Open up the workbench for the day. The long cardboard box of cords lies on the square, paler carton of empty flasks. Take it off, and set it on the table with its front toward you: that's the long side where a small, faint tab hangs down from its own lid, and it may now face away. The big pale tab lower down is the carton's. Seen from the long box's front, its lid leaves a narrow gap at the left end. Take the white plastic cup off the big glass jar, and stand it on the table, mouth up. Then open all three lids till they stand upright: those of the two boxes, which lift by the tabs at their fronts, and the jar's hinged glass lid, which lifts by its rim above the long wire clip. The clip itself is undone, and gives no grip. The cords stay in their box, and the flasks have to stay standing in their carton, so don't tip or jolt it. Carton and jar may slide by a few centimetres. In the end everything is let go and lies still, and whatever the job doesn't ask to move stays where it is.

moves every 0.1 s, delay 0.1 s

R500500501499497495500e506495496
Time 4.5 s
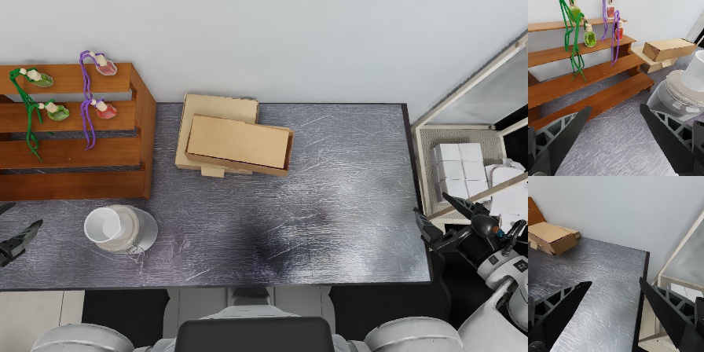C576 R600676278469558575593501538082e567658174 L374681273541561568587496452083e405644175

R497499506498490484500e522482486
R485499512498480473500e540465477
R464501514500471471500e550451476
R444506510501466476500e551446483
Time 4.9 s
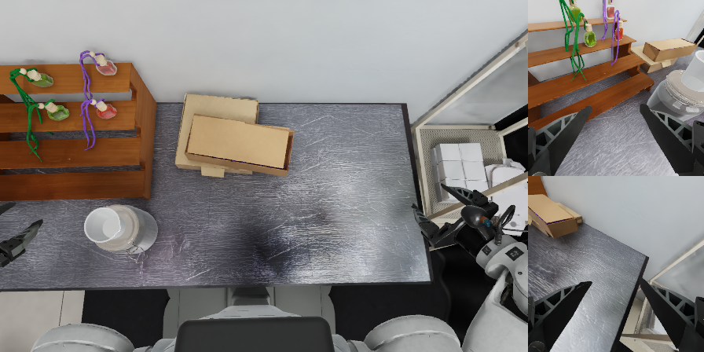C576 R597675283472566570581477554082e577650170 L374681273541561568587496452083e405644175

R437511502500469485500e543451492
R451510497499479493500e528467498
R477506496499491498500e511486500
R494502498
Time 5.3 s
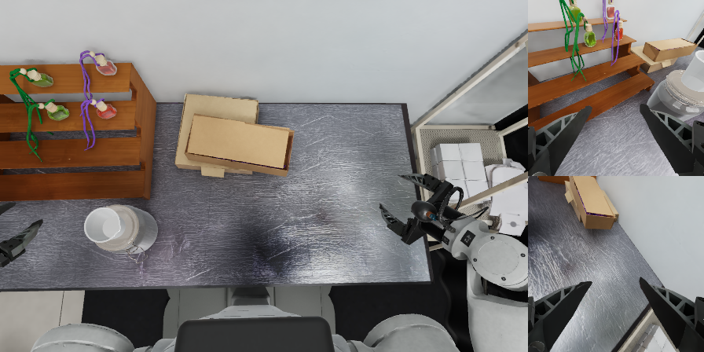C576 R577678284463571559551463577082e592634166 L374681273541561568587496452083e405644175

hold
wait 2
Re501499500
R500501502500498498500e505497503
R500501504499495496500e511494507
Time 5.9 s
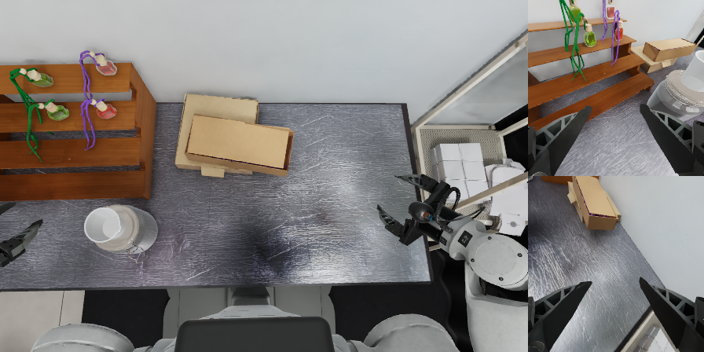C576 R576678284462571559550462578082e593633167 L374681273541561568587496452083e405644175

R500501506499493495500e517491512
R501502507499491494500e520488515
R501502508499490492500e523485519
R500502511498488491500e526482524
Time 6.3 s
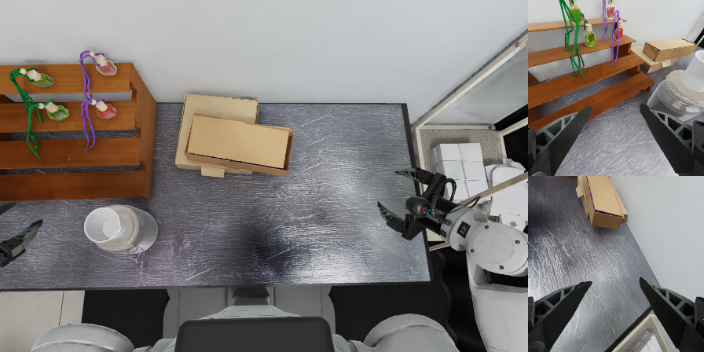C576 R576678287461575554538460583082e600629172 L374681273541561568587496452083e405644175

R499502513498485490500e528479530
R498502514498484489500e528476535
R496503515498483488500e526474539
R494502517498482487500e524472544
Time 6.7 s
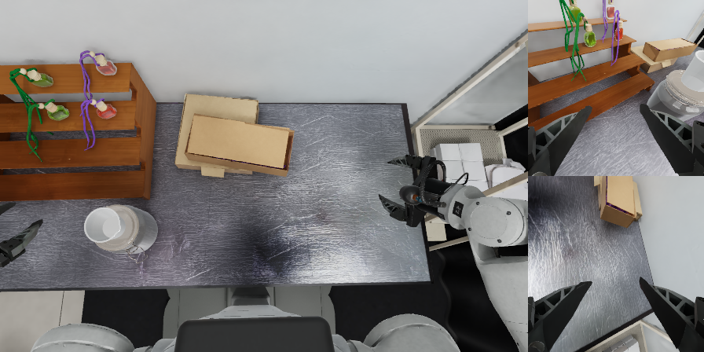C576 R575679292462582544513458590082e611620185 L374681273541561568587496452083e405644175

R491502519498481487500e520470549
R488502520498479487500e516469553
R486503520498479487500e510469555
R483503520498478487500e504469557
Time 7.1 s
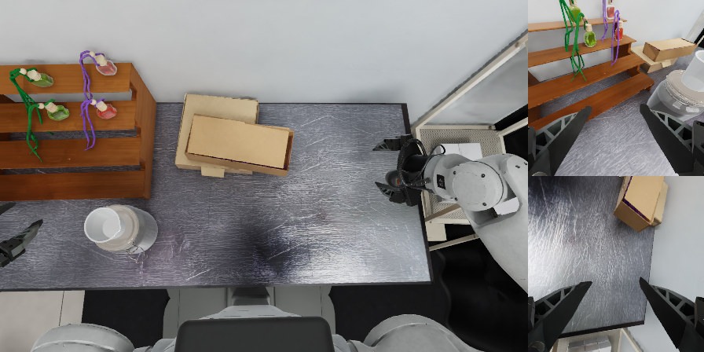C576 R570679300467589531479461590082e618608206 L374681273541561568587496452083e405644175

R480503520499478487500e498470559
R476503520499478487500e491472559
R474502519499478487500e485472559
R471502518499478487500e479474557
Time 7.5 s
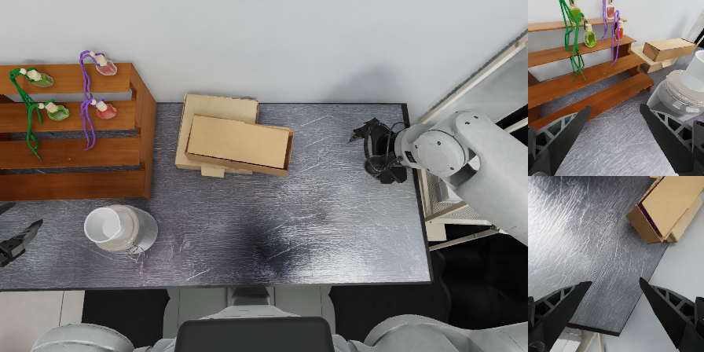C576 R560680307476595520445470578082e617596229 L374681273541561568587496452083e405644175

R469505515499478488500e474477554
R467506512499478489500e470480550
R466507510499479490500e467483546
R466507508499481491500e465486542
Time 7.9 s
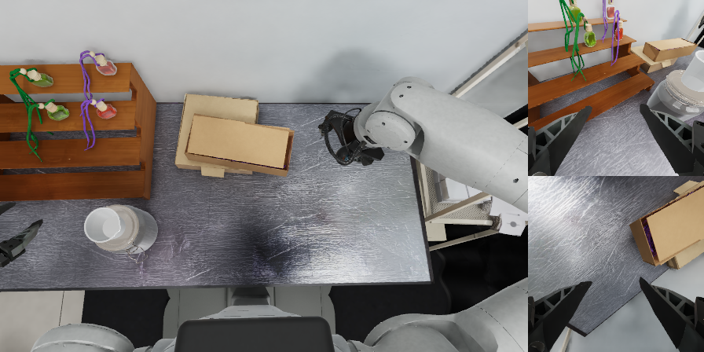C576 R547682313487598513419482556082e606587251 L374681273541561568587496452083e405644175

R467507506500482491500e464488537
R468507503500483492500e465490532
R470507501499485493500e466493527
R474507501499487494500e469495522
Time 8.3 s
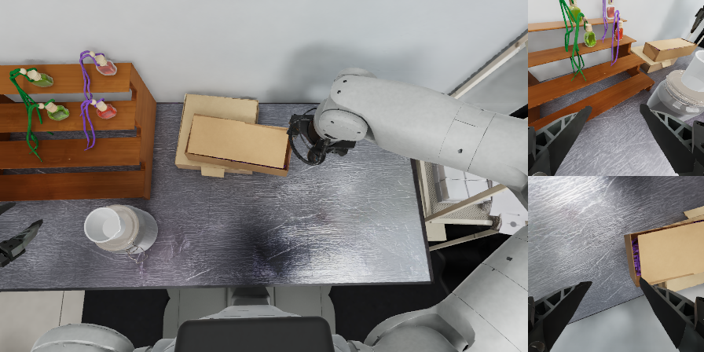C576 R533685314496599509406493534082e592582265 L374681273541561568587496452083e405644175

R477506500500489495500e473496517
R481504499500491496500e478497513
R487503499500493497500e484498509
R493502500500496498500e491499505
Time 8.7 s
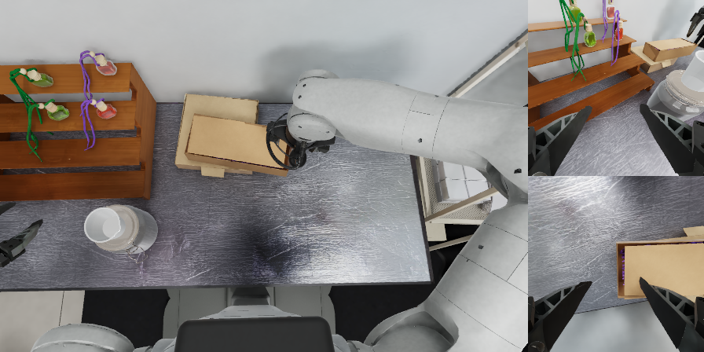C576 R525687313500600508402499520082e582580272 L374681273541561568587496452083e405644175

R497501501e496500502
hold
hold
hold
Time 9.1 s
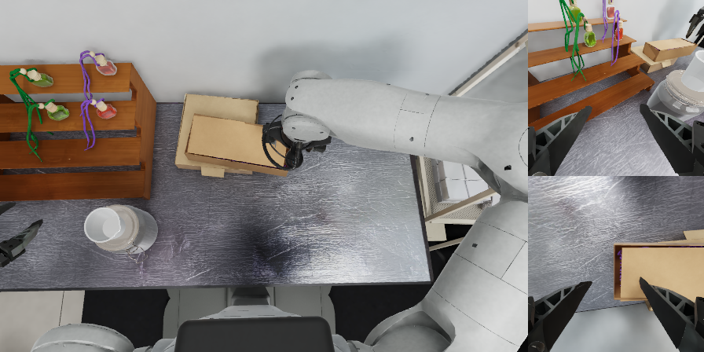C576 R523688313502600508401500517082e580580273 L374681273541561568587496452083e405644175

hold
R500501501501500501482
R501502501501501501482
R501504499500501501471
R501504499500500500480
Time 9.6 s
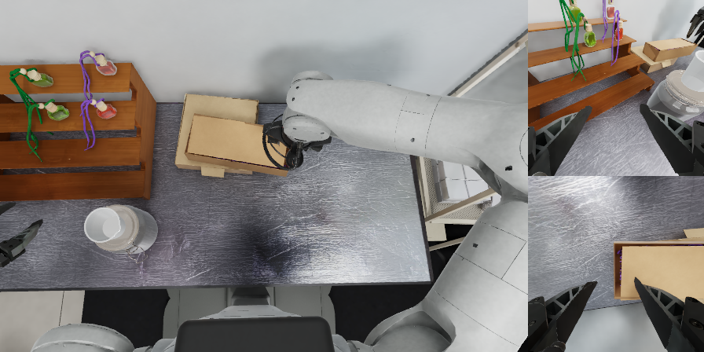C576 R523688314501600509402500517061e580580273 L374681273541561568587496452083e405644175

R501504500500500500471e495495501
R501504500500500500480e494494501
R503503502501501500473
R502503502501501500482
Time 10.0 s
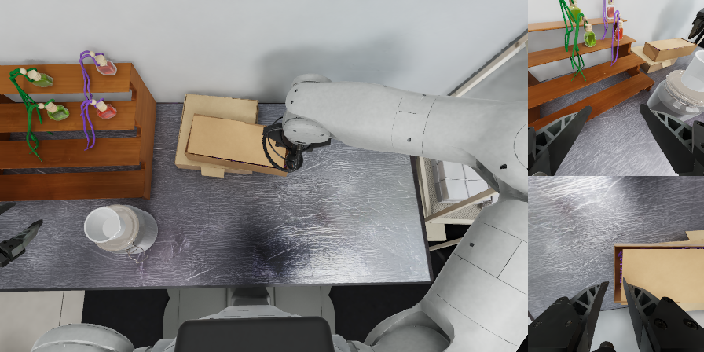C576 R523690313501600508402500517025e579580273 L374681273541561568587496452083e405644175

R501502501500500500491
R501503501
R501504501
R500505500e494496502
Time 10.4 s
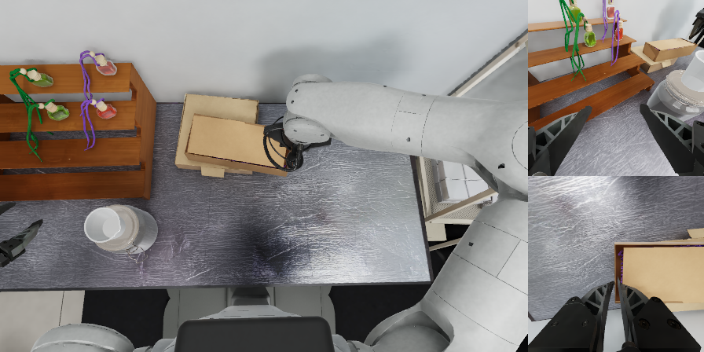C576 R524691314501600508402499518012e579580273 L374681273541561568587496452083e405644175

R500505500e493495502
R502502502
R502502502
R500503502
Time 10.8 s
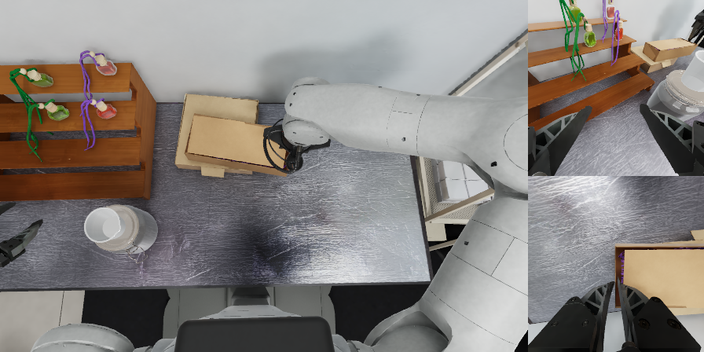C576 R524692313501600508402500517012e577579274 L374681273541561568587496452083e405644175

R500504502
R501505501
R501504501
R501504500e494495501
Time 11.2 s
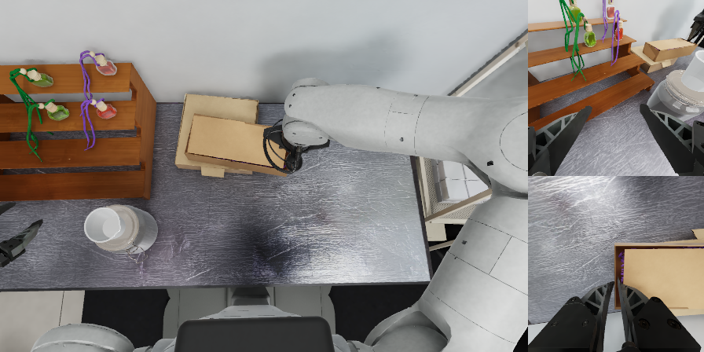C576 R524694313501600508402500517012e577580274 L374681273541561568587496452083e405644175

R500504501e493495501
R502503502
R501503502
R501503501
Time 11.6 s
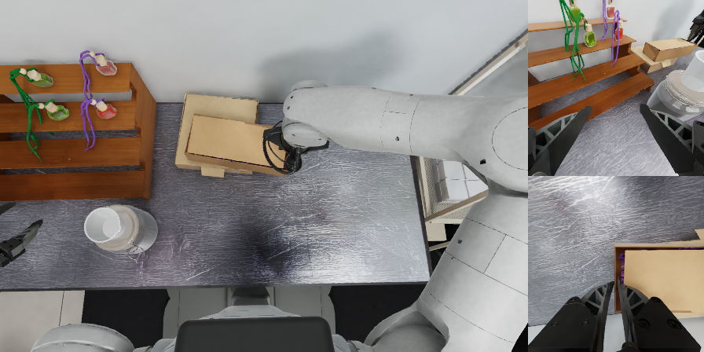C576 R524695313501600508402500517012e575579275 L374681273541561568587496452083e405644175

R501504501
R500505501
R500505501e493497502
R501505501e493496502
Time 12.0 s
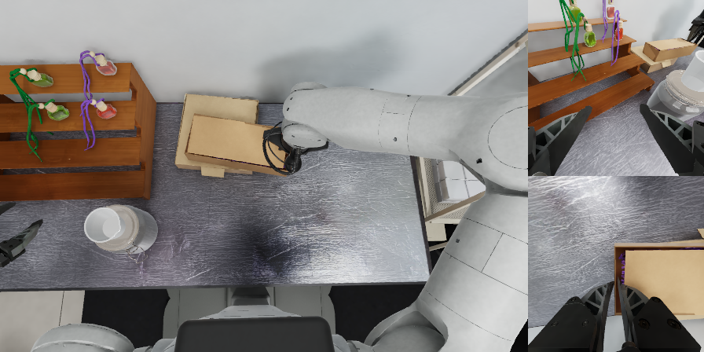C576 R524697313501600508402499518012e574580275 L374681273541561568587496452083e405644175

R501502502
R501500502
hold
hold
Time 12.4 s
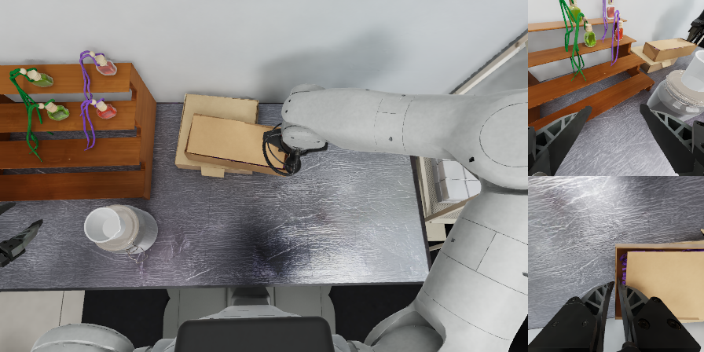C576 R524698313501600508402500517012e573579276 L374681273541561568587496452083e405644175

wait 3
R500500501501500500489
R500500500500500500489
hold
hold
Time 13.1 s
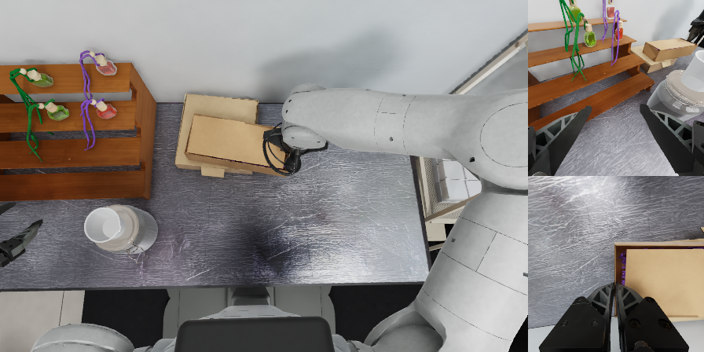C576 R524698314501600509402499518003e573579276 L374681273541561568587496452083e405644175

hold
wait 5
R500493500
R500486500
R499480502
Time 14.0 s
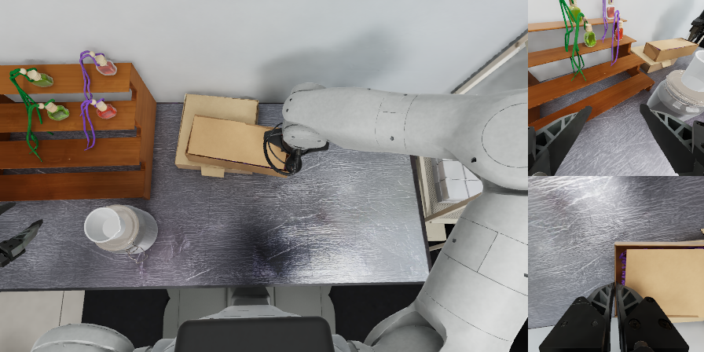C576 R524697313502600508402500518003e573578275 L374681273541561568587496452083e405644175

R498478503
R498486503
R498495502
hold
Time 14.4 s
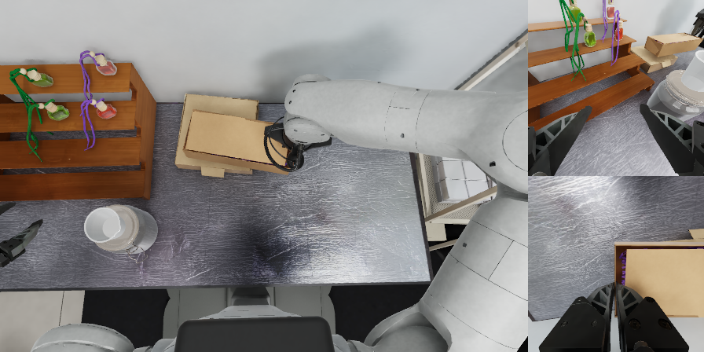C576 R524691313501600508402500518003e574575273 L374681273541561568587496452083e405644175

R499499501
R499499502
R499499502
R499499502
R499499502
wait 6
R500500500501493500499
R499500499501485499499
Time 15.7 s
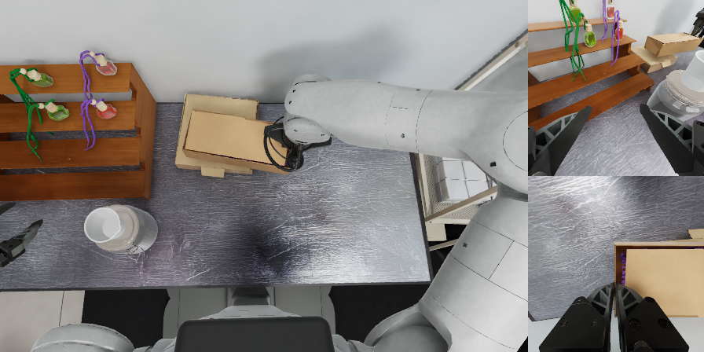C576 R524690314501600509401499516003e574574273 L374681273541561568587496452083e405644175

R500501496499482499499
R500501497499481499499
R501501498500481500499
R501501497500481500499
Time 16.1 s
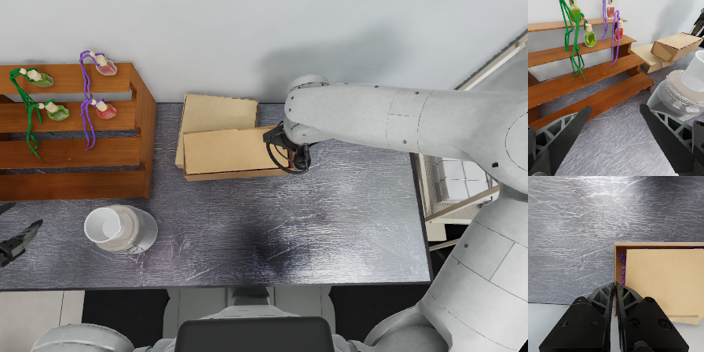C576 R523690314499599510401500489003e574574273 L374681273541561568587496452083e405644175

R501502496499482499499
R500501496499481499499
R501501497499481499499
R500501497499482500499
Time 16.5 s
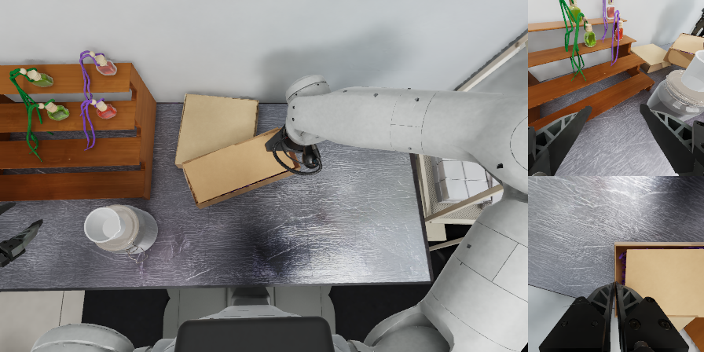C576 R523690314497599509408501462001e576574272 L374681273541561568587496452083e405644175

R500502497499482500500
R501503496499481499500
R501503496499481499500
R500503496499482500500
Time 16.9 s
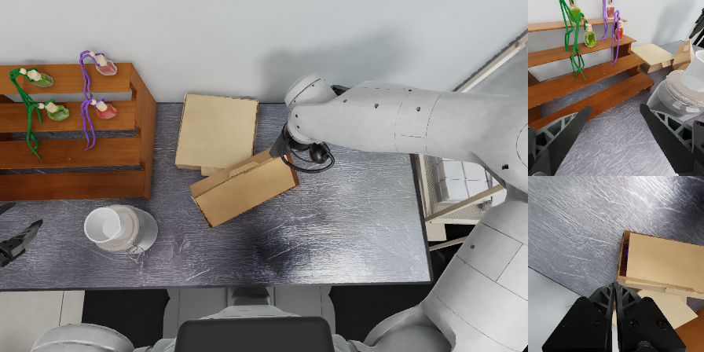C576 R523689314494599509422501437000e577575272 L374681273541561568587496452083e405644175

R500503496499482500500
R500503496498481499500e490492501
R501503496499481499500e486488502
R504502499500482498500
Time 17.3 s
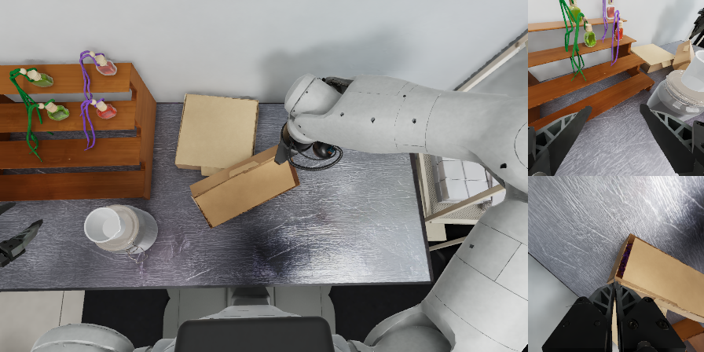C576 R522690313492599506443500418000e577574272 L374681273541561568587496452083e405644175

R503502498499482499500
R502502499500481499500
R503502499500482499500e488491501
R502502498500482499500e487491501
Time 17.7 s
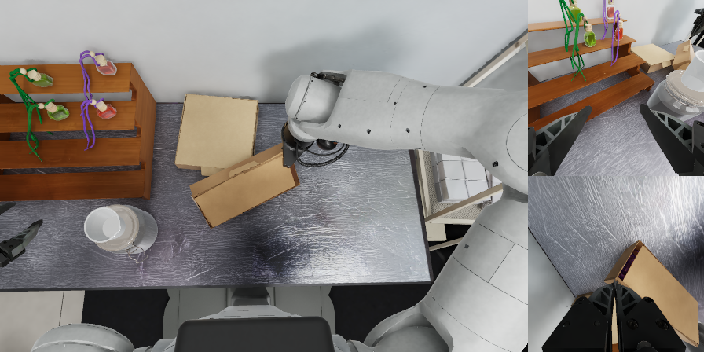C576 R522690313491599504468500405000e573572272 L374681273541561568587496452083e405644175

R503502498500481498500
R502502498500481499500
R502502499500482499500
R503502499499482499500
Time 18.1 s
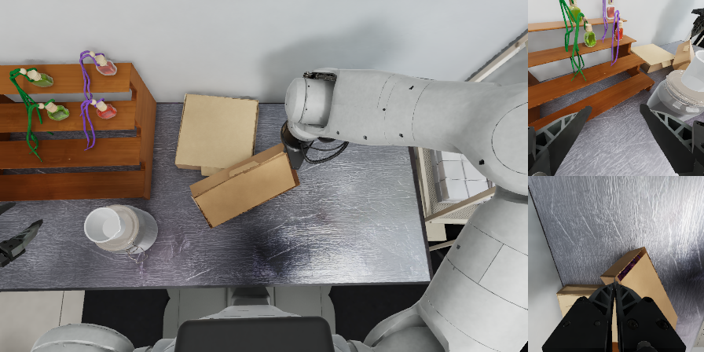C576 R521690312490600502496501400000e569569273 L374681273541561568587496452083e405644175

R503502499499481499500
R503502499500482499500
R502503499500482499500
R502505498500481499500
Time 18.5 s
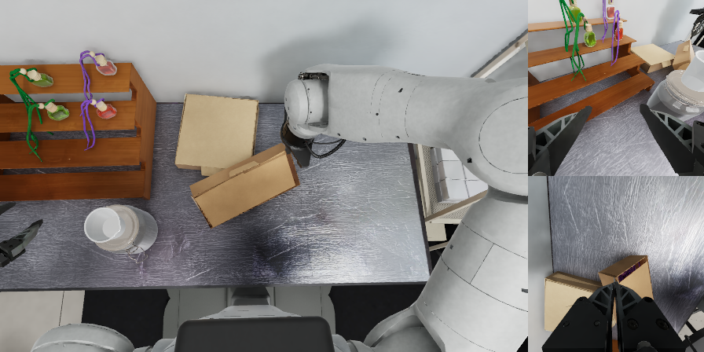C576 R521690312491600499524501403000e566568273 L374681273541561568587496452083e405644175

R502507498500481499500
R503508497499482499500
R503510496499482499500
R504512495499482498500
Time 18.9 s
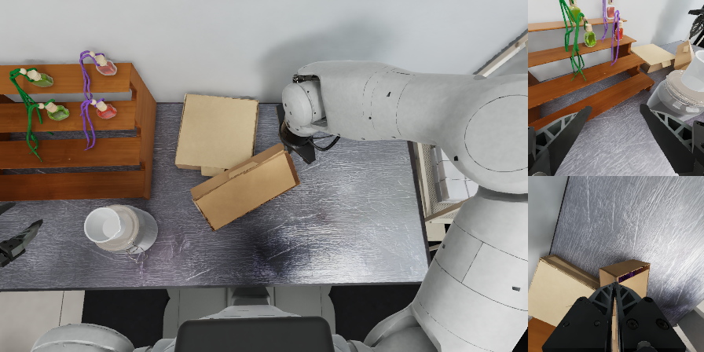C576 R520690313491600498550503413000e563567274 L374681273541561568587496452083e405644175

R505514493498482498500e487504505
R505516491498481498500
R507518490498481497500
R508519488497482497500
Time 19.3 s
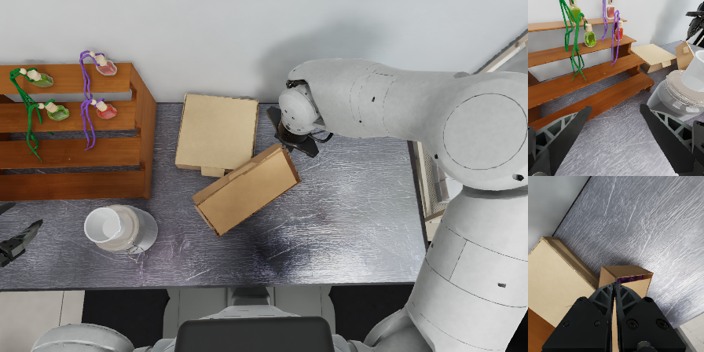C576 R519692315492600498572505431000e559568275 L374681273541561568587496452083e405644175

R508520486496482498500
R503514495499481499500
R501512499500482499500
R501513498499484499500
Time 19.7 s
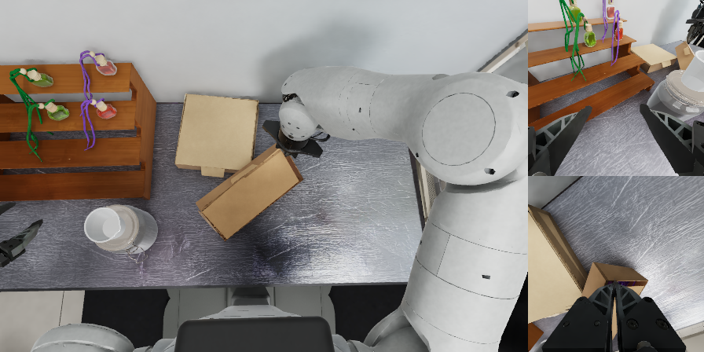C576 R521698312495600494589501454000e556571277 L374681273541561568587496452083e405644175

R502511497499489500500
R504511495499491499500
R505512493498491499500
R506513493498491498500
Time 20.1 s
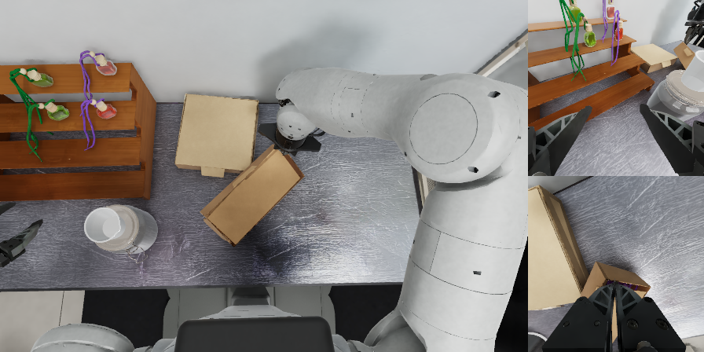C576 R519700313495600494595503470000e554572278 L374681273541561568587496452083e405644175

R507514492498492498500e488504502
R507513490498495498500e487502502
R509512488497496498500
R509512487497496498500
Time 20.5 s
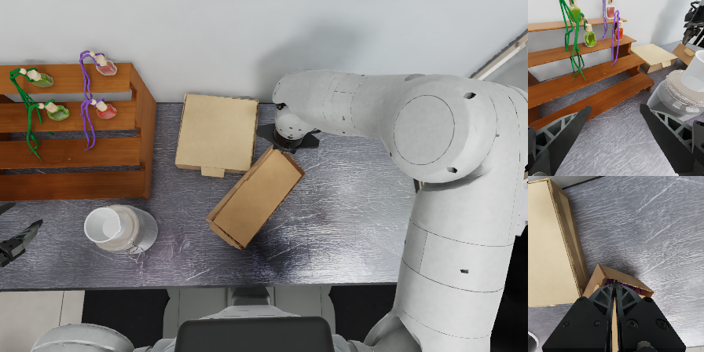C576 R519701314496600495598503479000e550573278 L374681273541561568587496452083e405644175

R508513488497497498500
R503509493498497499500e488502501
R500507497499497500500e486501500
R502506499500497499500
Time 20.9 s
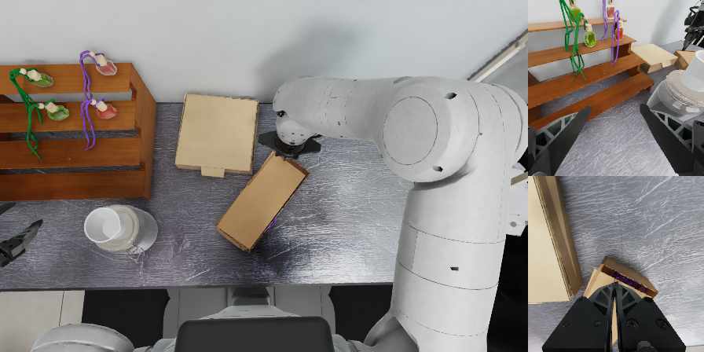C576 R520705311498600492599501484000e548574279 L374681273541561568587496452083e405644175

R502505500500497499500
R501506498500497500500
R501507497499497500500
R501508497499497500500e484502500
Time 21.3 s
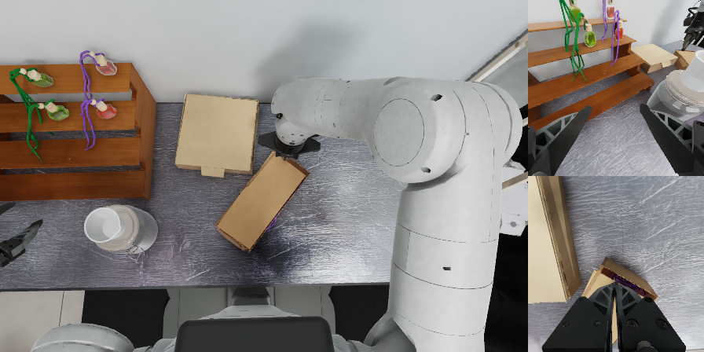C576 R521706312499600492599500488000e546574279 L374681273541561568587496452083e405644175

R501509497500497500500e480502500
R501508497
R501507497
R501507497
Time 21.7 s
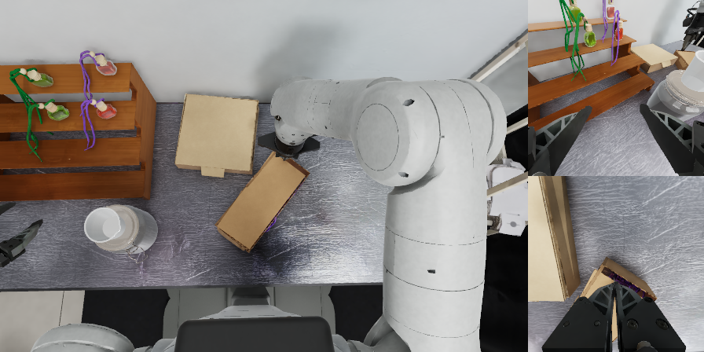C576 R521706312499600492600500492000e542574278 L374681273541561568587496452083e405644175

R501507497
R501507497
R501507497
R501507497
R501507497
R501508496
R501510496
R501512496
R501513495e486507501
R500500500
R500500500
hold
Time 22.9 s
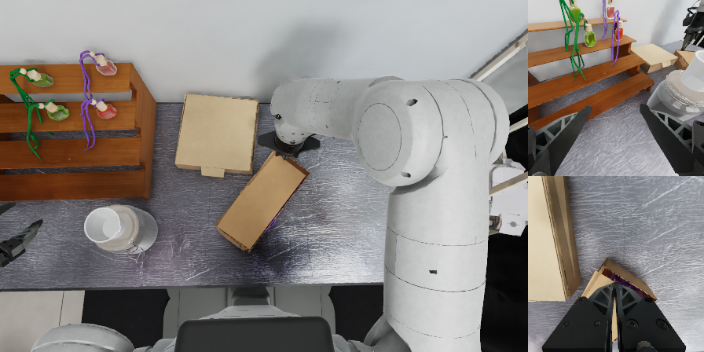C576 R520705312499600493600500492000e542573278 L374681273541561568587496452083e405644175

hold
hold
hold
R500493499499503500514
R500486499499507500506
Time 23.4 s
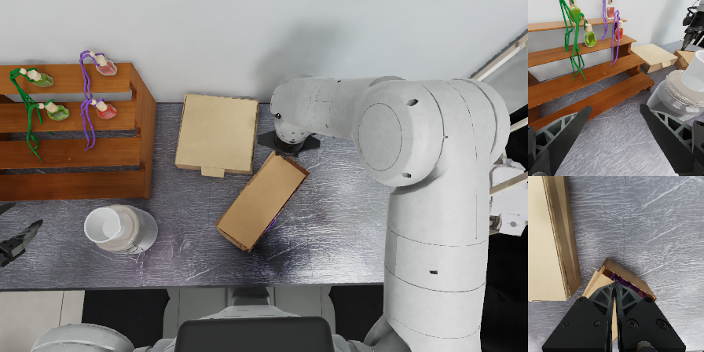C576 R520705312499600492600500491002e542573278 L374681273541561568587496452083e405644175

R501486501500512500500
R502492500500516500500
R503497499500517500500
R503499500500518499500e499497499
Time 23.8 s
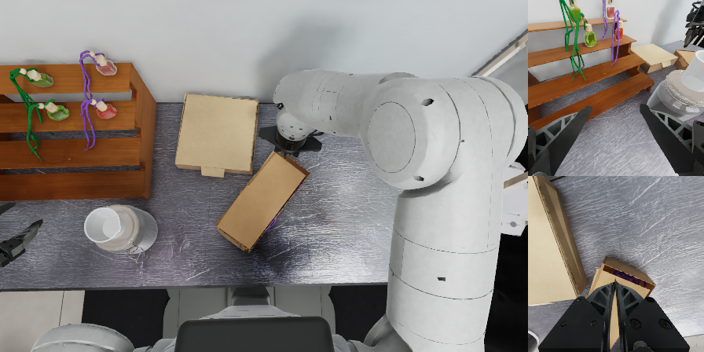C576 R520700312497600491596501472003e543570277 L374681273541561568587496452083e405644175

R504500500500519499500e499498499
R504501500500519499500
R505501499500519500505
R504501499500518500505
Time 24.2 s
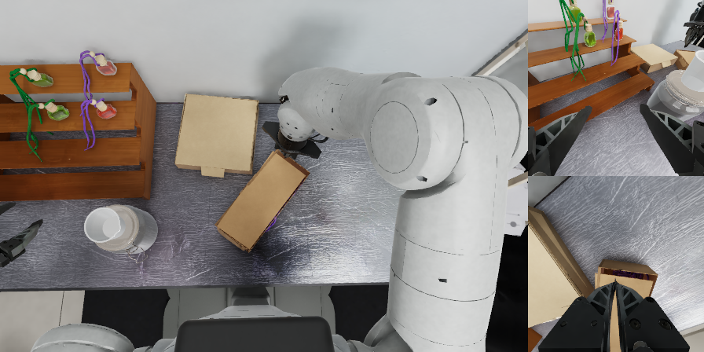C576 R521700312495600492584500446003e544569276 L374681273541561568587496452083e405644175

R504501499500518499500
R503500499500519499500
R502500499500519500500
R502500499500519500500
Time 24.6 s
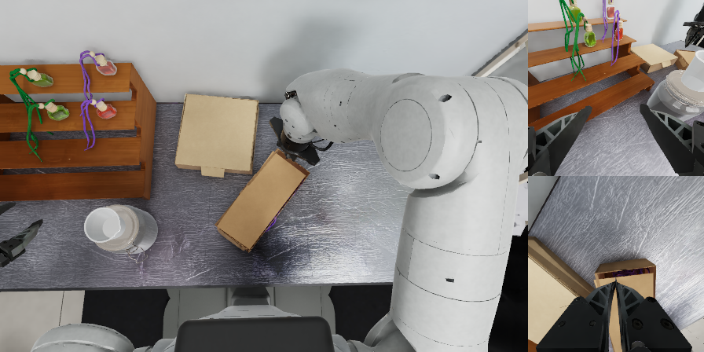C576 R522701312493600494566500425005e546569276 L374681273541561568587496452083e405644175

R503501499500519500500
R502500499500518500500
R502500499500518500500
R501500500500519500500
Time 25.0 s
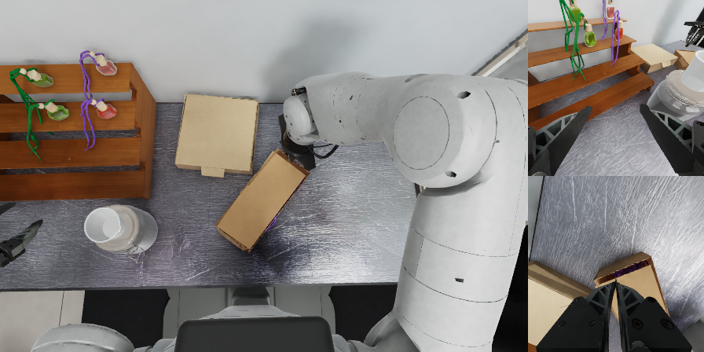C576 R523701311492600496543500410005e549568276 L374681273541561568587496452083e405644175

R502501500500519500500
R502501499500519500500
R502501498500519500500e503498499
R502500499500518500500e502498499
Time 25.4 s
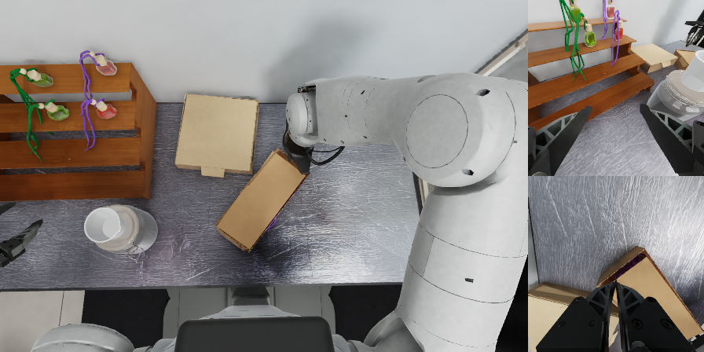C576 R523701311491600498516500401005e552568276 L374681273541561568587496452083e405644175

R504500500500518499505
R504501500500519499505
R502501499500519500500
R502501498500518500500
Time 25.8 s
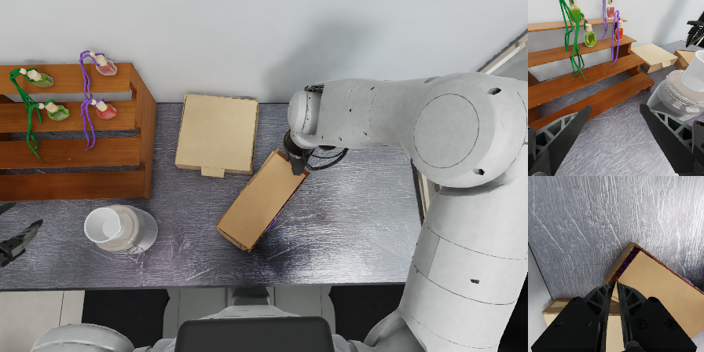C576 R524701311491600501488500401009e554568276 L374681273541561568587496452083e405644175

R502501498500518500500
R502501498500519500500
R503501498500519499500
R503502497499518499500
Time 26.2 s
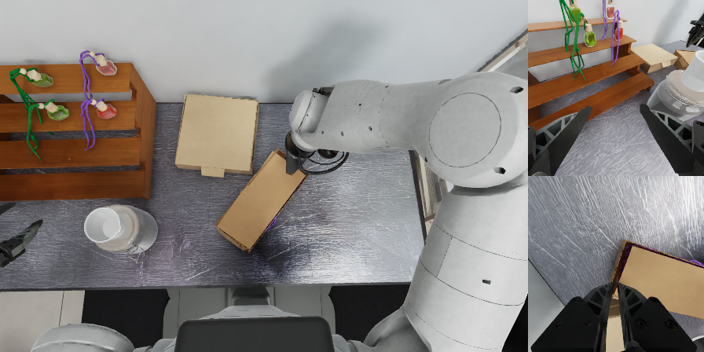C576 R525701311492600504461500408009e557568275 L374681273541561568587496452083e405644175

R502502497499518500500
R503502497500518500500
R502502497500510500500
R501502497
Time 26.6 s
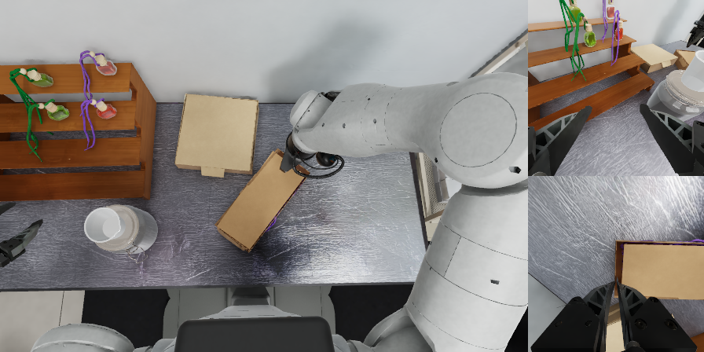C576 R526701311493600506439500421009e560568275 L374681273541561568587496452083e405644175

R500501498
R500501498
R501501498
R501501499
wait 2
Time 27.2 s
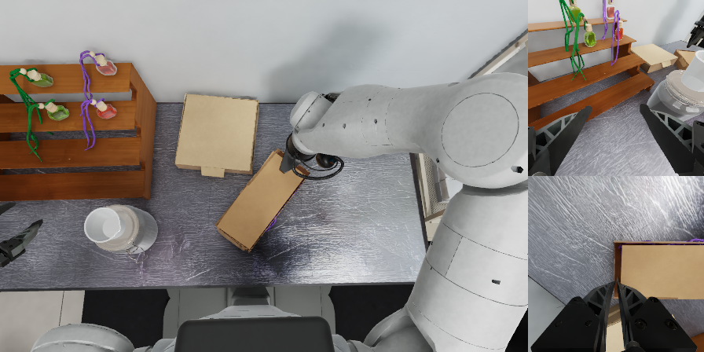C576 R526701310493600506438500421009e560569275 L374681273541561568587496452083e405644175

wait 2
R501502500500500500505
R501504500500500500505
R501504501
R502504501
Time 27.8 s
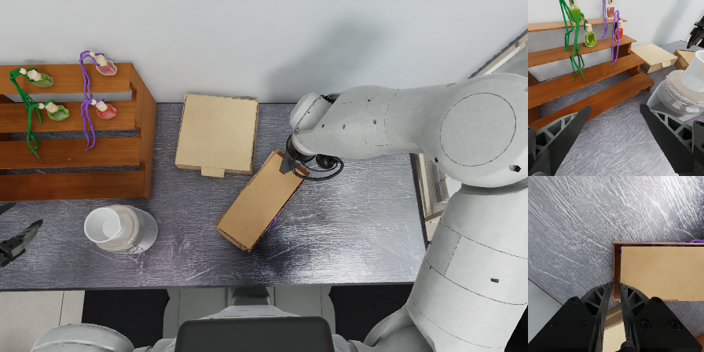C576 R526702310493600505438500421013e560569275 L374681273541561568587496452083e405644175

R502504501
R502504501
R502504502
R502503501
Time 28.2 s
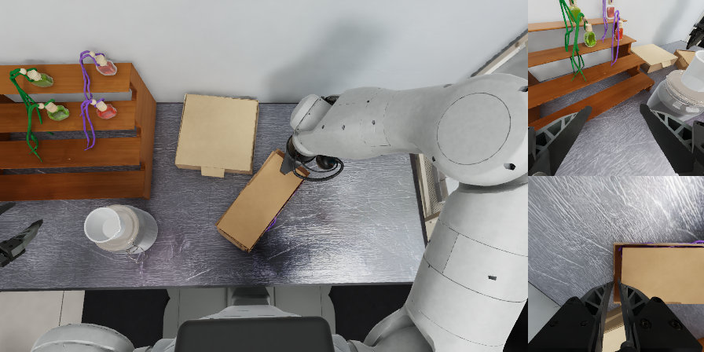C576 R526703310493600505438500421013e560570276 L374681273541561568587496452083e405644175

R501503501
R501504501
R501505501
R500504501
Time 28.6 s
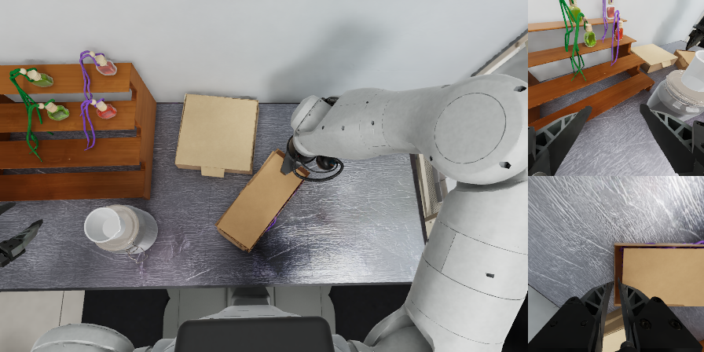C576 R527705310493600505438500421013e560571276 L374681273541561568587496452083e405644175

R500503501
R500503501
R500504501
R500504501
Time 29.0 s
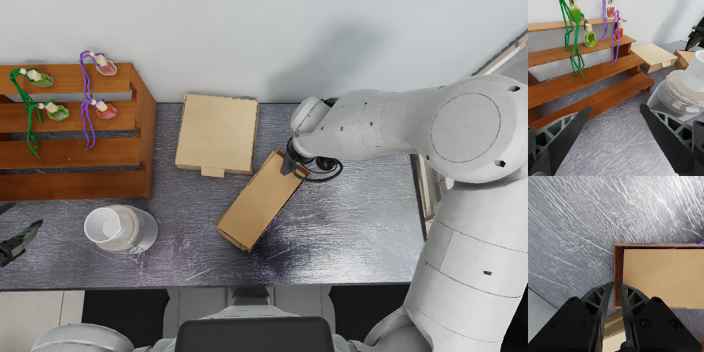C576 R527706310493600505438500421013e560572277 L374681273541561568587496452083e405644175

R500504501
R501503501
R501503501
R501504501
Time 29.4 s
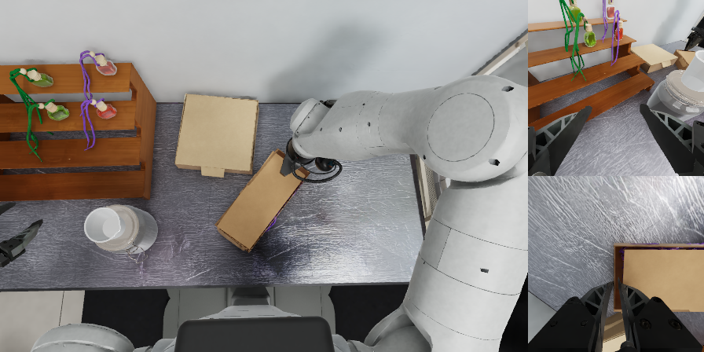C576 R527708310493600505438500421013e560574277 L374681273541561568587496452083e405644175

R500505501
R500505501
R500503501
R500503500
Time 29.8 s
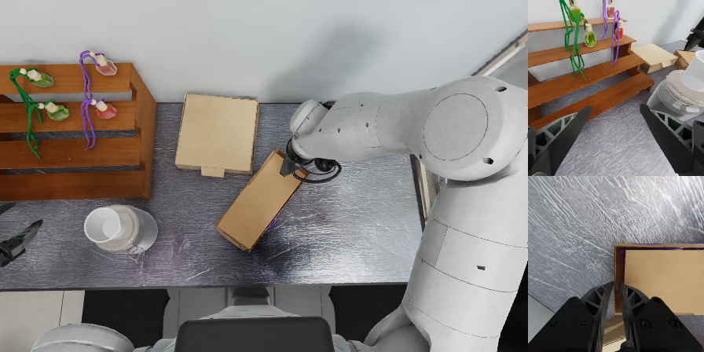C576 R527709310493600505438500421013e559575278 L374681273541561568587496452083e405644175

R500504500
R500505500
R500505500
R500503499
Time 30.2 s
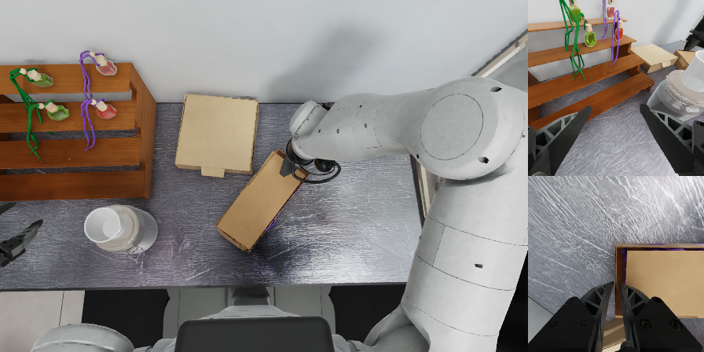C576 R527711311493600505438500421013e559576278 L374681273541561568587496452083e405644175

hold
hold
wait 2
R500501500499500500487
R500501500499500500487
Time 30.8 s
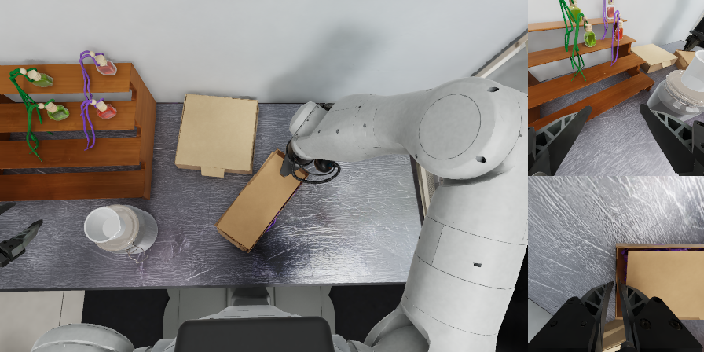C576 R527711310493600505438500421009e559576279 L374681273541561568587496452083e405644175

hold
hold
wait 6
R500494500
R500488500
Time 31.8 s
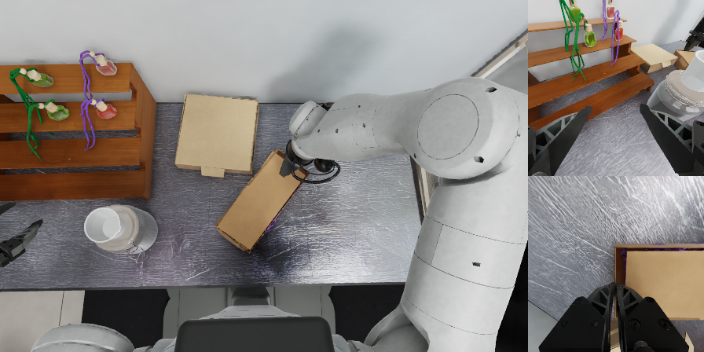C576 R527711310493600505438499421003e559576279 L374681273541561568587496452083e405644175

R499489501
R498494501
R498498499
R498498499
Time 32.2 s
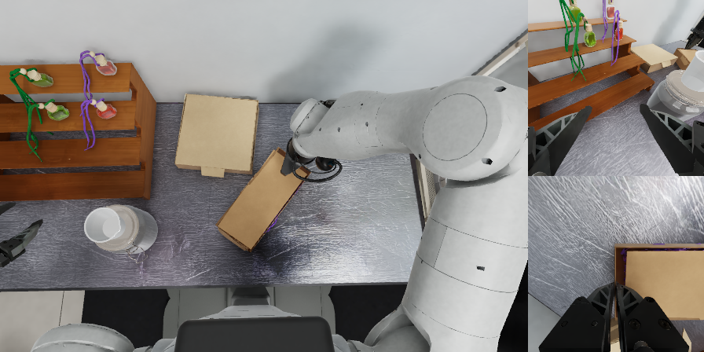C576 R527709311493600505438500421003e559574278 L374681273541561568587496452083e405644175

R498498500
R498498500
hold
hold
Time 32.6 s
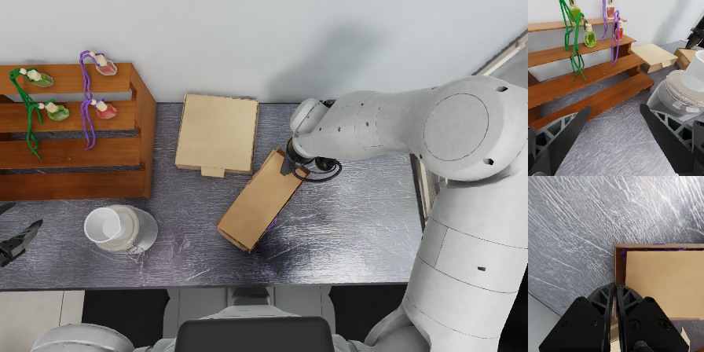C576 R527708311493600505438499421003e559574278 L374681273541561568587496452083e405644175

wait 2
R500500500500493500499
R500500500501485499499
R501500501501481499499
R501500501500481500499
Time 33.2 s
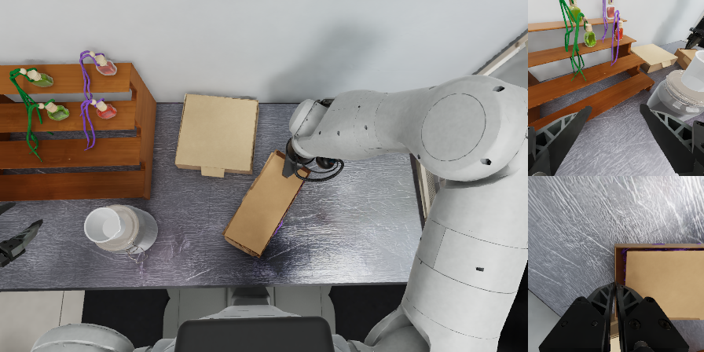C576 R526708310493600504450500413003e558574278 L374681273541561568587496452083e405644175

R501500502500481500499
R501500502500481500499
R501500502500481500499
R502500502501481500499
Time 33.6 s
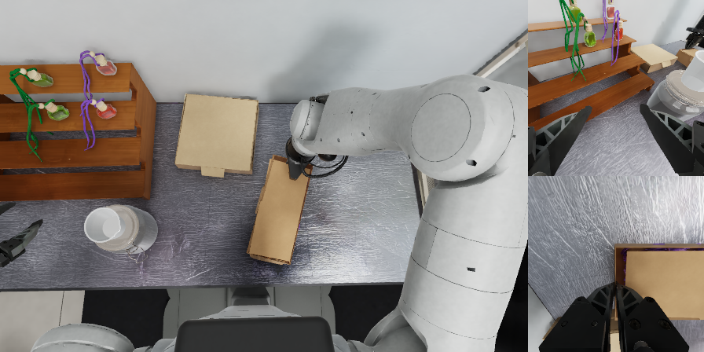C576 R526708310491600501477499403003e555573278 L374681273541561568587496452083e405644175

R501500501501480499499
R501501500500480499499
R501500501500481500499
R502500502500481500499
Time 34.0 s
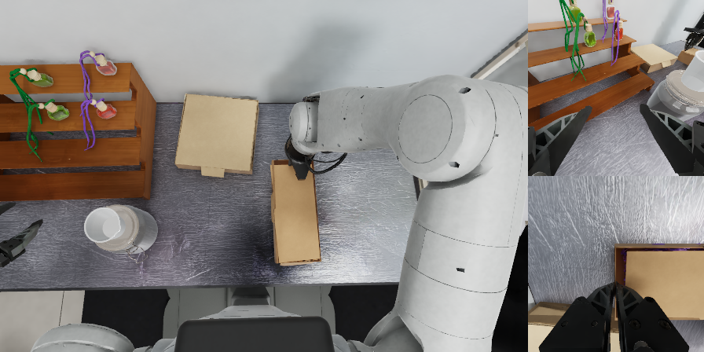C576 R526708310491600499506500400003e552573278 L374681273541561568587496452083e405644175

R502501501500481499499
R502501502500481499499
R502501500500480500499
R502501500500480500499
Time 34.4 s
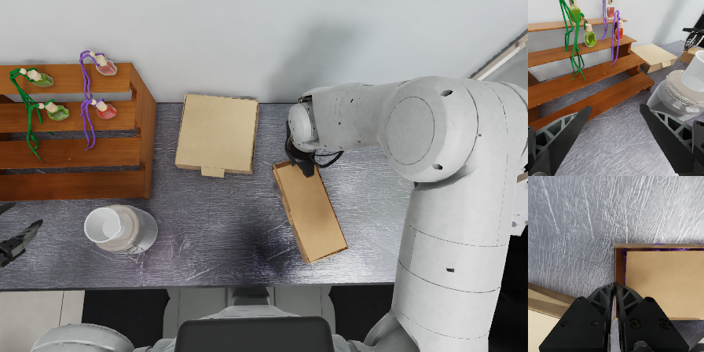C576 R526708311492600497534500406003e549573278 L374681273541561568587496452083e405644175

R501501499500481499499
R501501500500481499499
R501501500500480500499
R502501501500480500499
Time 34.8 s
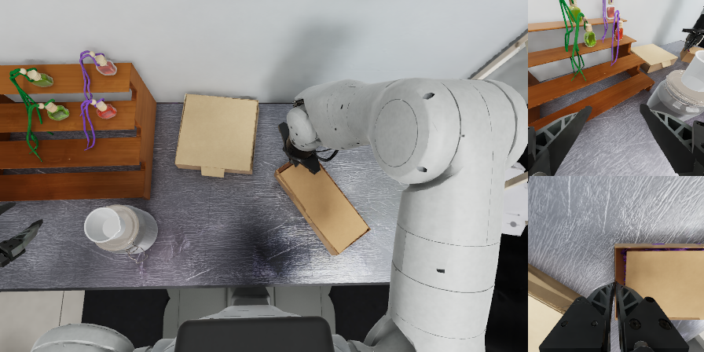C576 R526708310493600495560500420003e546573278 L374681273541561568587496452083e405644175

R502502500500481500499
R501502500500481500499
R501502500500481499499
R501502500500480499499
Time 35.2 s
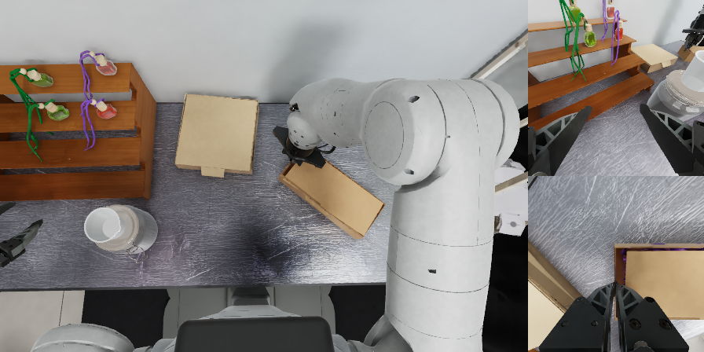C576 R526708310494600493580500440003e543573278 L374681273541561568587496452083e405644175

R501502500499480500499
R502502500499481500499
R502502500500481500499
R501502499500481499499
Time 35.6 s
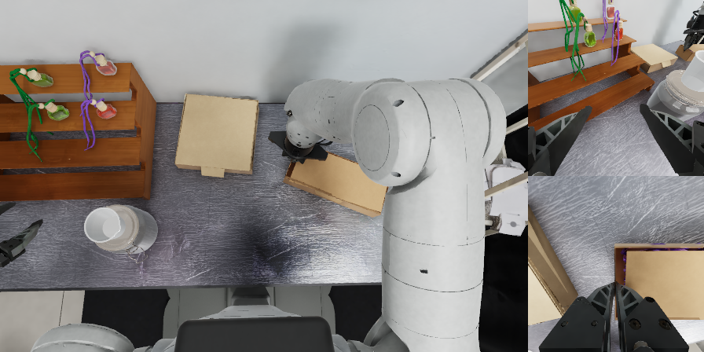C576 R526708311497600492594500466003e541574278 L374681273541561568587496452083e405644175

R501502499500481499499e488502499
R500502500500481500499
R502502500500489499499
R502501500
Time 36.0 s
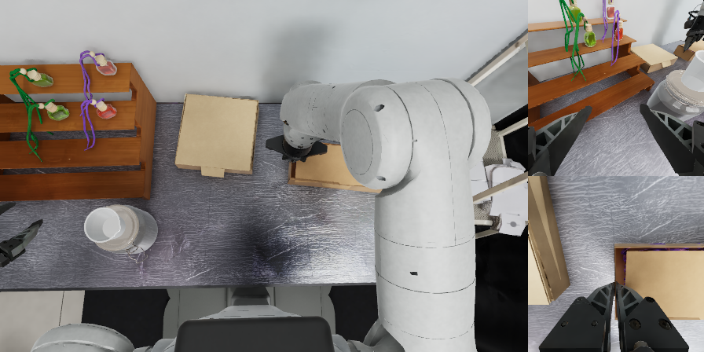C576 R525708310499600492600500491003e538574278 L374681273541561568587496452083e405644175

R502501499
R502501499
R502501499
R502501499
R502501500
hold
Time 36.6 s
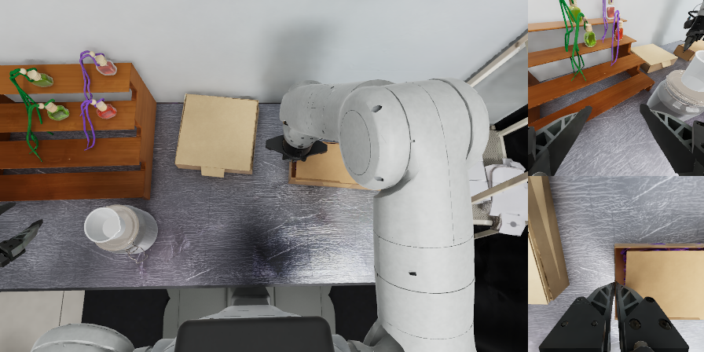C576 R526709311500600492600500492003e537574278 L374681273541561568587496452083e405644175

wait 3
R500502500
R500504500
R500504500
R500503501500501501499
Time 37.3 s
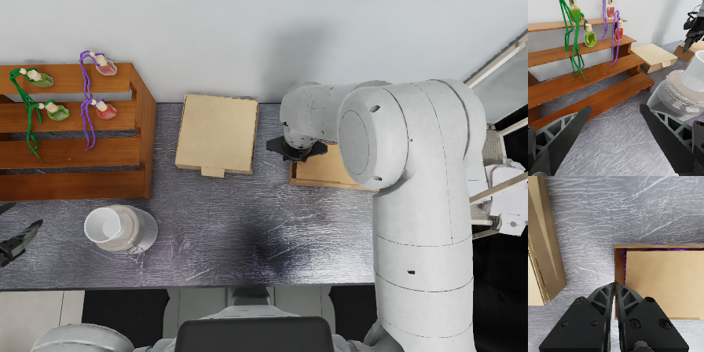C576 R526710310500600491600499492003e537575278 L374681273541561568587496452083e405644175

R499504501
R500504501e492503500
R500504500e490503500
R501503500
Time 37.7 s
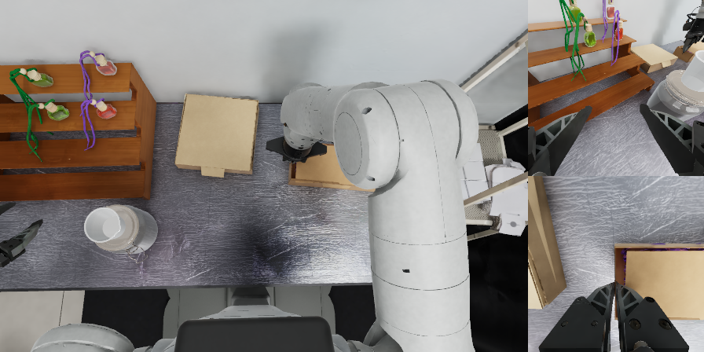C576 R526711310499600491600500492003e536576278 L374681273541561568587496452083e405644175

R500500500
hold
R500499500
R500498500
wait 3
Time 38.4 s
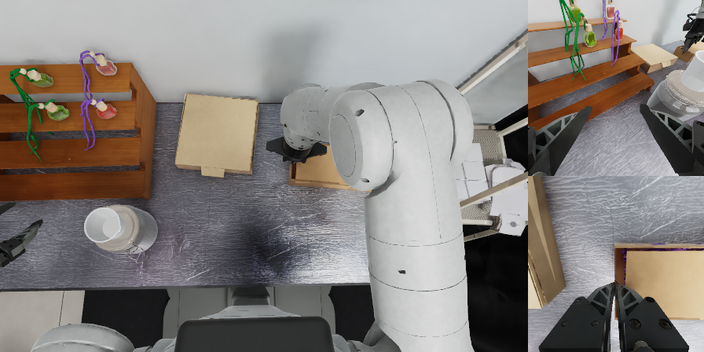C576 R526711310499600491600500492003e535576278 L374681273541561568587496452083e405644175

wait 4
R500500500500500500514
R500500500500500500511
R500500500500500500507
hold
hold
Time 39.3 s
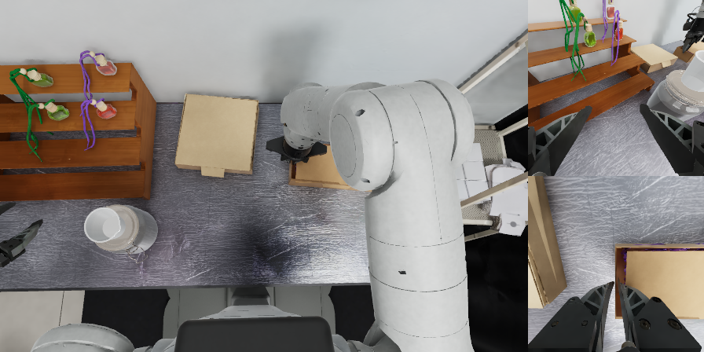C576 R526711310499600491600500492012e535575278 L374681273541561568587496452083e405644175

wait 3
R500489500
R500478500
R499471501
R499470499500502500500
R501471493500507500500
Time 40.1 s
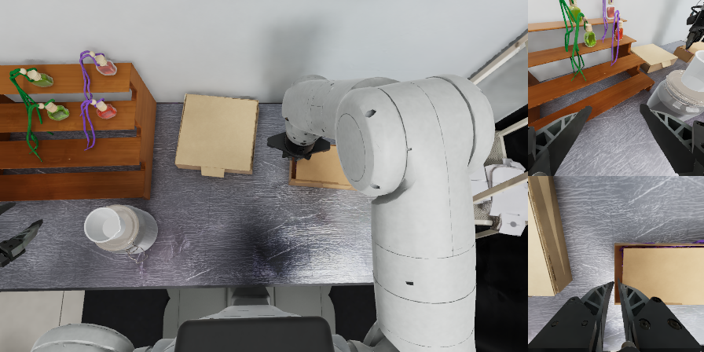C576 R526702310499600491600500491012e535569275 L374681273541561568587496452083e405644175

R503472488500510501500
R503484491500506500500
R501494498
hold
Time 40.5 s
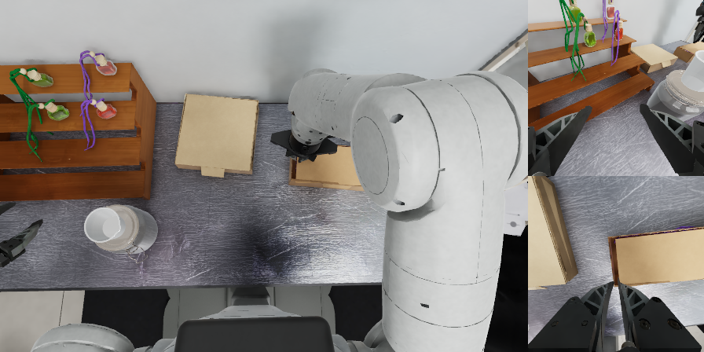C576 R527694307499600491598500481012e536561271 L374681273541561568587496452083e405644175

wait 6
L509500498501504500500e500497497
L532499492504513499500e499489488
L558497482508523496500e499478478
L574496470509527493500e498469473
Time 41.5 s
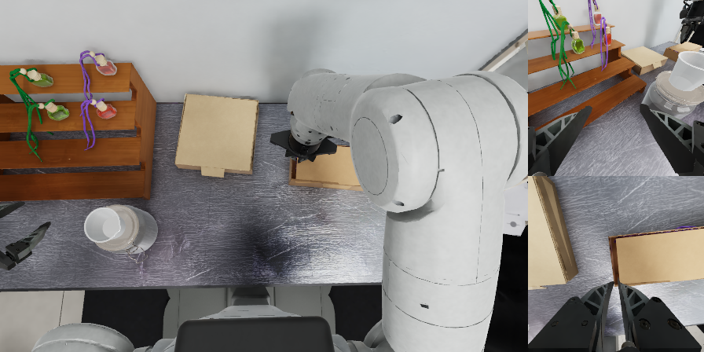C576 R527694307499600491598500482012e536561271 L383680272550556566580498441083e405641172

L574493464509525491500e499466473
L563491465508519490500e499468478
L540494475505511492500e499477486
L516500487501504496500e499489494
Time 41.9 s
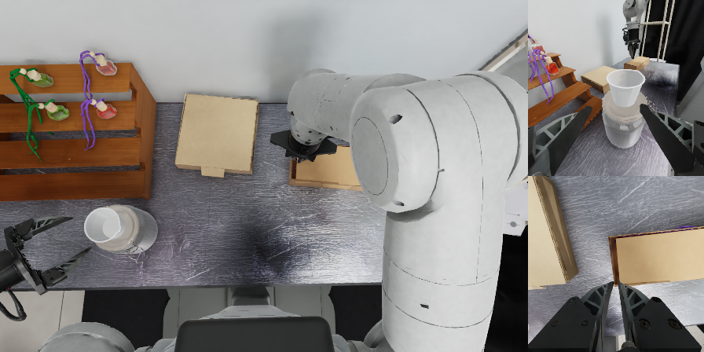C576 R527694307499600491598500482012e536561271 L409675260575539554558501419083e404630164

L503501496
hold
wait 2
L512502509e500502501
L534505525e501508504
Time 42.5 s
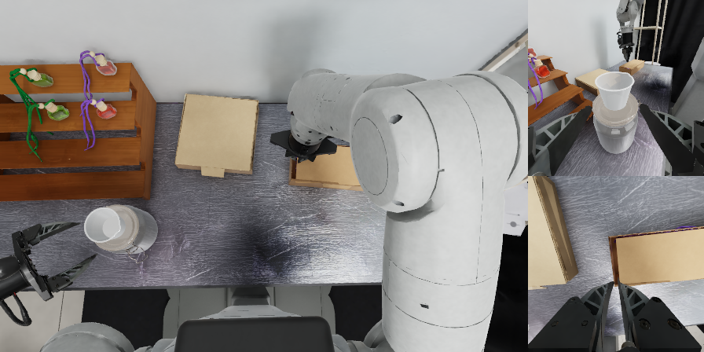C576 R527694307499600491598500482012e536561271 L412675259576537553557500418083e404628162

L542503527e502511505
L525499515e501507503
L507499504
hold
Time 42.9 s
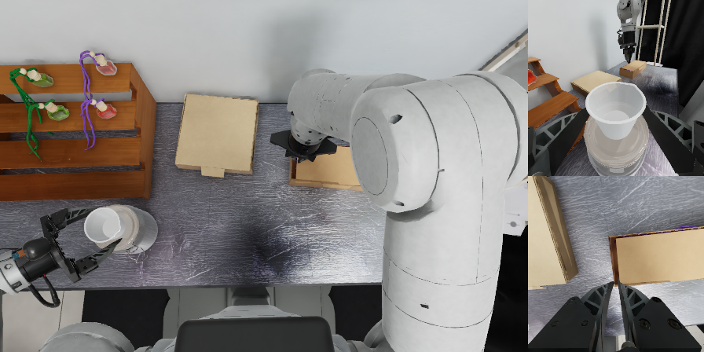C576 R527694307499600491598500482012e536561271 L423677267577537553557500418083e405630163

hold
hold
L500499501500500500469
L500499501500500500469
L500500500500500500482
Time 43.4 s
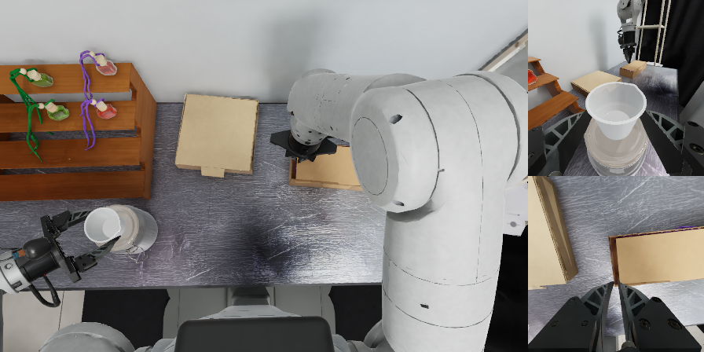C576 R527694307499600491598500482012e536561271 L423677267577537553557500418065e405630163

L500500500500500500493
L500500500500500500493
L500500500500500500493
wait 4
L497492500
L494484500
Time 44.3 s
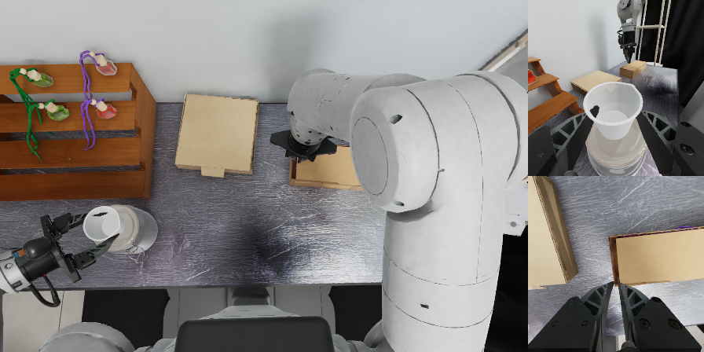C576 R527694307499600491598500482012e536561271 L423676267577537553557500418060e404630163

L483480499500498501490
L474481499500496501490e490479497
L471483500500495500504e489477498
L473486498498496501500
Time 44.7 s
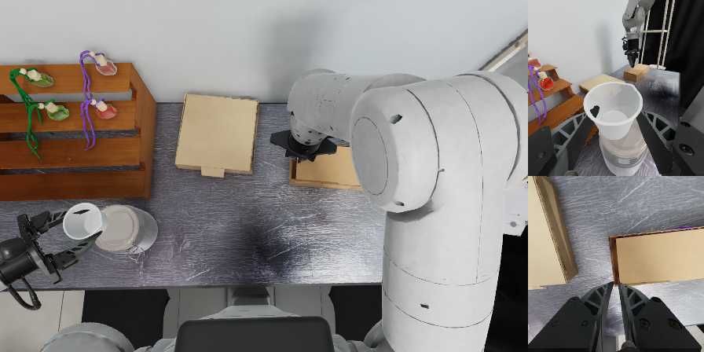C576 R527694307499600491598500482012e536561271 L416668267574536556560501420059e403626163

L484492498
L494498499
hold
hold
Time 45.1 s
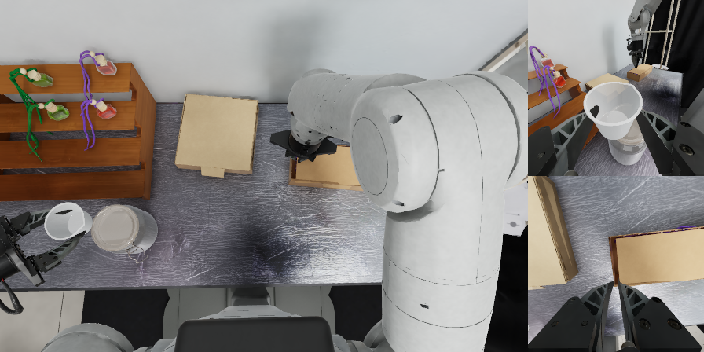C576 R527694307499600491598500482012e536561271 L410665267573538558562500422059e402624162

hold
L489508503501494500500e505506498
L462528510503479502500e520522493
L434554512504462502500e540543491
L427576506503453500500e555556496
L443588500501454497500e560559505
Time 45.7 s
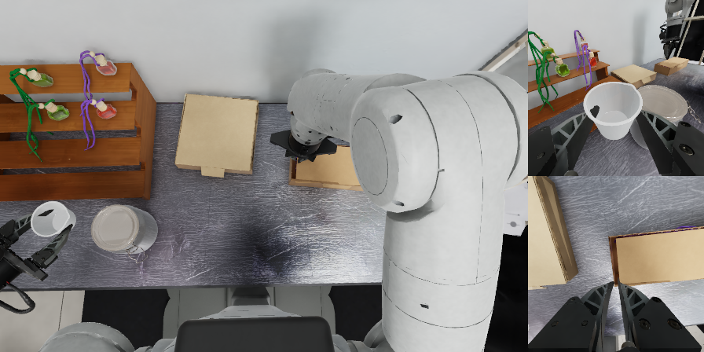C576 R527694307499600491598500482012e536561271 L391681270544538581586505450059e411633161

L471583499500464494500e555551513
L493556501501478494500e537534514
L501522504502491497500e517515508
L501504503
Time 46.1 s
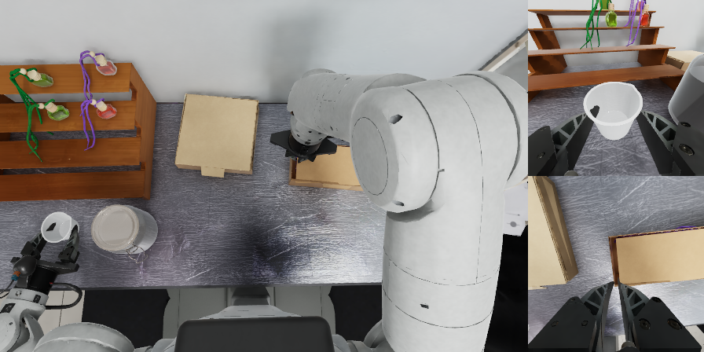C576 R527694307499600491598500482012e536561271 L379709269508538592600500491059e429650163

hold
hold
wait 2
L500502500
L500504500
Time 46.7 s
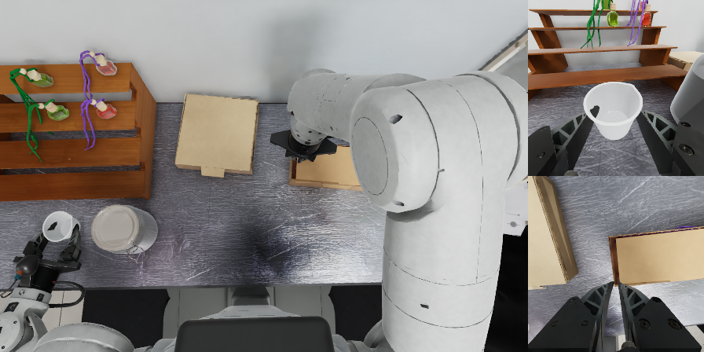C576 R527694307499600491598500482012e536561271 L379710269507537593600500492059e430651164

L500505500
L500502501
L500502501
L500503501
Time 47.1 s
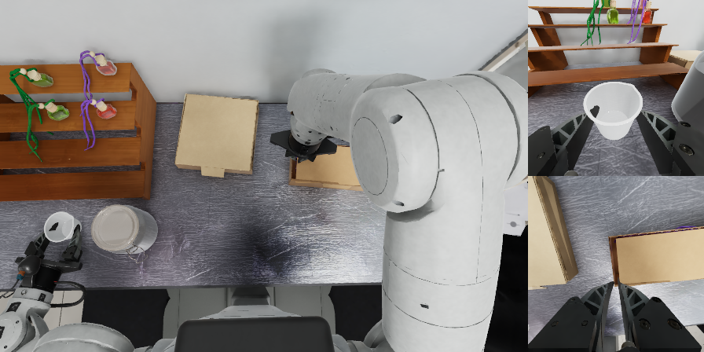C576 R527694307499600491598500482012e536561271 L379711269507537593600500492059e430651165

L500505501
L500503501
L500503501
L500503501
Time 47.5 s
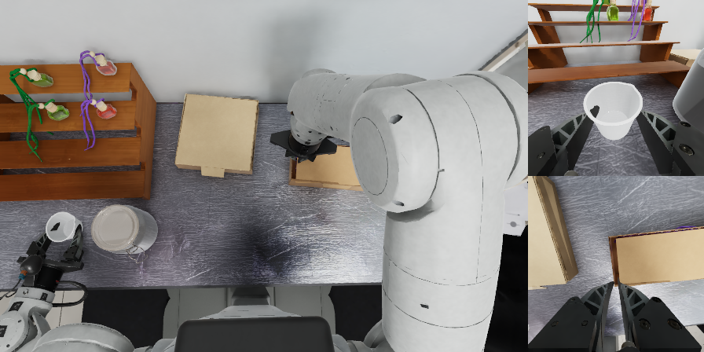C576 R527694307499600491598500482012e536561271 L379713269507537593600500492059e430652165

L500504501
L500500500
L500500500
L500500500500500500490
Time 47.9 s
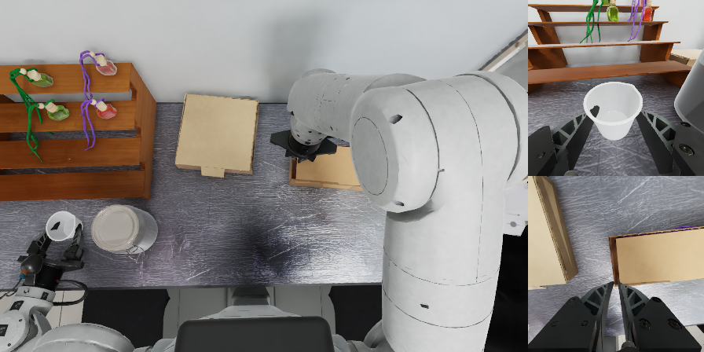C576 R527694307499600491598500482012e536561271 L379713270507536593600500492059e430652166

L500500499500500500504
hold
L500500500500500500524
L500500500500500500524
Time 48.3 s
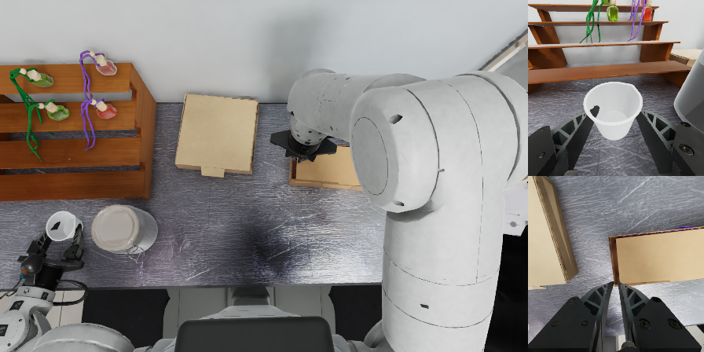C576 R527694307499600491598500482012e536561271 L379713270507536593600500492063e430652166

L500500500500500500515
hold
hold
hold
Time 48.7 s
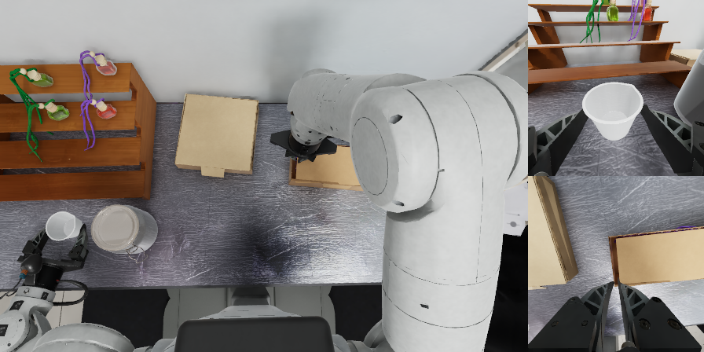C576 R527694307499600491598500482012e536561271 L379713270507536593600500492081e430652165

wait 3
L499496492
L499491485
L498488479
L498488479
L498484477502498500500
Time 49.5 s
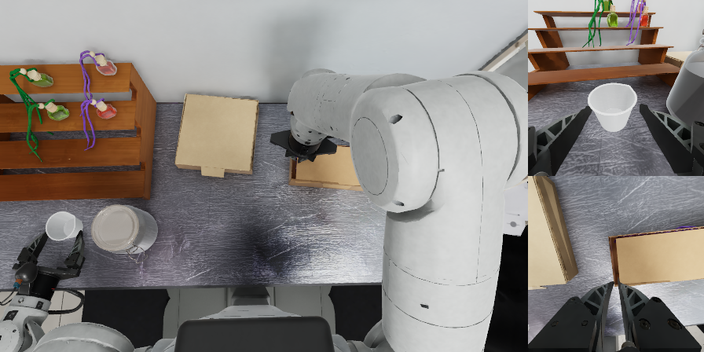C576 R527694307499600491598500482012e536561271 L379709265507536593600500492081e432650162

L499480475504496500500
L500482475504496500500
L500484477504497500500
L499490487
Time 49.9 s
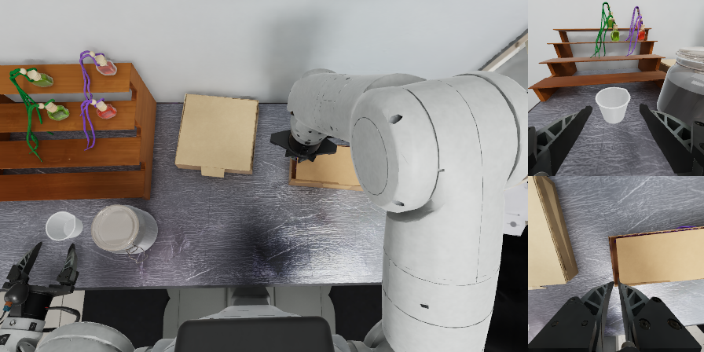C576 R527694307499600491598500482012e536561271 L379702256504531595600500496081e436646157

L499497495
hold
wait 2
L504500498500500502500e501495495
L517501494500501505500e501481486
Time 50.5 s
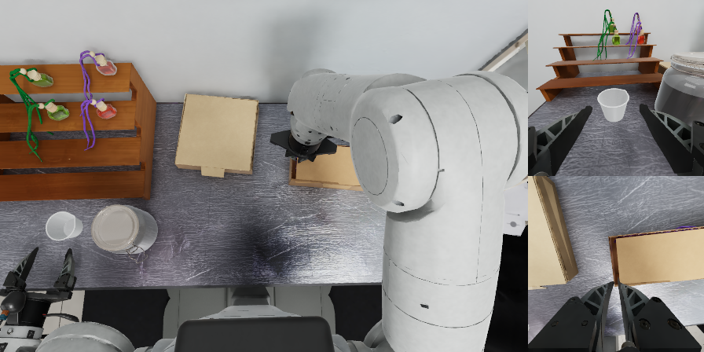C576 R527694307499600491598500482012e536561271 L379700254502529596600501497081e438643155

L535500488501501506500e501464475
L549496481502500504500e500450471
L553491475503499500500e500445473
L546488473503497497500e500449480
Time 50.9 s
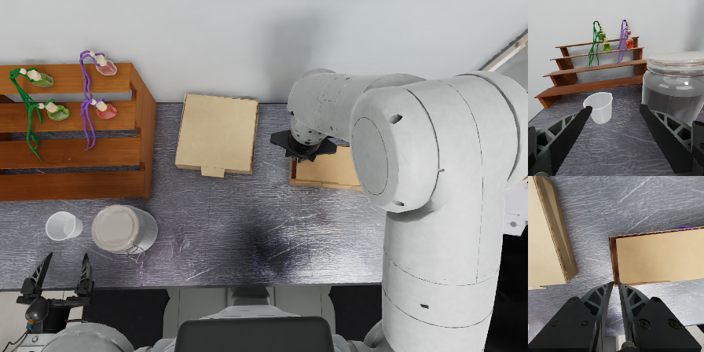C576 R527694307499600491598500482012e536561271 L392697249499524597600509499081e439631147

L529491480502497497500e500465488
L514497490e500483495
L504499497
hold
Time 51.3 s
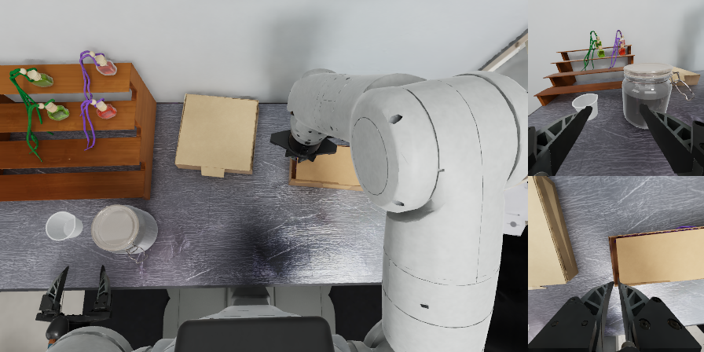C576 R527694307499600491598500482012e536561271 L402694243496522598600507503081e439619142

hold
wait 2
L502502501e501500500
L505505501499498500500e501500500
L511510501499497501500e502500500
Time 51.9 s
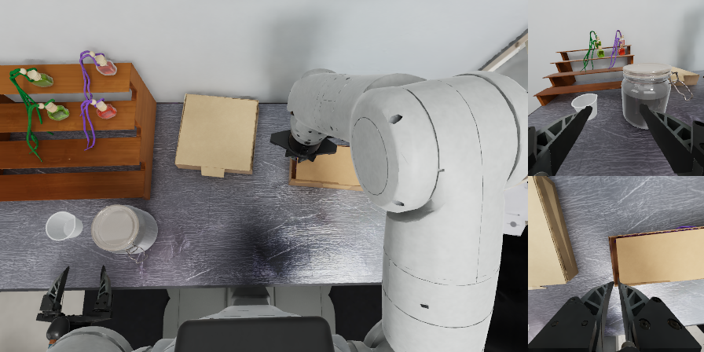C576 R527694307499600491598500482012e536561271 L402695243496522597600507503081e439619142

L518513501499497501500e503501500
L523515501499496501500e505501500
L527512502500495501500e505502500
L531509502501495501500e506502500
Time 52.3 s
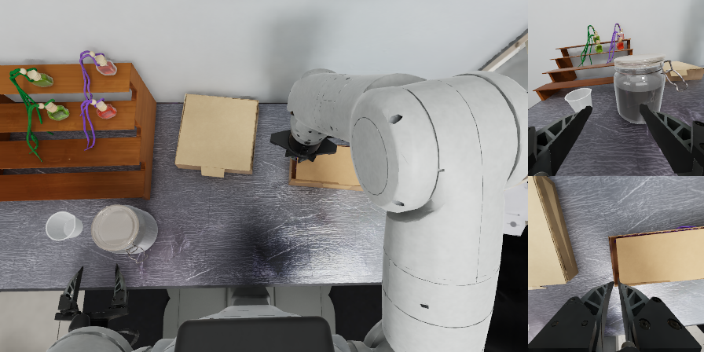C576 R527694307499600491598500482012e536561271 L409700243489523597599509509081e440619142

L534505502502495501500e506502500
L534500503503495500500e506502500
L534495503505495499500e505502500
L531492502505495499500e505502500
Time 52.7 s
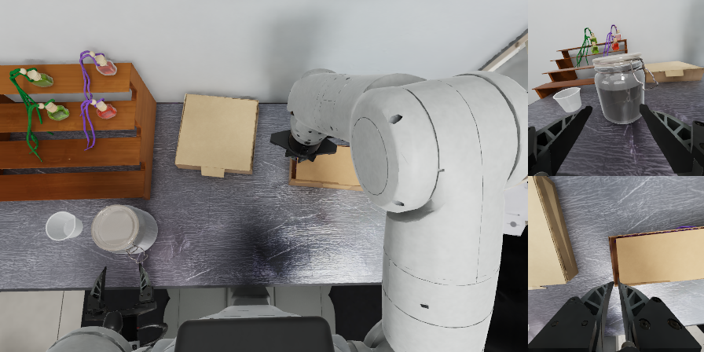C576 R527694307499600491598500482012e536561271 L422701244481520596598511517081e442619142

L528491502505496498500e505502500
L523490502505496498500e504501500
L518492501503497499500e503501500
L512495501e502501500
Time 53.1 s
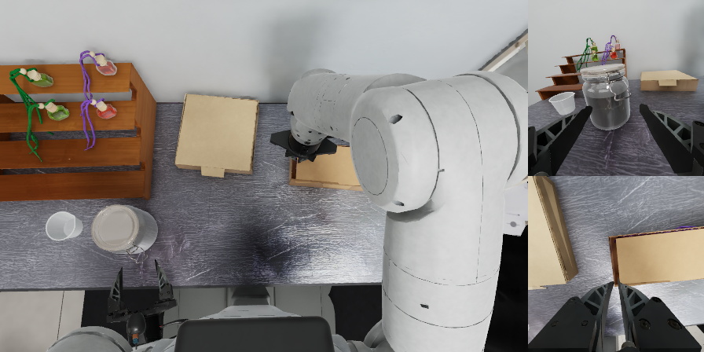C576 R527694307499600491598500482012e536561271 L432697244476514596597508523081e443620142

L504498501e501501500
hold
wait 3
L499499502502498500500e500504501
L495495509504494500500e497510503
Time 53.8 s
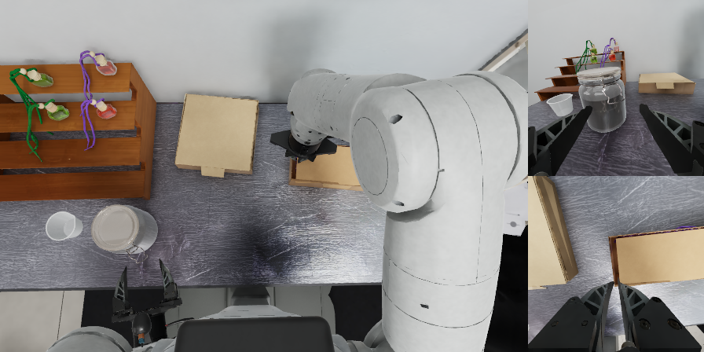C576 R527694307499600491598500482012e536561271 L433696245475513596597508525081e443620142

L492490516507490499500e493517506
L490486520509487498500e489522509
L491485519509487498500e488523510
L493486516508489498500e489520510
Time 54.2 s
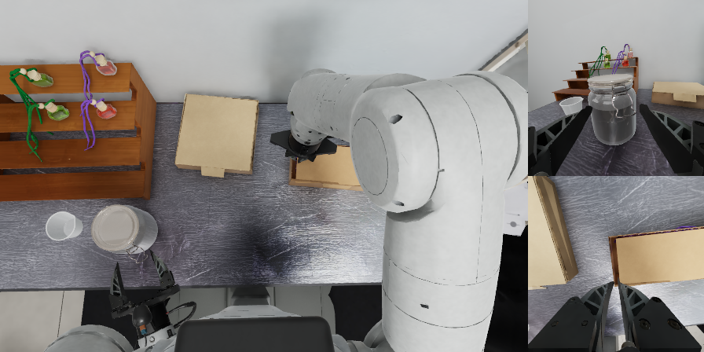C576 R527694307499600491598500482012e536561271 L429692249459505591591504541081e441626144

L496490510505493499500e493514507
L500495506503498500500e497506504
L501498503
hold
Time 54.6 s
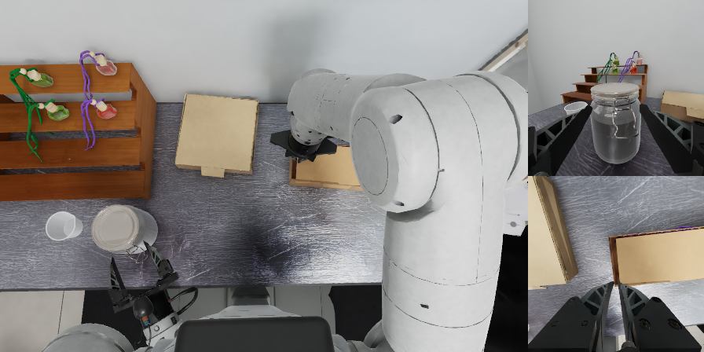C576 R527694307499600491598500482012e536561271 L427689252451500587587500549081e439630147

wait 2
L498500506
L496500510
L495498512500499500500
L495496512
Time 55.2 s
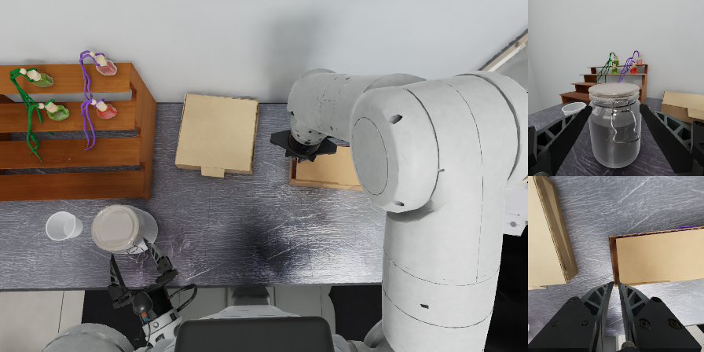C576 R527694307499600491598500482012e536561271 L426689255451500587587500549081e438632147

L496494510
L497493507
L497492505
L497491505e491499501
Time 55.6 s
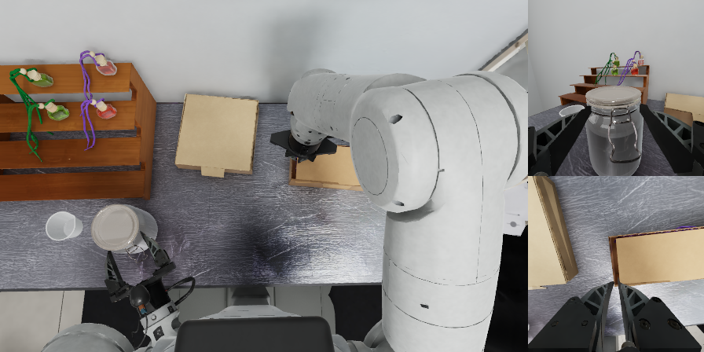C576 R527694307499600491598500482012e536561271 L425687258450500587587500550082e437633148

L497490504502499498500e489498501
L498488504503499496500
L499486505504499493500
L498485505505499491500
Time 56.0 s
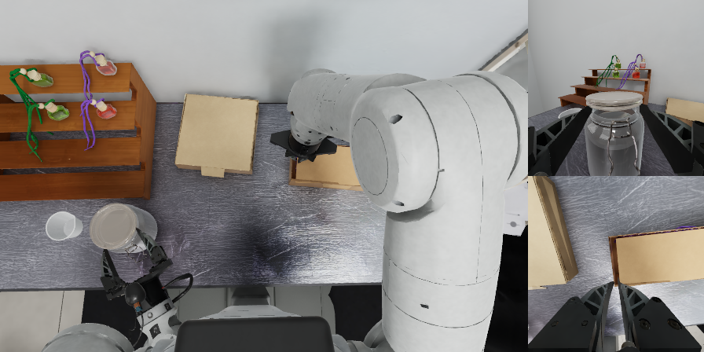C576 R527694307499600491598500482012e536561271 L424684259449500586586495551082e434632148

L498483506504499495500
L497482508502498499500
L497488505
L498495502
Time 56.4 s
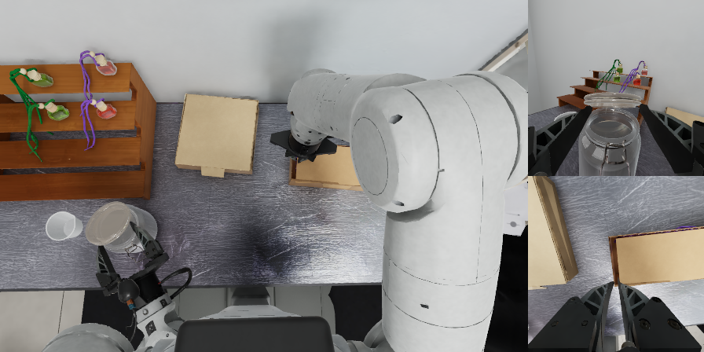C576 R527694307499600491598500482012e536561271 L423678262447500585584488553082e432631148

hold
hold
L496494504498498503487
L493488509495495506487
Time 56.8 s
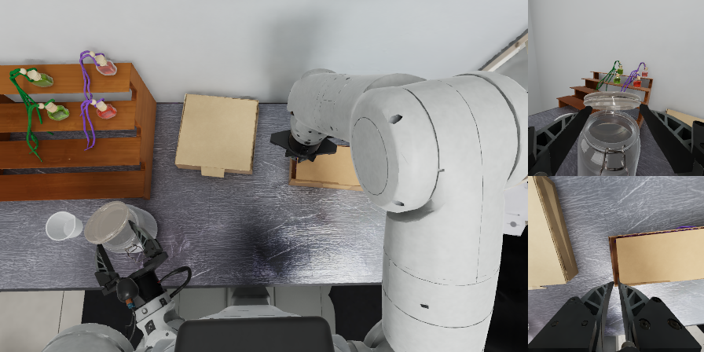C576 R527694307499600491598500482012e536561271 L422677262446500584584489553079e433631148

L491483512495495509481
L490483512494497511488
L491488510497498506485
L493491508502498500491
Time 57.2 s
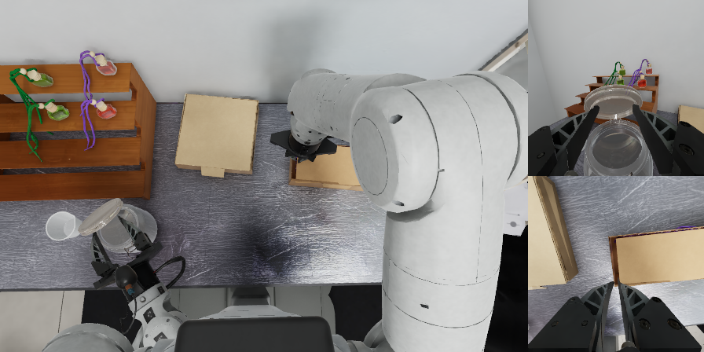C576 R527694307499600491598500482012e536561271 L419673266442501582582504558057e436632148

L494494508502499498495
L495494507502499498500
L496494506
L497496505501500499500
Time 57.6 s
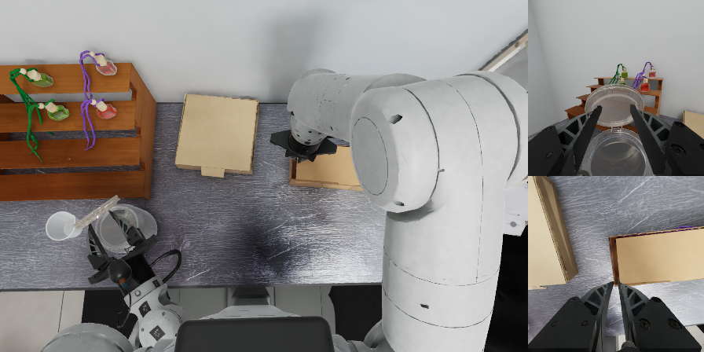C576 R527694307499600491598500482012e536561271 L417670269441500580580501559051e435633149

L497497505
L497497505
L497497505
L497497505
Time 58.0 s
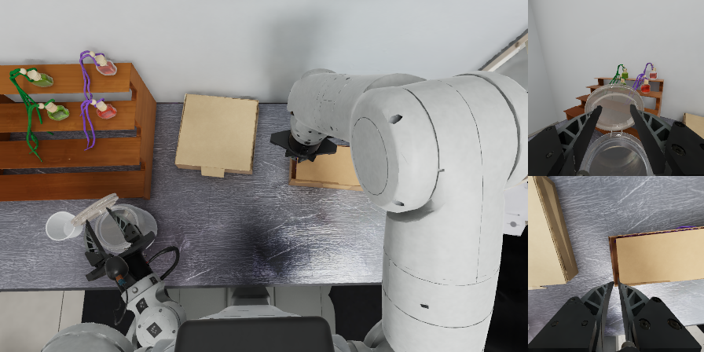C576 R527694307499600491598500482012e536561271 L416670270441501580580500559051e435634149

L496497505
L496497505
L498498504
L498498504
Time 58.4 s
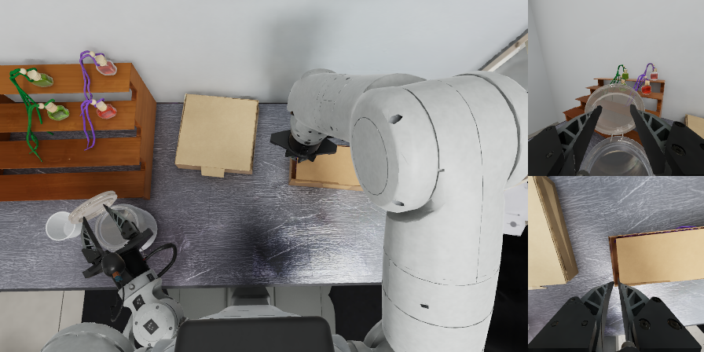C576 R527694307499600491598500482012e536561271 L415669272441501580580500559051e434635150

L497499504
L497499505
L497499505
L497498505
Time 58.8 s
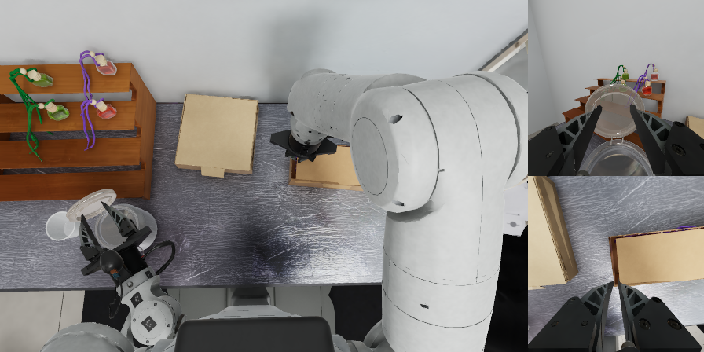C576 R527694307499600491598500482012e536561271 L414669273441500580580500559051e434636151

L498499503
L499499502
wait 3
L504496499501501500500
L507494497501502500500
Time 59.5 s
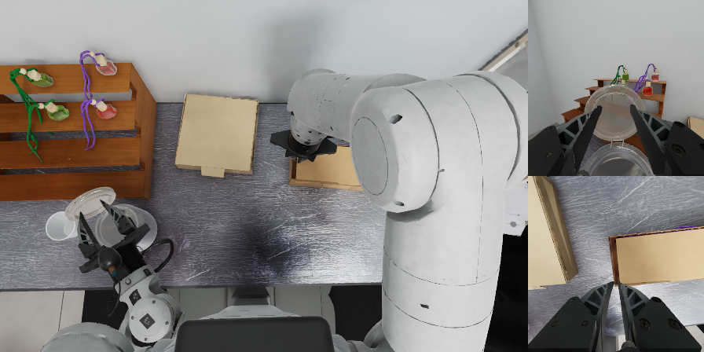C576 R527694307499600491598500482012e536561271 L413668274441500581581500559051e433636151

L511492495500504500460
L513492494499504500460
L512492493499504499472
L511493494500503499491
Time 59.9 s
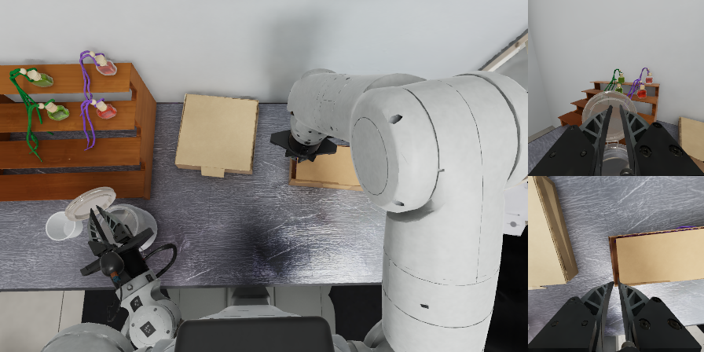C576 R527694307499600491598500482012e536561271 L417665272444499583583500556014e432633149

L507497496
L503500498
hold
hold
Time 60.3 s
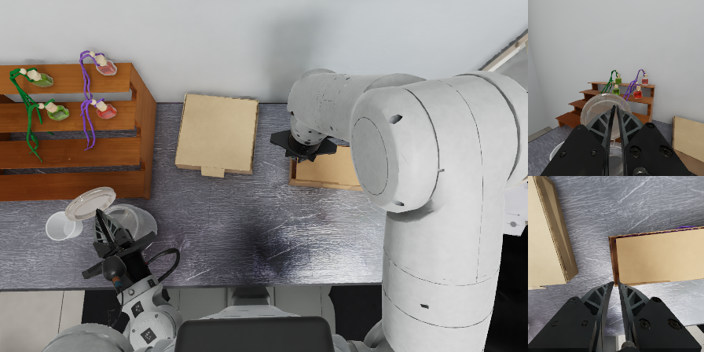C576 R527694307499600491598500482012e536561271 L419663271446499584584500554007e431631149

L522509511498509500500e492505505
L572527531494527500500e477519518
L610541536491541503500e465529530
L595533523493535504500e470524529
L544515509497516502500e485512515
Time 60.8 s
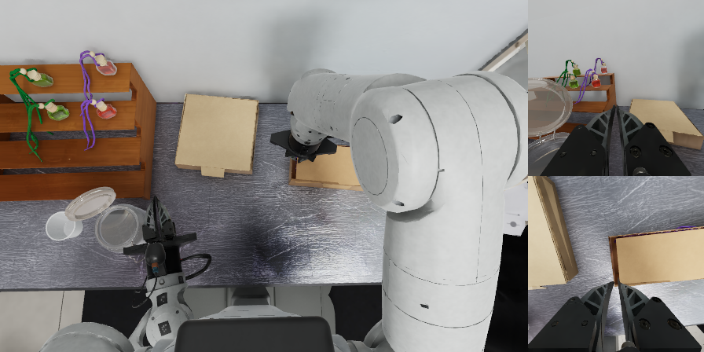C576 R527694307499600491598500482012e536561271 L449675281482508598598505518007e424636155

L511502503500504500500
hold
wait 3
L506512504498503500500e499505505
L520542514492510499500e498519517
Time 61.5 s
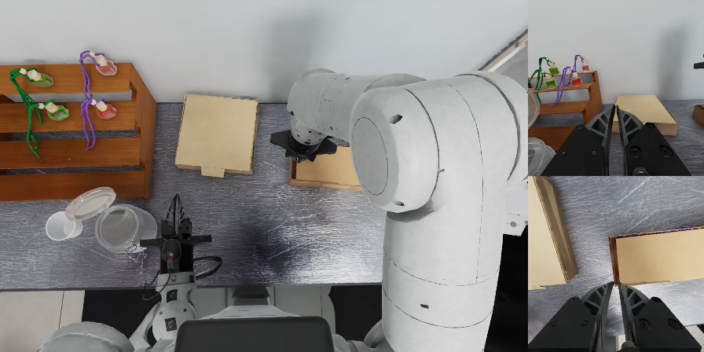C576 R527694307499600491598500482012e536561271 L456678283491510599599506508007e420640159

L531572525486516499500e497533532
L532581533485519498500e496539543
L526570533487517498500e496534544
L513544525492510499500e498523533
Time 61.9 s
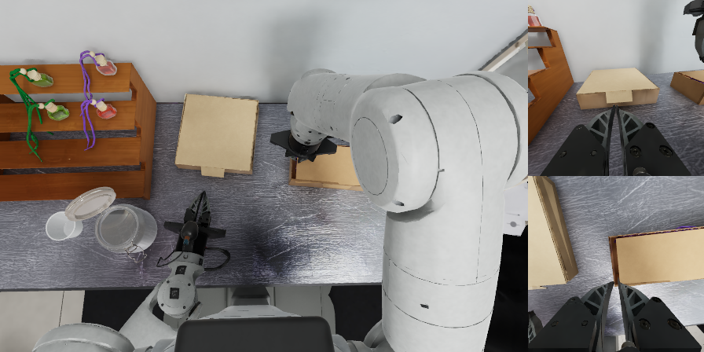C576 R527694307499600491598500482012e536561271 L468707291515530594599502484007e419650169

L505516514497504500500e499510515
L501502505
hold
hold
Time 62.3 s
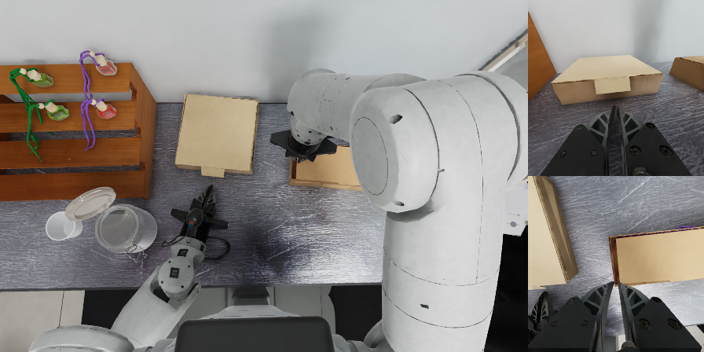C576 R527694307499600491598500482012e536561271 L470714296521534592598500478007e419655177

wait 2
L500500506
L501501512
L501500514
L501497514501499499500
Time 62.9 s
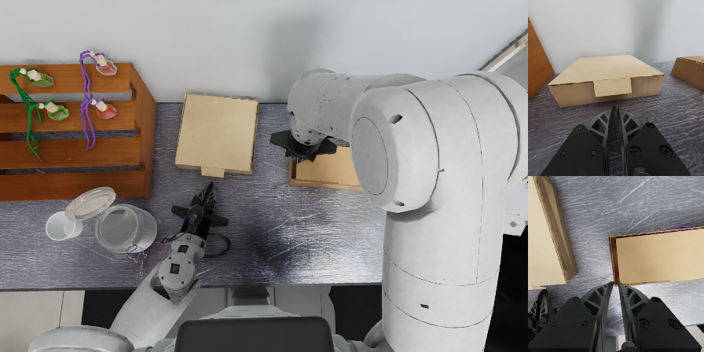C576 R527694307499600491598500482012e536561271 L471715299521535591597500478007e419656178

L501496514
L500496512
L499484508502499500500
L500472504503499500500
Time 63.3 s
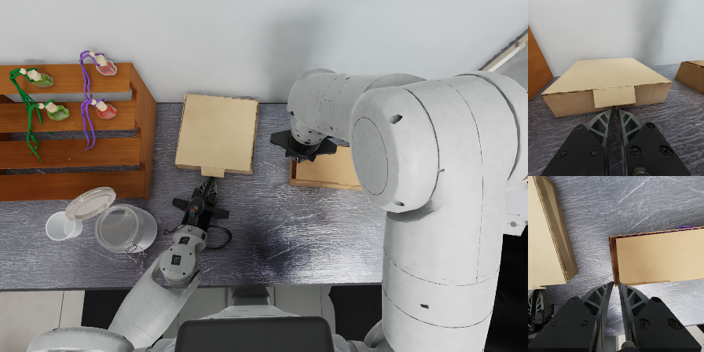C576 R527694307499600491598500482012e536561271 L471713303520534592598500478007e420658180

L501463506504499499500
L500463509505499499500
L500457519508498498500
L501453527509497498500
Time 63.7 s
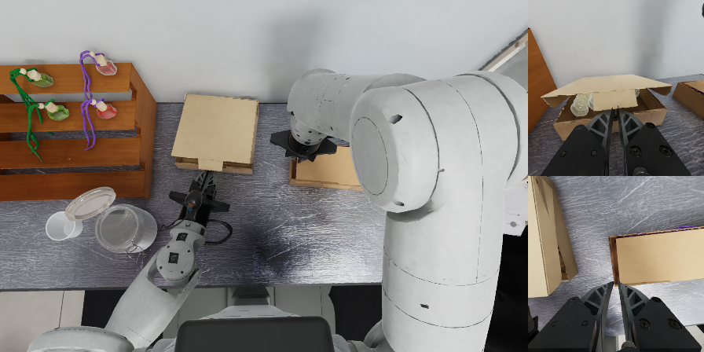C576 R527694307499600491598500482012e536561271 L472699307520528594598500480007e419658180

L502449535509497498500
L503449539509497499500
L502453543508497499500
L503455546507497499500
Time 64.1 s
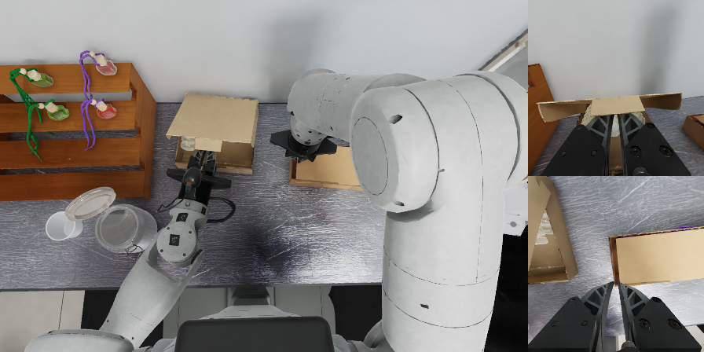C576 R527694307499600491598500482012e536561271 L473681320517517597599500483007e423662188

L503459549506496499500
L504462551506496498500
L504474537504498498500
L502484523
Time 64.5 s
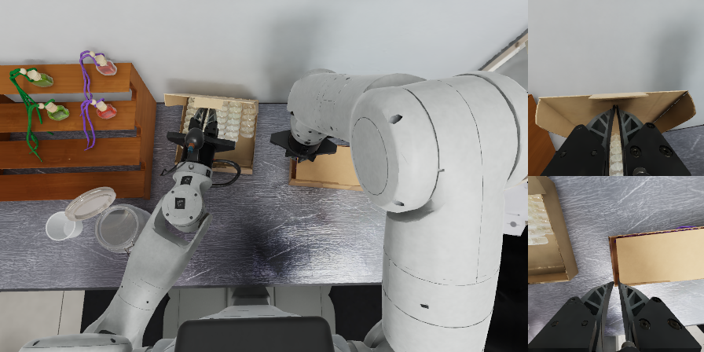C576 R527694307499600491598500482012e536561271 L474667338512510599599500488007e429668202

L501492515501499500500
L500493514
L501494512
L501495509
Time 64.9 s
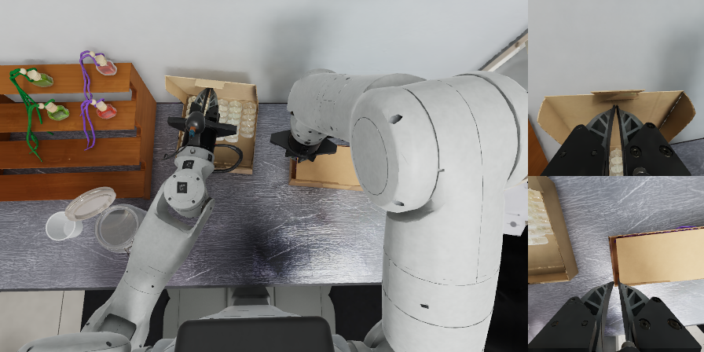C576 R527694307499600491598500482012e536561271 L474663344511509599599500488007e432670209

L501496509500499500500
L501497509
L501497509
L501498508
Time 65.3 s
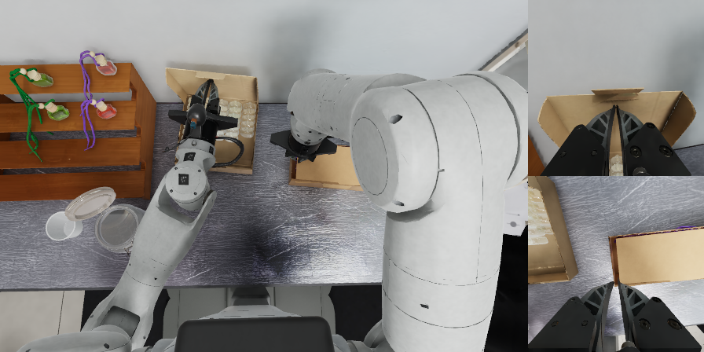C576 R527694307499600491598500482012e536561271 L475662348511509599599500489007e433670212

L501498507501499500500
L501498507
L501499505
L501498505
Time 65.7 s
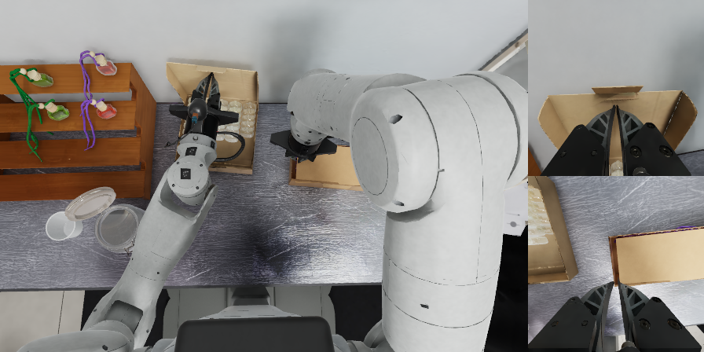C576 R527694307499600491598500482012e536561271 L475662350510509599600500490007e434670215

L501499505
L501498505
L501499505
L501499505
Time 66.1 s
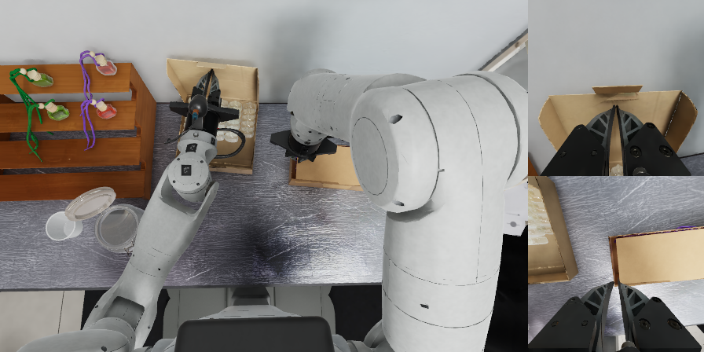C576 R527694307499600491598500482012e536561271 L475661352510508599600500490007e435670216

L501499505500499499500
L501499505
L501499505
L500499505
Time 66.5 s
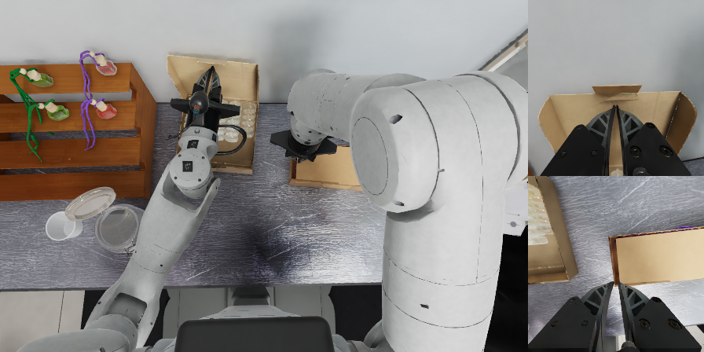C576 R527694307499600491598500482012e536561271 L475661354509508599600500491007e436670218

L500499506
L500499504
L500500502
hold
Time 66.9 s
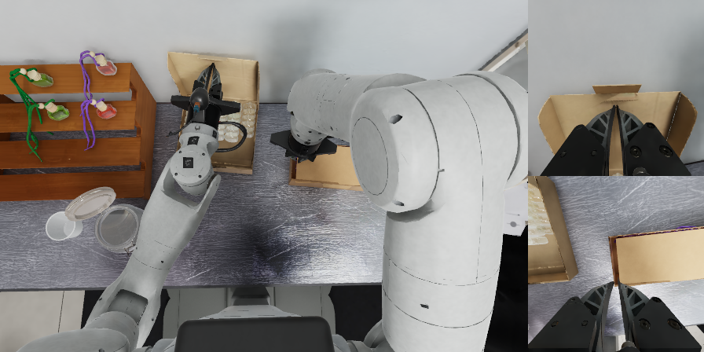C576 R527694307499600491598500482012e536561271 L476660355509508599600500491007e436670219

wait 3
L498501487e498501488
L495503458500499501500e491500460
L494504434e484496438
L497505441e486493444
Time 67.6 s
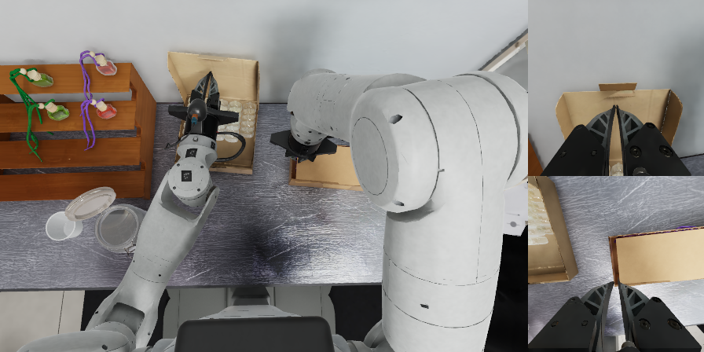C576 R527694307499600491598500482012e536561271 L474659346508507599600500492007e435670212

L499505469e492495471
L499504491
L500501498
hold
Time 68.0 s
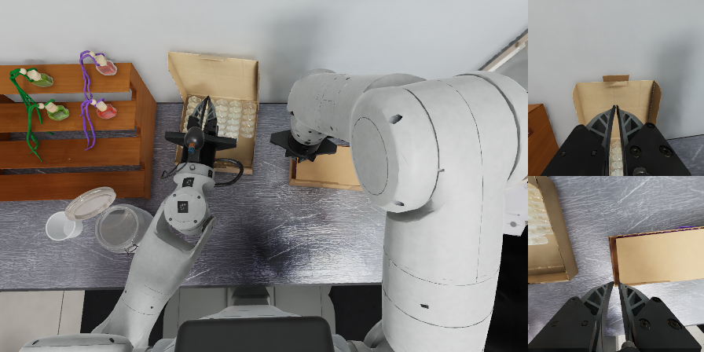C576 R527694307498600491598500482012e537561271 L474660335508508599600500492007e432669200

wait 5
R500500499500501501500e502500500
R501501497499505503500e507499501
R503501495498511505500e515499502
R507501493497517507500e523499502
R508502489495521509500e529500502
R509502487494525510500e535501502
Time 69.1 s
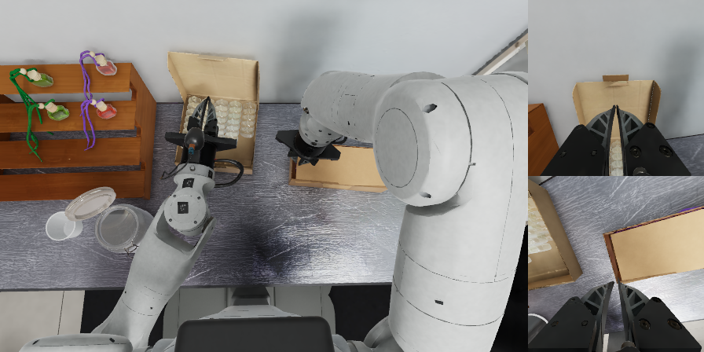C576 R528694305488599489593507464012e543561271 L474660334508508599600500492007e431669200

R508502486492529512500e541503500
R508502485491533514500e545505498
R507501484490536515500e549507495
R506501484488538516500e552509491
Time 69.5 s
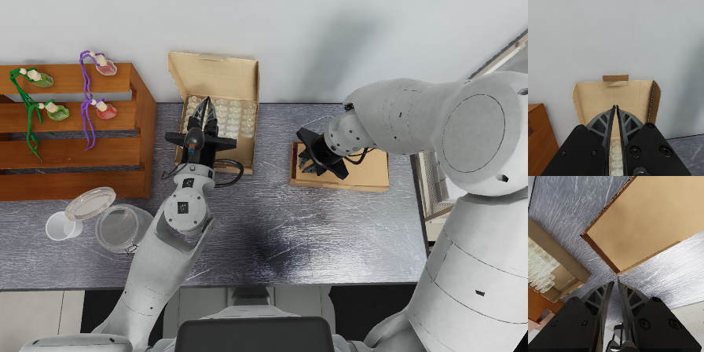C576 R530694300464593489565517426012e560562271 L474660334508508599600500492007e431669200

R505500485487540517500e554513488
R506500486486542518500e554516484
R505499487484542519500e553519479
R506500488483542520500e552522475
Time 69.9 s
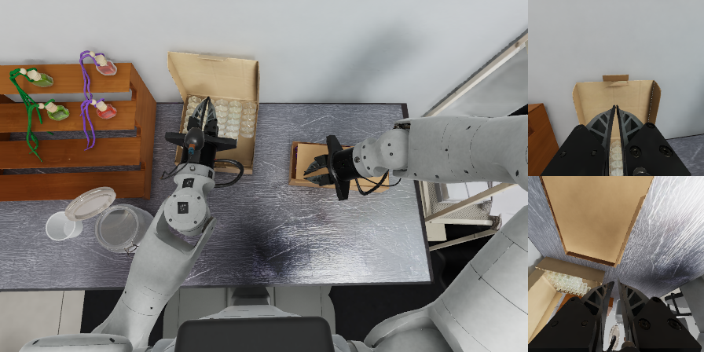C576 R532693296438579503508510401012e582567265 L474660334508508599600500492007e431669200

R506500490482543520500e549524471
R506501489481542521500e545526467
R506501490481540522500e541528465
R507502489481539521500e536529462
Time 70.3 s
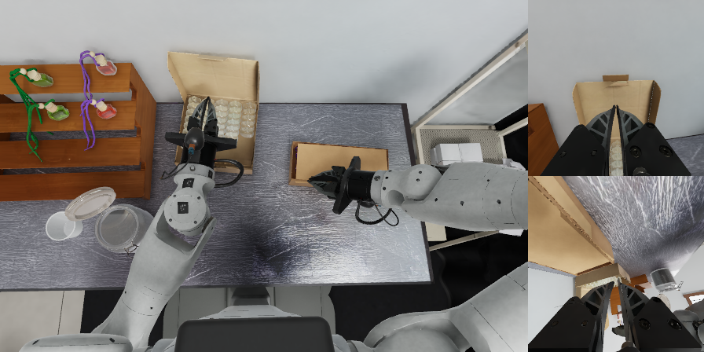C576 R534692293426562528450478416012e601577253 L474660334508508599600500492007e431669200

R507503489481537521500e531528461
R506503490482535521500e526528461
R506504489482532520500e521528461
R504505488483529520500e516526463
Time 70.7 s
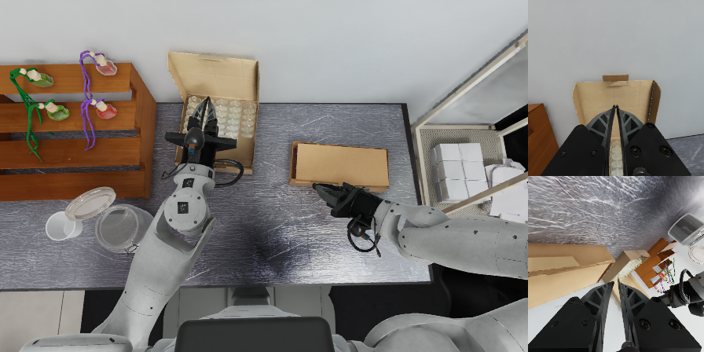C576 R538693290431550552428442461012e613589238 L474660334508508599600500492007e431669200

R502503490485526519500e512524466
R502504490487523516500e509521469
R500504490489519514500e506518474
R500503493491515511500e503514479
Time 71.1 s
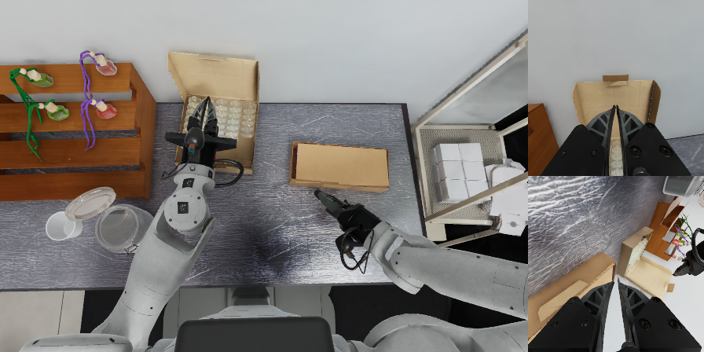C576 R539695287441547566439421501012e618598225 L474660334508508599600500492007e431669200

R500502494493511508500e502510484
R499501496496506505500e501506491
R499500499499502502500e500503497
hold
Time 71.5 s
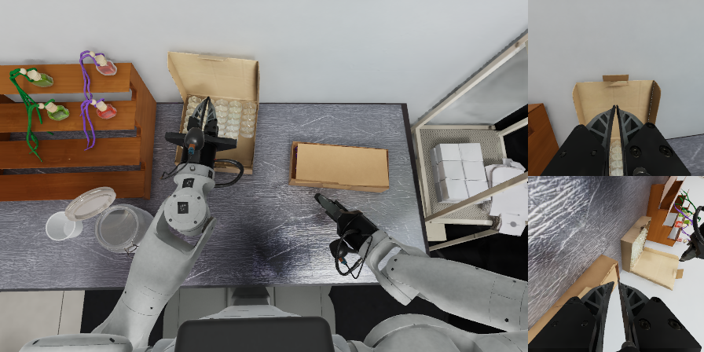C576 R539696285445546570448416515012e619601219 L474660334508508599600500492007e431669200

hold
hold
hold
R501501500499501501500e500501499
R504504501497504503500e500504494
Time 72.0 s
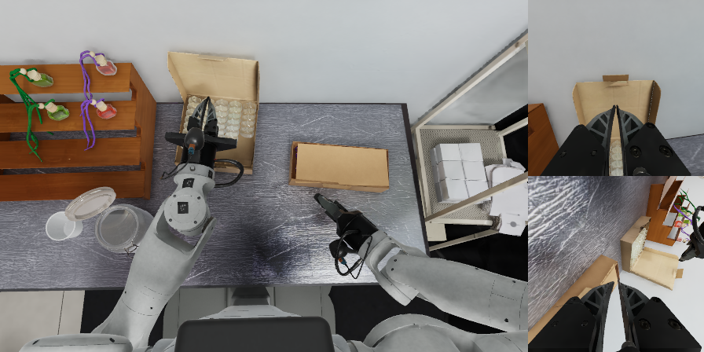C576 R539696285445546570448416515012e619602218 L474660334508508599600500492007e431669200

R509508502494509506500e501508488
R513512502490514509500e500511482
R515514501488517511500e500514477
R514514503487519515500e498518474
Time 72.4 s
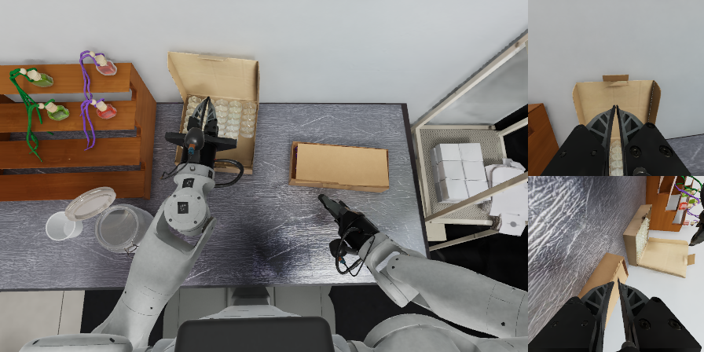C576 R543699285451549572461414532012e619606213 L474660334508508599600500492007e431669200

R515518500485522518500e496521470
R513518499485524521500e493524468
R510516499486525525500e490525467
R508514500487526528500e487527466
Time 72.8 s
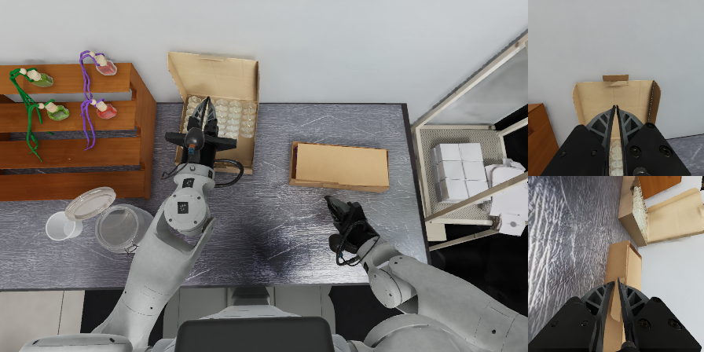C576 R548706285461552576500418557012e617614201 L474660334508508599600500492007e431669200

R505512501488527529500e484527466
R503509502490527530500e481527468
R502507504492527531500e479526470
R503506505493526531500e477525472
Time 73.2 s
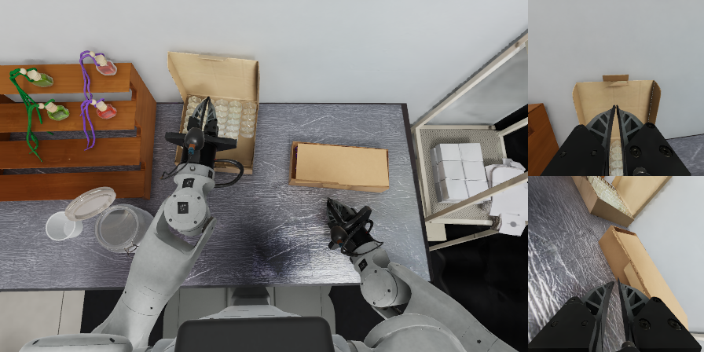C576 R550711285469551580556441559012e610625187 L474660334508508599600500492007e431669200

R503504506495525530500e476523475
R504502506497523528500e476521478
R505501506498521525500e477519482
R505502505499519521500e479516485
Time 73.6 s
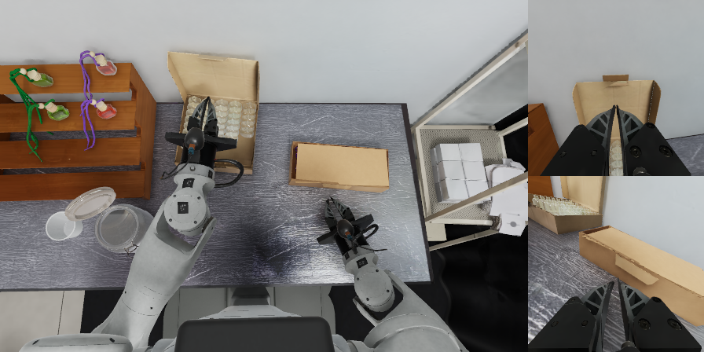C576 R552713287478545586591477535012e601634177 L474660334508508599600500492007e431669200

R505501505499516517500e482513489
R503501503499511512500e487509492
R502500503500506507500e492505496
R501500502501503503500e497503499
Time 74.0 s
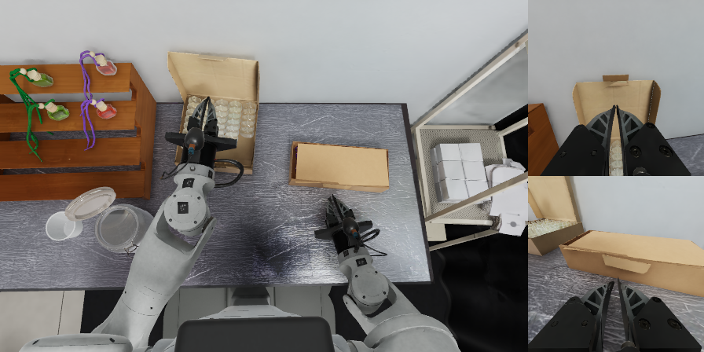C576 R553714288486543589599498516012e595639173 L474660334508508599600500492007e431669200

R500499502
hold
hold
hold
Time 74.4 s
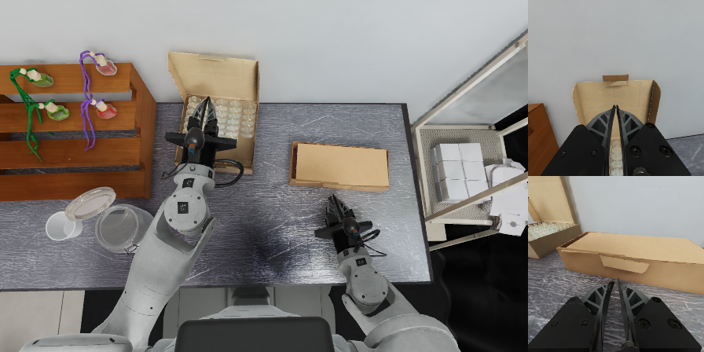C576 R554713288487542590599500514012e594639173 L474660334508508599600500492007e431669200

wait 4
R502501505
R503502510
R502502513501499500495
R502502514502499500495
R502493508503500501500
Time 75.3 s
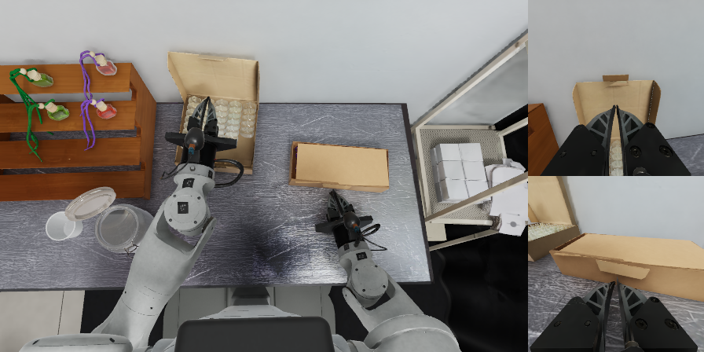C576 R554714292487541590599500515007e594641174 L474660334508508599600500492007e431669200

R501483503503500501500
R500478501504500501500
R500477500504500500500
R501475503505500500500
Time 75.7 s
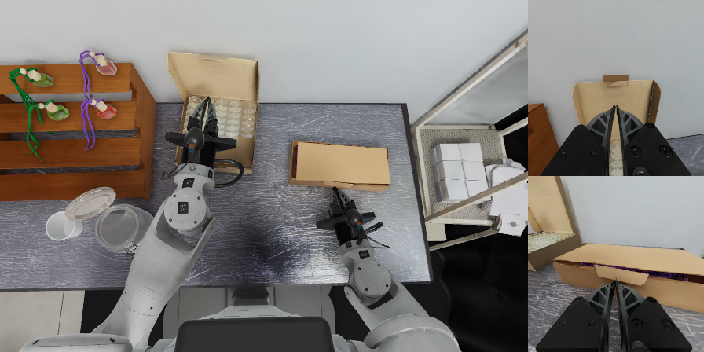C576 R554708294486537592599500515005e595640174 L474660334508508599600500492007e431669200

R501474506506500501500
R502471512507500501500
R502469516508500501500
R503468521509500501500
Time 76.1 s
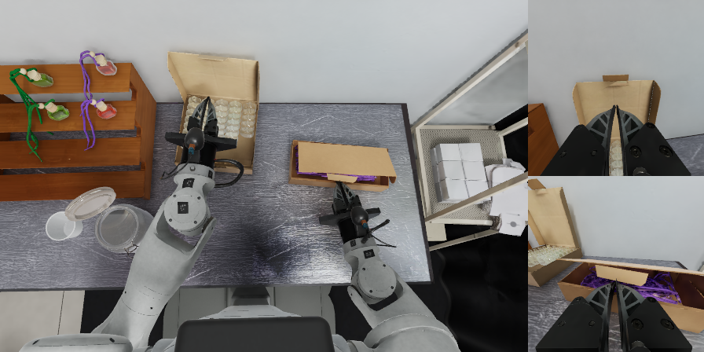C576 R555697297486529595599500515005e596638174 L474660334508508599600500492007e431669200

R503470524509500501500
R502473528508499501500
R502477531506499501500
R503485524504500500500
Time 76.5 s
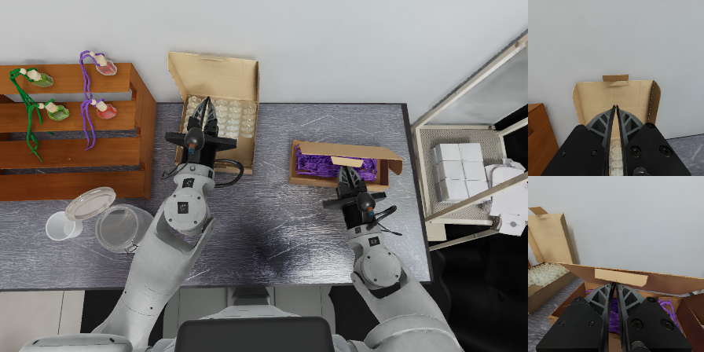C576 R555686307485518597599501515005e596641177 L474660334508508599600500492007e431669200

R502492515
R501497509
R500498508
R500498508
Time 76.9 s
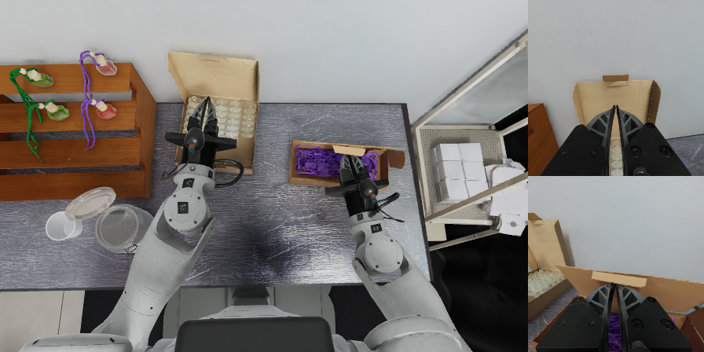C576 R556683313486515598599500515005e596644181 L474660334508508599600500492007e431669200

R500498507501500500500
R500498505
R500499504
R500499505
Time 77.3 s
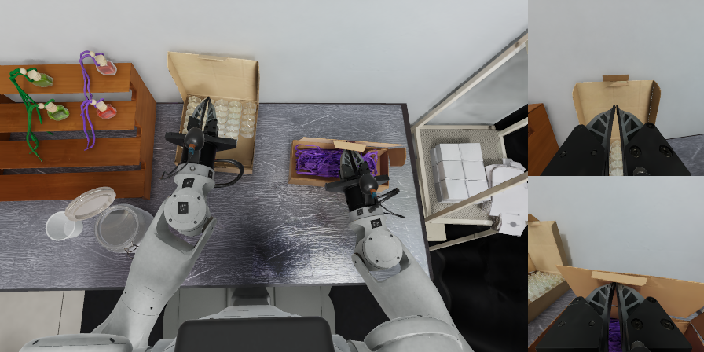C576 R556682316486514598599500514005e596645183 L474660334508508599600500492007e431669200

R500500505
R500500504
R500500504
R500500504
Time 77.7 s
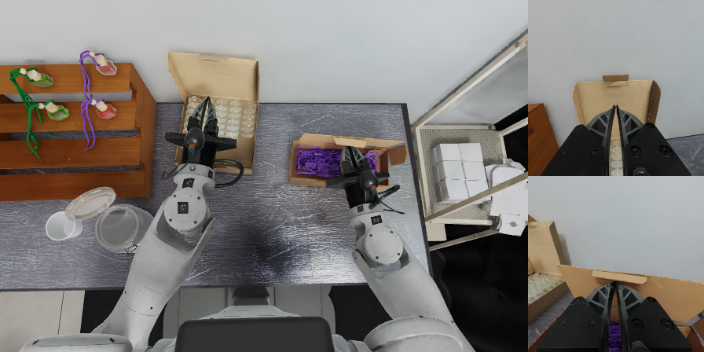C576 R557682317486514598599500514005e596646184 L474660334508508599600500492007e431669200

R500500504
R500500504
R500500504
R500500504
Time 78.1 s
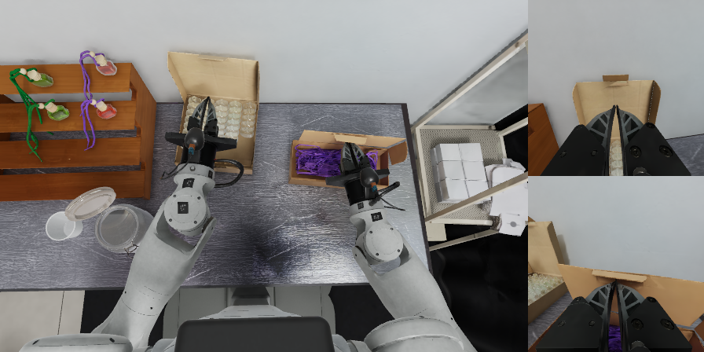C576 R557682319486514598599500514005e596647185 L474660334508508599600500492007e431669200

R500500504
R499500504
R499500504
R500501502
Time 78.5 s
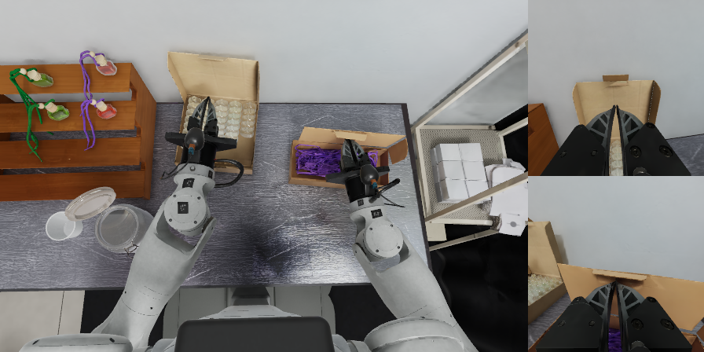C576 R557681321486514598599500514005e596647186 L474660334508508599600500492007e431669200

hold
hold
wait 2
R501501494501499500500e501496496
R505502479502498500500e504487485
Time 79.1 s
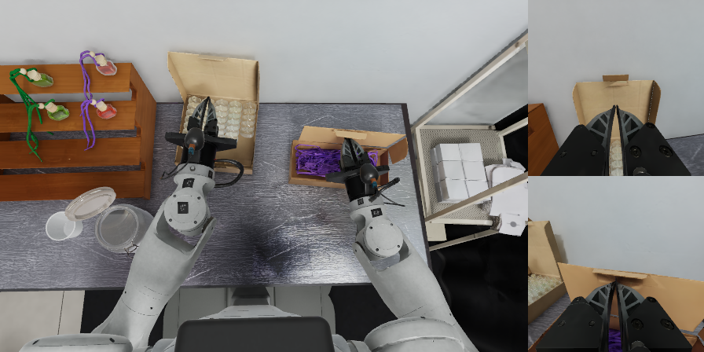C576 R557681321485514598599500515005e596647185 L474660334508508599600500492007e431669200

R509505462502497500500e508475475
R508504454502496500500e509468472
R505502456502496500500e509468476
R502500469501497500500e506476485
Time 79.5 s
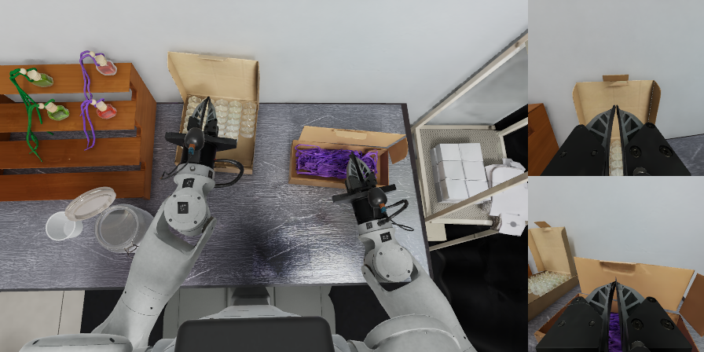C576 R559682309482509598598500519005e598640178 L474660334508508599600500492007e431669200

R500501486e503489493
R499499496
R499499499
hold
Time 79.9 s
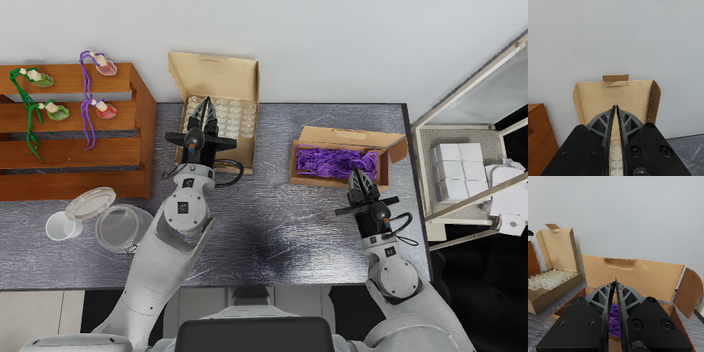C576 R560682301479509597598500521005e599634175 L474660334508508599600500492007e431669200

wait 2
R500500500500499500540 L500500500500501500540
R500500500500499500540 L500500500500501500540
R501500500500500500540 L499500501500500500540
R501501500500500500540 L500500500500500500540
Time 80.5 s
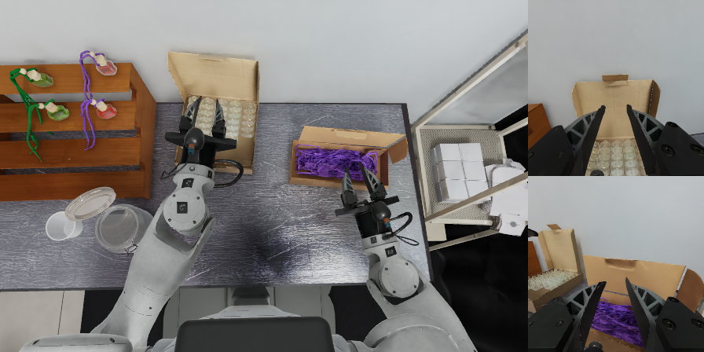C576 R559681301478508597598500522044e600634175 L474661334509509599600500491046e431669200

R501500500500500500532 L500500500500500500530
R500500500500500500517 L500500500500500500514
hold
hold
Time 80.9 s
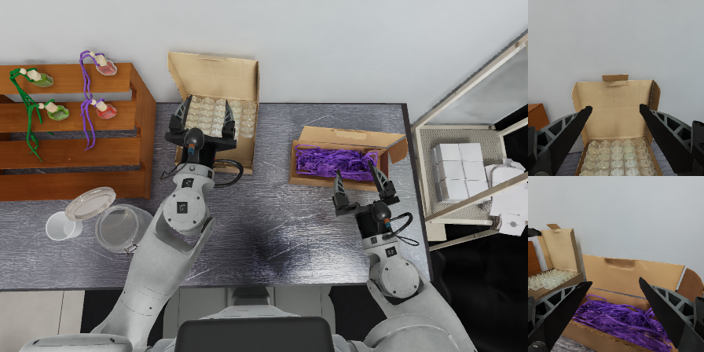C576 R560682301478508597598500522082e600634175 L474661334509509599600500491081e431669200

hold
hold
hold
hold
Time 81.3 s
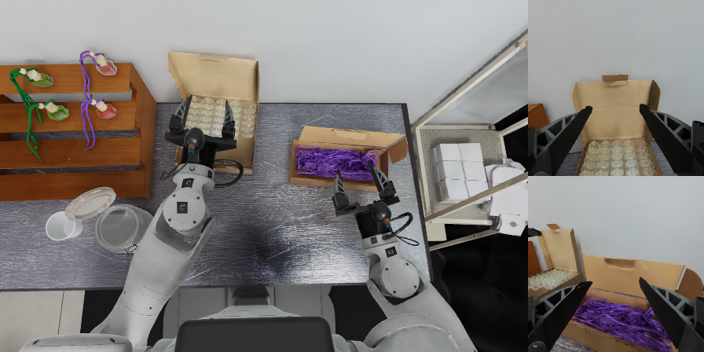C576 R560682301478508597598500522082e600634175 L474661334509509599600500491081e431669200

hold
hold
hold
hold
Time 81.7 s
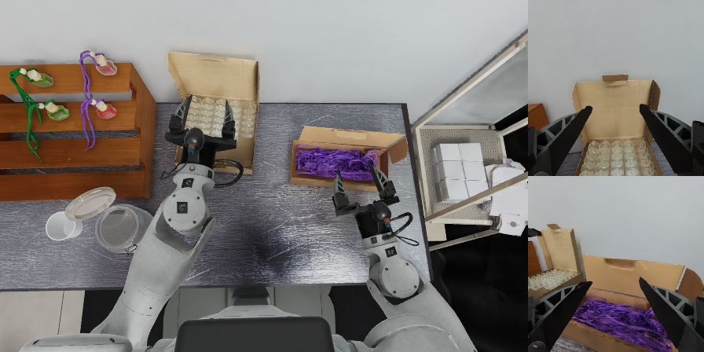C576 R560682301478508597598500522082e600634175 L474661334509509599600500491081e431669200

hold
hold
hold
hold
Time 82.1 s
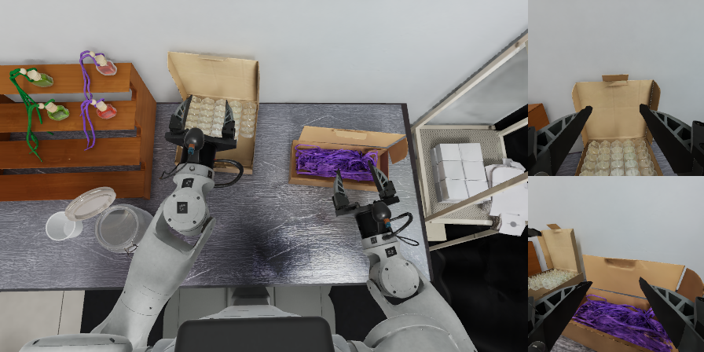C576 R560682301478508597598500522082e600634175 L474661334509509599600500491081e431669200

done
